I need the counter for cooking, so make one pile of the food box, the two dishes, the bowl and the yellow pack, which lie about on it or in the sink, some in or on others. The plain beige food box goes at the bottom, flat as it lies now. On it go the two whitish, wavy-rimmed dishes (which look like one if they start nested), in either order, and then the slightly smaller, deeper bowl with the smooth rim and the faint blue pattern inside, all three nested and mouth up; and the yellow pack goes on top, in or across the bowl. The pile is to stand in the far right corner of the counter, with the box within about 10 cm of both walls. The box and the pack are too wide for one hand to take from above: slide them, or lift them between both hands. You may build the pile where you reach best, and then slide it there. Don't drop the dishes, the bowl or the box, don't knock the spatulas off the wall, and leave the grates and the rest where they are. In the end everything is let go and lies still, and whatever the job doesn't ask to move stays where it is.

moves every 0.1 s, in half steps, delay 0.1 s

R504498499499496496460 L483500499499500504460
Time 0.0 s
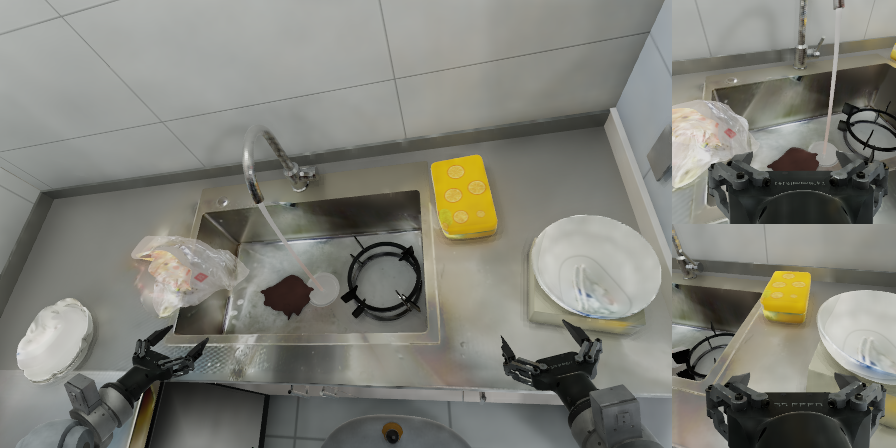C558 R534689293482557580598502520102e519648147 L365685301527557578595499467102e357638152

R508494498498494492460 L465502495496498507460
R516490498495488483460 L433506490492496515460e457462502
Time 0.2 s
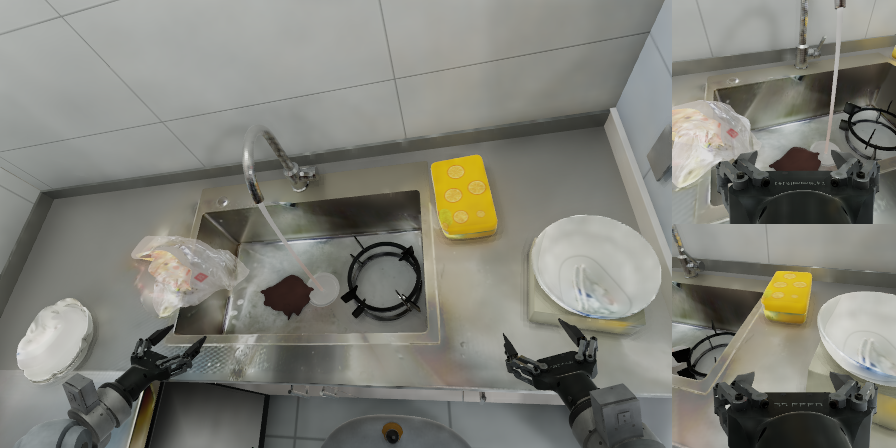C558 R535688293482557580598501522083e521647147 L363685301526558577595501468082e355637152

R520484496493482477473e580450498 L409506488491496521478e445448503
R526478495492476471485e601434503 L384508485489496526490
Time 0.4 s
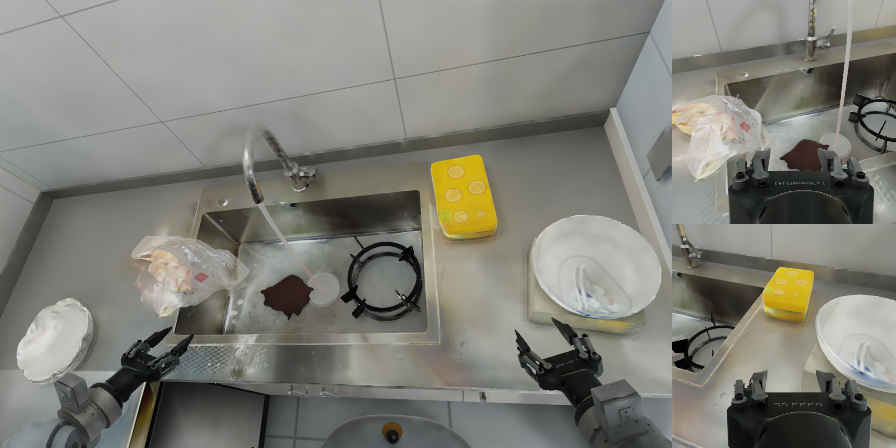C558 R536687293482560578596495527057e526645147 L355685300522561576595505469057e351634152

R529478492490470465493 L371510485485494529500
R532476495490470463500 L364510482484494532500
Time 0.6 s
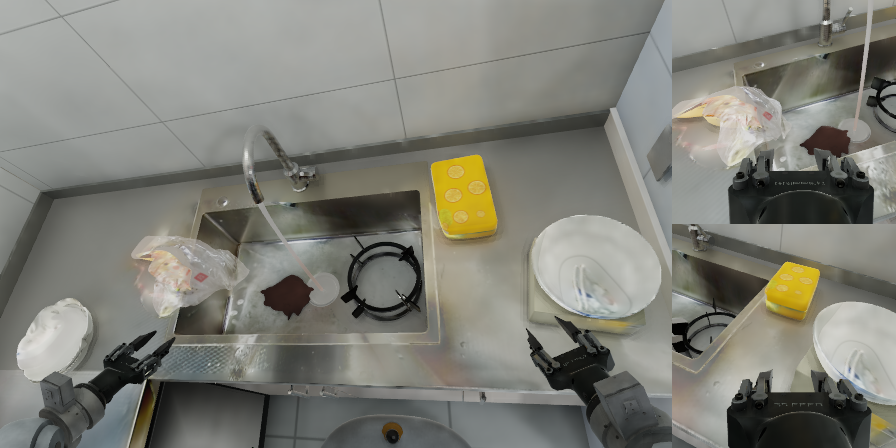C558 R539685292481565574592485536047e536638148 L343686298514566574594513470051e346629153

R532476497490470463500 L368508483485496529500e444438516
R530478496490470463500e580430525 L368510483485496529500e441432519
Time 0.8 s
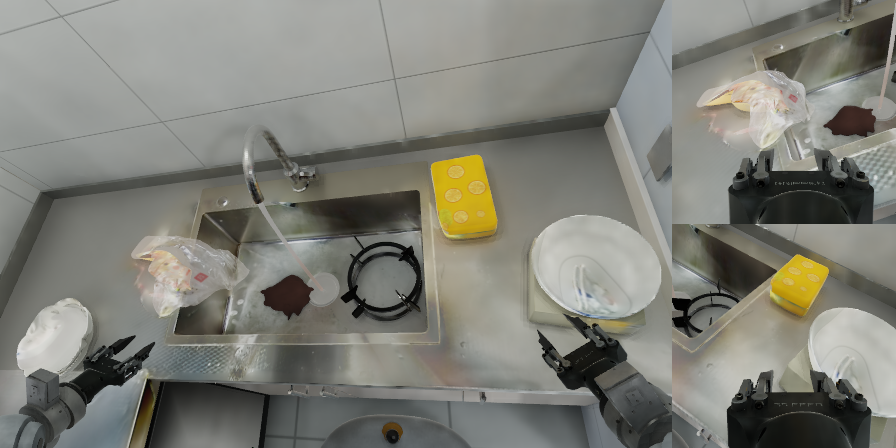C558 R542682292482570570585475546046e545632150 L330686297505571570593522470051e341625155

R531478498490470463500e575428529 L366510482484496532500
R528480496487470462500 L365510484484496532500
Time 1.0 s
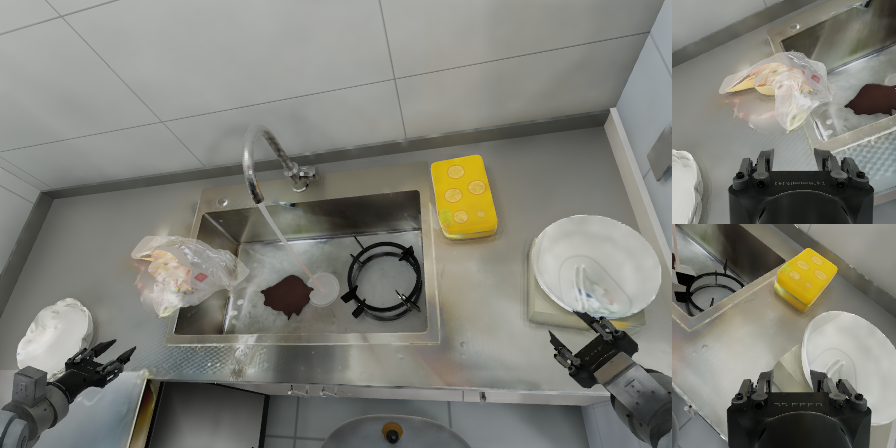C558 R545680291485574565576466556046e553626153 L317688295496575566590531470051e335618157

R529478500487472462500 L365510484482496530500
R525480501486472465500 L365510484480498531500e447442540
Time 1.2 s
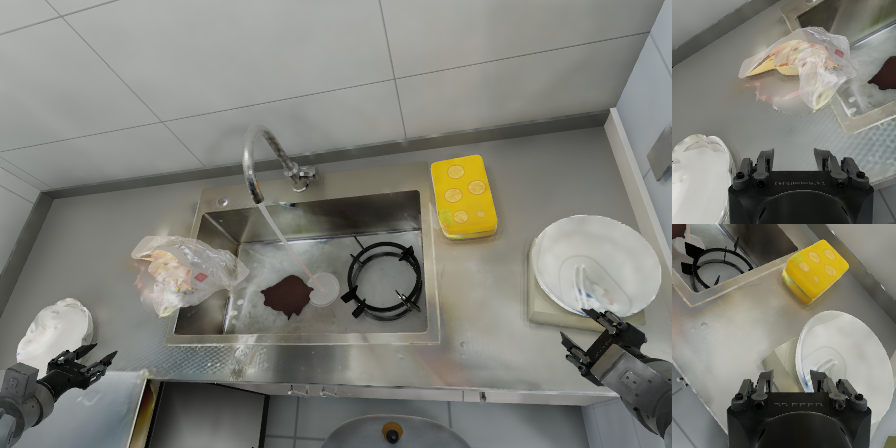C558 R548678291489579560564460565046e559620156 L304688294487578561587539469051e331614160

R526482503486472466500 L367510486480500531500e447440546
R522484504487476470500 L378512487478502531500
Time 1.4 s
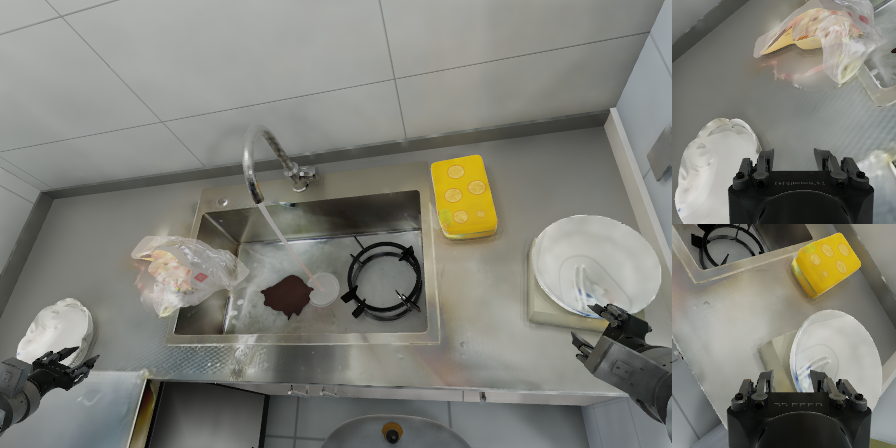C558 R551676291493583555552456573046e565615160 L291690293478580556582546466051e325609164

R519488503489482474500 L391512489479502527500
R513492503493488483500 L424510495483502519500
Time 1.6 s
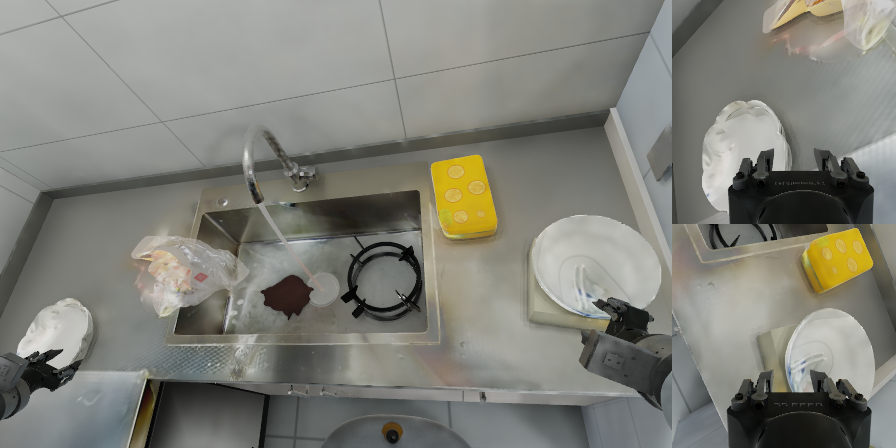C558 R553675291498586551541454579046e569611164 L279691292470581550576552461051e321604169

R505496503495492491500 L448508494487502512500
R502498501498496494500 L479504498493502504500
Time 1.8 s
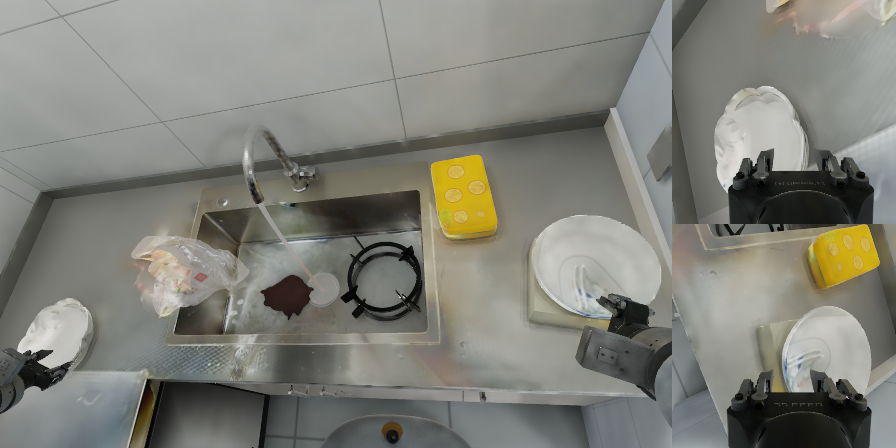C558 R554674292501587549535454582046e571610167 L272692292465582545572554457051e318602173

R502500499 L491500498e501508502
Le501510498
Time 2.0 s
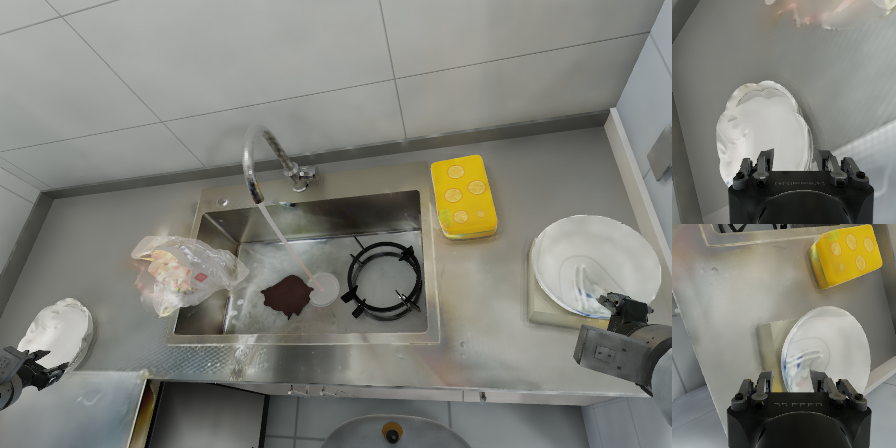C558 R554674292501587548534454582046e572609168 L271692292464583544571554456051e317601174

hold
hold
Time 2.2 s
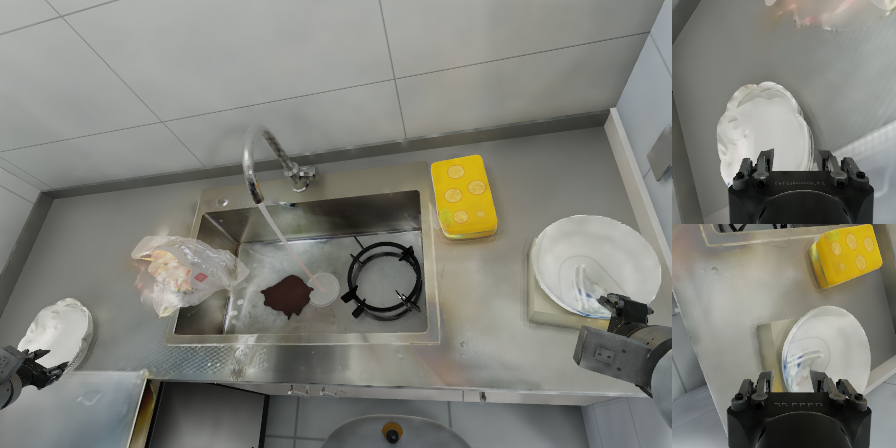C558 R554674292501587548534454582046e571609167 L271692292464582544571554456051e317602174

hold
R502516506 L499520502
R502534514 L500538506
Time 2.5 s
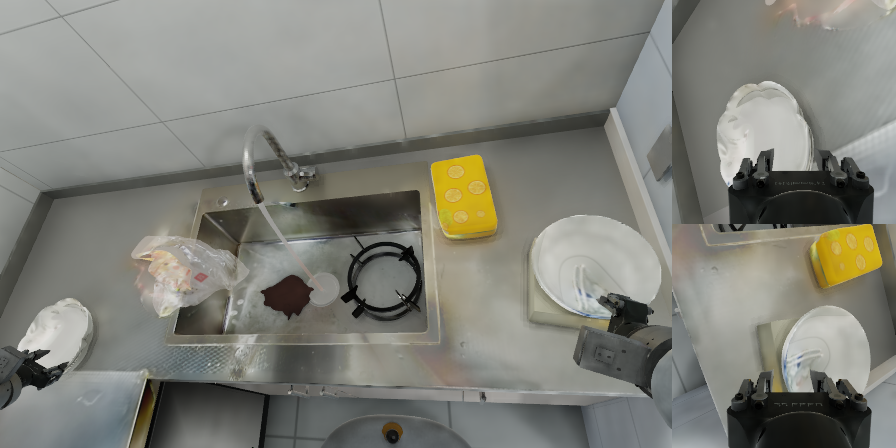C558 R554674292502587549533453582046e572609168 L270693292464583544571554456051e317603175

R501552516 L502552514
R501558518 L502558516
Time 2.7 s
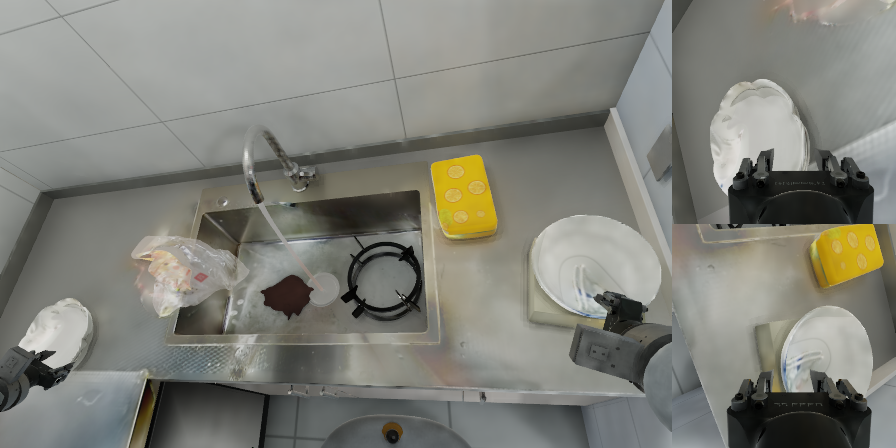C558 R554678294502587549533453582046e573608170 L270697293464583543571554456051e316604176

R502548514 L501546512
R502534508 L500532508
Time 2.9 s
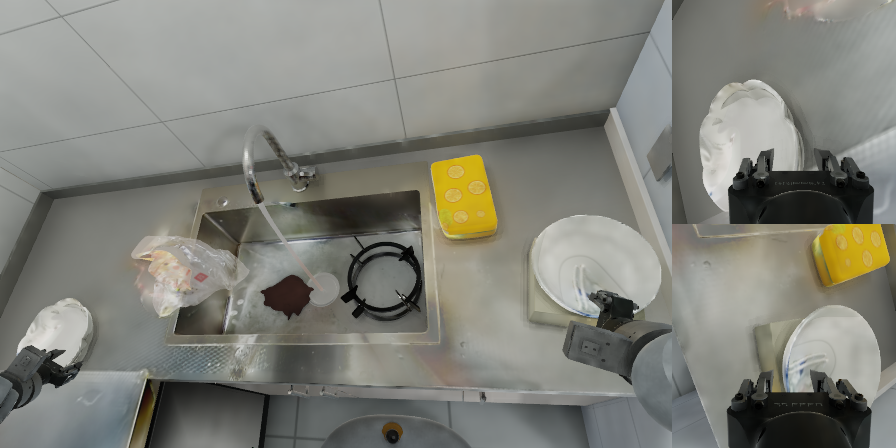C558 R554683296502587549533453582046e575608172 L271703294464583543571554456051e314606179

R503518503498500501460 L500514506501500502460
R502506499498500501460 L501504504501500502460
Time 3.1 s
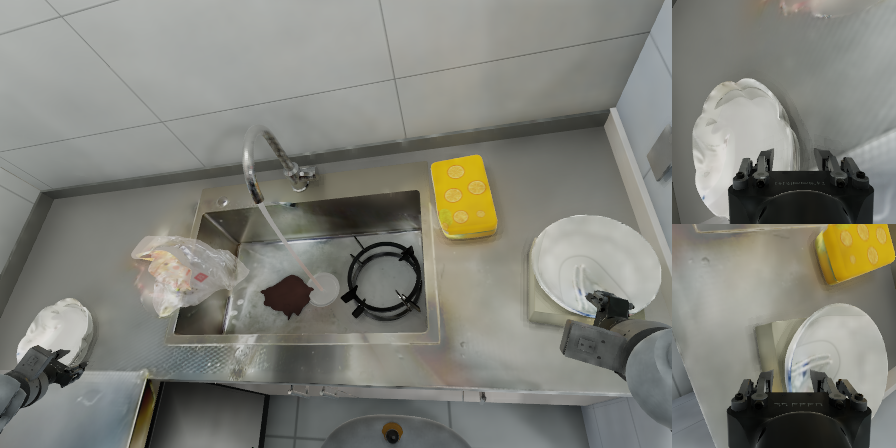C558 R554686297502587549533454582040e576607174 L270706294464583543571554456045e314607180

R500502500498500501467 L501498504500500500461
R498500501500500500486 L502498506502502499480
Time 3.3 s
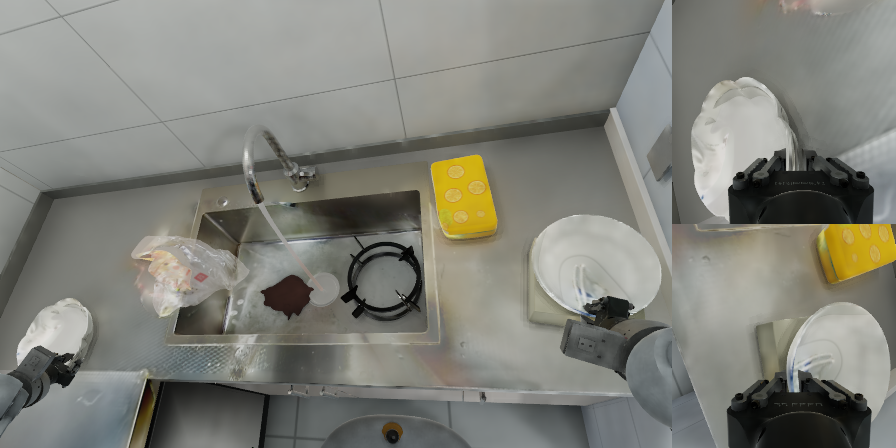C558 R554687297502588548533454582009e576607175 L270706294463582543571555456014e314607180

R501500502 L505500503500502500493
L504500501500500500495
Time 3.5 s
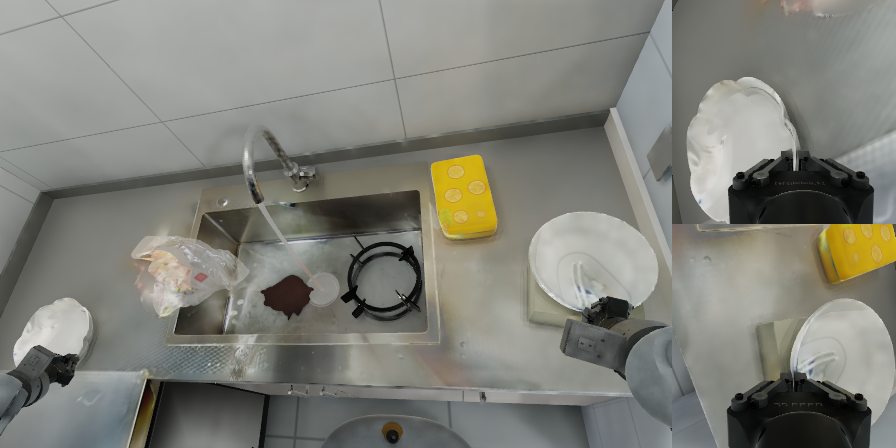C558 R554687296502588548533454583003e576607175 L270706295464582544571555456006e314607180

L502500501500500500495
L502500501499500498495
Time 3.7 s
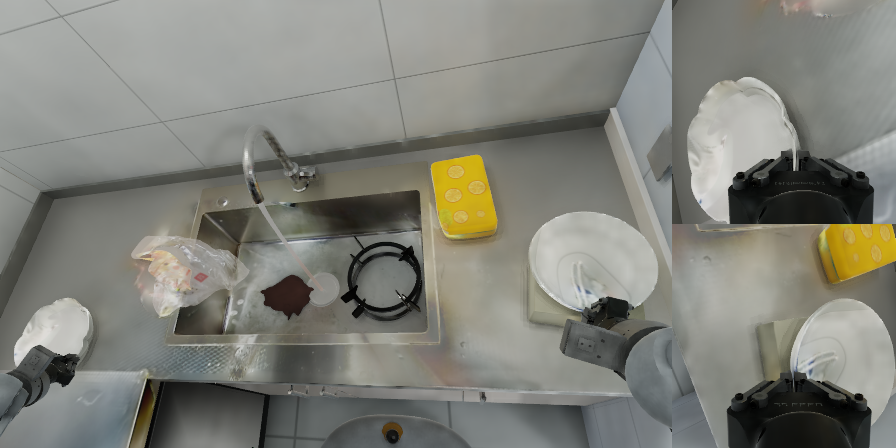C558 R554687296502588548533454582003e576607175 L270706295463582544571555456006e314607180

R501482502 L502494501
R501464502 L502488501502500501495
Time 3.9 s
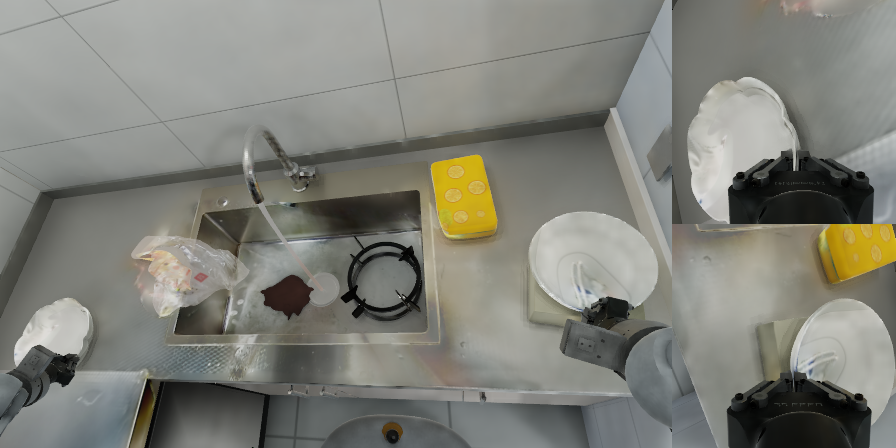C558 R554687296501588548533455583003e576607174 L270706295464582543571555456006e314607180

R500440506 L500474500
R500426506 L498464501503500503495e505482488
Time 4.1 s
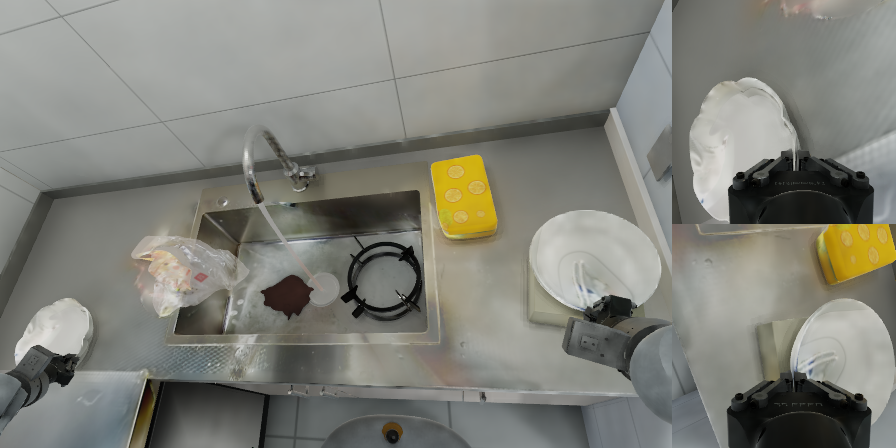C558 R554683296501588547533455583003e576608174 L271705294464583544571554456006e314606179

R500416508 L493450506504500507495e505482488
R498410509 L494444508505500509495
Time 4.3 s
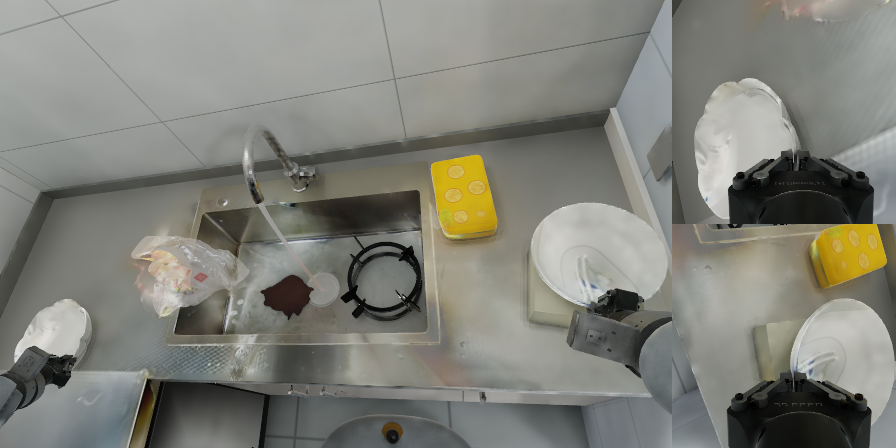C558 R554676296501588547533455583003e575608174 L272702293464583543571554456006e315605178

R497406511 L491442513507502510495
R497404513504498499499 L489442520509502510495
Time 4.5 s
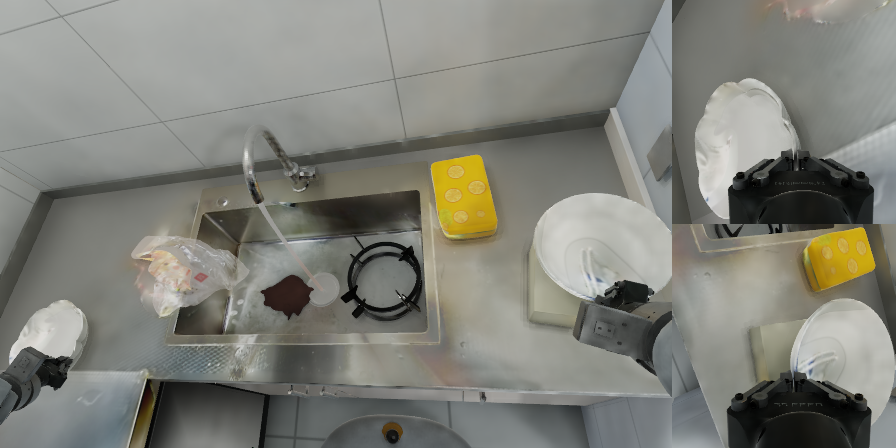C558 R554667296501588547534456583003e576609175 L272699293462582543571556456006e316604176

R499424513 L490456515506500507495
R503444512 L489464513504500507495
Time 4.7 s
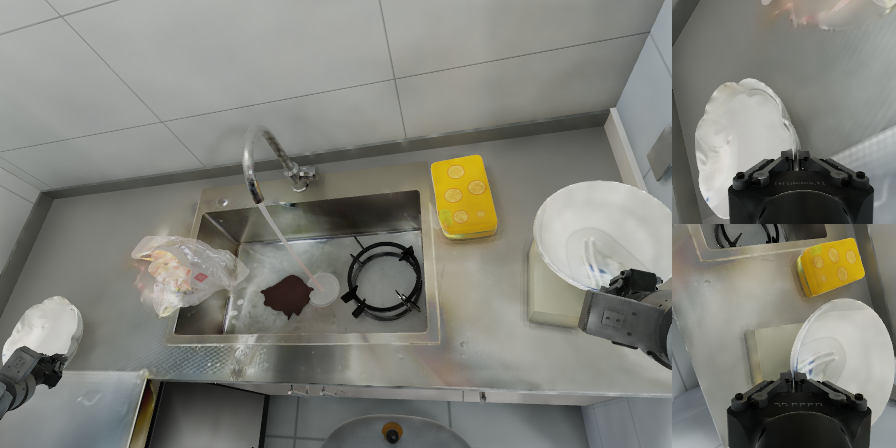C558 R553658297501588547533455583003e577610177 L272695293462581545570557457006e316603175

R502472506 L489472512504500507495
R502488506e502490501 L489478512504500505495
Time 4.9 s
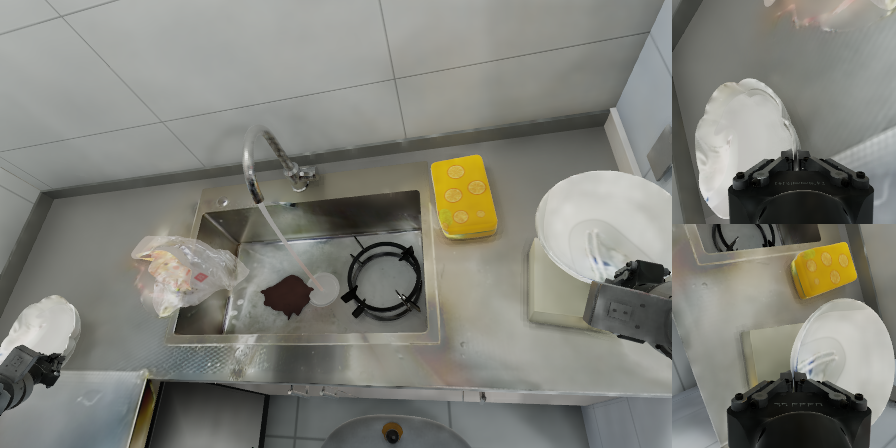C558 R553654297501588548532455583003e577610178 L272694293461581545569558457006e316603175

Re501490498 L487480512504500505495
R502498501 L487480512505500505495
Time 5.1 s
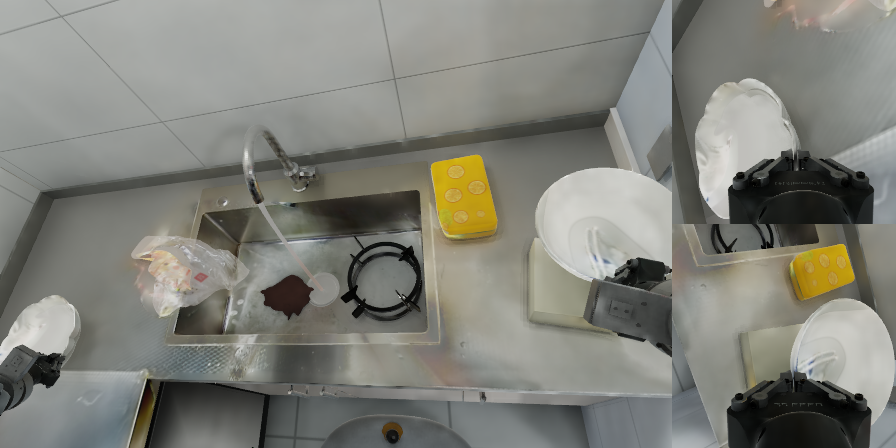C558 R553653297501588548532454583003e578609178 L272694293461581545569557457006e317603175

L487480512505500505495
R502496501 L485480513504500505495
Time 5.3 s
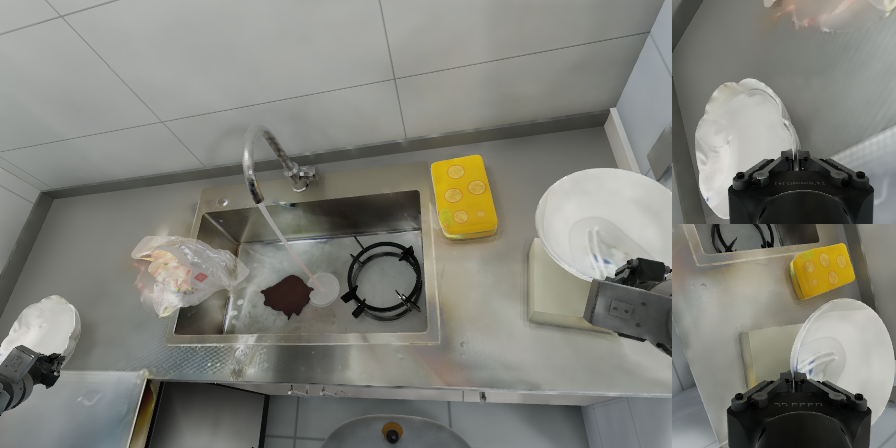C558 R553654297501588548532454583003e578608178 L272693293461580545569558457006e317603175

L489484512
L493492506
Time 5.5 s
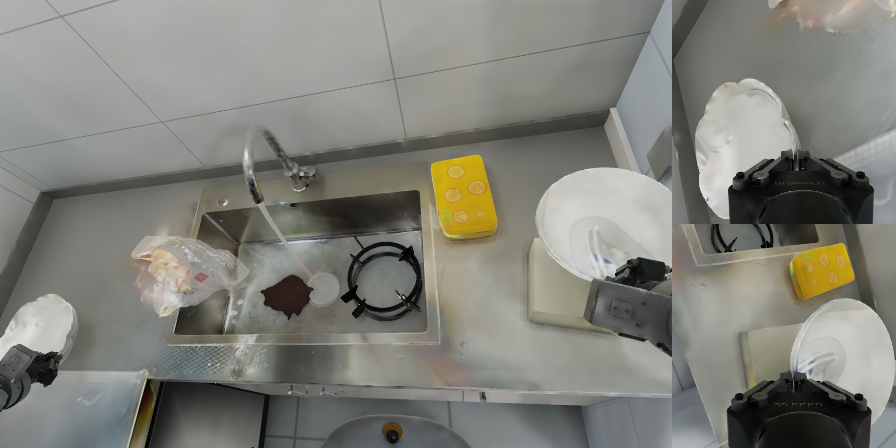C558 R553653298501588548533454583003e578608178 L271692294460580546569559457006e317603175

L496496501
hold
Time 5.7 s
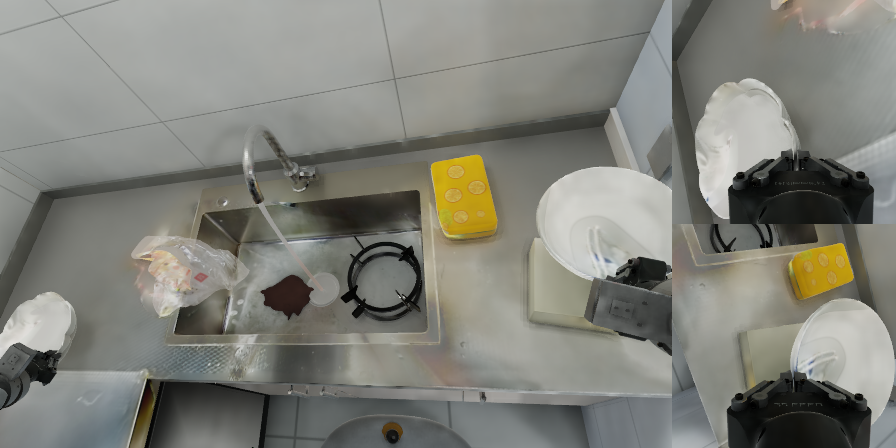C558 R553653298501588548533454583003e578608178 L271691295460579546568559458006e317603175

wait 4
L515496502500508500495
L530494504500514500495
L567488508499526498495
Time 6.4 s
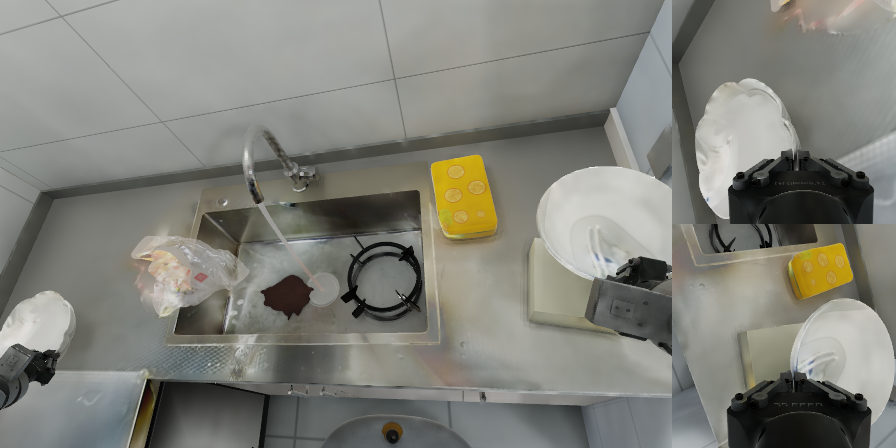C558 R553653298501588548533454583003e578609178 L272690295460579547566560456006e317602174

L593482513499538498495e522498469
L621476518501548498495e528504461
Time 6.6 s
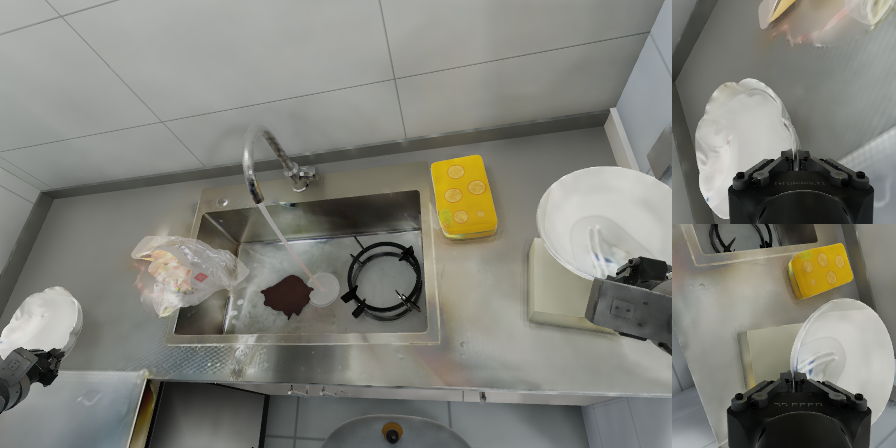C558 R553653298501588548533454583003e578608178 L279689295466579551561560448006e319600172

L637470522501554498495
L647470521499558498495
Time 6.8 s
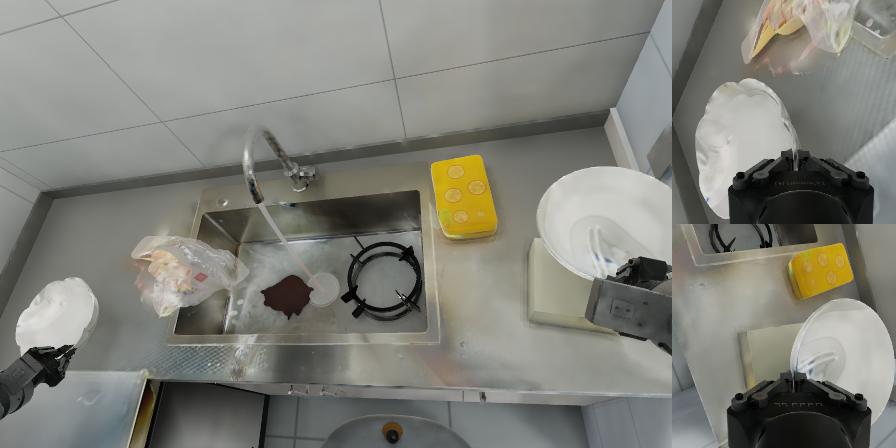C558 R553653298501588548533454583003e578608178 L291686297476579557551560438006e321600168

L646470517499558498495e519516478
L645472513499558498495e517536481
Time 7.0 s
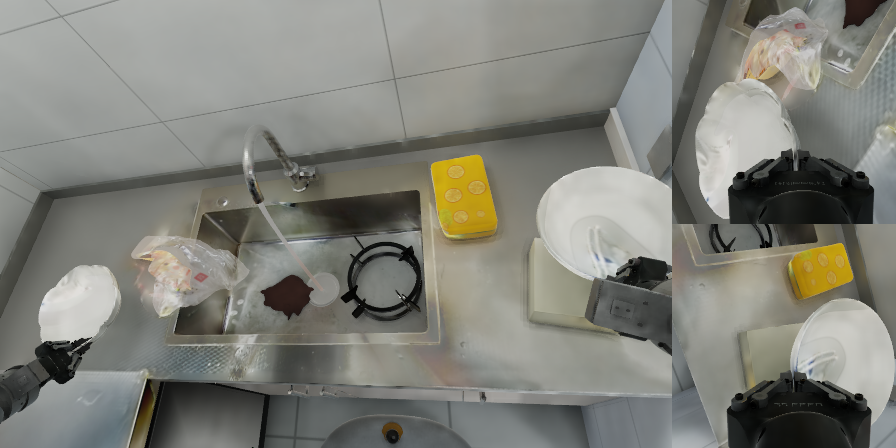C558 R553653298501588548533454583003e578608178 L306683299488579560536560429006e323599166

L644470517501556498495
L648472516501558498495
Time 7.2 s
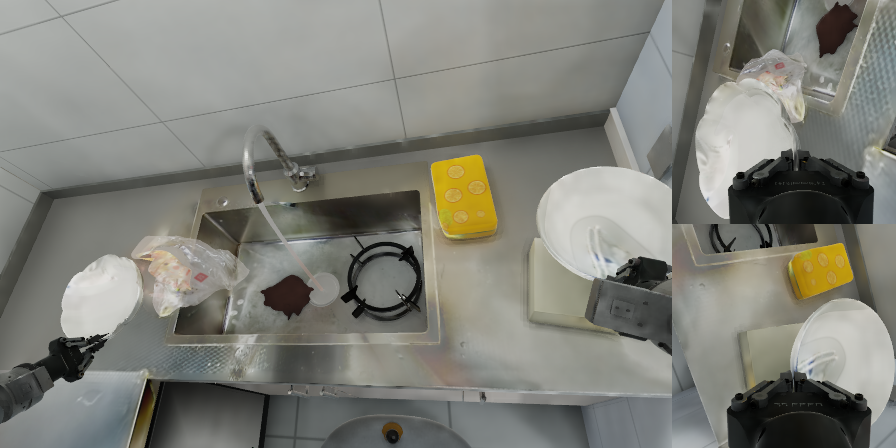C558 R553653298501588548533454583003e578608178 L320680300501579561521560423006e324602165

L647474512499558498495e485522521
L646476511499558498495e476530534
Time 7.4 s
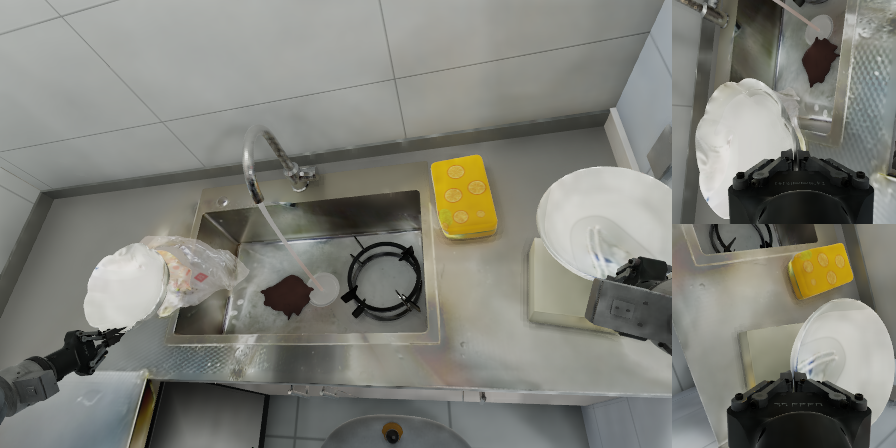C558 R553653298501588548533454583003e578608178 L334677301514579560504560420006e323602167

L647474514501558498495
L648476510499558498495
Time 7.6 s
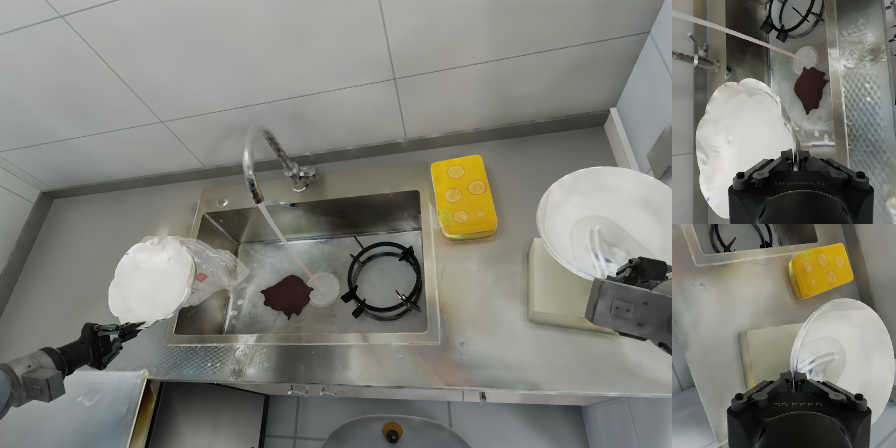C558 R553653298501588548533454583003e578608178 L349675302526579556487560421006e320605171

L647478506499558498495
L647480506499556498495e451506597
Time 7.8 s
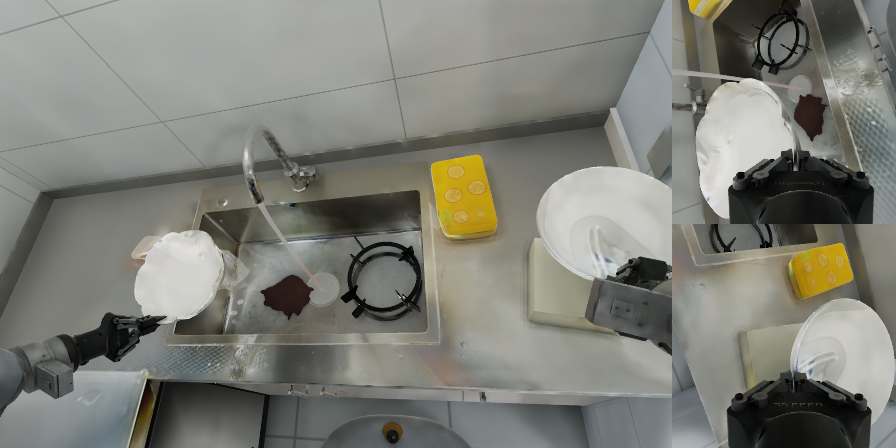C558 R553653298501588548533454583003e578608178 L363673303537579549471560425006e315605178

L649484504497552497495e451502614
L648488502499548496495
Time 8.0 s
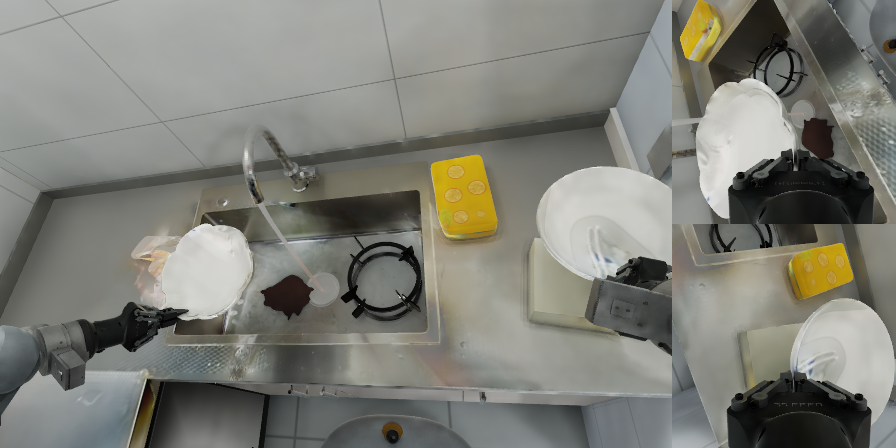C558 R553653298501588548533454583003e578608178 L377671304545579541457560432006e309605189

L647494498498546499495
L647496498498542499495
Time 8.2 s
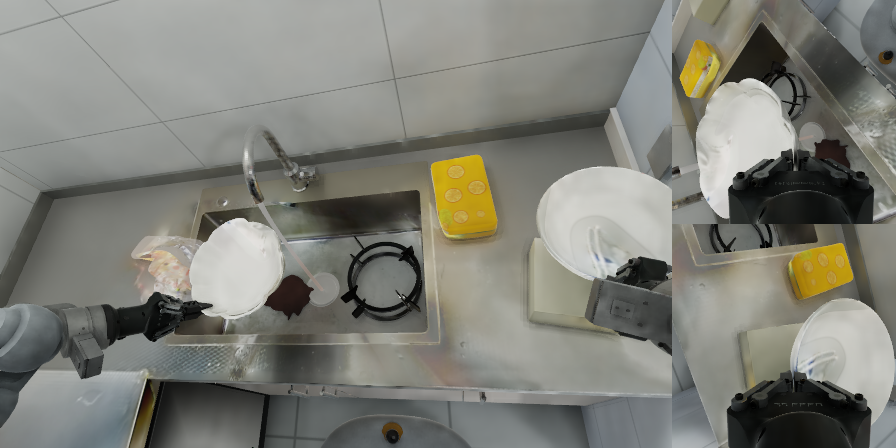C558 R553653298501588548533454583003e578608178 L392670304552579533446560441006e305603204

L645496498497540497495
L641502498498536499495
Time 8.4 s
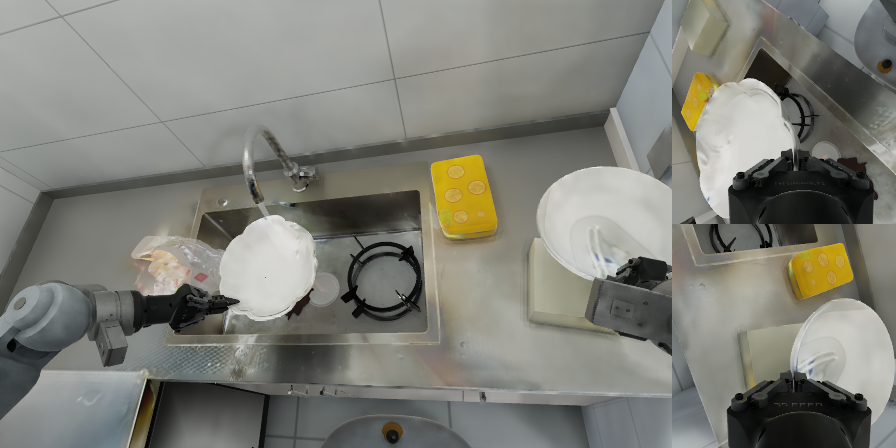C558 R553653298501588548533454583003e578608178 L407669305556579524438560450006e303600221

L637506501498532499495
L637510499498530499495
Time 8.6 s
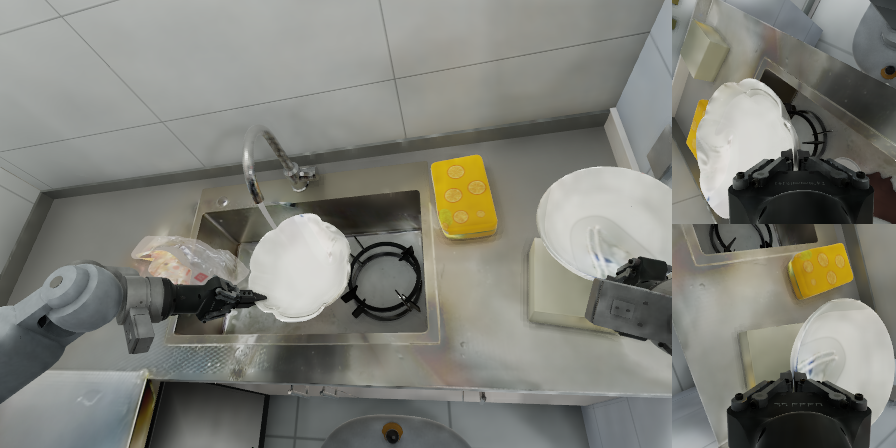C558 R553653298501588548533454583003e578608178 L421669305559579517432560458006e305597239

L637512499496530499495
L635512499496528501495
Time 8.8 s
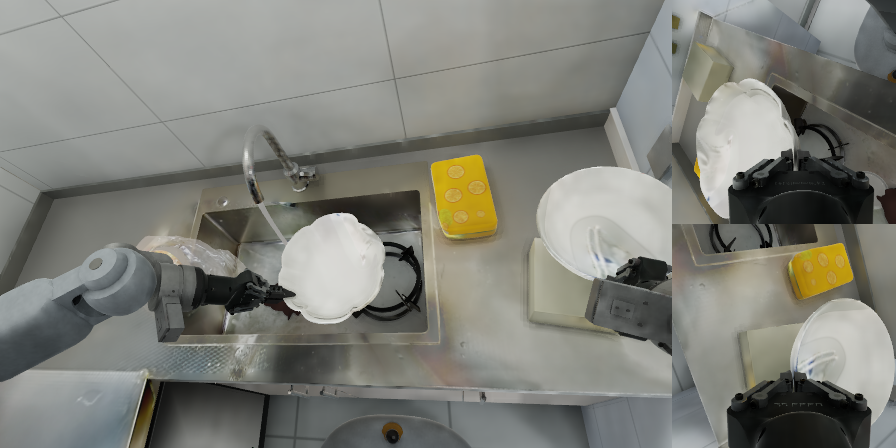C558 R553653298501588548533454583003e578608178 L436670305561579510428560466006e311594257

L633512506498524501495
L631514507499522498495
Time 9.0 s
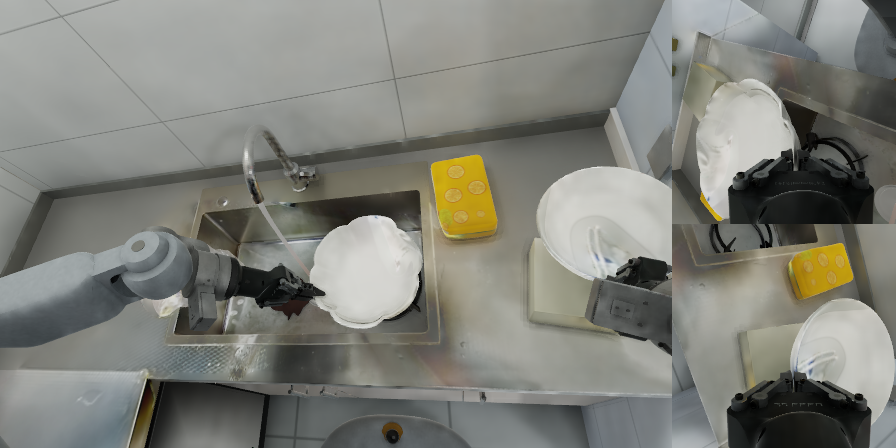C558 R553653298501588548533454583003e578608178 L450671305561579503424560474006e320592274

L631514507498522499495e619482612
L612512506498518501495e610480587
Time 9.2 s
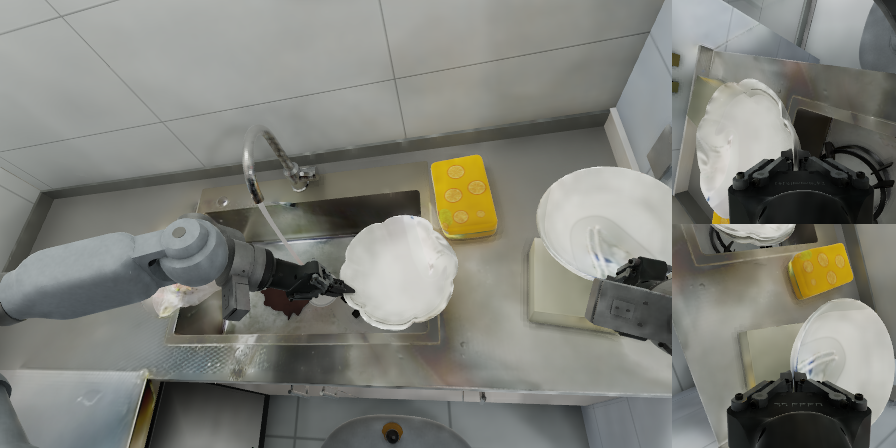C558 R553653298501588548533454583003e578608178 L464672305562579497423560481006e331591286

L590512510501514502495
L557510511498508501495
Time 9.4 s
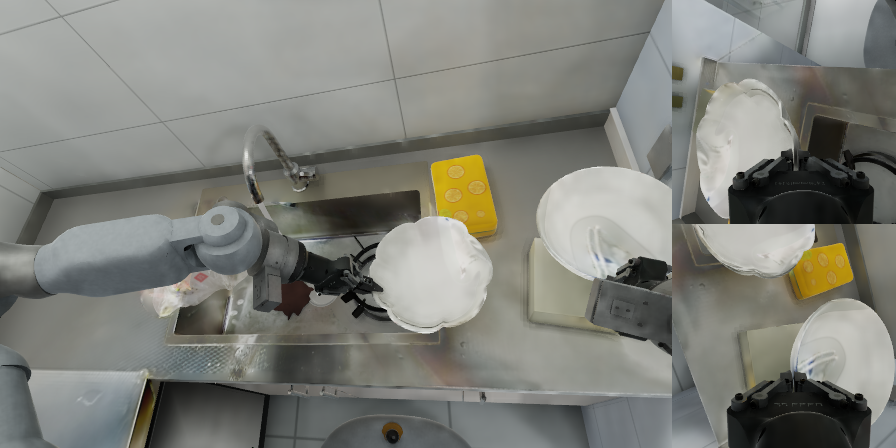C558 R553653298501588548533454583003e578608178 L475673305561579493421560486006e342590295

L541504505
L518502505
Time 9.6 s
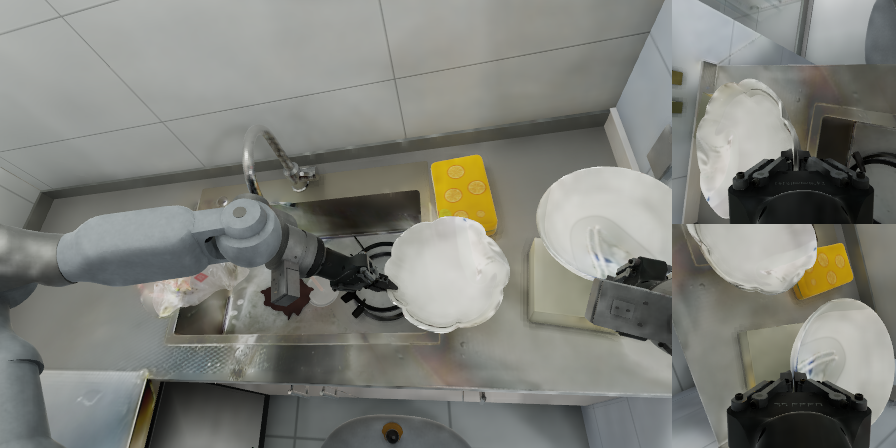C558 R553653298501588548533454583003e578608178 L480675306561579492421560488006e348590298

L506500500e509490504
Le504488501
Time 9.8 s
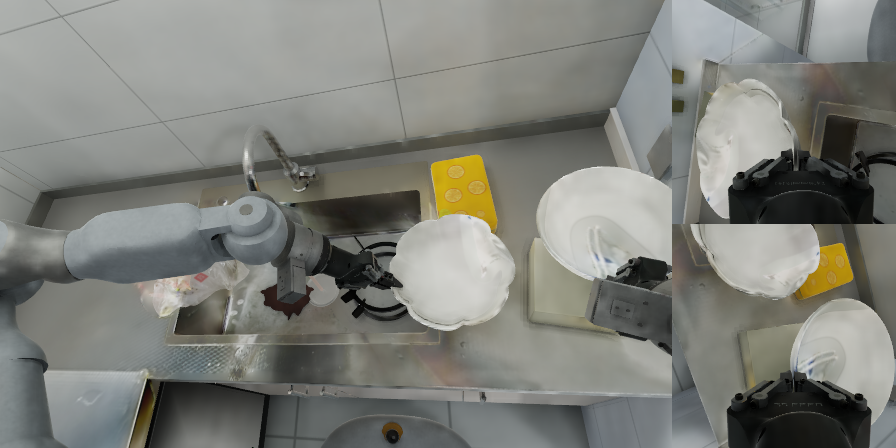C558 R553653298501588548533454583003e578608178 L482675307561579492421560488006e350590299

hold
L499500496
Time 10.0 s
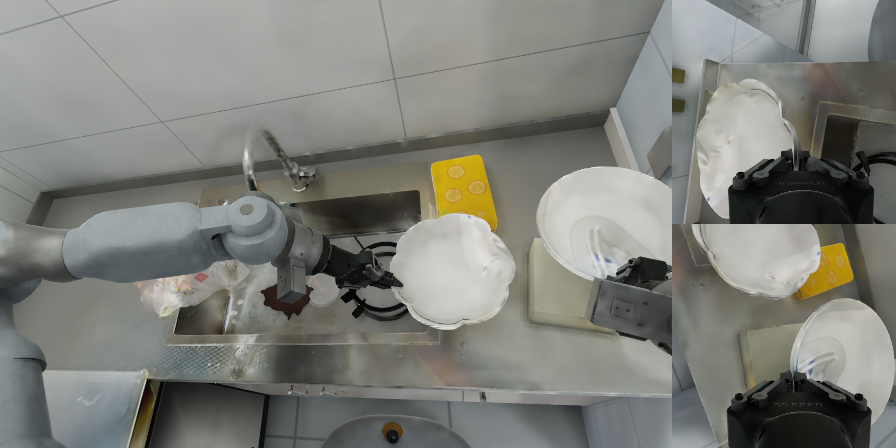C558 R553653298501588548533454583003e578608178 L482675307561579492421560488006e350589299

L499500496
hold
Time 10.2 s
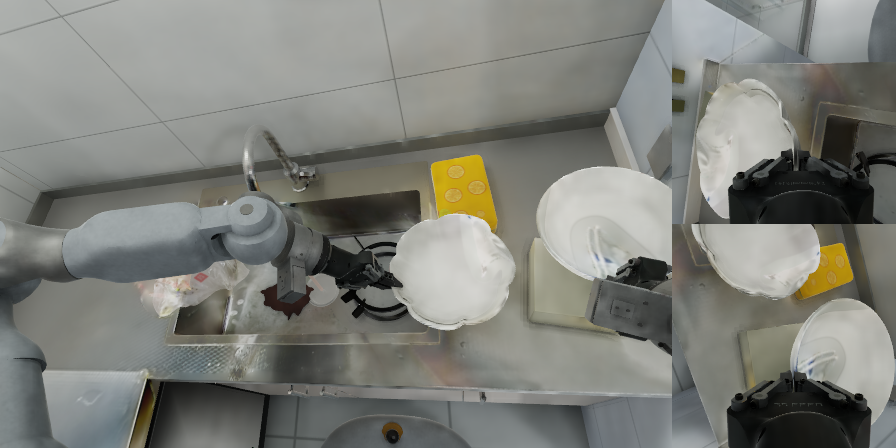C558 R553653298501588548533454583003e578608178 L482675307561579491421560488006e350589299

hold
hold
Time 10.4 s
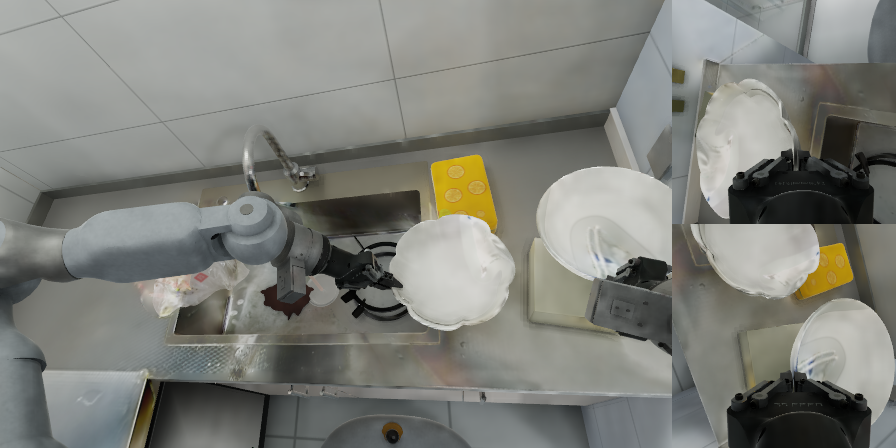C558 R553653298501588548533454583003e578608178 L482675307561579491421560488006e350589299

hold
L521500500
L539502499
L575502502
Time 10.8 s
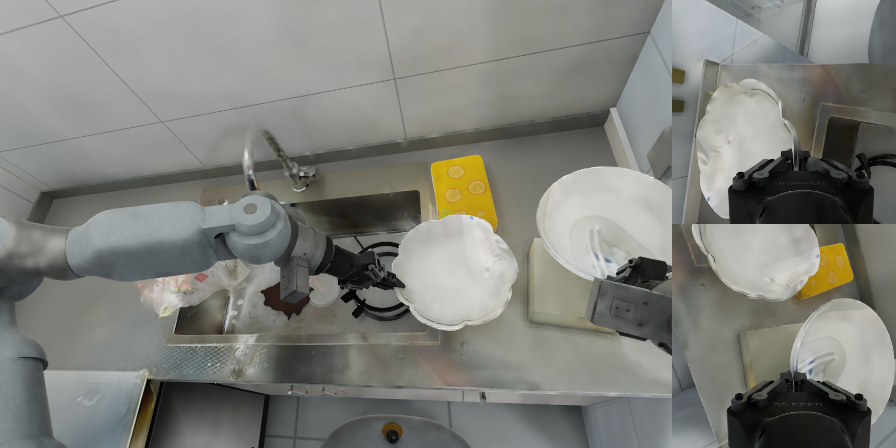C558 R553653298501588548533454583003e578608178 L484675306561579491421560488006e353589301

L602502507501496498495
L621502507501496498495
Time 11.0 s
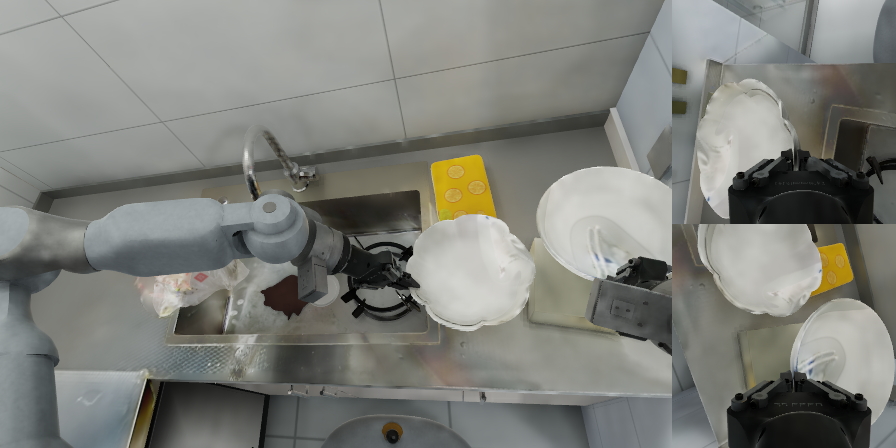C558 R553653298501588548533454583003e578608178 L493676306561579491421560487006e361590304

L621504507501496498495e613500526
L622504511501494498495e616500519
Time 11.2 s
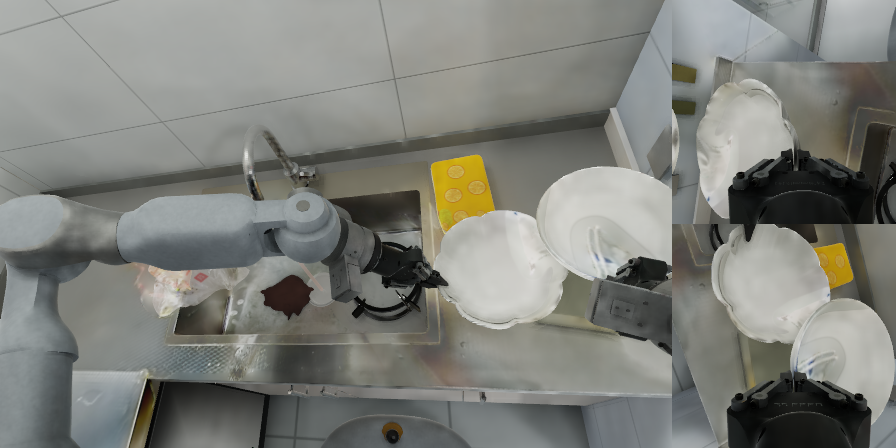C558 R553653298501588548533454583003e578608178 L505676306562578492422561487006e372590307

L619504516501494498495
L604506516501494498495
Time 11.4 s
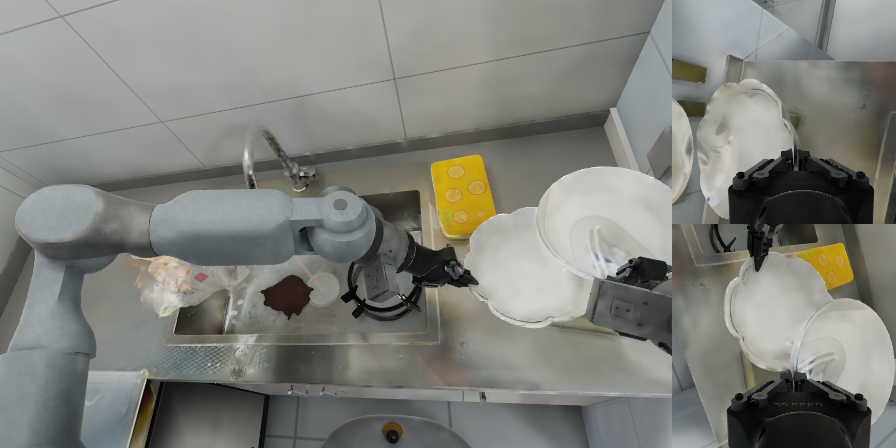C558 R553653298501588548533454583003e578608178 L518677306562578493422561486006e384591309

L591506514501494498495
L568516512
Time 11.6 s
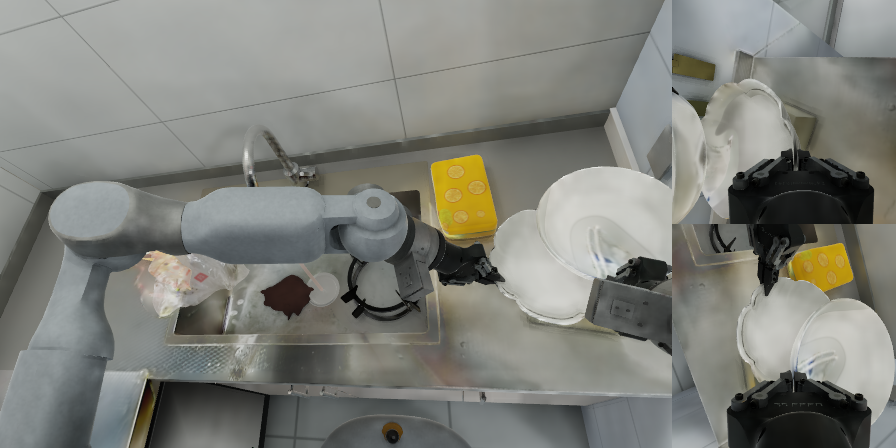C558 R553653298501588548533454583003e578608178 L528678306563577494423562485006e394593309

L553526512
L528536511
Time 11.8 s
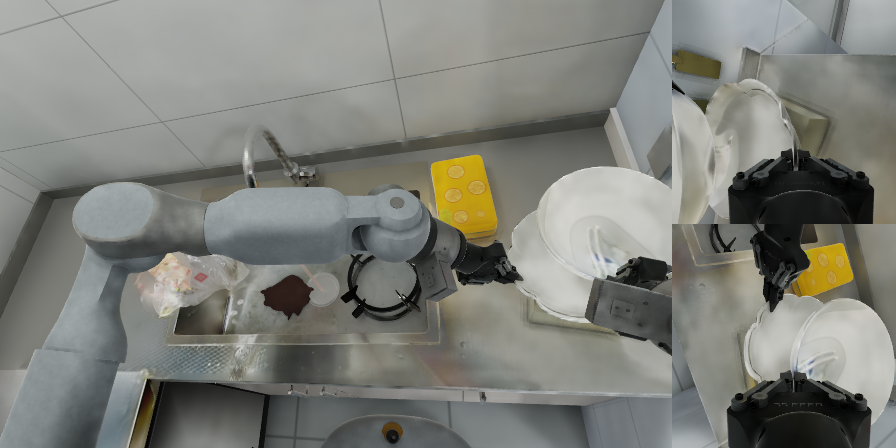C558 R553653298501588548533454583003e578608178 L535679307563577495423562485006e400596309

L512540505
L503530503
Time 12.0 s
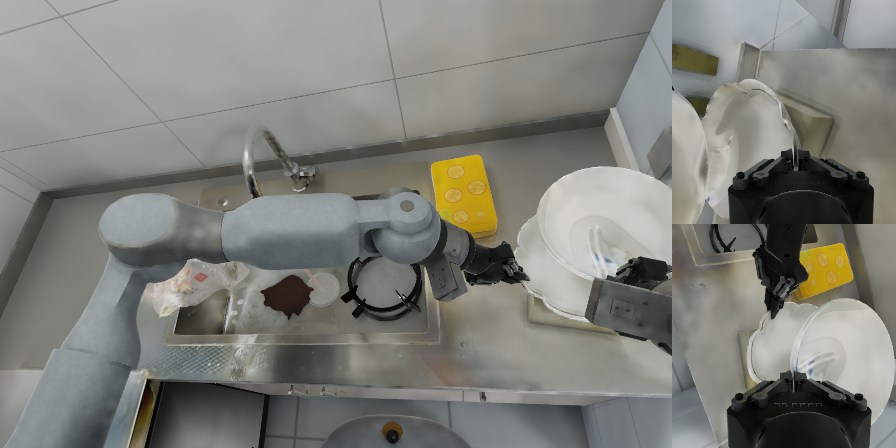C558 R553653298501588548533454583003e578608178 L537684308563577495423562485006e401604309

L502520501
L501510502500498500531
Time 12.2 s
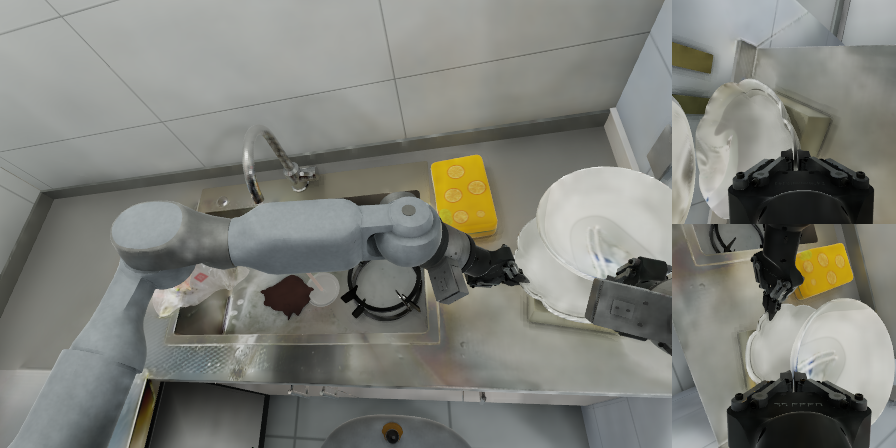C558 R553653298501588548533454583003e578608178 L538686308564577495423562484006e401608308

L498508499500498500531e500496500
L493512498499500502524e500494500
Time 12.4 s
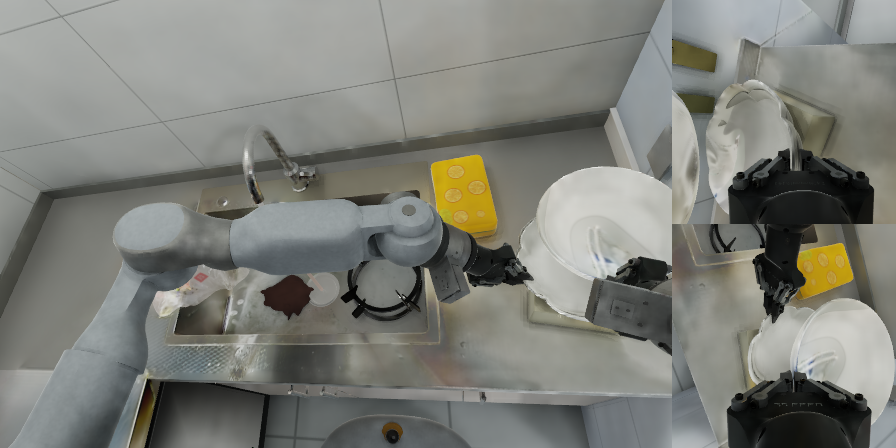C558 R553653298501588548533454583003e578608178 L539685308565576496425564484021e401608308

L486520496500500506507
L486520496
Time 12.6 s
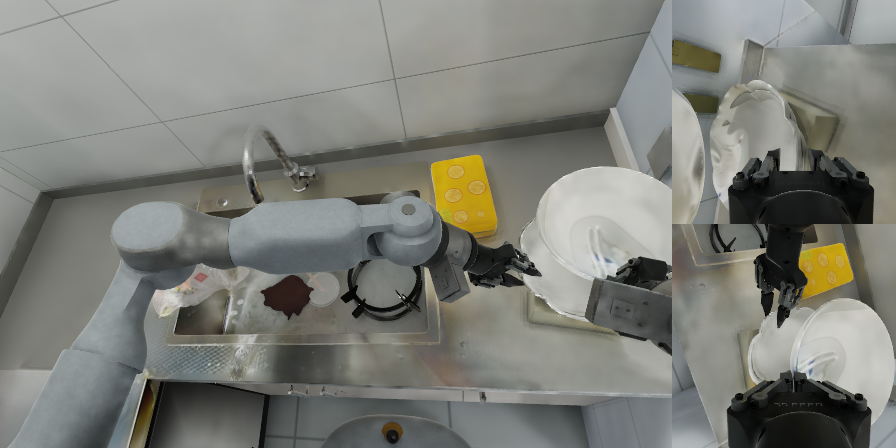C558 R553653298501588548533454583003e578608178 L539685309566575496425564484035e401608308

L488518495
L491514496
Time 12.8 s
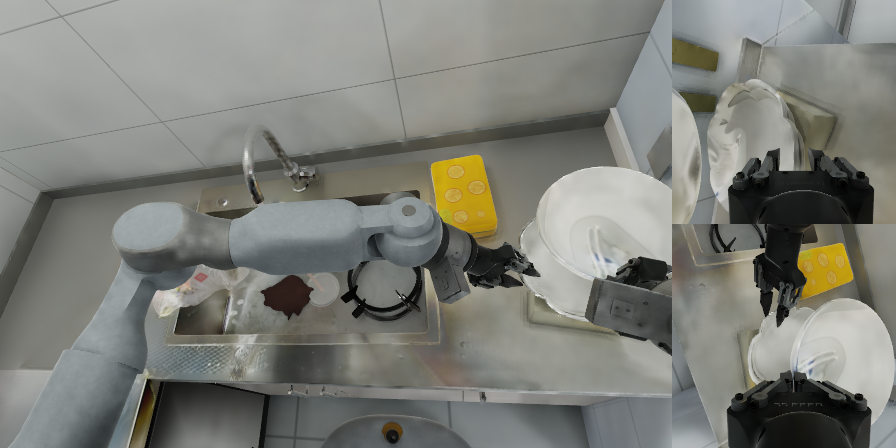C558 R553653298501588548533454583003e578608178 L539685308565576496425564483036e401608308

L494508500
L496504499
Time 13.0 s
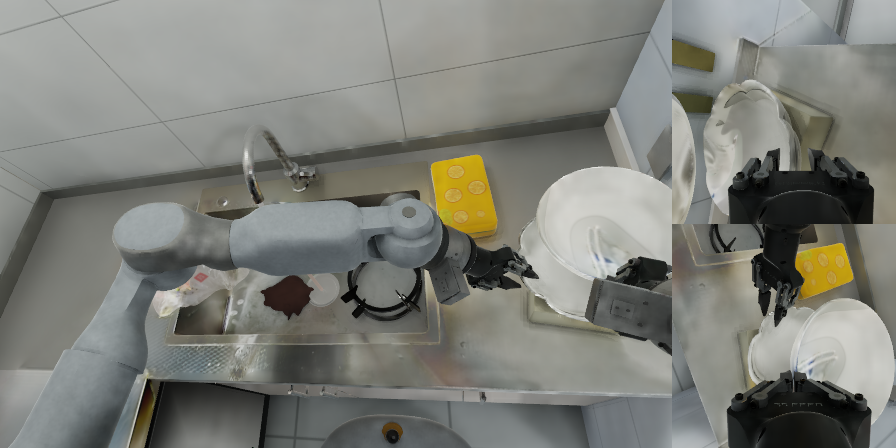C558 R553653298501588548533454583003e578608178 L538686308564576496424563483036e401608308

hold
hold
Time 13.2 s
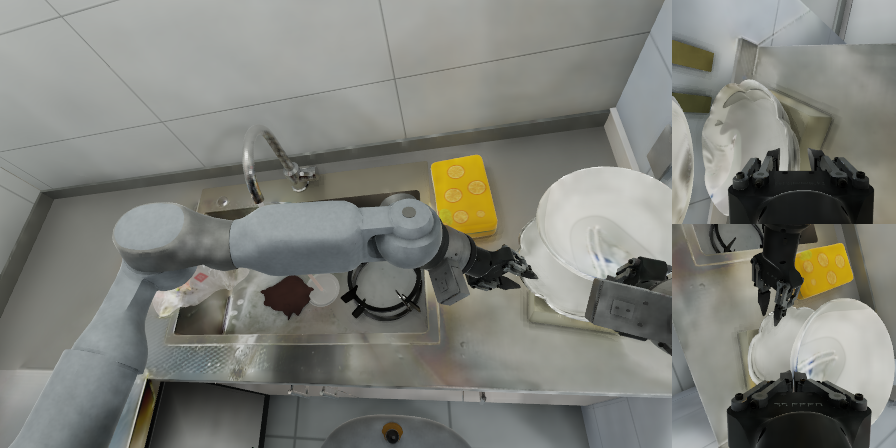C558 R553653298501588548533454583003e578608178 L538687308564577496424563483036e401608308

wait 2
L490486501
L480470502
L471454508e473444508
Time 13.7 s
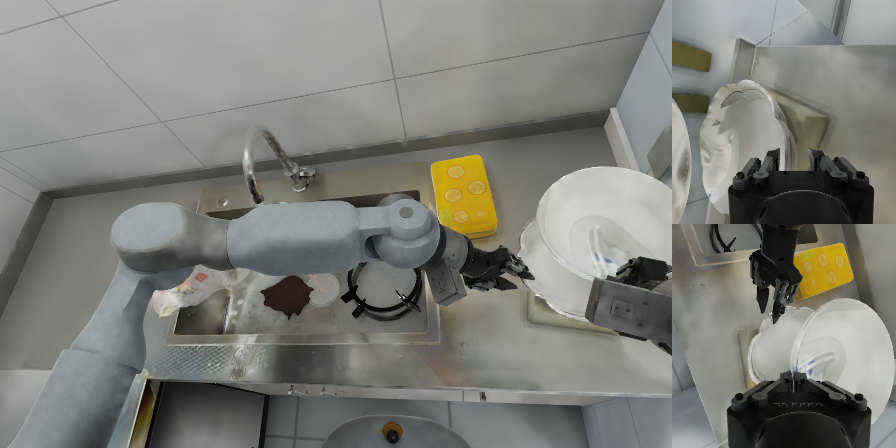C558 R553653298501588548533454583003e578608178 L536686308563577496423562483036e400607308

L467450507502500499500e469432507
R498516499e497478490 L456474542516500504500
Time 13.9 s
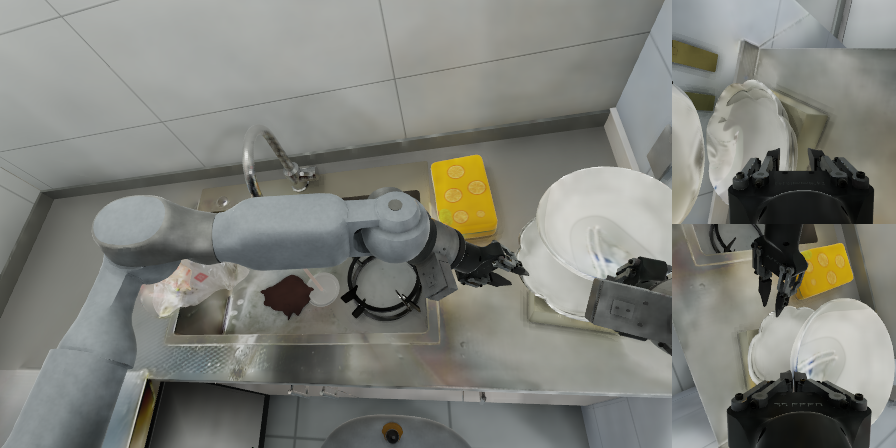C558 R553653298501588548533454583003e578608178 L533681309564577496424562483036e397602309

R495530497e496476485 L451502564523496506500
R493556490 L443522591529492508470
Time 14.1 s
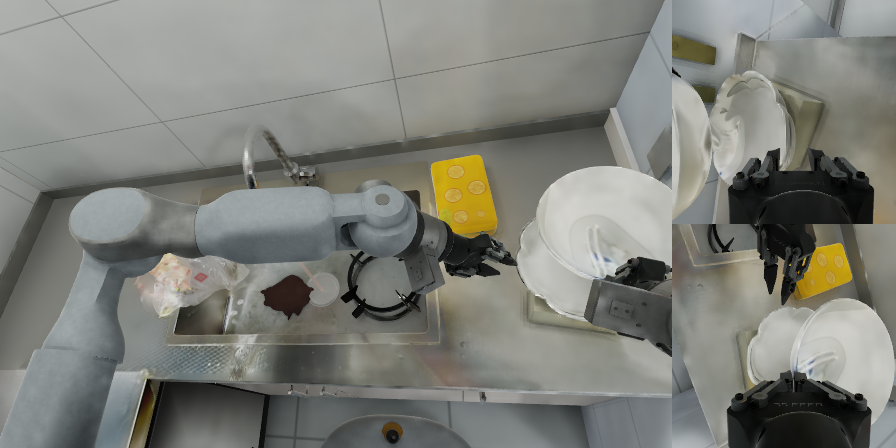C558 R553655298501587549533454582003e577607177 L528679314562578502423562486036e393597309

R488572489 L439530609536494509470
R487574485 L435534616538492510480e485474498
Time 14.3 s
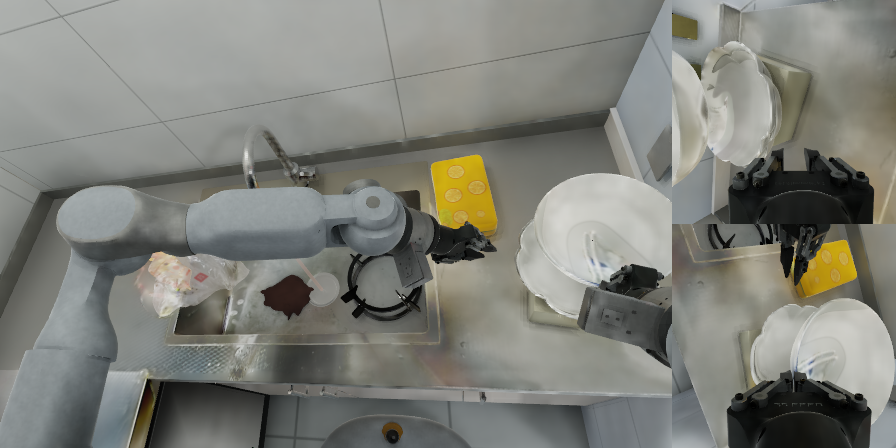C558 R553660298502587549533453582003e577605175 L522682325560579513421561492017e391595309

R490566486 L435534614536492511500e489480499
R493558491 L435532614538494508500
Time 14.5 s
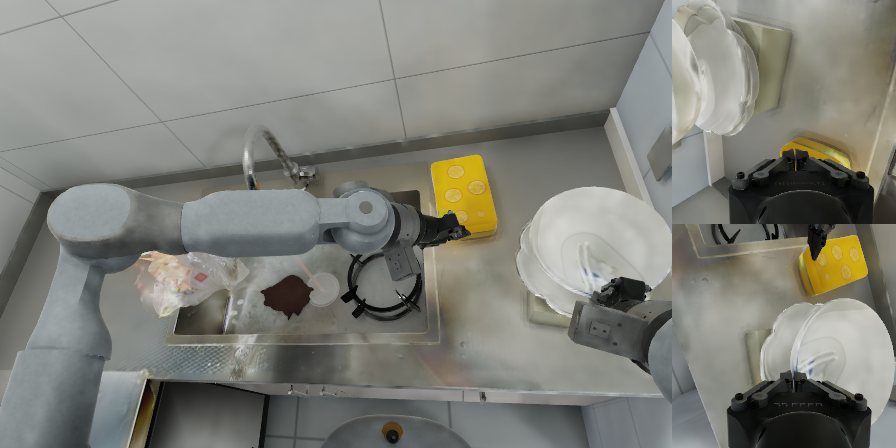C558 R552667296501587549533453582003e576605174 L515686337556579526419559498002e389593309

R494554493 L432532619539494506500
R495544497 L435528608534496503500
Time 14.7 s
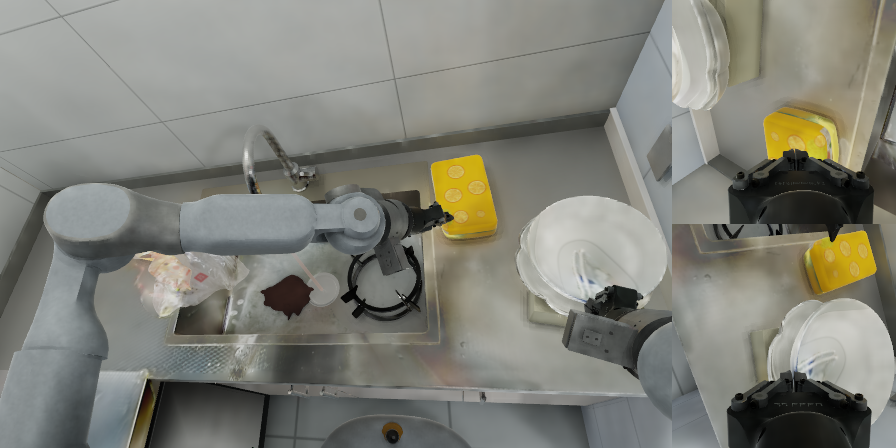C558 R552673296501587549533454582003e576604173 L509690349554575538417556505002e388592309

R498536499 L442524595532498501500
R499526498 L456516571523498500500
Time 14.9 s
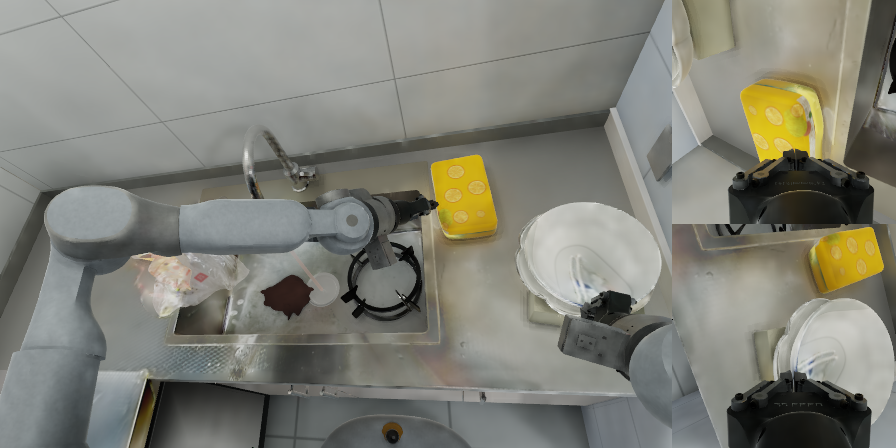C558 R551677296501587548533454582003e576603173 L502693360553570548417555511002e386593309

R499518498 L471510544514498498500
R498510501500500500517 L490500522506500498500
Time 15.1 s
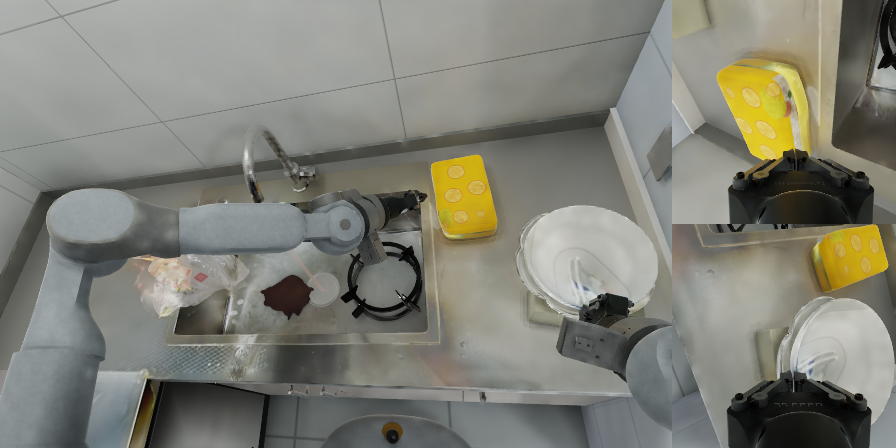C558 R552679295501588548533454582003e576603174 L498695366552566553417554515002e384595309

R498504501500500500517 L498500507
R498502499498500501512 L503498503
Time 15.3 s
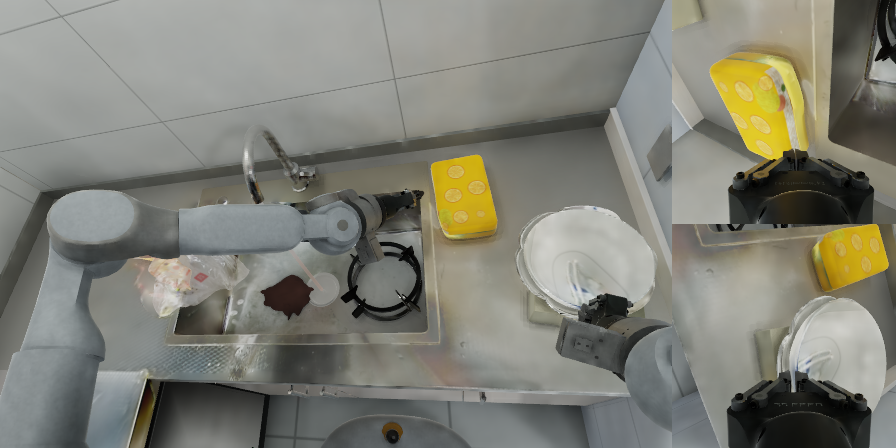C558 R552680296501587549533454582010e576603174 L497695367552566554417553515002e384595309

R497502497 L503496503
R497504497 L502496501
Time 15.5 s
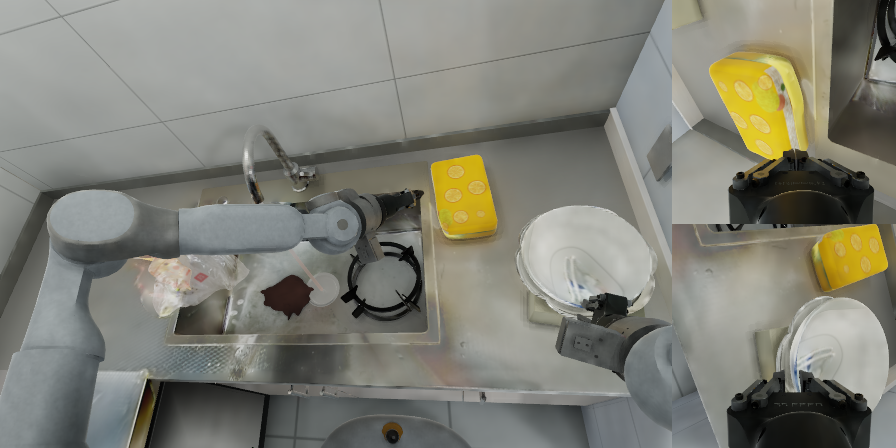C558 R552680296501587549533454582018e576603174 L497695367552566554417553515002e384595309

R497504497
R497504497
R498502499
R499502498
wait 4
R498484492
R499468488
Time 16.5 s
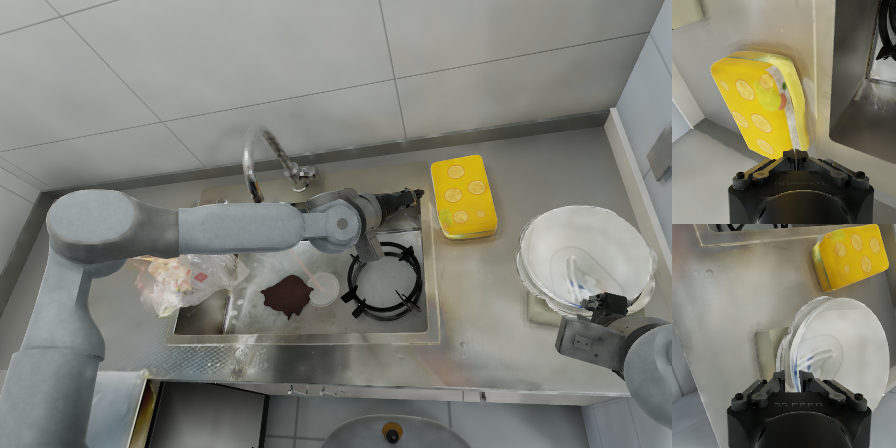C558 R551680295501588548533455583018e576603174 L497695368553566554417554516002e384595309

R500444492
R498434494
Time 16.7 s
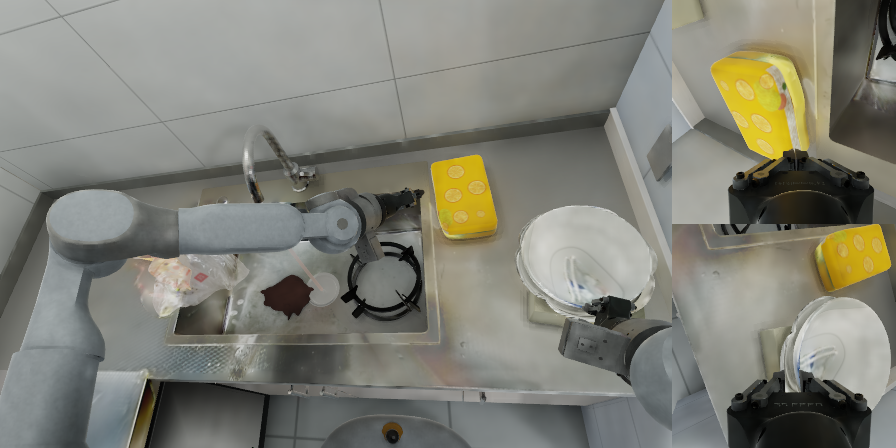C558 R551677293501589546534456583018e575603172 L497695368553566554417554516002e384595309

R491446527502492501500
R484460561500486506500
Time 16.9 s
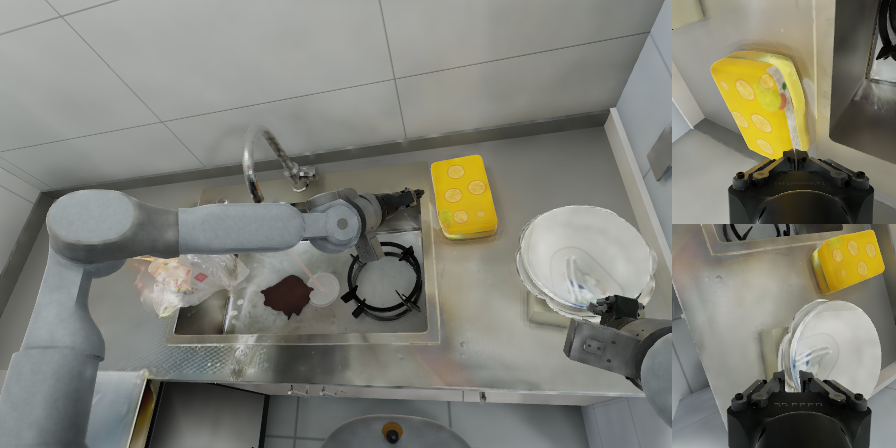C558 R550671293499589546533457584018e575604172 L497695368553566554417554516002e384595309

R479476602494480510540
R475488625493476512540
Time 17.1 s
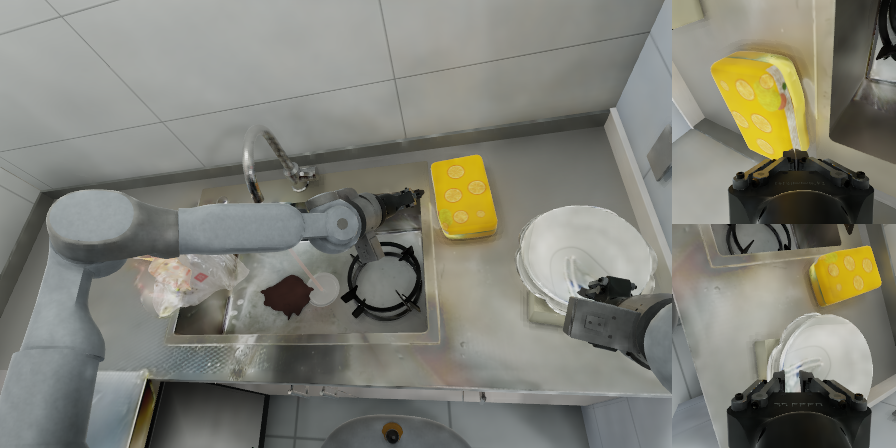C558 R547668299493589544529460587023e579604181 L497695368553566554417554516002e384595309

R475500638491474513540
R478508637491476511522
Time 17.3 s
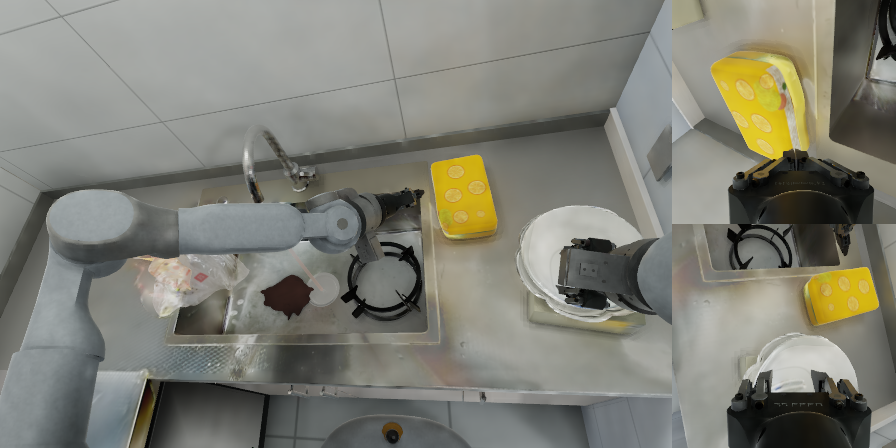C558 R543668312484590540523464591054e585601197 L497695368553566554417554516002e384595309

R481518638492478508511
R480526636493480506500
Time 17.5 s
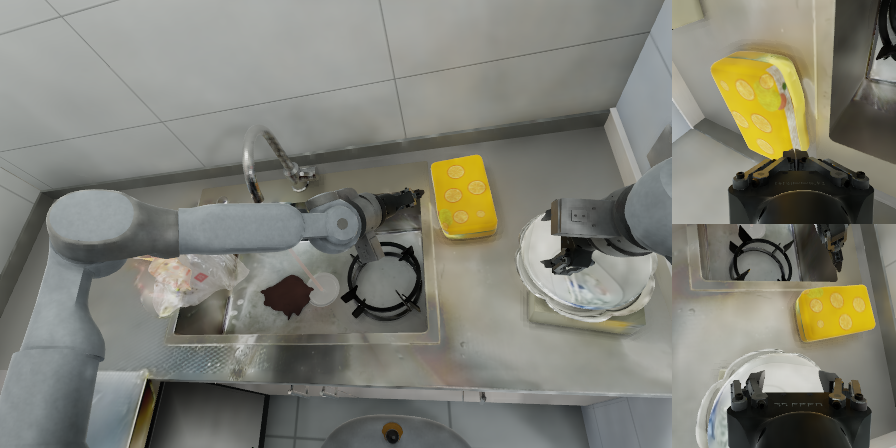C558 R540669326477591535515468594068e587598215 L497695368553566554417554516002e384595309

R484540633495484504500
R488548632496486501500
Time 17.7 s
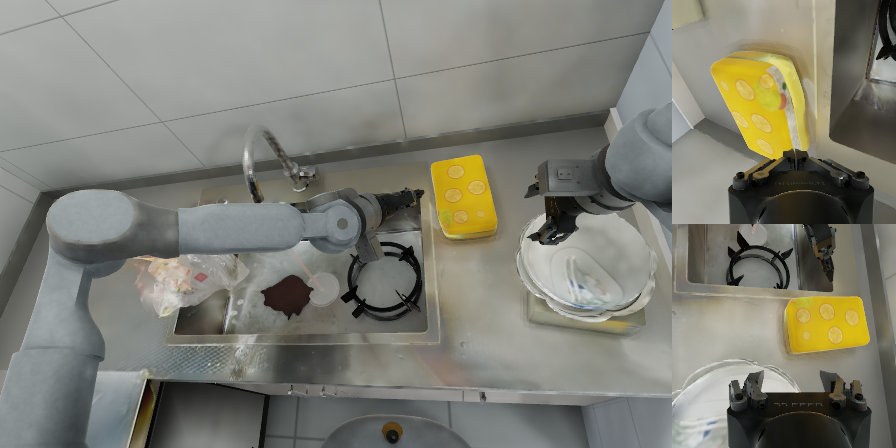C558 R537672339472591530509471595070e586596231 L497695368553566554417554516002e384595309

R492566625499488496500
R494574620502490493500
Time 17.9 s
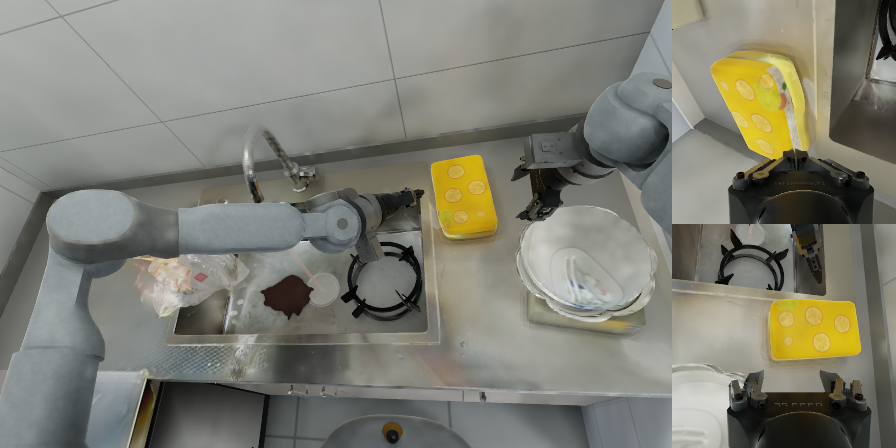C558 R535678352470591527503472596070e582596245 L497695368553566554417554516002e384595309

R499580598504494491500e450502602
R504578586506498490500e451500584
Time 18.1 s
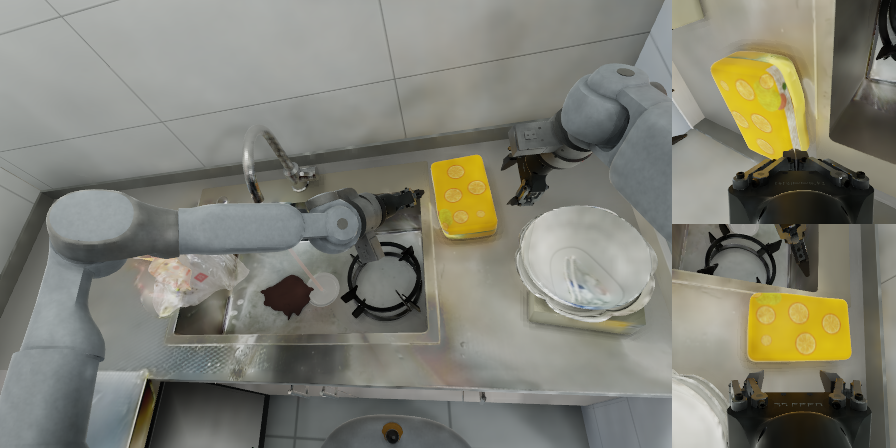C558 R534686363471592527499472596070e577597257 L497695368553566554417554516002e384595309

R508558556504498491500
R506536536502500493500
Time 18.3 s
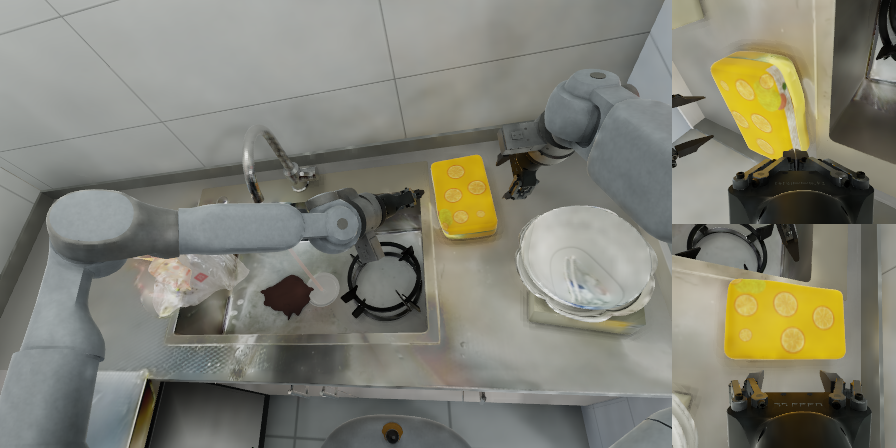C558 R534693370474592528497470595070e573597264 L497695368553566554417554516002e384595309

R504516520
R501504510
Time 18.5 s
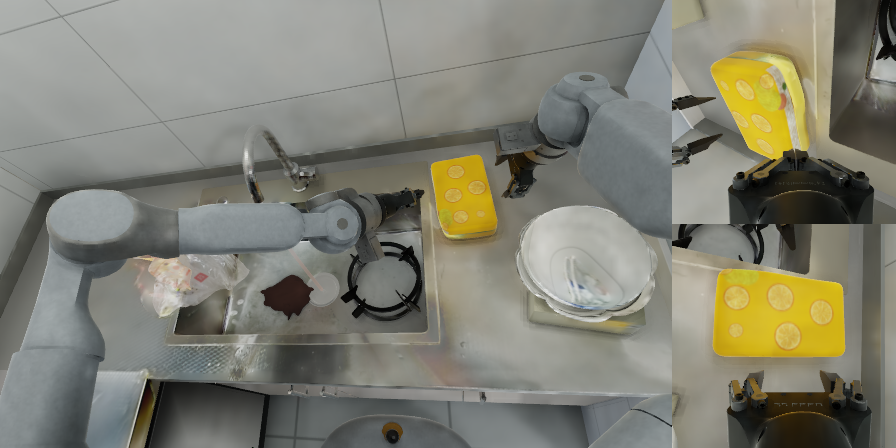C558 R535696372476593528497470595070e571598267 L497695368553566554417554516002e384595309

R500498506
R500498506
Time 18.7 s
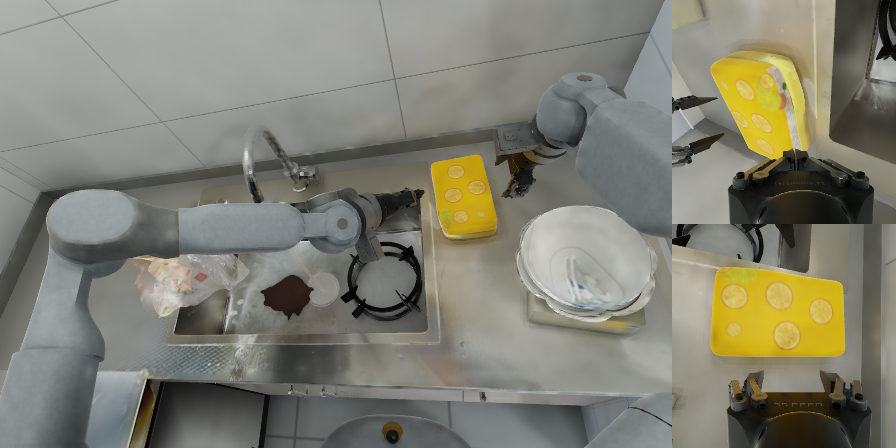C558 R535697373476593528497470595070e570598268 L497695368553566554417554516002e384595309

R497498505
R497498505
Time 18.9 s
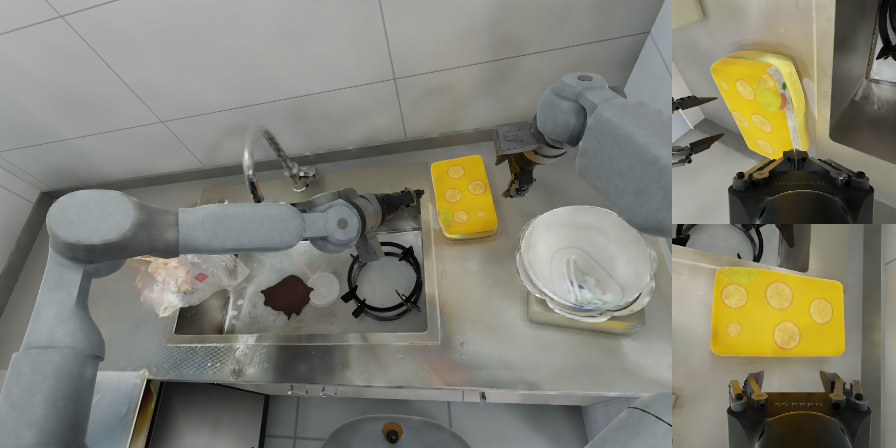C558 R535697373476593528497470595070e570598268 L497695368553566554417554516002e384595309

R497498503
hold
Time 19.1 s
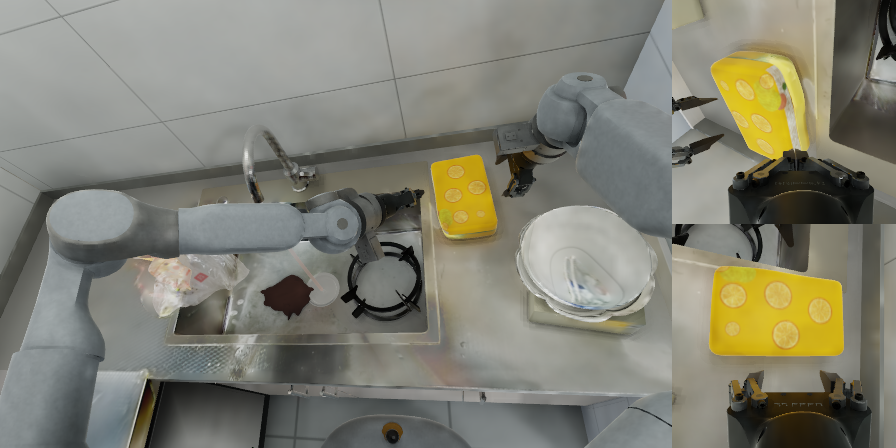C558 R535697373476593529497470595070e570598268 L497695368553566554417554516002e384595309

hold
hold
hold
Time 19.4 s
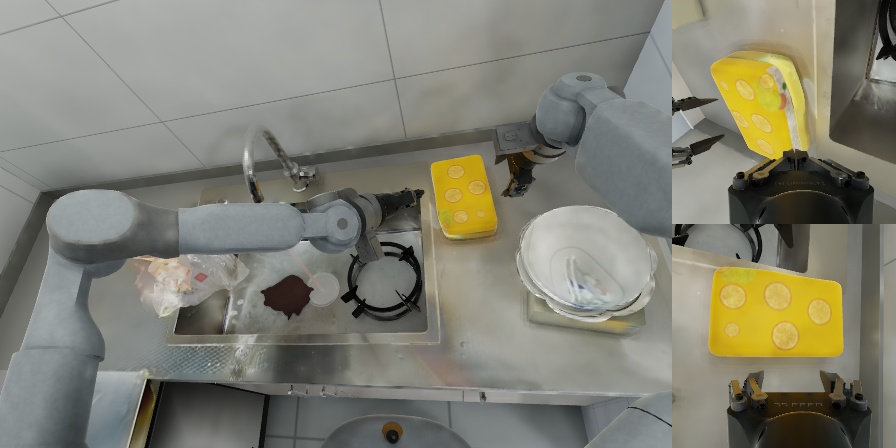C558 R535697373476593529497470595070e570598268 L497695368553566554417554516002e384595309

hold
R500516500 L502518499
R498532499 L506534500
R495550495499500502500 L506554498
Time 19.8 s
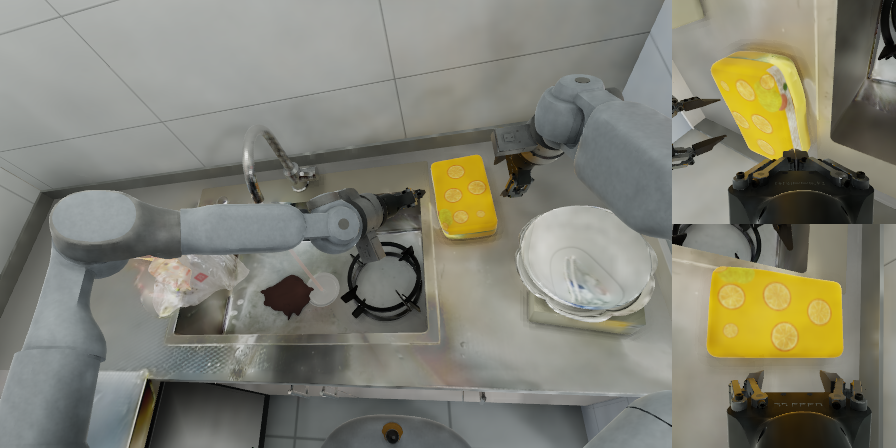C558 R534698374476593529497469595070e570599268 L498696367553565554417554516002e384596309

R490560494500500506500 L506560500
R488544493498498509500e489498513 L504544499500500500500
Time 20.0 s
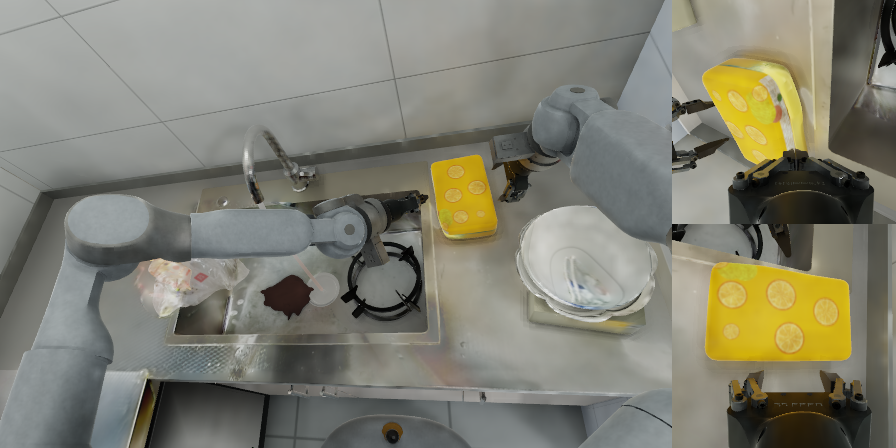C558 R533703374475592529497469595070e569601269 L499702367553565554417554516002e386600309

R486522494499496511500e489486513 L501520502501502498500
R486502502499496513500 L502504506
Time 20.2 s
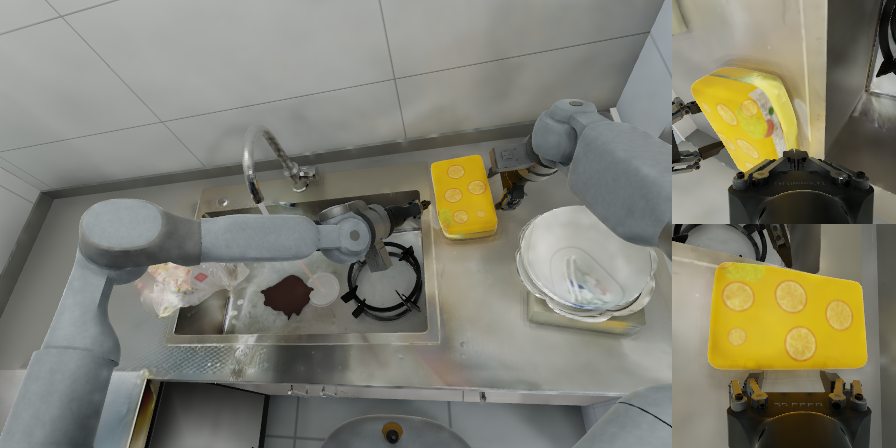C558 R531708372470591528497469595070e568602270 L500705367554565553418555516002e388603309

R477500500499494517500 L499506502
R471498500500494515500 L507500496499502498500
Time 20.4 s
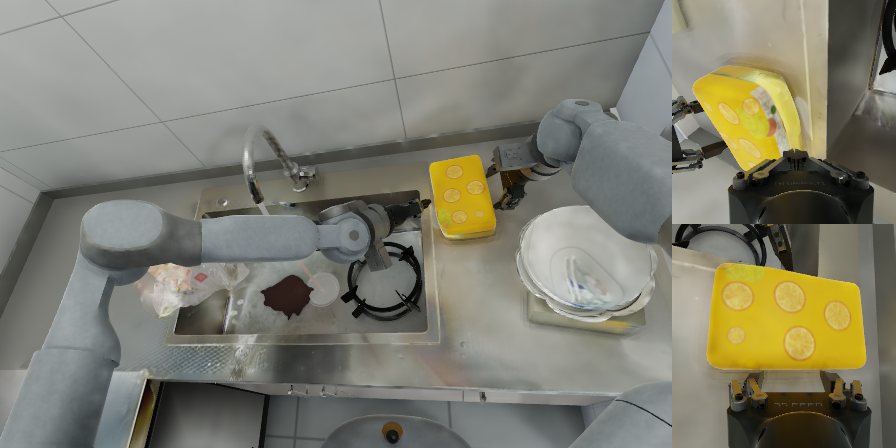C558 R530708373465590528497469595070e568601271 L500705367555564554418555517002e388603309

R470496498500496508500 L514498492499504496500
R460494497500494508500e489480513 L523494487499506496500e513492501
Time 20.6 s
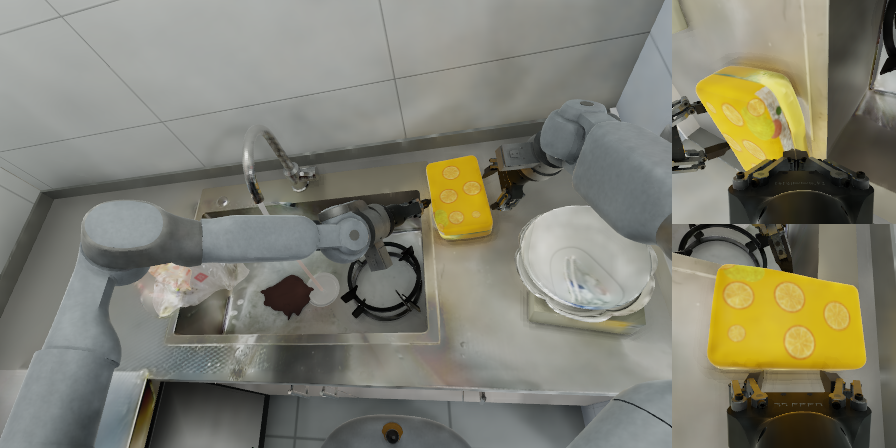C558 R528708373462588527497469595070e568602272 L500705367555564553419555517001e388603309

R447492496500492508500e486476518 L532490481501506496500e517490501
R440490494500490506500 L539486476501508496500
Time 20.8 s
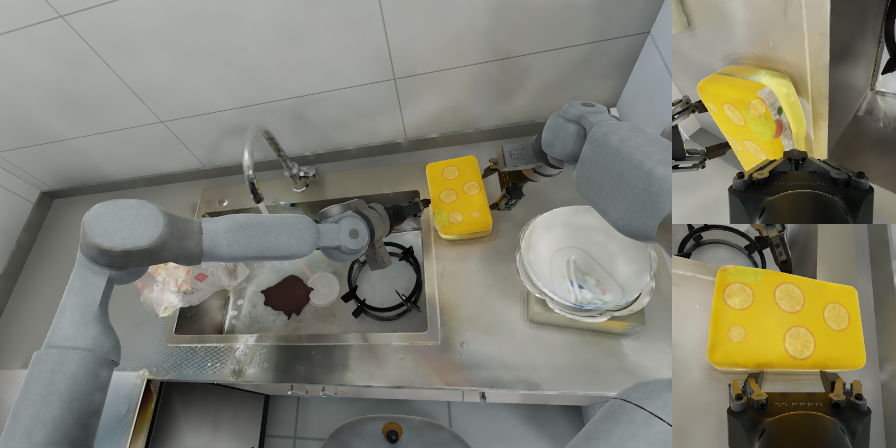C558 R528708373461588528497469595070e567601272 L501705367555564553419556517001e388603309

R429488493500488508500 L546482472500508494500
R432490494501490510500 L544484473500508494500
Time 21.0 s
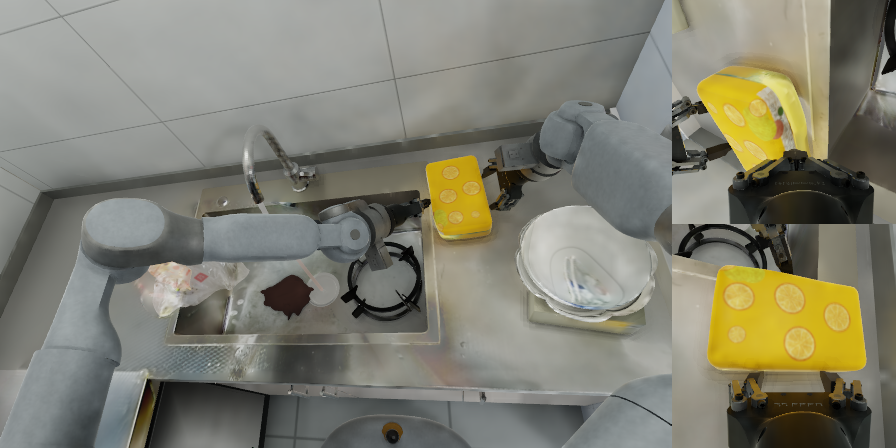C558 R528708373462588527497469595070e567599273 L501706367555564553419556517001e389602309

R434490494501490510500 L542484473500508494500
R434490494501490510500e489492513 L542484473500508494505
R436490493501490510500e489492513 L542484473500508494505
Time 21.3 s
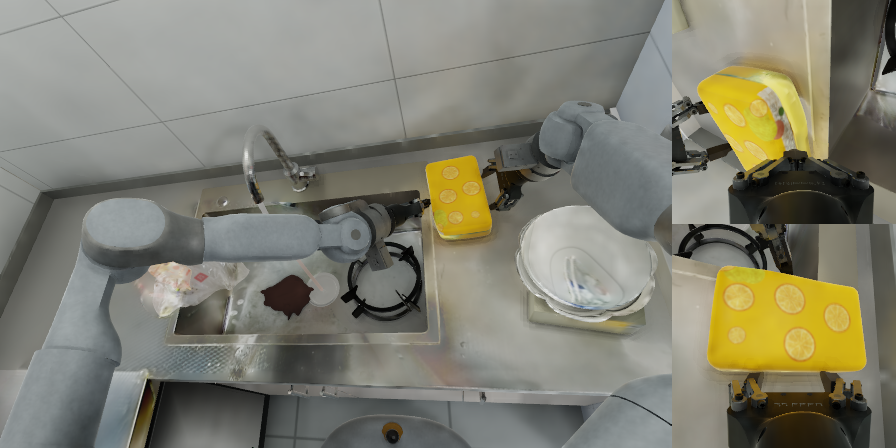C558 R527708373462588528497469595070e567599273 L501706367555564553419556517001e389602309

R436490493498490509500 L542484473500508494505
R436488493498490509500 L542484473500508494500
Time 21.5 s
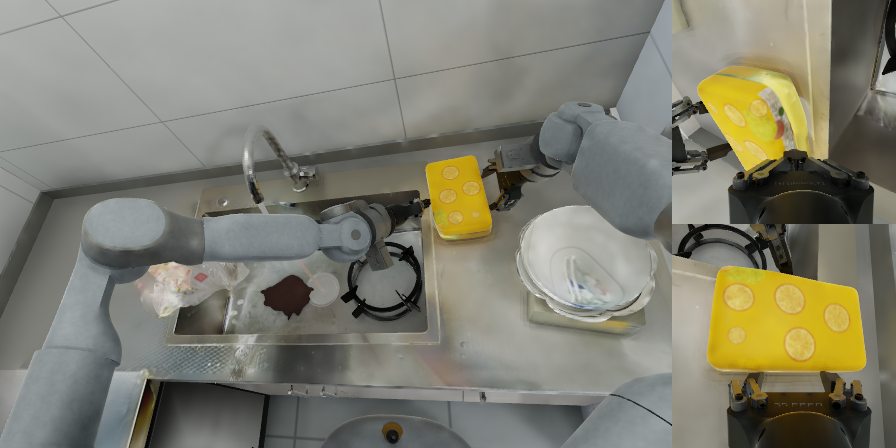C558 R527708373462588528497469595070e566598273 L501706367555564554419556517001e389602309

R436488493501490510500 L542484473500508494505
R436490493501490510500 L542484473500510494505
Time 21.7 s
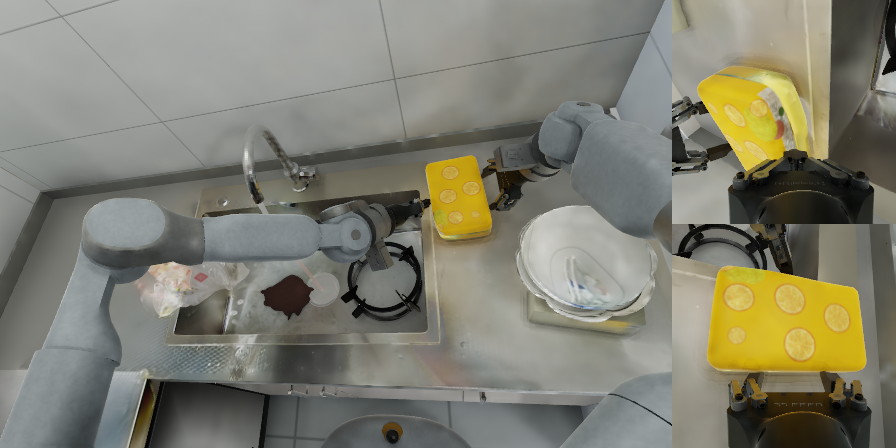C558 R527708373462588528497469595070e566598273 L501706367555564554419555517000e389602309

R436490493499490511500 L542484473500510494505
R432480496501490510500 L547474476500508494505
R429472497501490510500 L552466477500508492505
R430450495501490510500 L552442477502510491505
R434430494501490510500 L551422475502512491505
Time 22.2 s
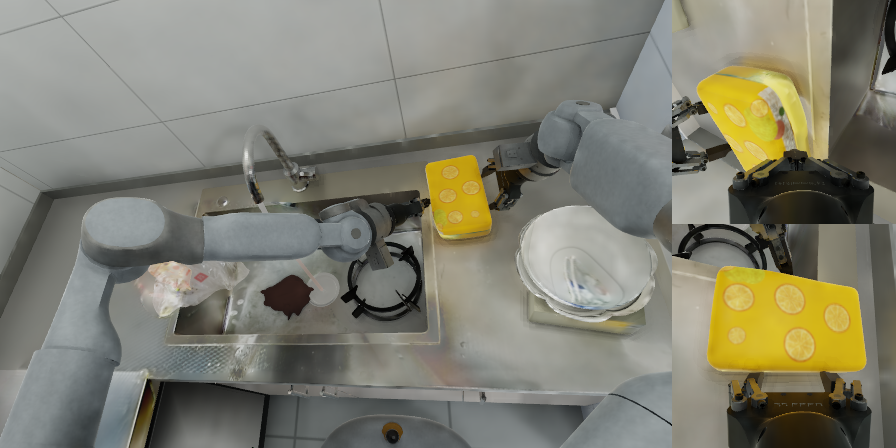C558 R527707373463589527497469595070e566597273 L501704367555565553418555517000e389601309

R437418489501494510500 L552410471501516489505
R439416484501498510500e514456477 L553408468501518489505
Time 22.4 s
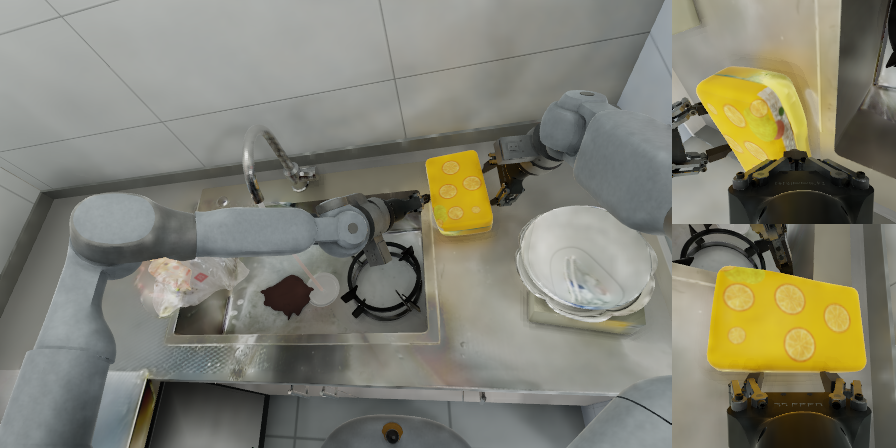C558 R528701372463589528497469595070e568594271 L501699367555565552419555518000e388597309

R446402478503502512500e521452465 L558394463501524487505
R453392472503504510500 L562384455500528485505
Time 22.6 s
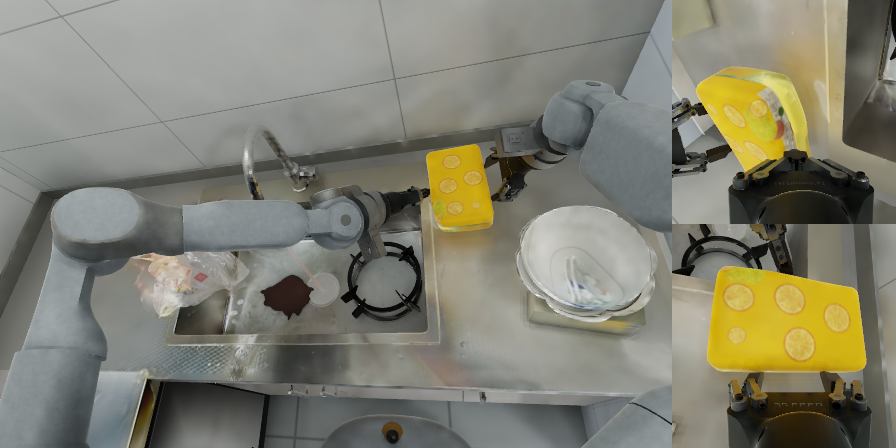C558 R528694371464589529501469595070e570590268 L502692367558564550420556521000e385593309

R459388466503506510500 L566382448499532484505
R464392460503508510500 L570386441499534484505
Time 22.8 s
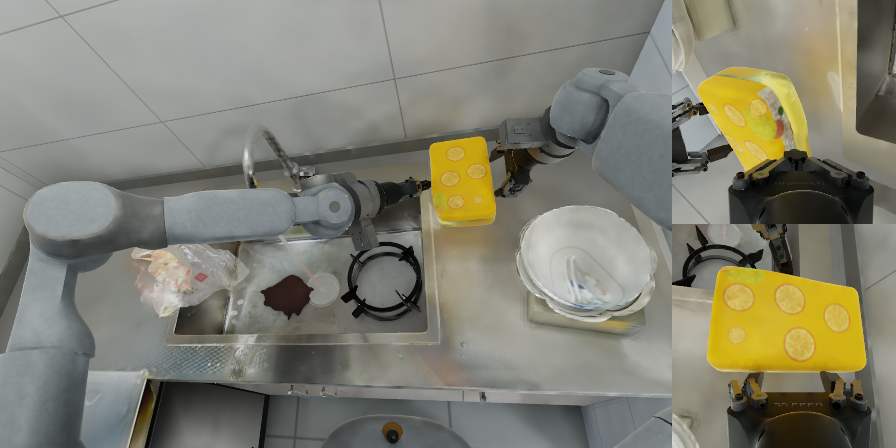C558 R530685368466589531506469595070e573586262 L503683366562563546423557526000e382588308

R472400452503508510500 L575394429499534484505e482480495
R480406445503508510500 L582400421498534484505e487488497
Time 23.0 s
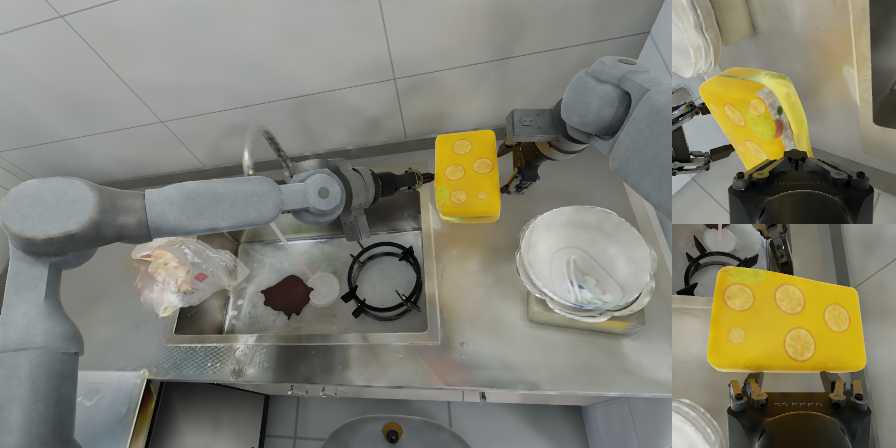C558 R532676364468589533512469594070e577583255 L505674363568562540426559533000e379584308

R490418436502510508500 L588414407496534485505
R496426435504510507500 L593424401496536485505
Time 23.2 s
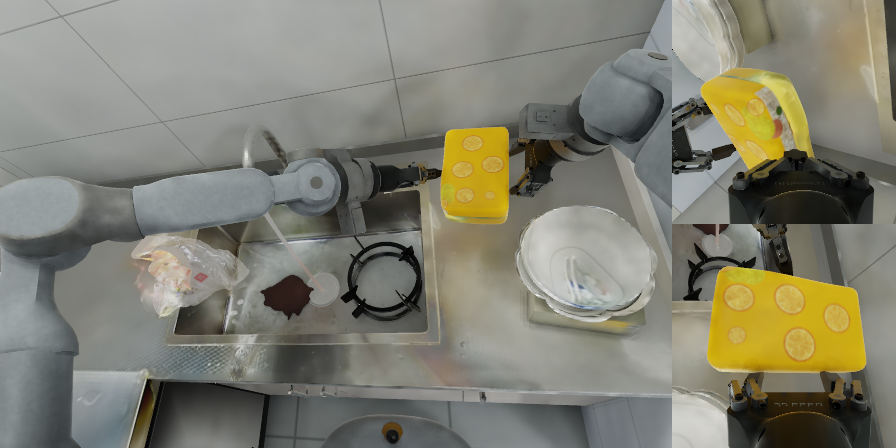C558 R536669358470589535519470593070e580582247 L509667359572561534431561538000e377583307

R503442429504508507500 L598440389496536485505
R508454427504508507500 L600450384496534485505
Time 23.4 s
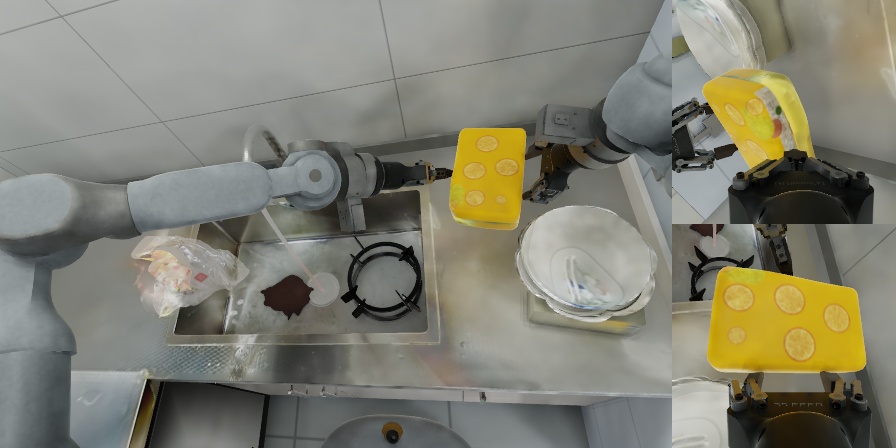C558 R541665351472589537526470592070e583584237 L514663354576559527436563544000e378582307

R510466424504508507500 L601464378494534487505e533524507
R512474426505506505500 L602472376494534487505e538532510
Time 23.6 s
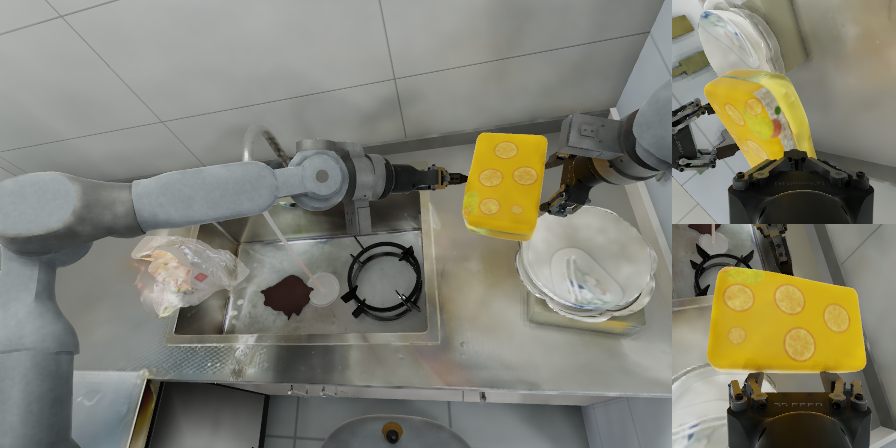C558 R546662343475589538531470590070e586588227 L520660347579558520441564549000e380582307

R514482423505506505500 L601480372492532486505
R514482425506506507500 L598480370492532486505
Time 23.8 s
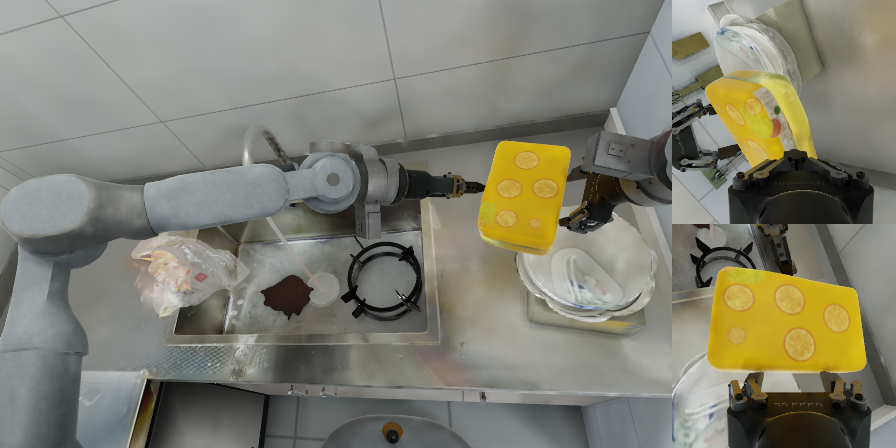C558 R552662334478589540536470588070e587594216 L526660341581556514446565552000e383585308

R517480427506506507500 L598478370494532487505
R517480429505506505500 L598478370494532487505
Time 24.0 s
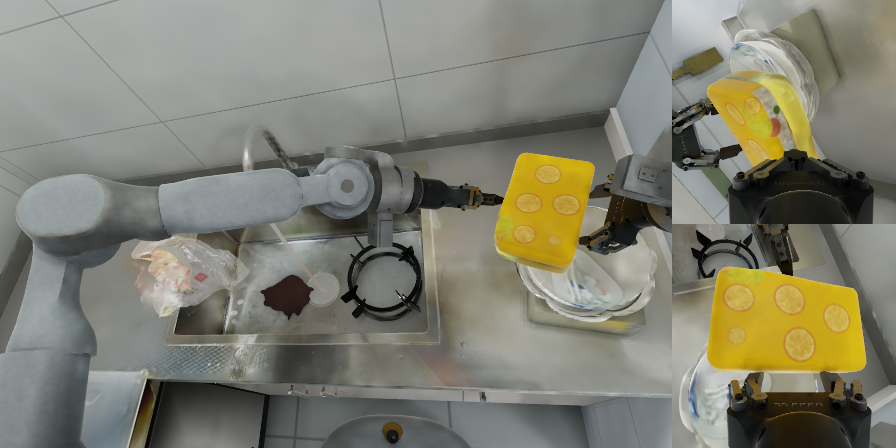C558 R558663326480589541541470586070e586602206 L532661334583555508451567556000e387587309

R514480438505506505500 L589478375492530488505e552530502
R508480448506504507500 L583476381490526488505e548530501
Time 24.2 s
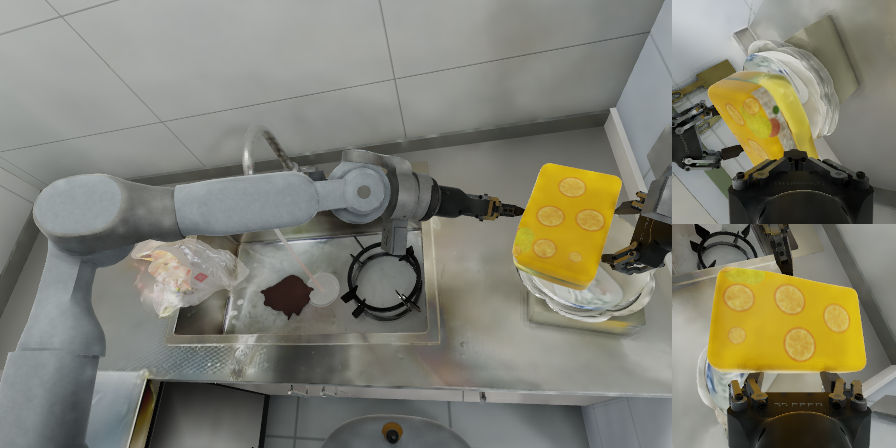C558 R564663318482589542545469584070e584609198 L538661327584554502456567559000e392588309

R498478469505500505500 L569472397490522488505
R489480484504496505500 L558470411493520490505
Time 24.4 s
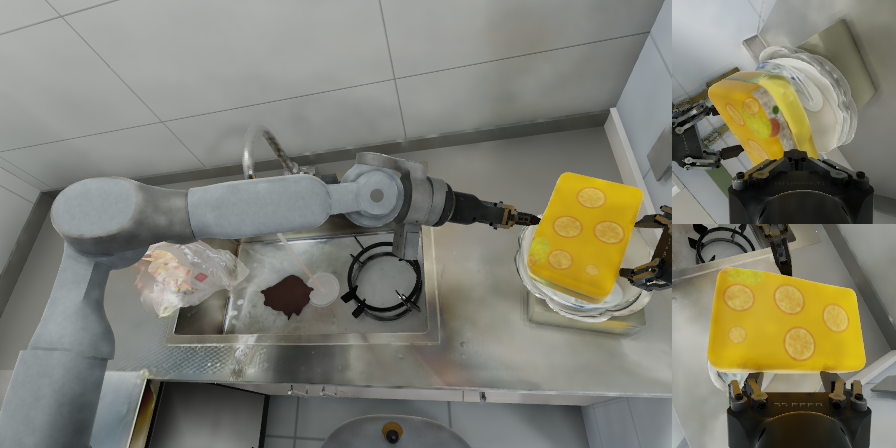C558 R568663313483588543549469582070e582614193 L543661323585553498459569560000e395591309

R476480496503492503500 L544472421493516491505
R471484502503492503500e501490498 L537474425493514491505
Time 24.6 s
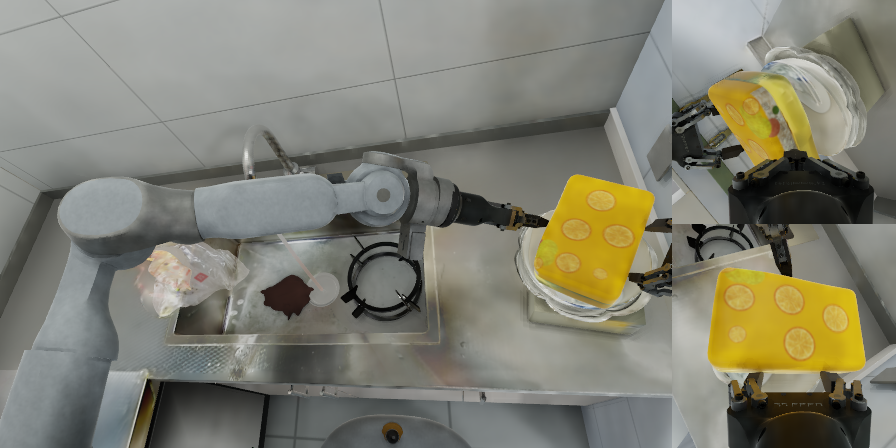C558 R570662311484588544550469581071e582615191 L545661322585552496460569561000e396591309

R466486505503492503500e502488499 L531476427493514491505
R466486505503492503500 L532476429493512491505
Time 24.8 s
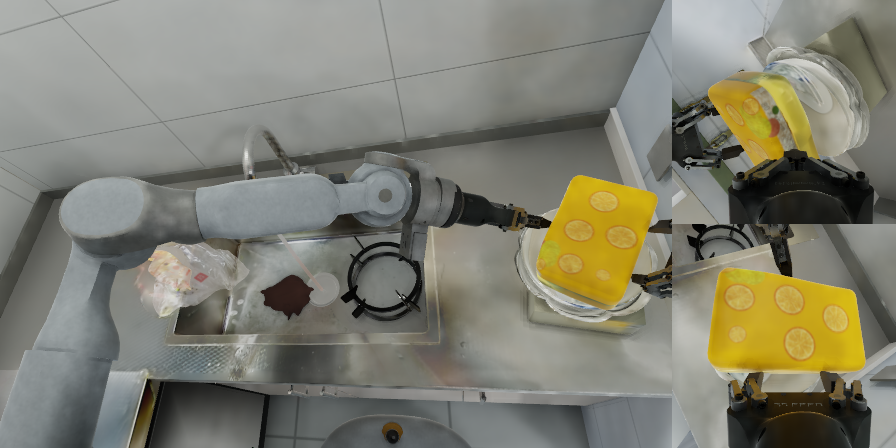C558 R570662311484588544550469581071e582615190 L545661321585552496461569561000e397591309

R465486508504492505500 L532476429493512491505
R465486508504492505500 L530476429493512491505
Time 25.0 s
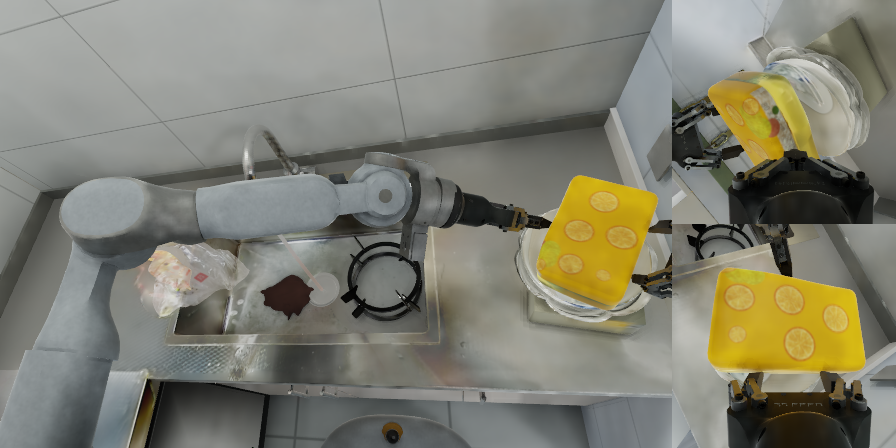C558 R570662311484588544550469581071e582614190 L545661321585552496461569561000e397591309

R464486506504492505500 L530476429492514492505
R464486506504492505500 L530476429492514492505
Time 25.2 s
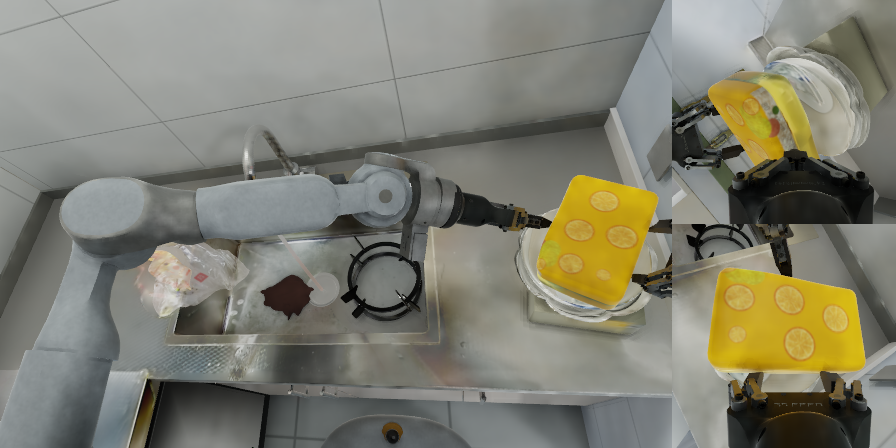C558 R571662311484588544550469581071e582614190 L545661321585552496461569561000e397591309

R464486506504492505500 L530476429493514491505
R464486506503492503500 L530476429493512491505
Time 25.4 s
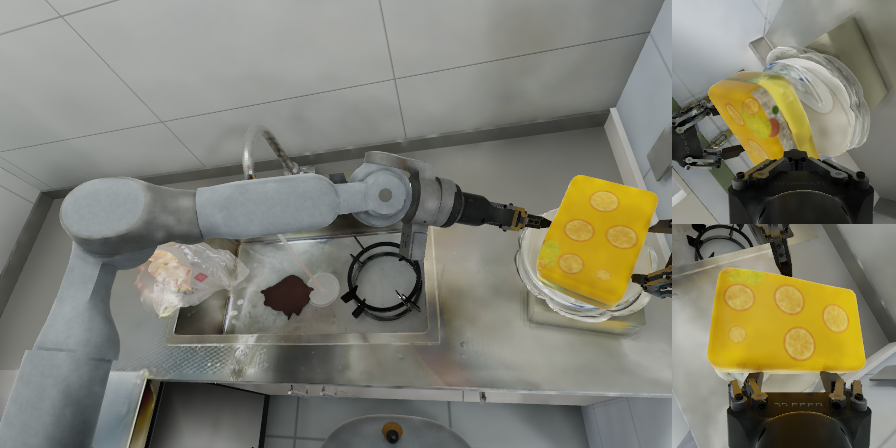C558 R570662311484588544550469581071e582614190 L545661321585552496461569561000e397591309

R464486506503492503500 L530476429493512491505
R463500508504492505500 L528492430492512494505
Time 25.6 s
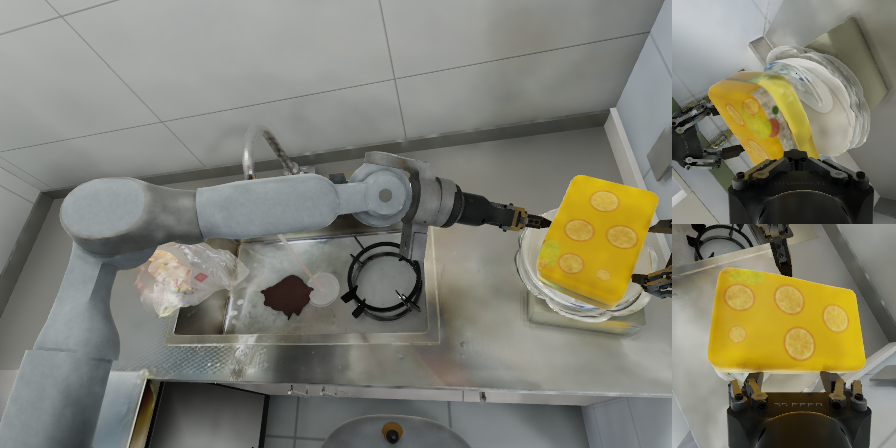C558 R571662311484588544550469581071e582614190 L545660321585552496461569561000e397591309

R461516509504490505500 L528508430492512494505
R461526509504490505500 L526518430492514494505
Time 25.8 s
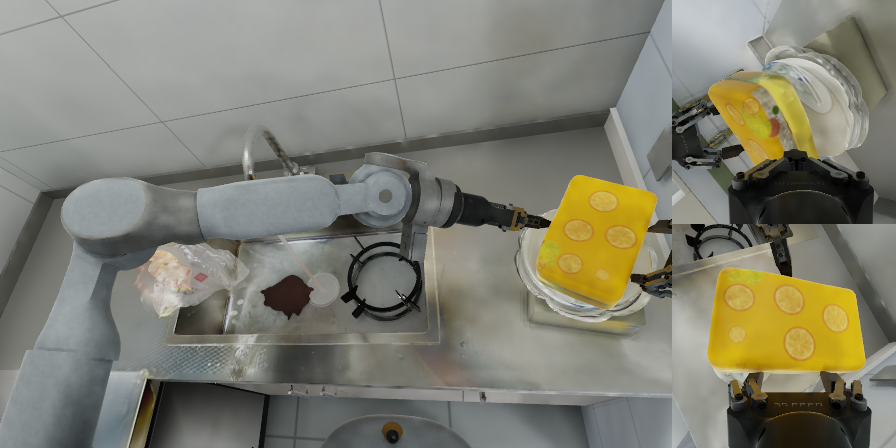C558 R570663311484588544550469581071e582614190 L545662322585552496461569561000e397592309

R460526507502492506500 L528520430494514493505
R460516507502492506500 L528510430494514493505
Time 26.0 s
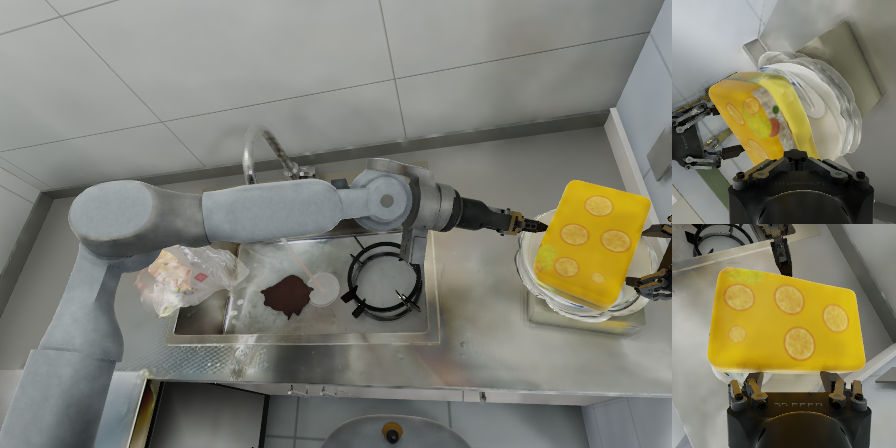C558 R570667311484588544550469581071e581614190 L545666322585552496461569561000e397594309

R461508509504492505500 L530502429492514492505
R468502505502492506500e502484499 L524500439492510494505
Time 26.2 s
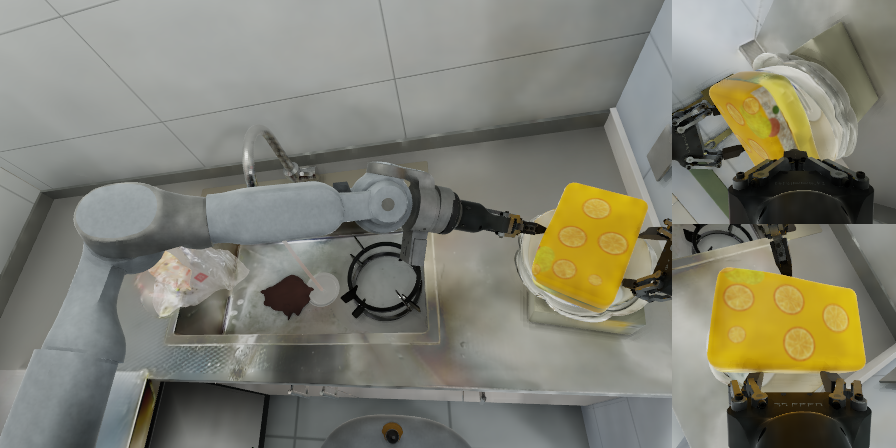C558 R570669312484588544550468581071e581614189 L545668322585552496461569561000e397595309

R474498497499494504500e501484498 L517500449495508495505
R486498494 L509500466497506497505
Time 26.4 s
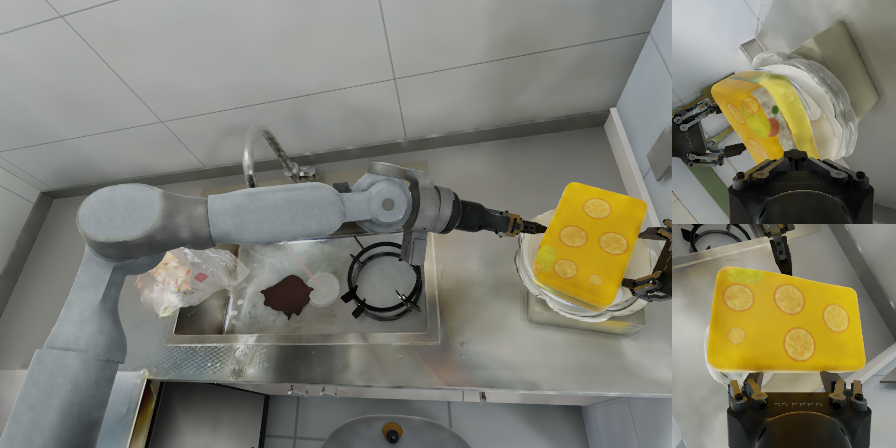C558 R570670312484588545550468580071e582613189 L545668322586551496462570561000e397596309

R494498493501498504500 L501502483498504499505
R502498491498500501500 L494504493498502501505
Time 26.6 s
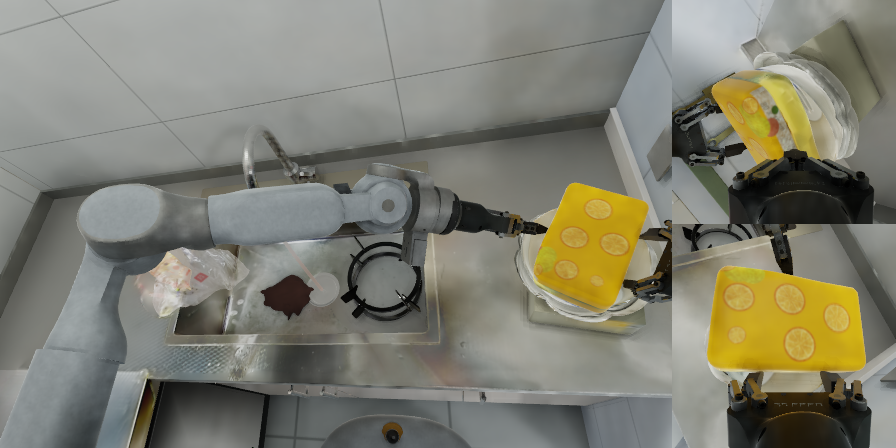C558 R571670312484588544550469581071e582612189 L545668322586551495462570561000e397596309

R509500489495502495500 L487504506501500502505
R518500489493504490500 L482504511501500502505
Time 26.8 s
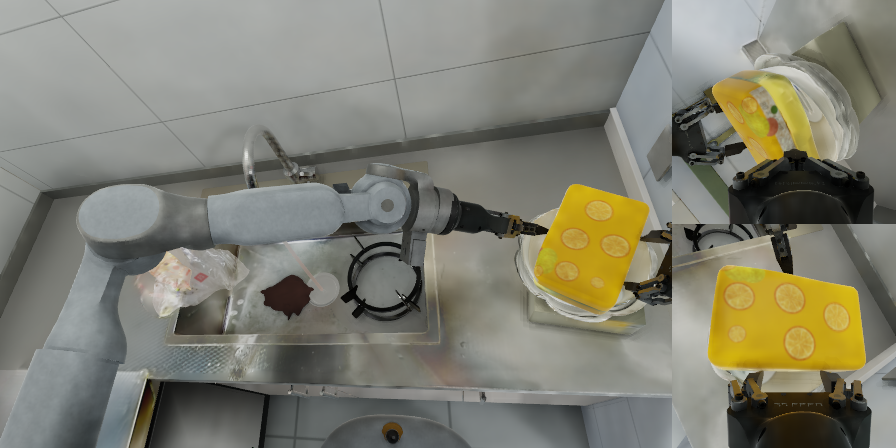C558 R571670311484589544550469581071e581612189 L545668322586551495463570561000e397596309

R519500486492506488500 L479502514501500502505
R508500492496502493500 L486504508500500500505
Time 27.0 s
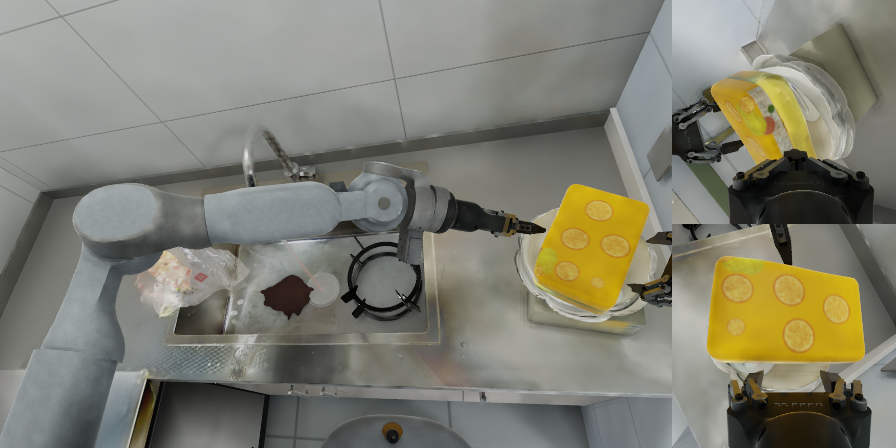C558 R574670309489590541551469581071e582612189 L543668323586551495462570561000e396596309

Re502488501 L494502502500500500505
Re502488501 L497504497500500500505
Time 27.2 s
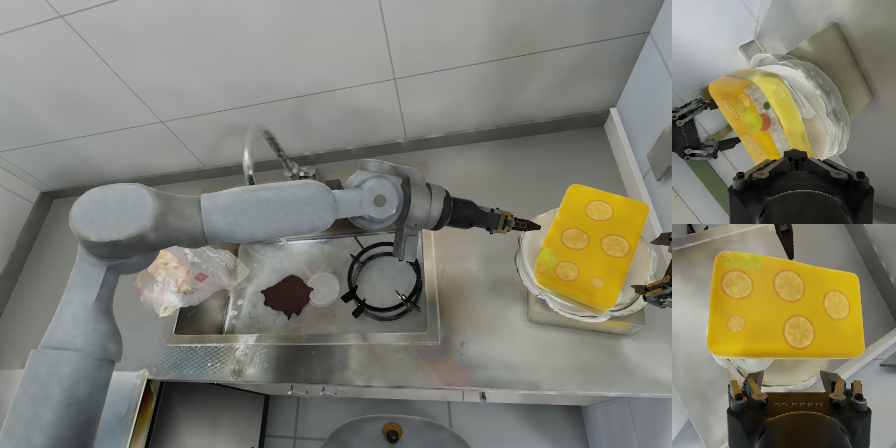C558 R574670309491591541550469581071e582611189 L542668324586551495462570561000e395595309

L498504499500500500505
L498504499501500502505
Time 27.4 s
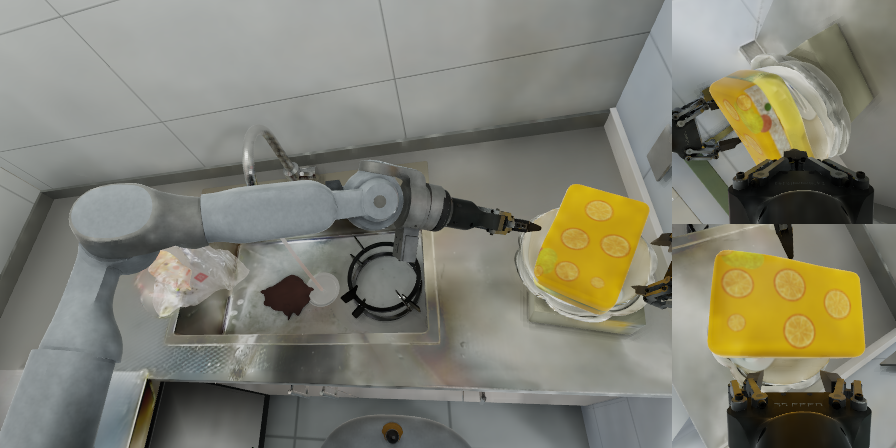C558 R574670309492591540550469581071e582610189 L542668324586551495462570561000e395595309

L498504501501500502505
L498504501500500500505
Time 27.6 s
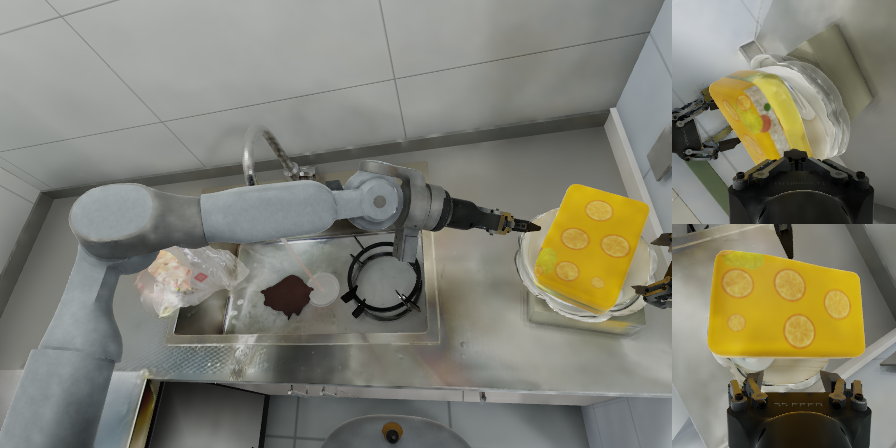C558 R574670309491591540550469581071e582610189 L542668324586551495462570561000e395595309

L498502501500500500505
L500502500500500500505
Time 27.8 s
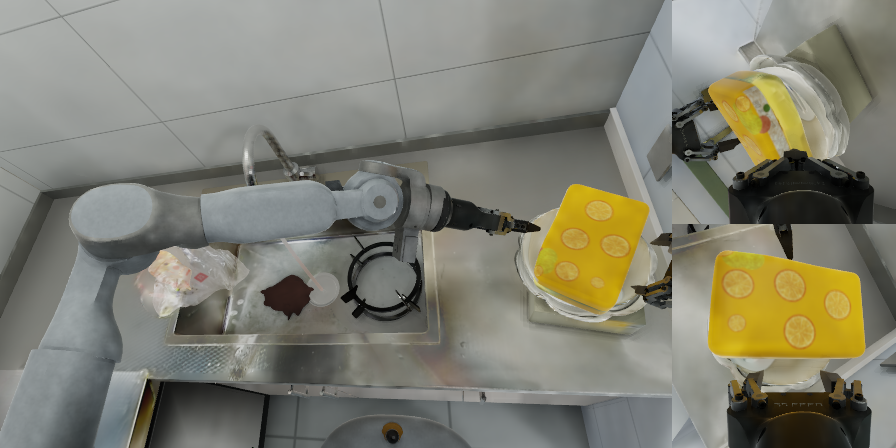C558 R574670309491591540550469581071e582610189 L542668324586551495462570561000e395595309

L500500500500500500505
L500500500500500500505
L500500500500500500505
R502488499 L494488502500500500505
R505480496 L489474505498498501505
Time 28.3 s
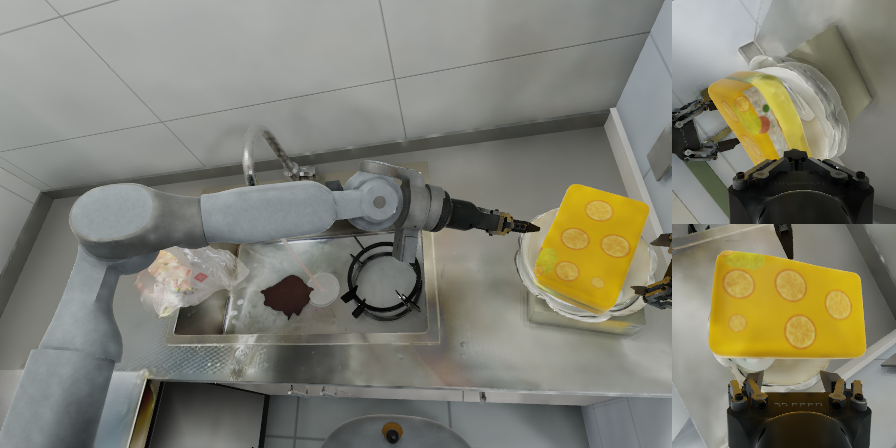C558 R574670308491591540550469581071e582610189 L541668323586551495462570561000e395595309

R507490488502506501500 L461478509489492499505
R507502479507512502500 L438490509482488497505
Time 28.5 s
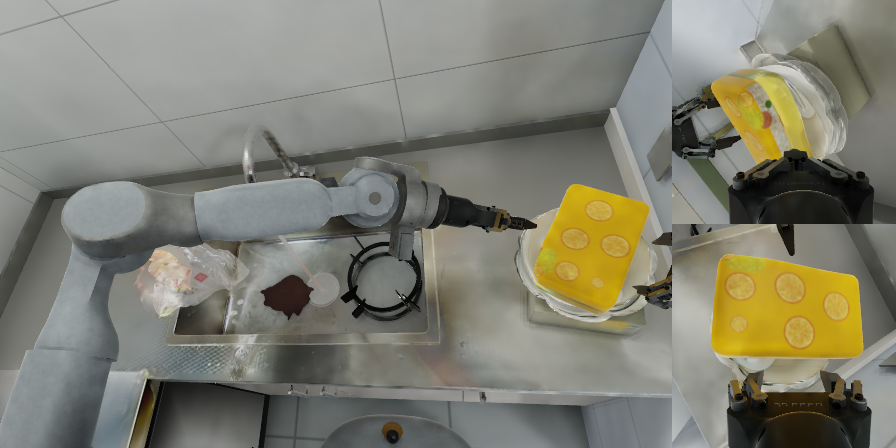C558 R574668308491591540551469581071e582611188 L539665324586551495461571559000e392594309

R502532462512520505515 L403512511472482496540
R497552453516526506515 L387520503465478493540
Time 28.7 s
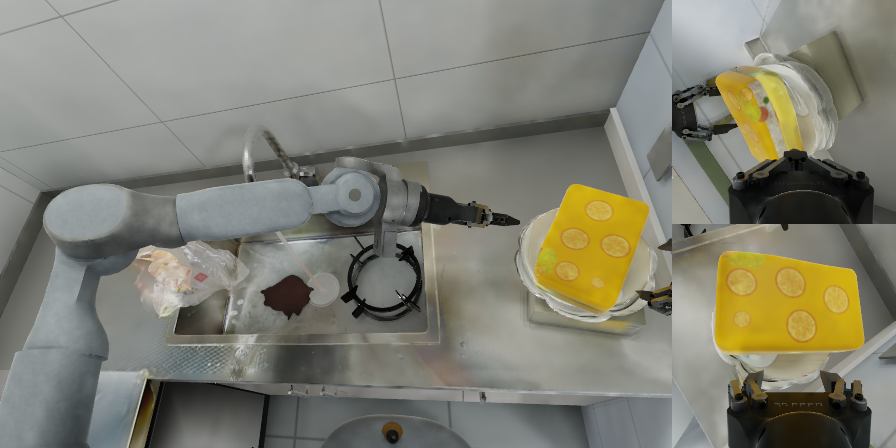C558 R575669306492589544555467577073e579613183 L531665326587549496459576551006e384595309

R489574441517532510510e428544392 L375524498461474494540e386500478
R485580438520536513500e410546388 L374522490461472494540e390490471
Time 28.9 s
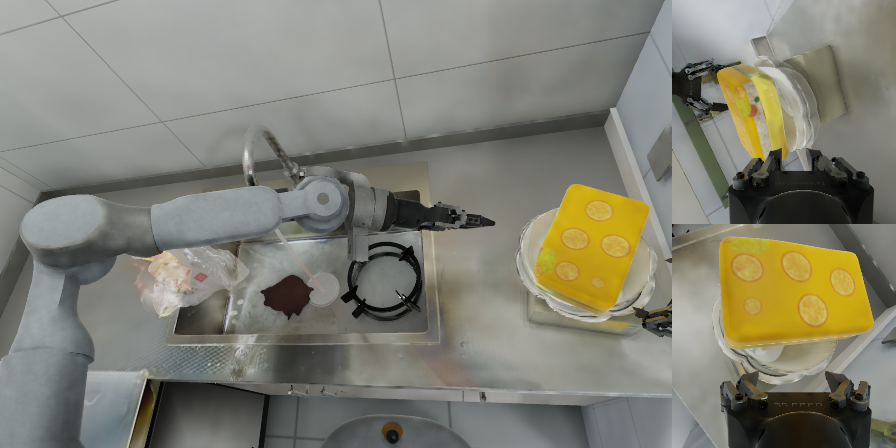C558 R576675301496586551564463568084e573618173 L519667328588547498457583535036e372596307

R481580439521538515500 L375514483460470492540
R475576447521536517500 L371514478460468492540
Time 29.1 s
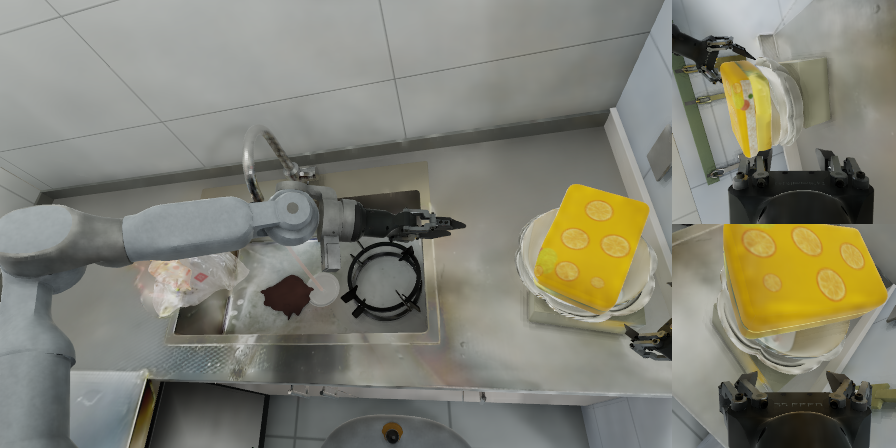C558 R575683295500581558574461555085e563623162 L506668328590544502456588518063e360595304

R470566461522534519500 L374512467460466492531e388492440
R472560468522536521500 L377510462460464491517e396484432
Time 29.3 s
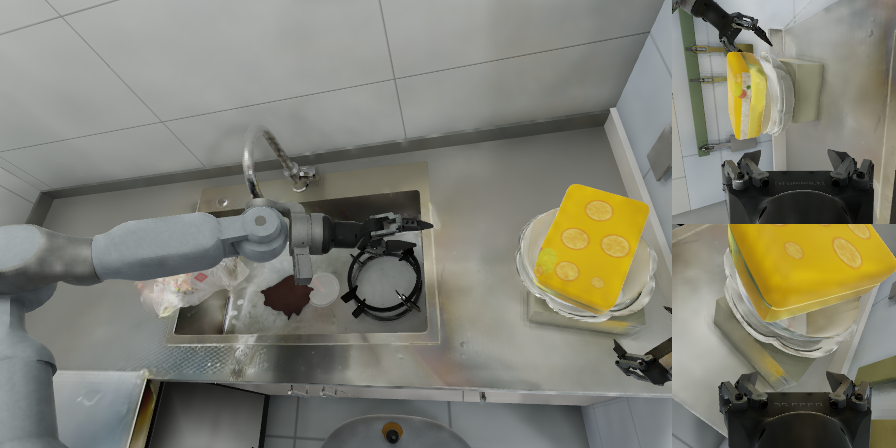C558 R574690290503576565582461542085e552629154 L492669327590543507457590499089e347596298

R469552480524536520500 L384504456462464490507
R467548486523534523500 L383502454462462492500
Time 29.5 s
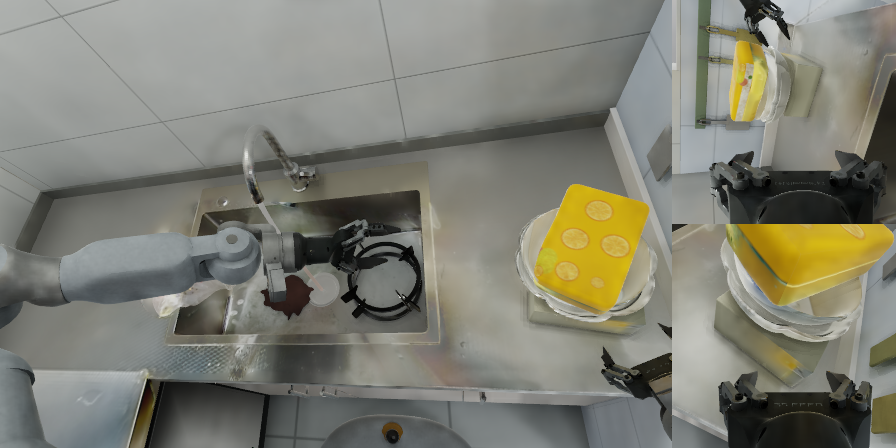C558 R572696287508571570589464527085e540636149 L479670325590541514462590480101e336595290

R464538498524532525500e403542482 L390496448462460492500
R466532503524532525500e410536490 L393494445464460491500e412492386
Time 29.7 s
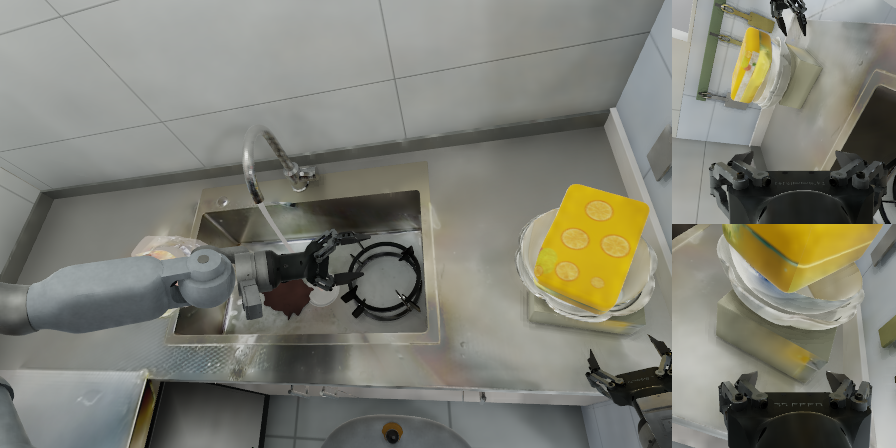C558 R569700286511565575594469513085e529641146 L466670322588541523469587462101e325595279

R465530508522530527500 L398492440464460491500e420494371
R463524517522530527500 L398490440467458493500
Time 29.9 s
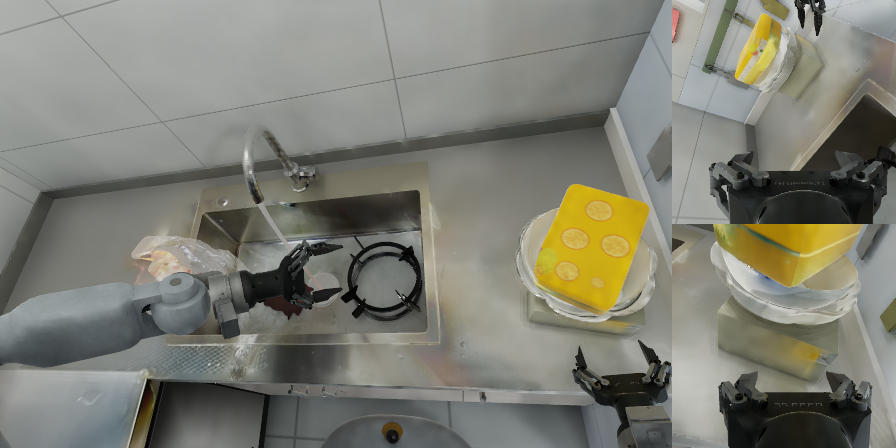C558 R566703286514559579597477500085e519645145 L454670317585542531479582447101e315595266

R469514521521526523500e453520503 L410490440469464494500
R469508521518520520500e481504499 L422486445473468493500
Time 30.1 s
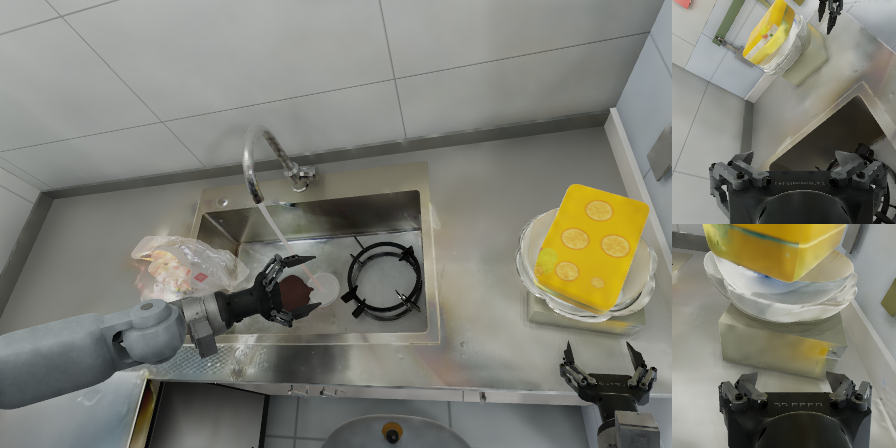C558 R563704288518554582598487487085e512648146 L443670312581545539490575435101e308596250

R478512510508512512500 L446486463482476495500
R483510507505508509500 L468492474488484495500
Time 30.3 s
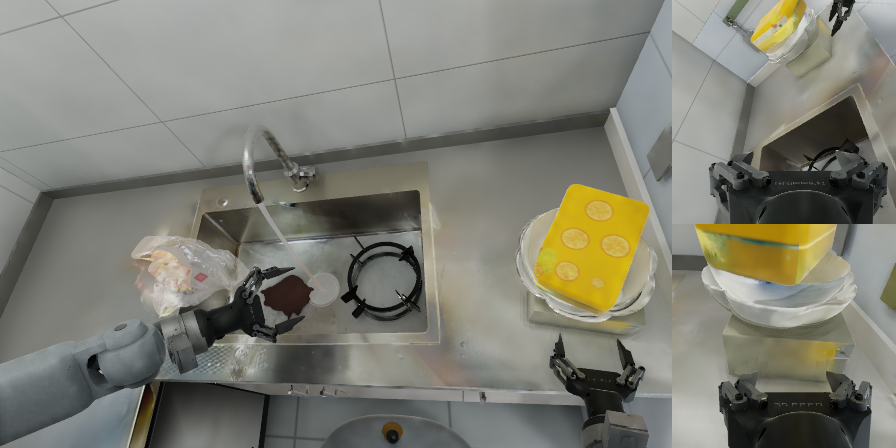C558 R560705290520550584598493481085e510649146 L435669308577547543499569428101e304598236

R493504504504504505500e513492496 L487494489495494497500
R497502503e523488493 L496498495
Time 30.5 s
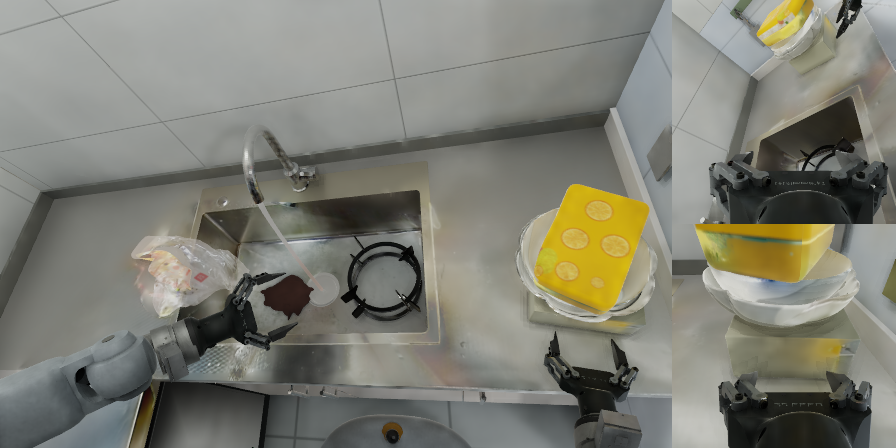C558 R559705291521549585598497478085e509649146 L433668306575547545503567426101e303599229

R498506499
R498504499
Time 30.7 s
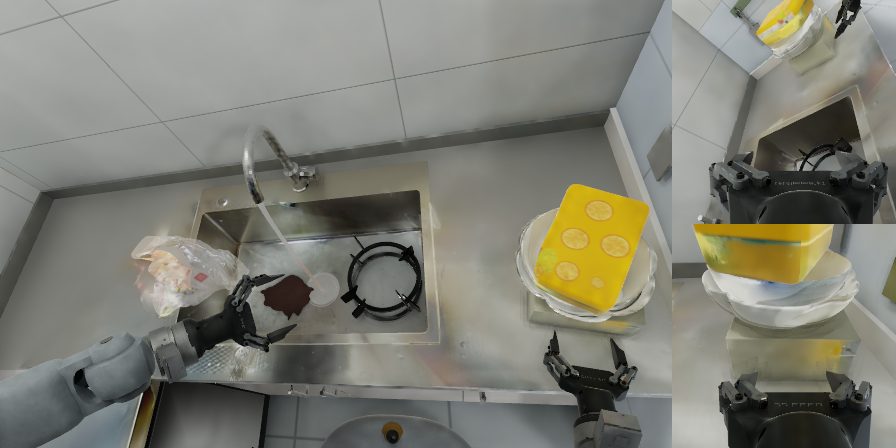C558 R559705291521549585598497478085e511648145 L432668306575548545503566425101e303599228

R499504498
hold
hold
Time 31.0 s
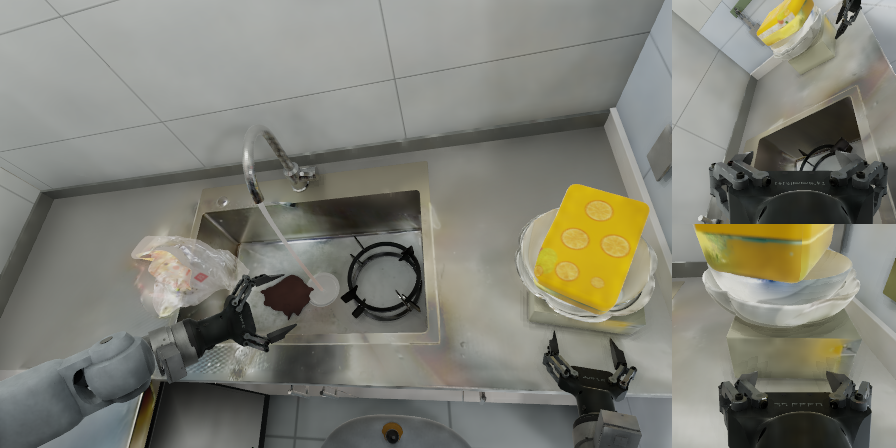C558 R559705291520549585598497478085e511648145 L432668306575548545503566425101e303599228

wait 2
R503502510
R505502519
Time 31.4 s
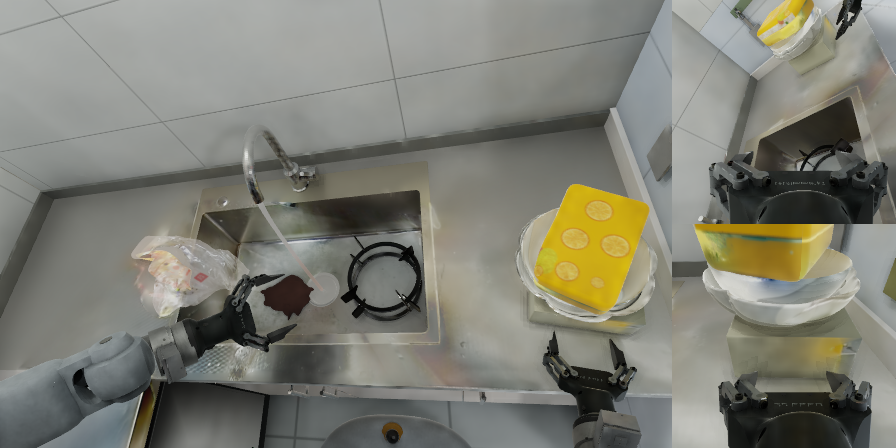C558 R559706291520549585598497478085e511648146 L432668306576548545503566425101e303599228

R506502529e546506514
R507502531e554504516
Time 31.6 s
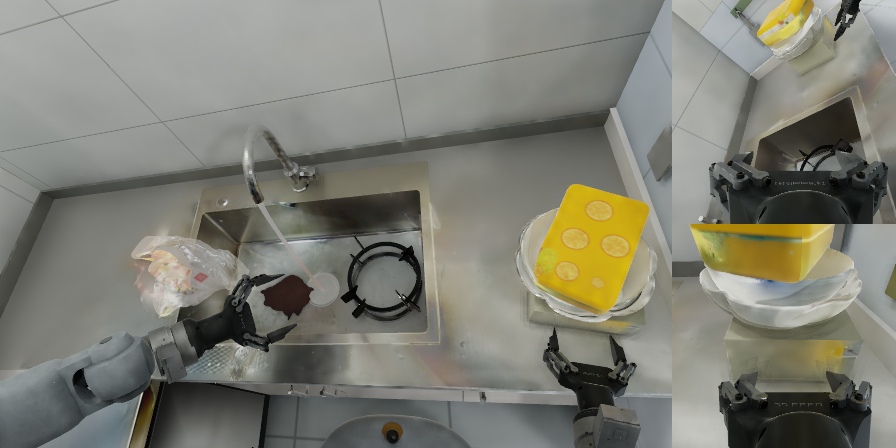C558 R560706293521549584597497478085e514649147 L432668306576548545503566425101e303599228

R507502540499494498500
R511502547500492500500
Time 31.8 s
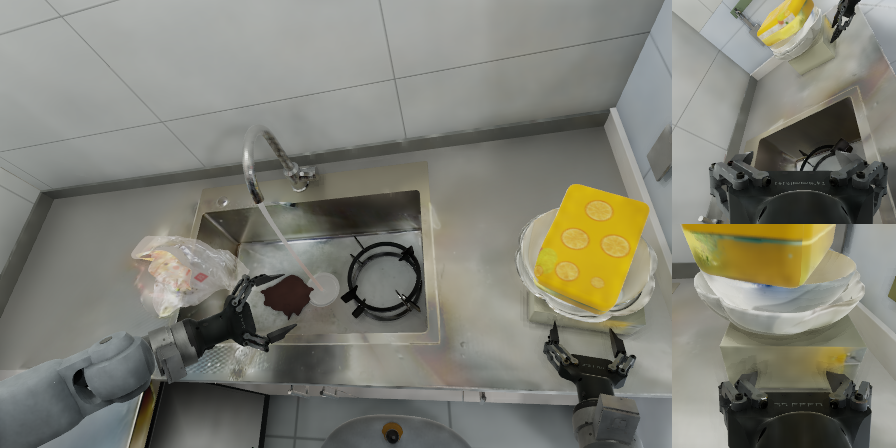C558 R560707296520550584598497478085e519650149 L432668306576548545503566425101e303599228

R515496562502492499500
R516494570502492499500
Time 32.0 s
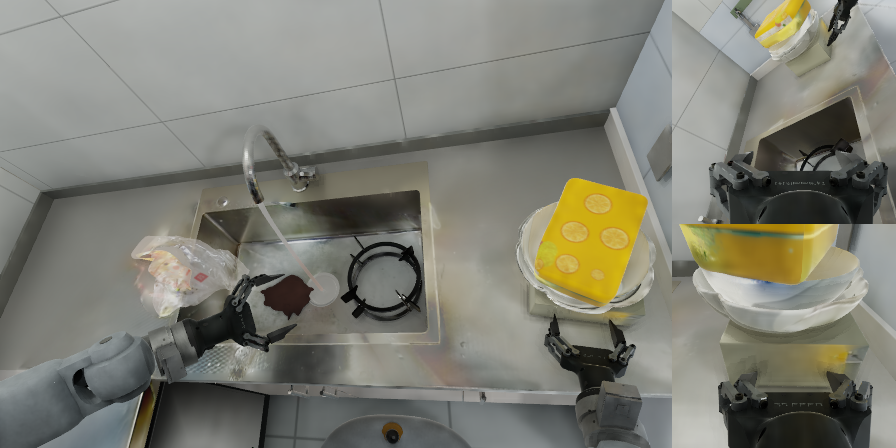C558 R562707301518550585598497481086e524652152 L432668306576548545503566425101e303599228

R515492575502490499500
R515492575502490499500e562524557
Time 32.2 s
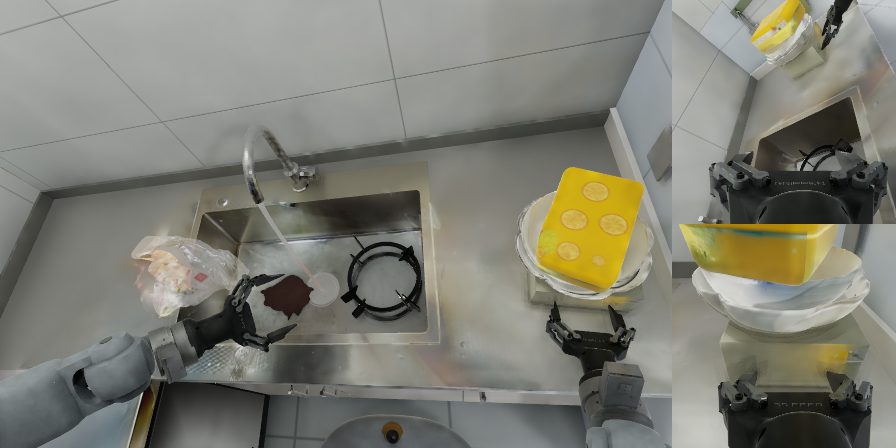C558 R563707308516550585599497484086e529656157 L432668306576548545503566425101e303599228

R515494575502492499500
R514494573502494499500
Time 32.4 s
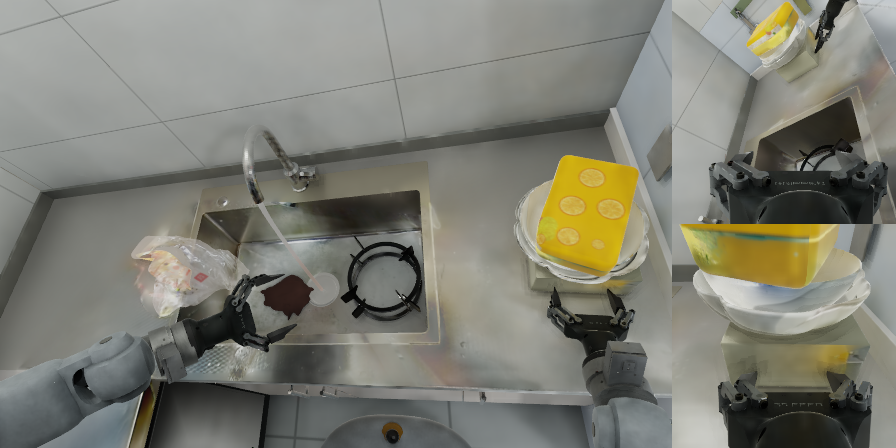C558 R565707315513550586599497487086e534658163 L432668306576548545503566425101e303599228

R512494573502494499500
R511496574502494499500e551512564
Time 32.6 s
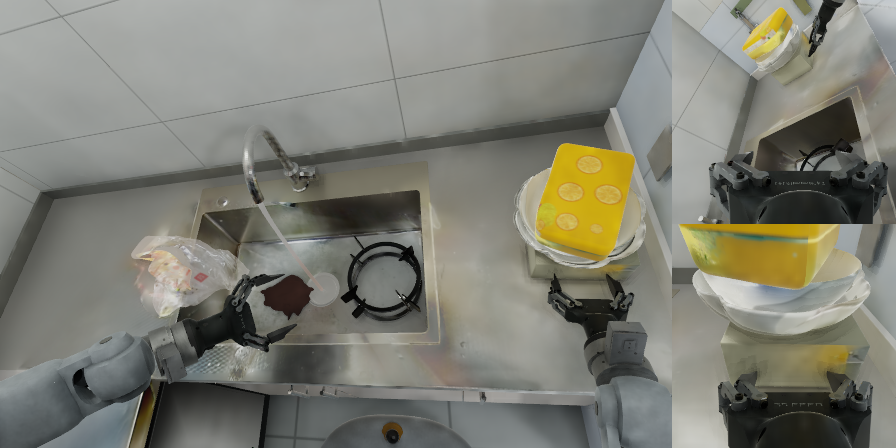C558 R566707322511550586599497489086e539660169 L432668306576548545503566425101e303599228

R509494574502494499500e551508564
R508496573
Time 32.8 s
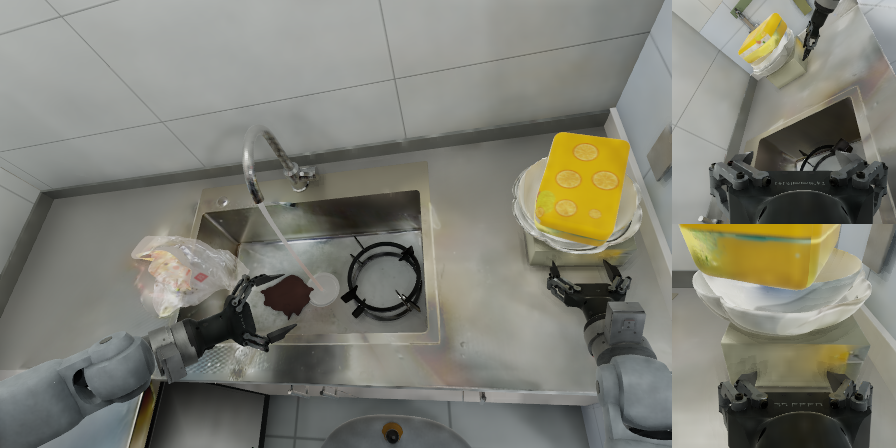C558 R567707329509550586600497491086e544662176 L432668306576548545503566425101e303599228

R509494574500496500500
R507494575
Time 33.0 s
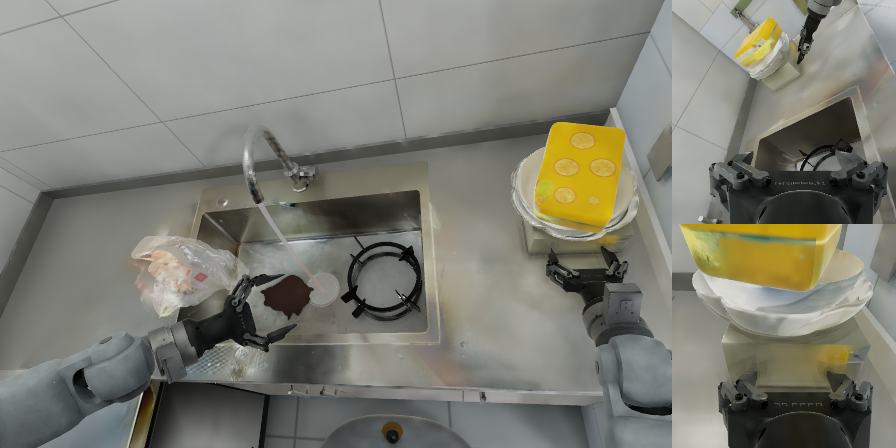C558 R568707336508550586600497492086e547663182 L432668306576548545503566425101e303599228

R509492574
R507494575502498499500e534498567
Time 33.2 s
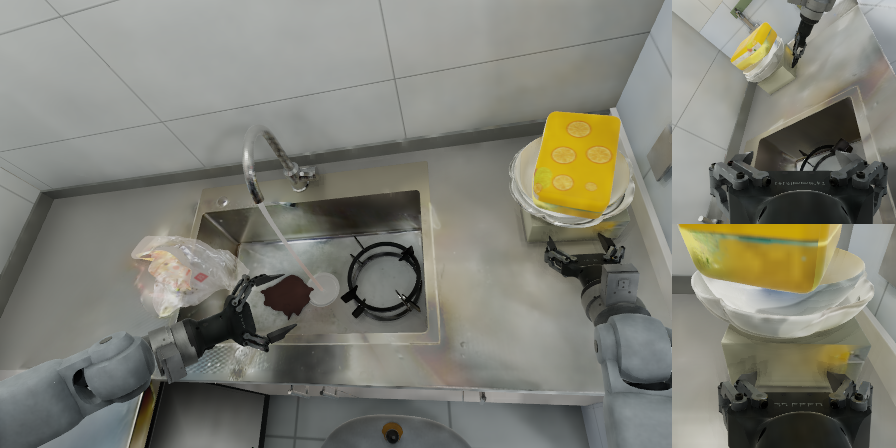C558 R568707343507550586600497493086e550665189 L432668306576548545503566425101e303599228

R506494573e536494567
R507494569
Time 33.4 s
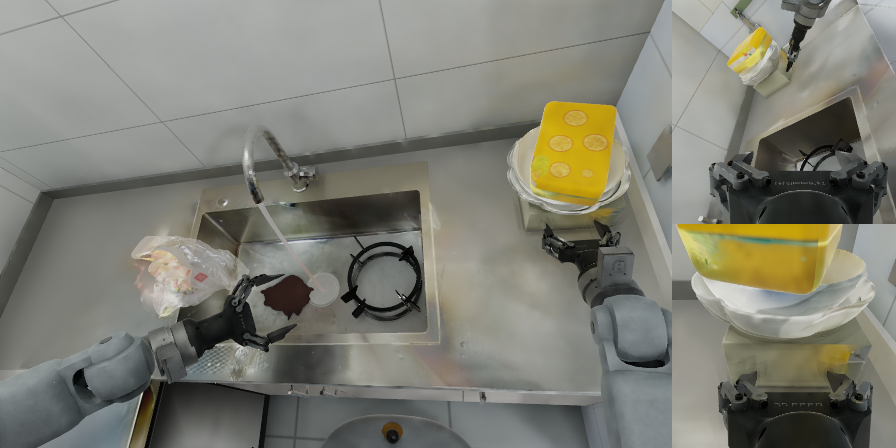C558 R569707350507550586600497494086e552665196 L432668306576548545503566425101e303599228

R504494557
R503496547
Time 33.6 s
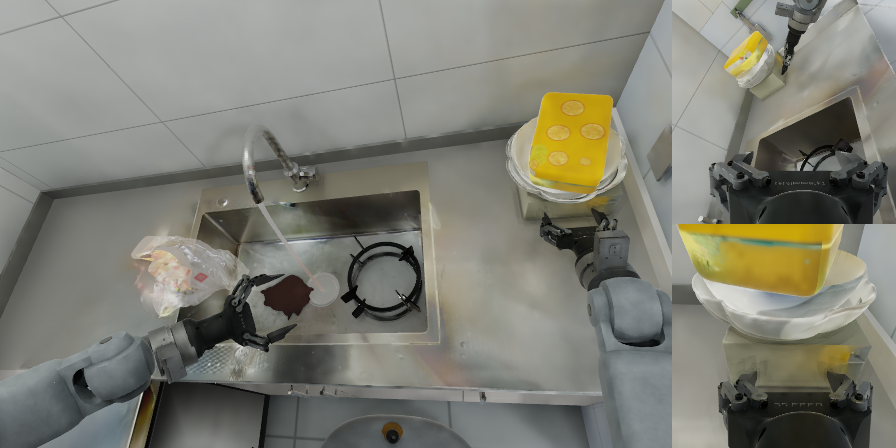C558 R569707357507550586600497494086e554665202 L432668306576548545503566425101e303599228

R503496532e515492531
R500496523e518488520
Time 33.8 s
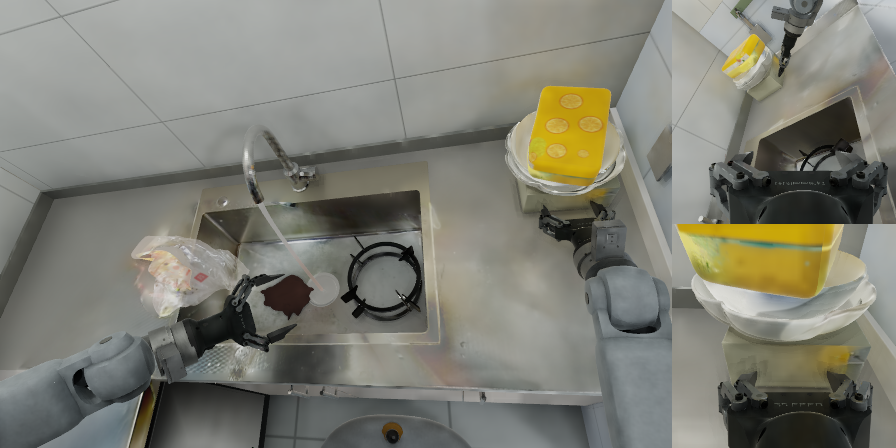C558 R570707361507550586600497494086e555665206 L432668306576548545503566425101e303599228

R501496512
R500496506
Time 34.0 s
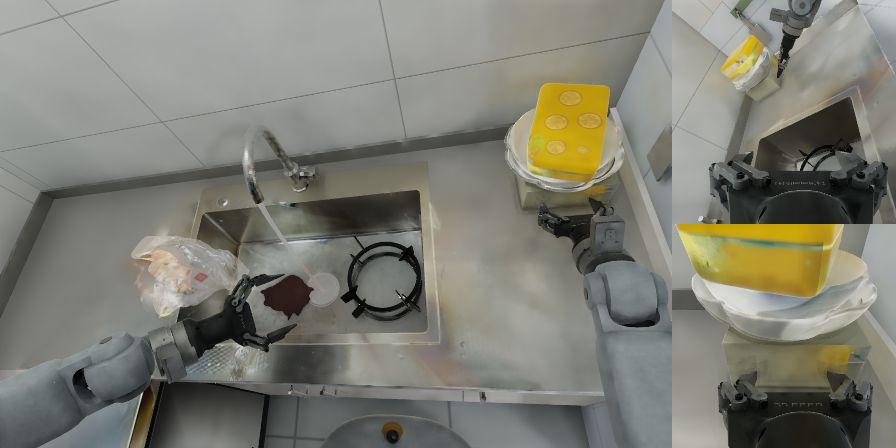C558 R570707362507550586600497494086e556664207 L432668306576548545503566425101e303599228

R499494504
R499494504
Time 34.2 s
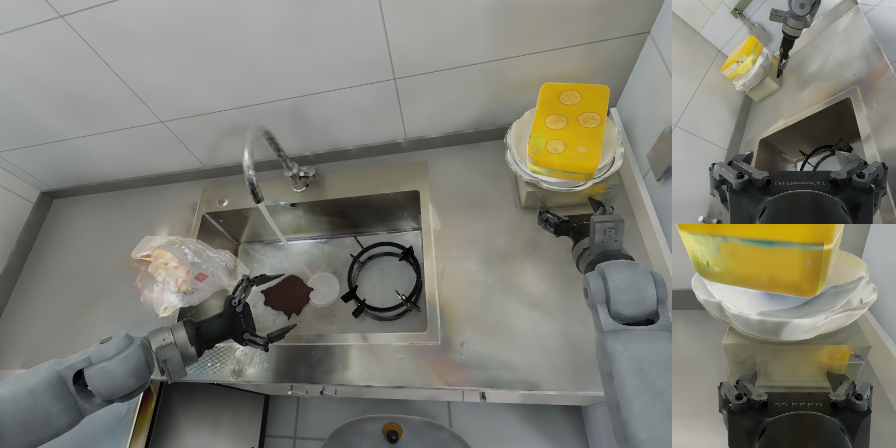C558 R570707362507550586600497494086e557664208 L432668306576548545503566425101e303599228

R501496504
R501496504
R501494502
R501494502
R499492484500498500516
R498490465500498500516
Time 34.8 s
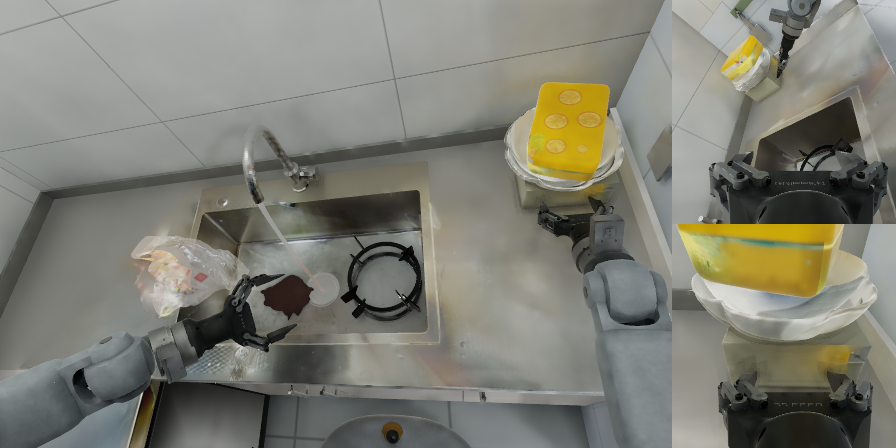C558 R570707362507550587600497494088e557664207 L432668306576548545503566425101e303599228

R496486428500500500512
R490480399
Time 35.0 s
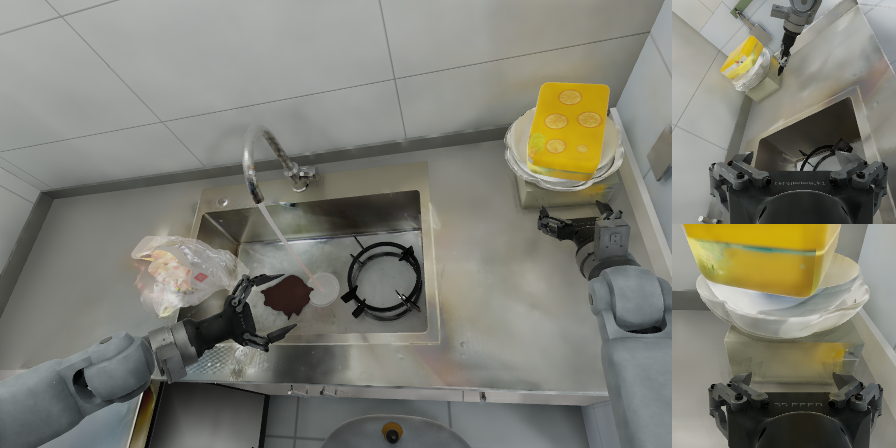C558 R570705358506549587600497495100e557662202 L432668306576548545503566425101e303599228

R490468391e515444392
R491460394e516434396
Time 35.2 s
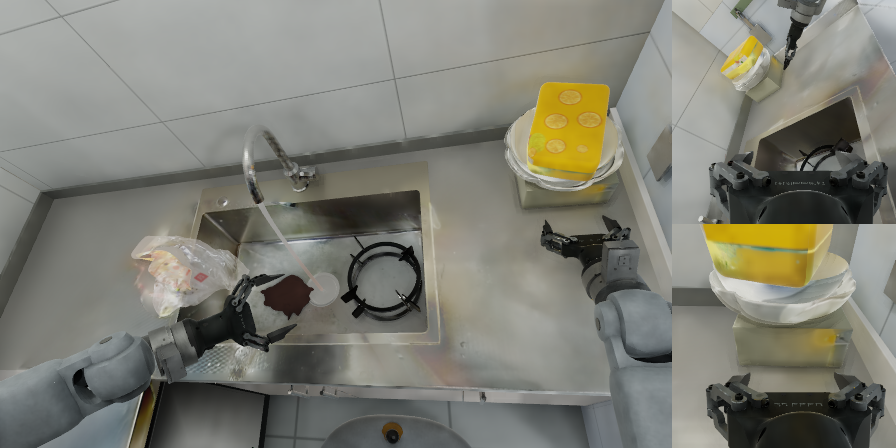C558 R569703347507549587600497494102e558659192 L432668306576548545503566425101e303599228

R493468425
R494480448
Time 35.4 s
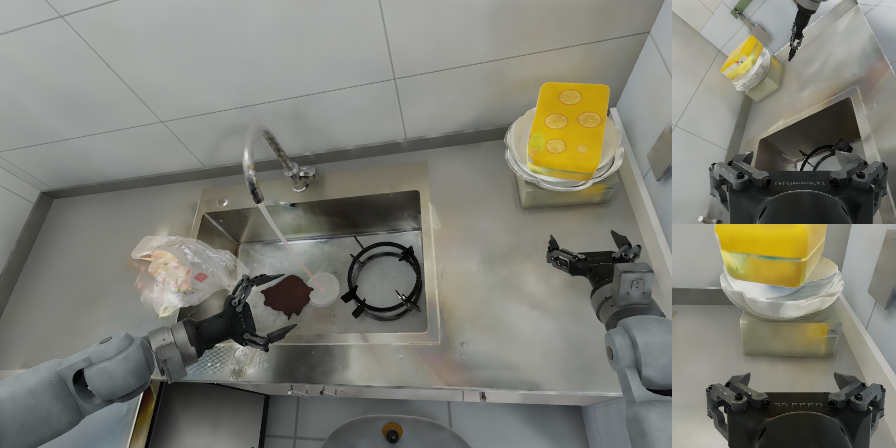C558 R569699338507549587600497494102e559653183 L432668306576548545503566425101e303599228

R497490476
R495498491e506488492
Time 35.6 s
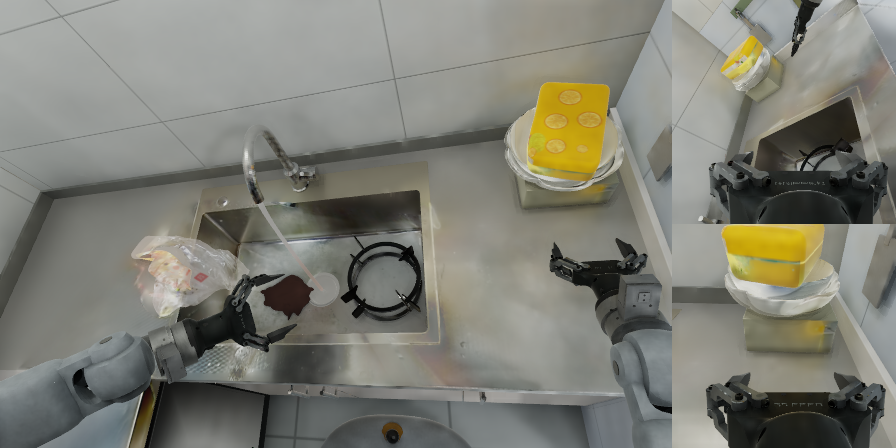C558 R569697334507549587600496494102e559651179 L432668306576548545503566425101e303599228

Re506492498
R497502497
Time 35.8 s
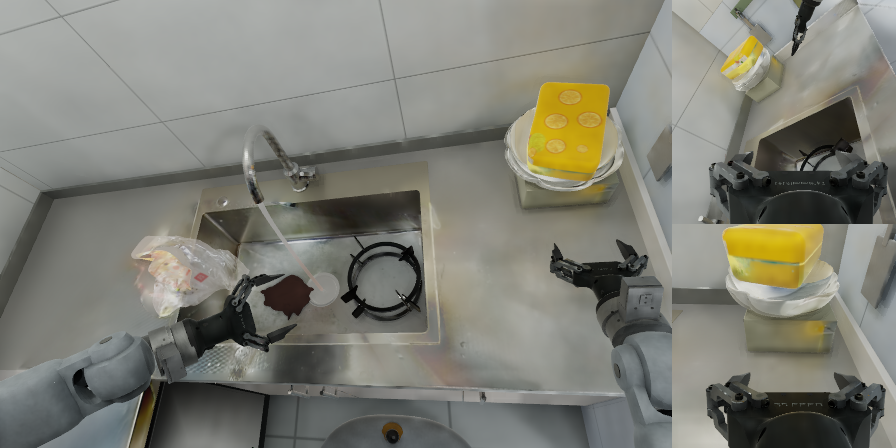C558 R568697333507549587600497494102e559650178 L432668306576548545503566425101e303599228

R498504499
R498504499
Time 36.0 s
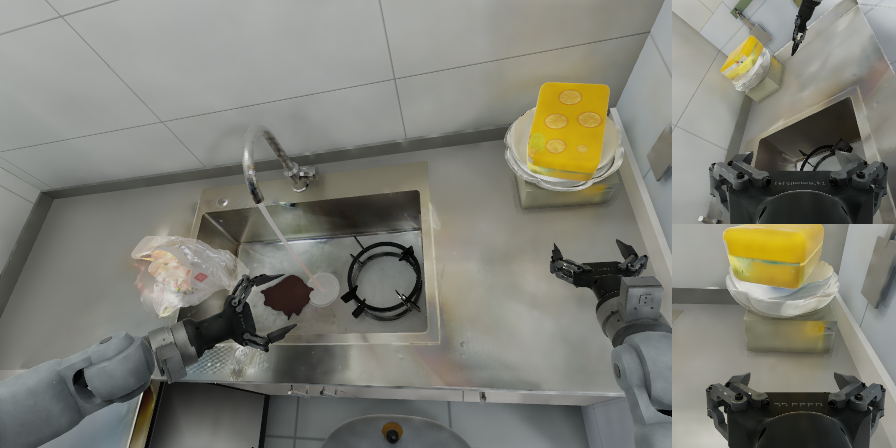C558 R568697333507549587600497494102e559650178 L432668306576548545503566425101e303599228

hold
hold
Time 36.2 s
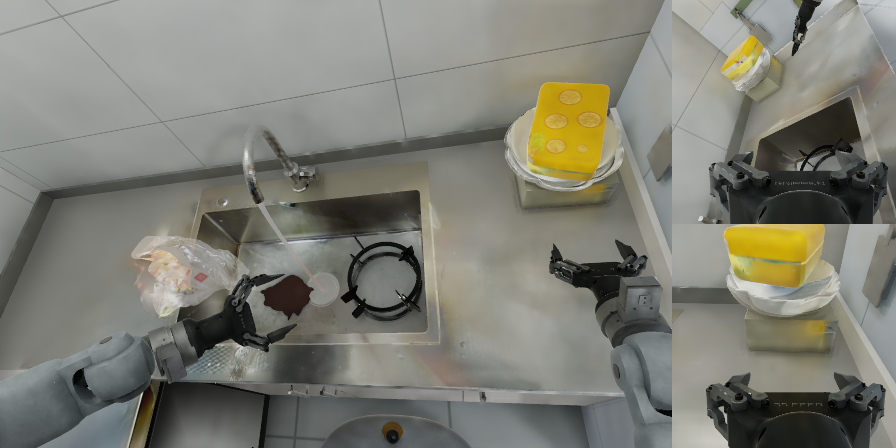C558 R568697333506549587600497494102e559650178 L432668306576548545503566425101e303599228

hold
hold
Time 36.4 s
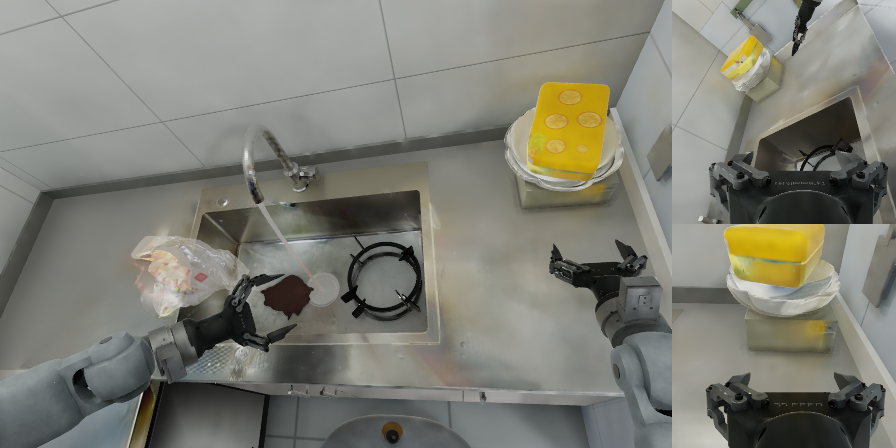C558 R568697333506549587600497494102e559650178 L432668306576548545503566425101e303599228

hold
hold
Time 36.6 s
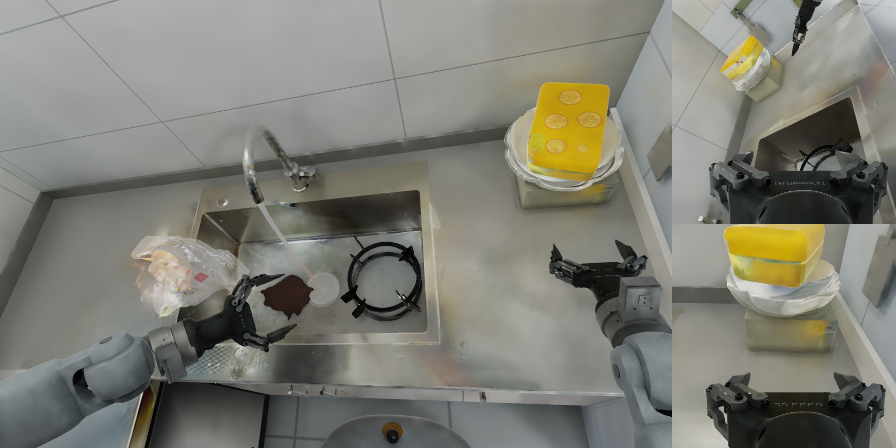C558 R568697333506549587600497494102e559650178 L432668306576548545503566425101e303599228

hold
hold
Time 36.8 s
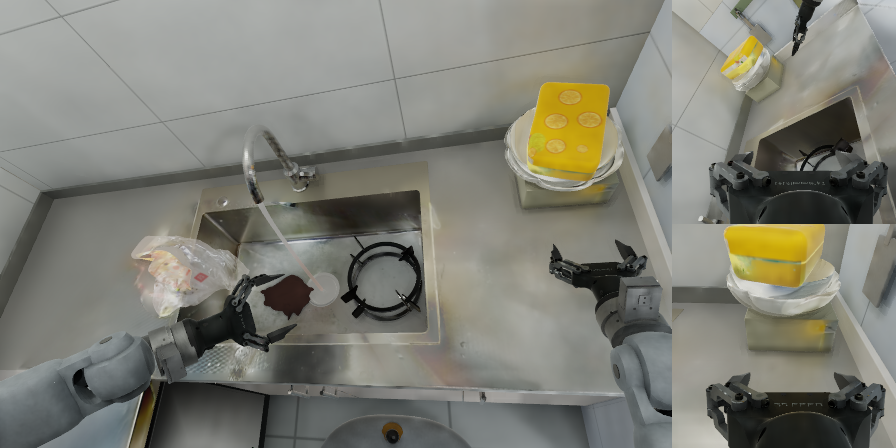C558 R568697333506549587600497494102e559650178 L432668306576548545503566425101e303599228

hold
hold
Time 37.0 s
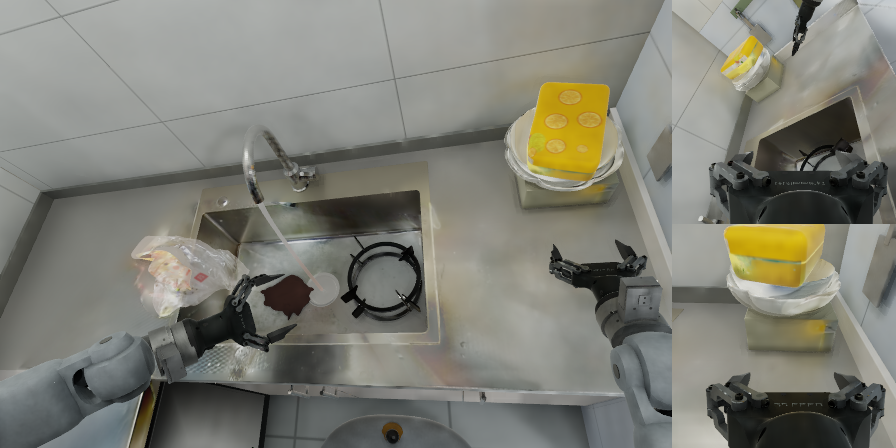C558 R568697333506549587600497494102e559650178 L432668306576548545503566425101e303599228

hold
hold
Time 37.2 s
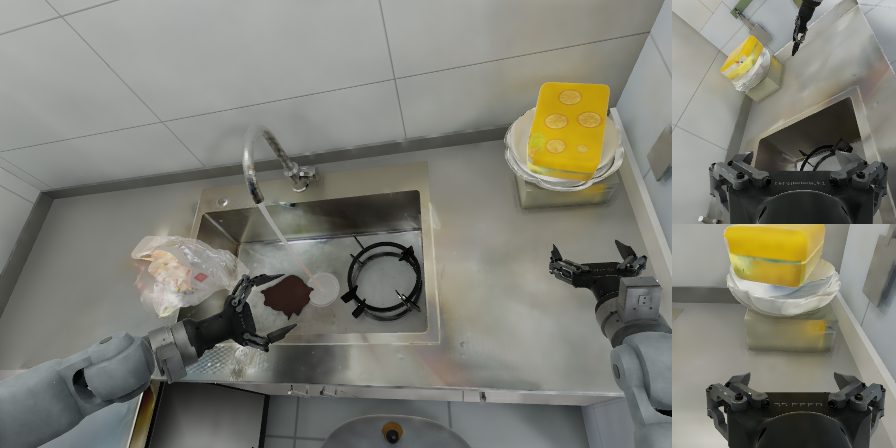C558 R568697333506549587600497494102e559650178 L432668306576548545503566425101e303599228

done
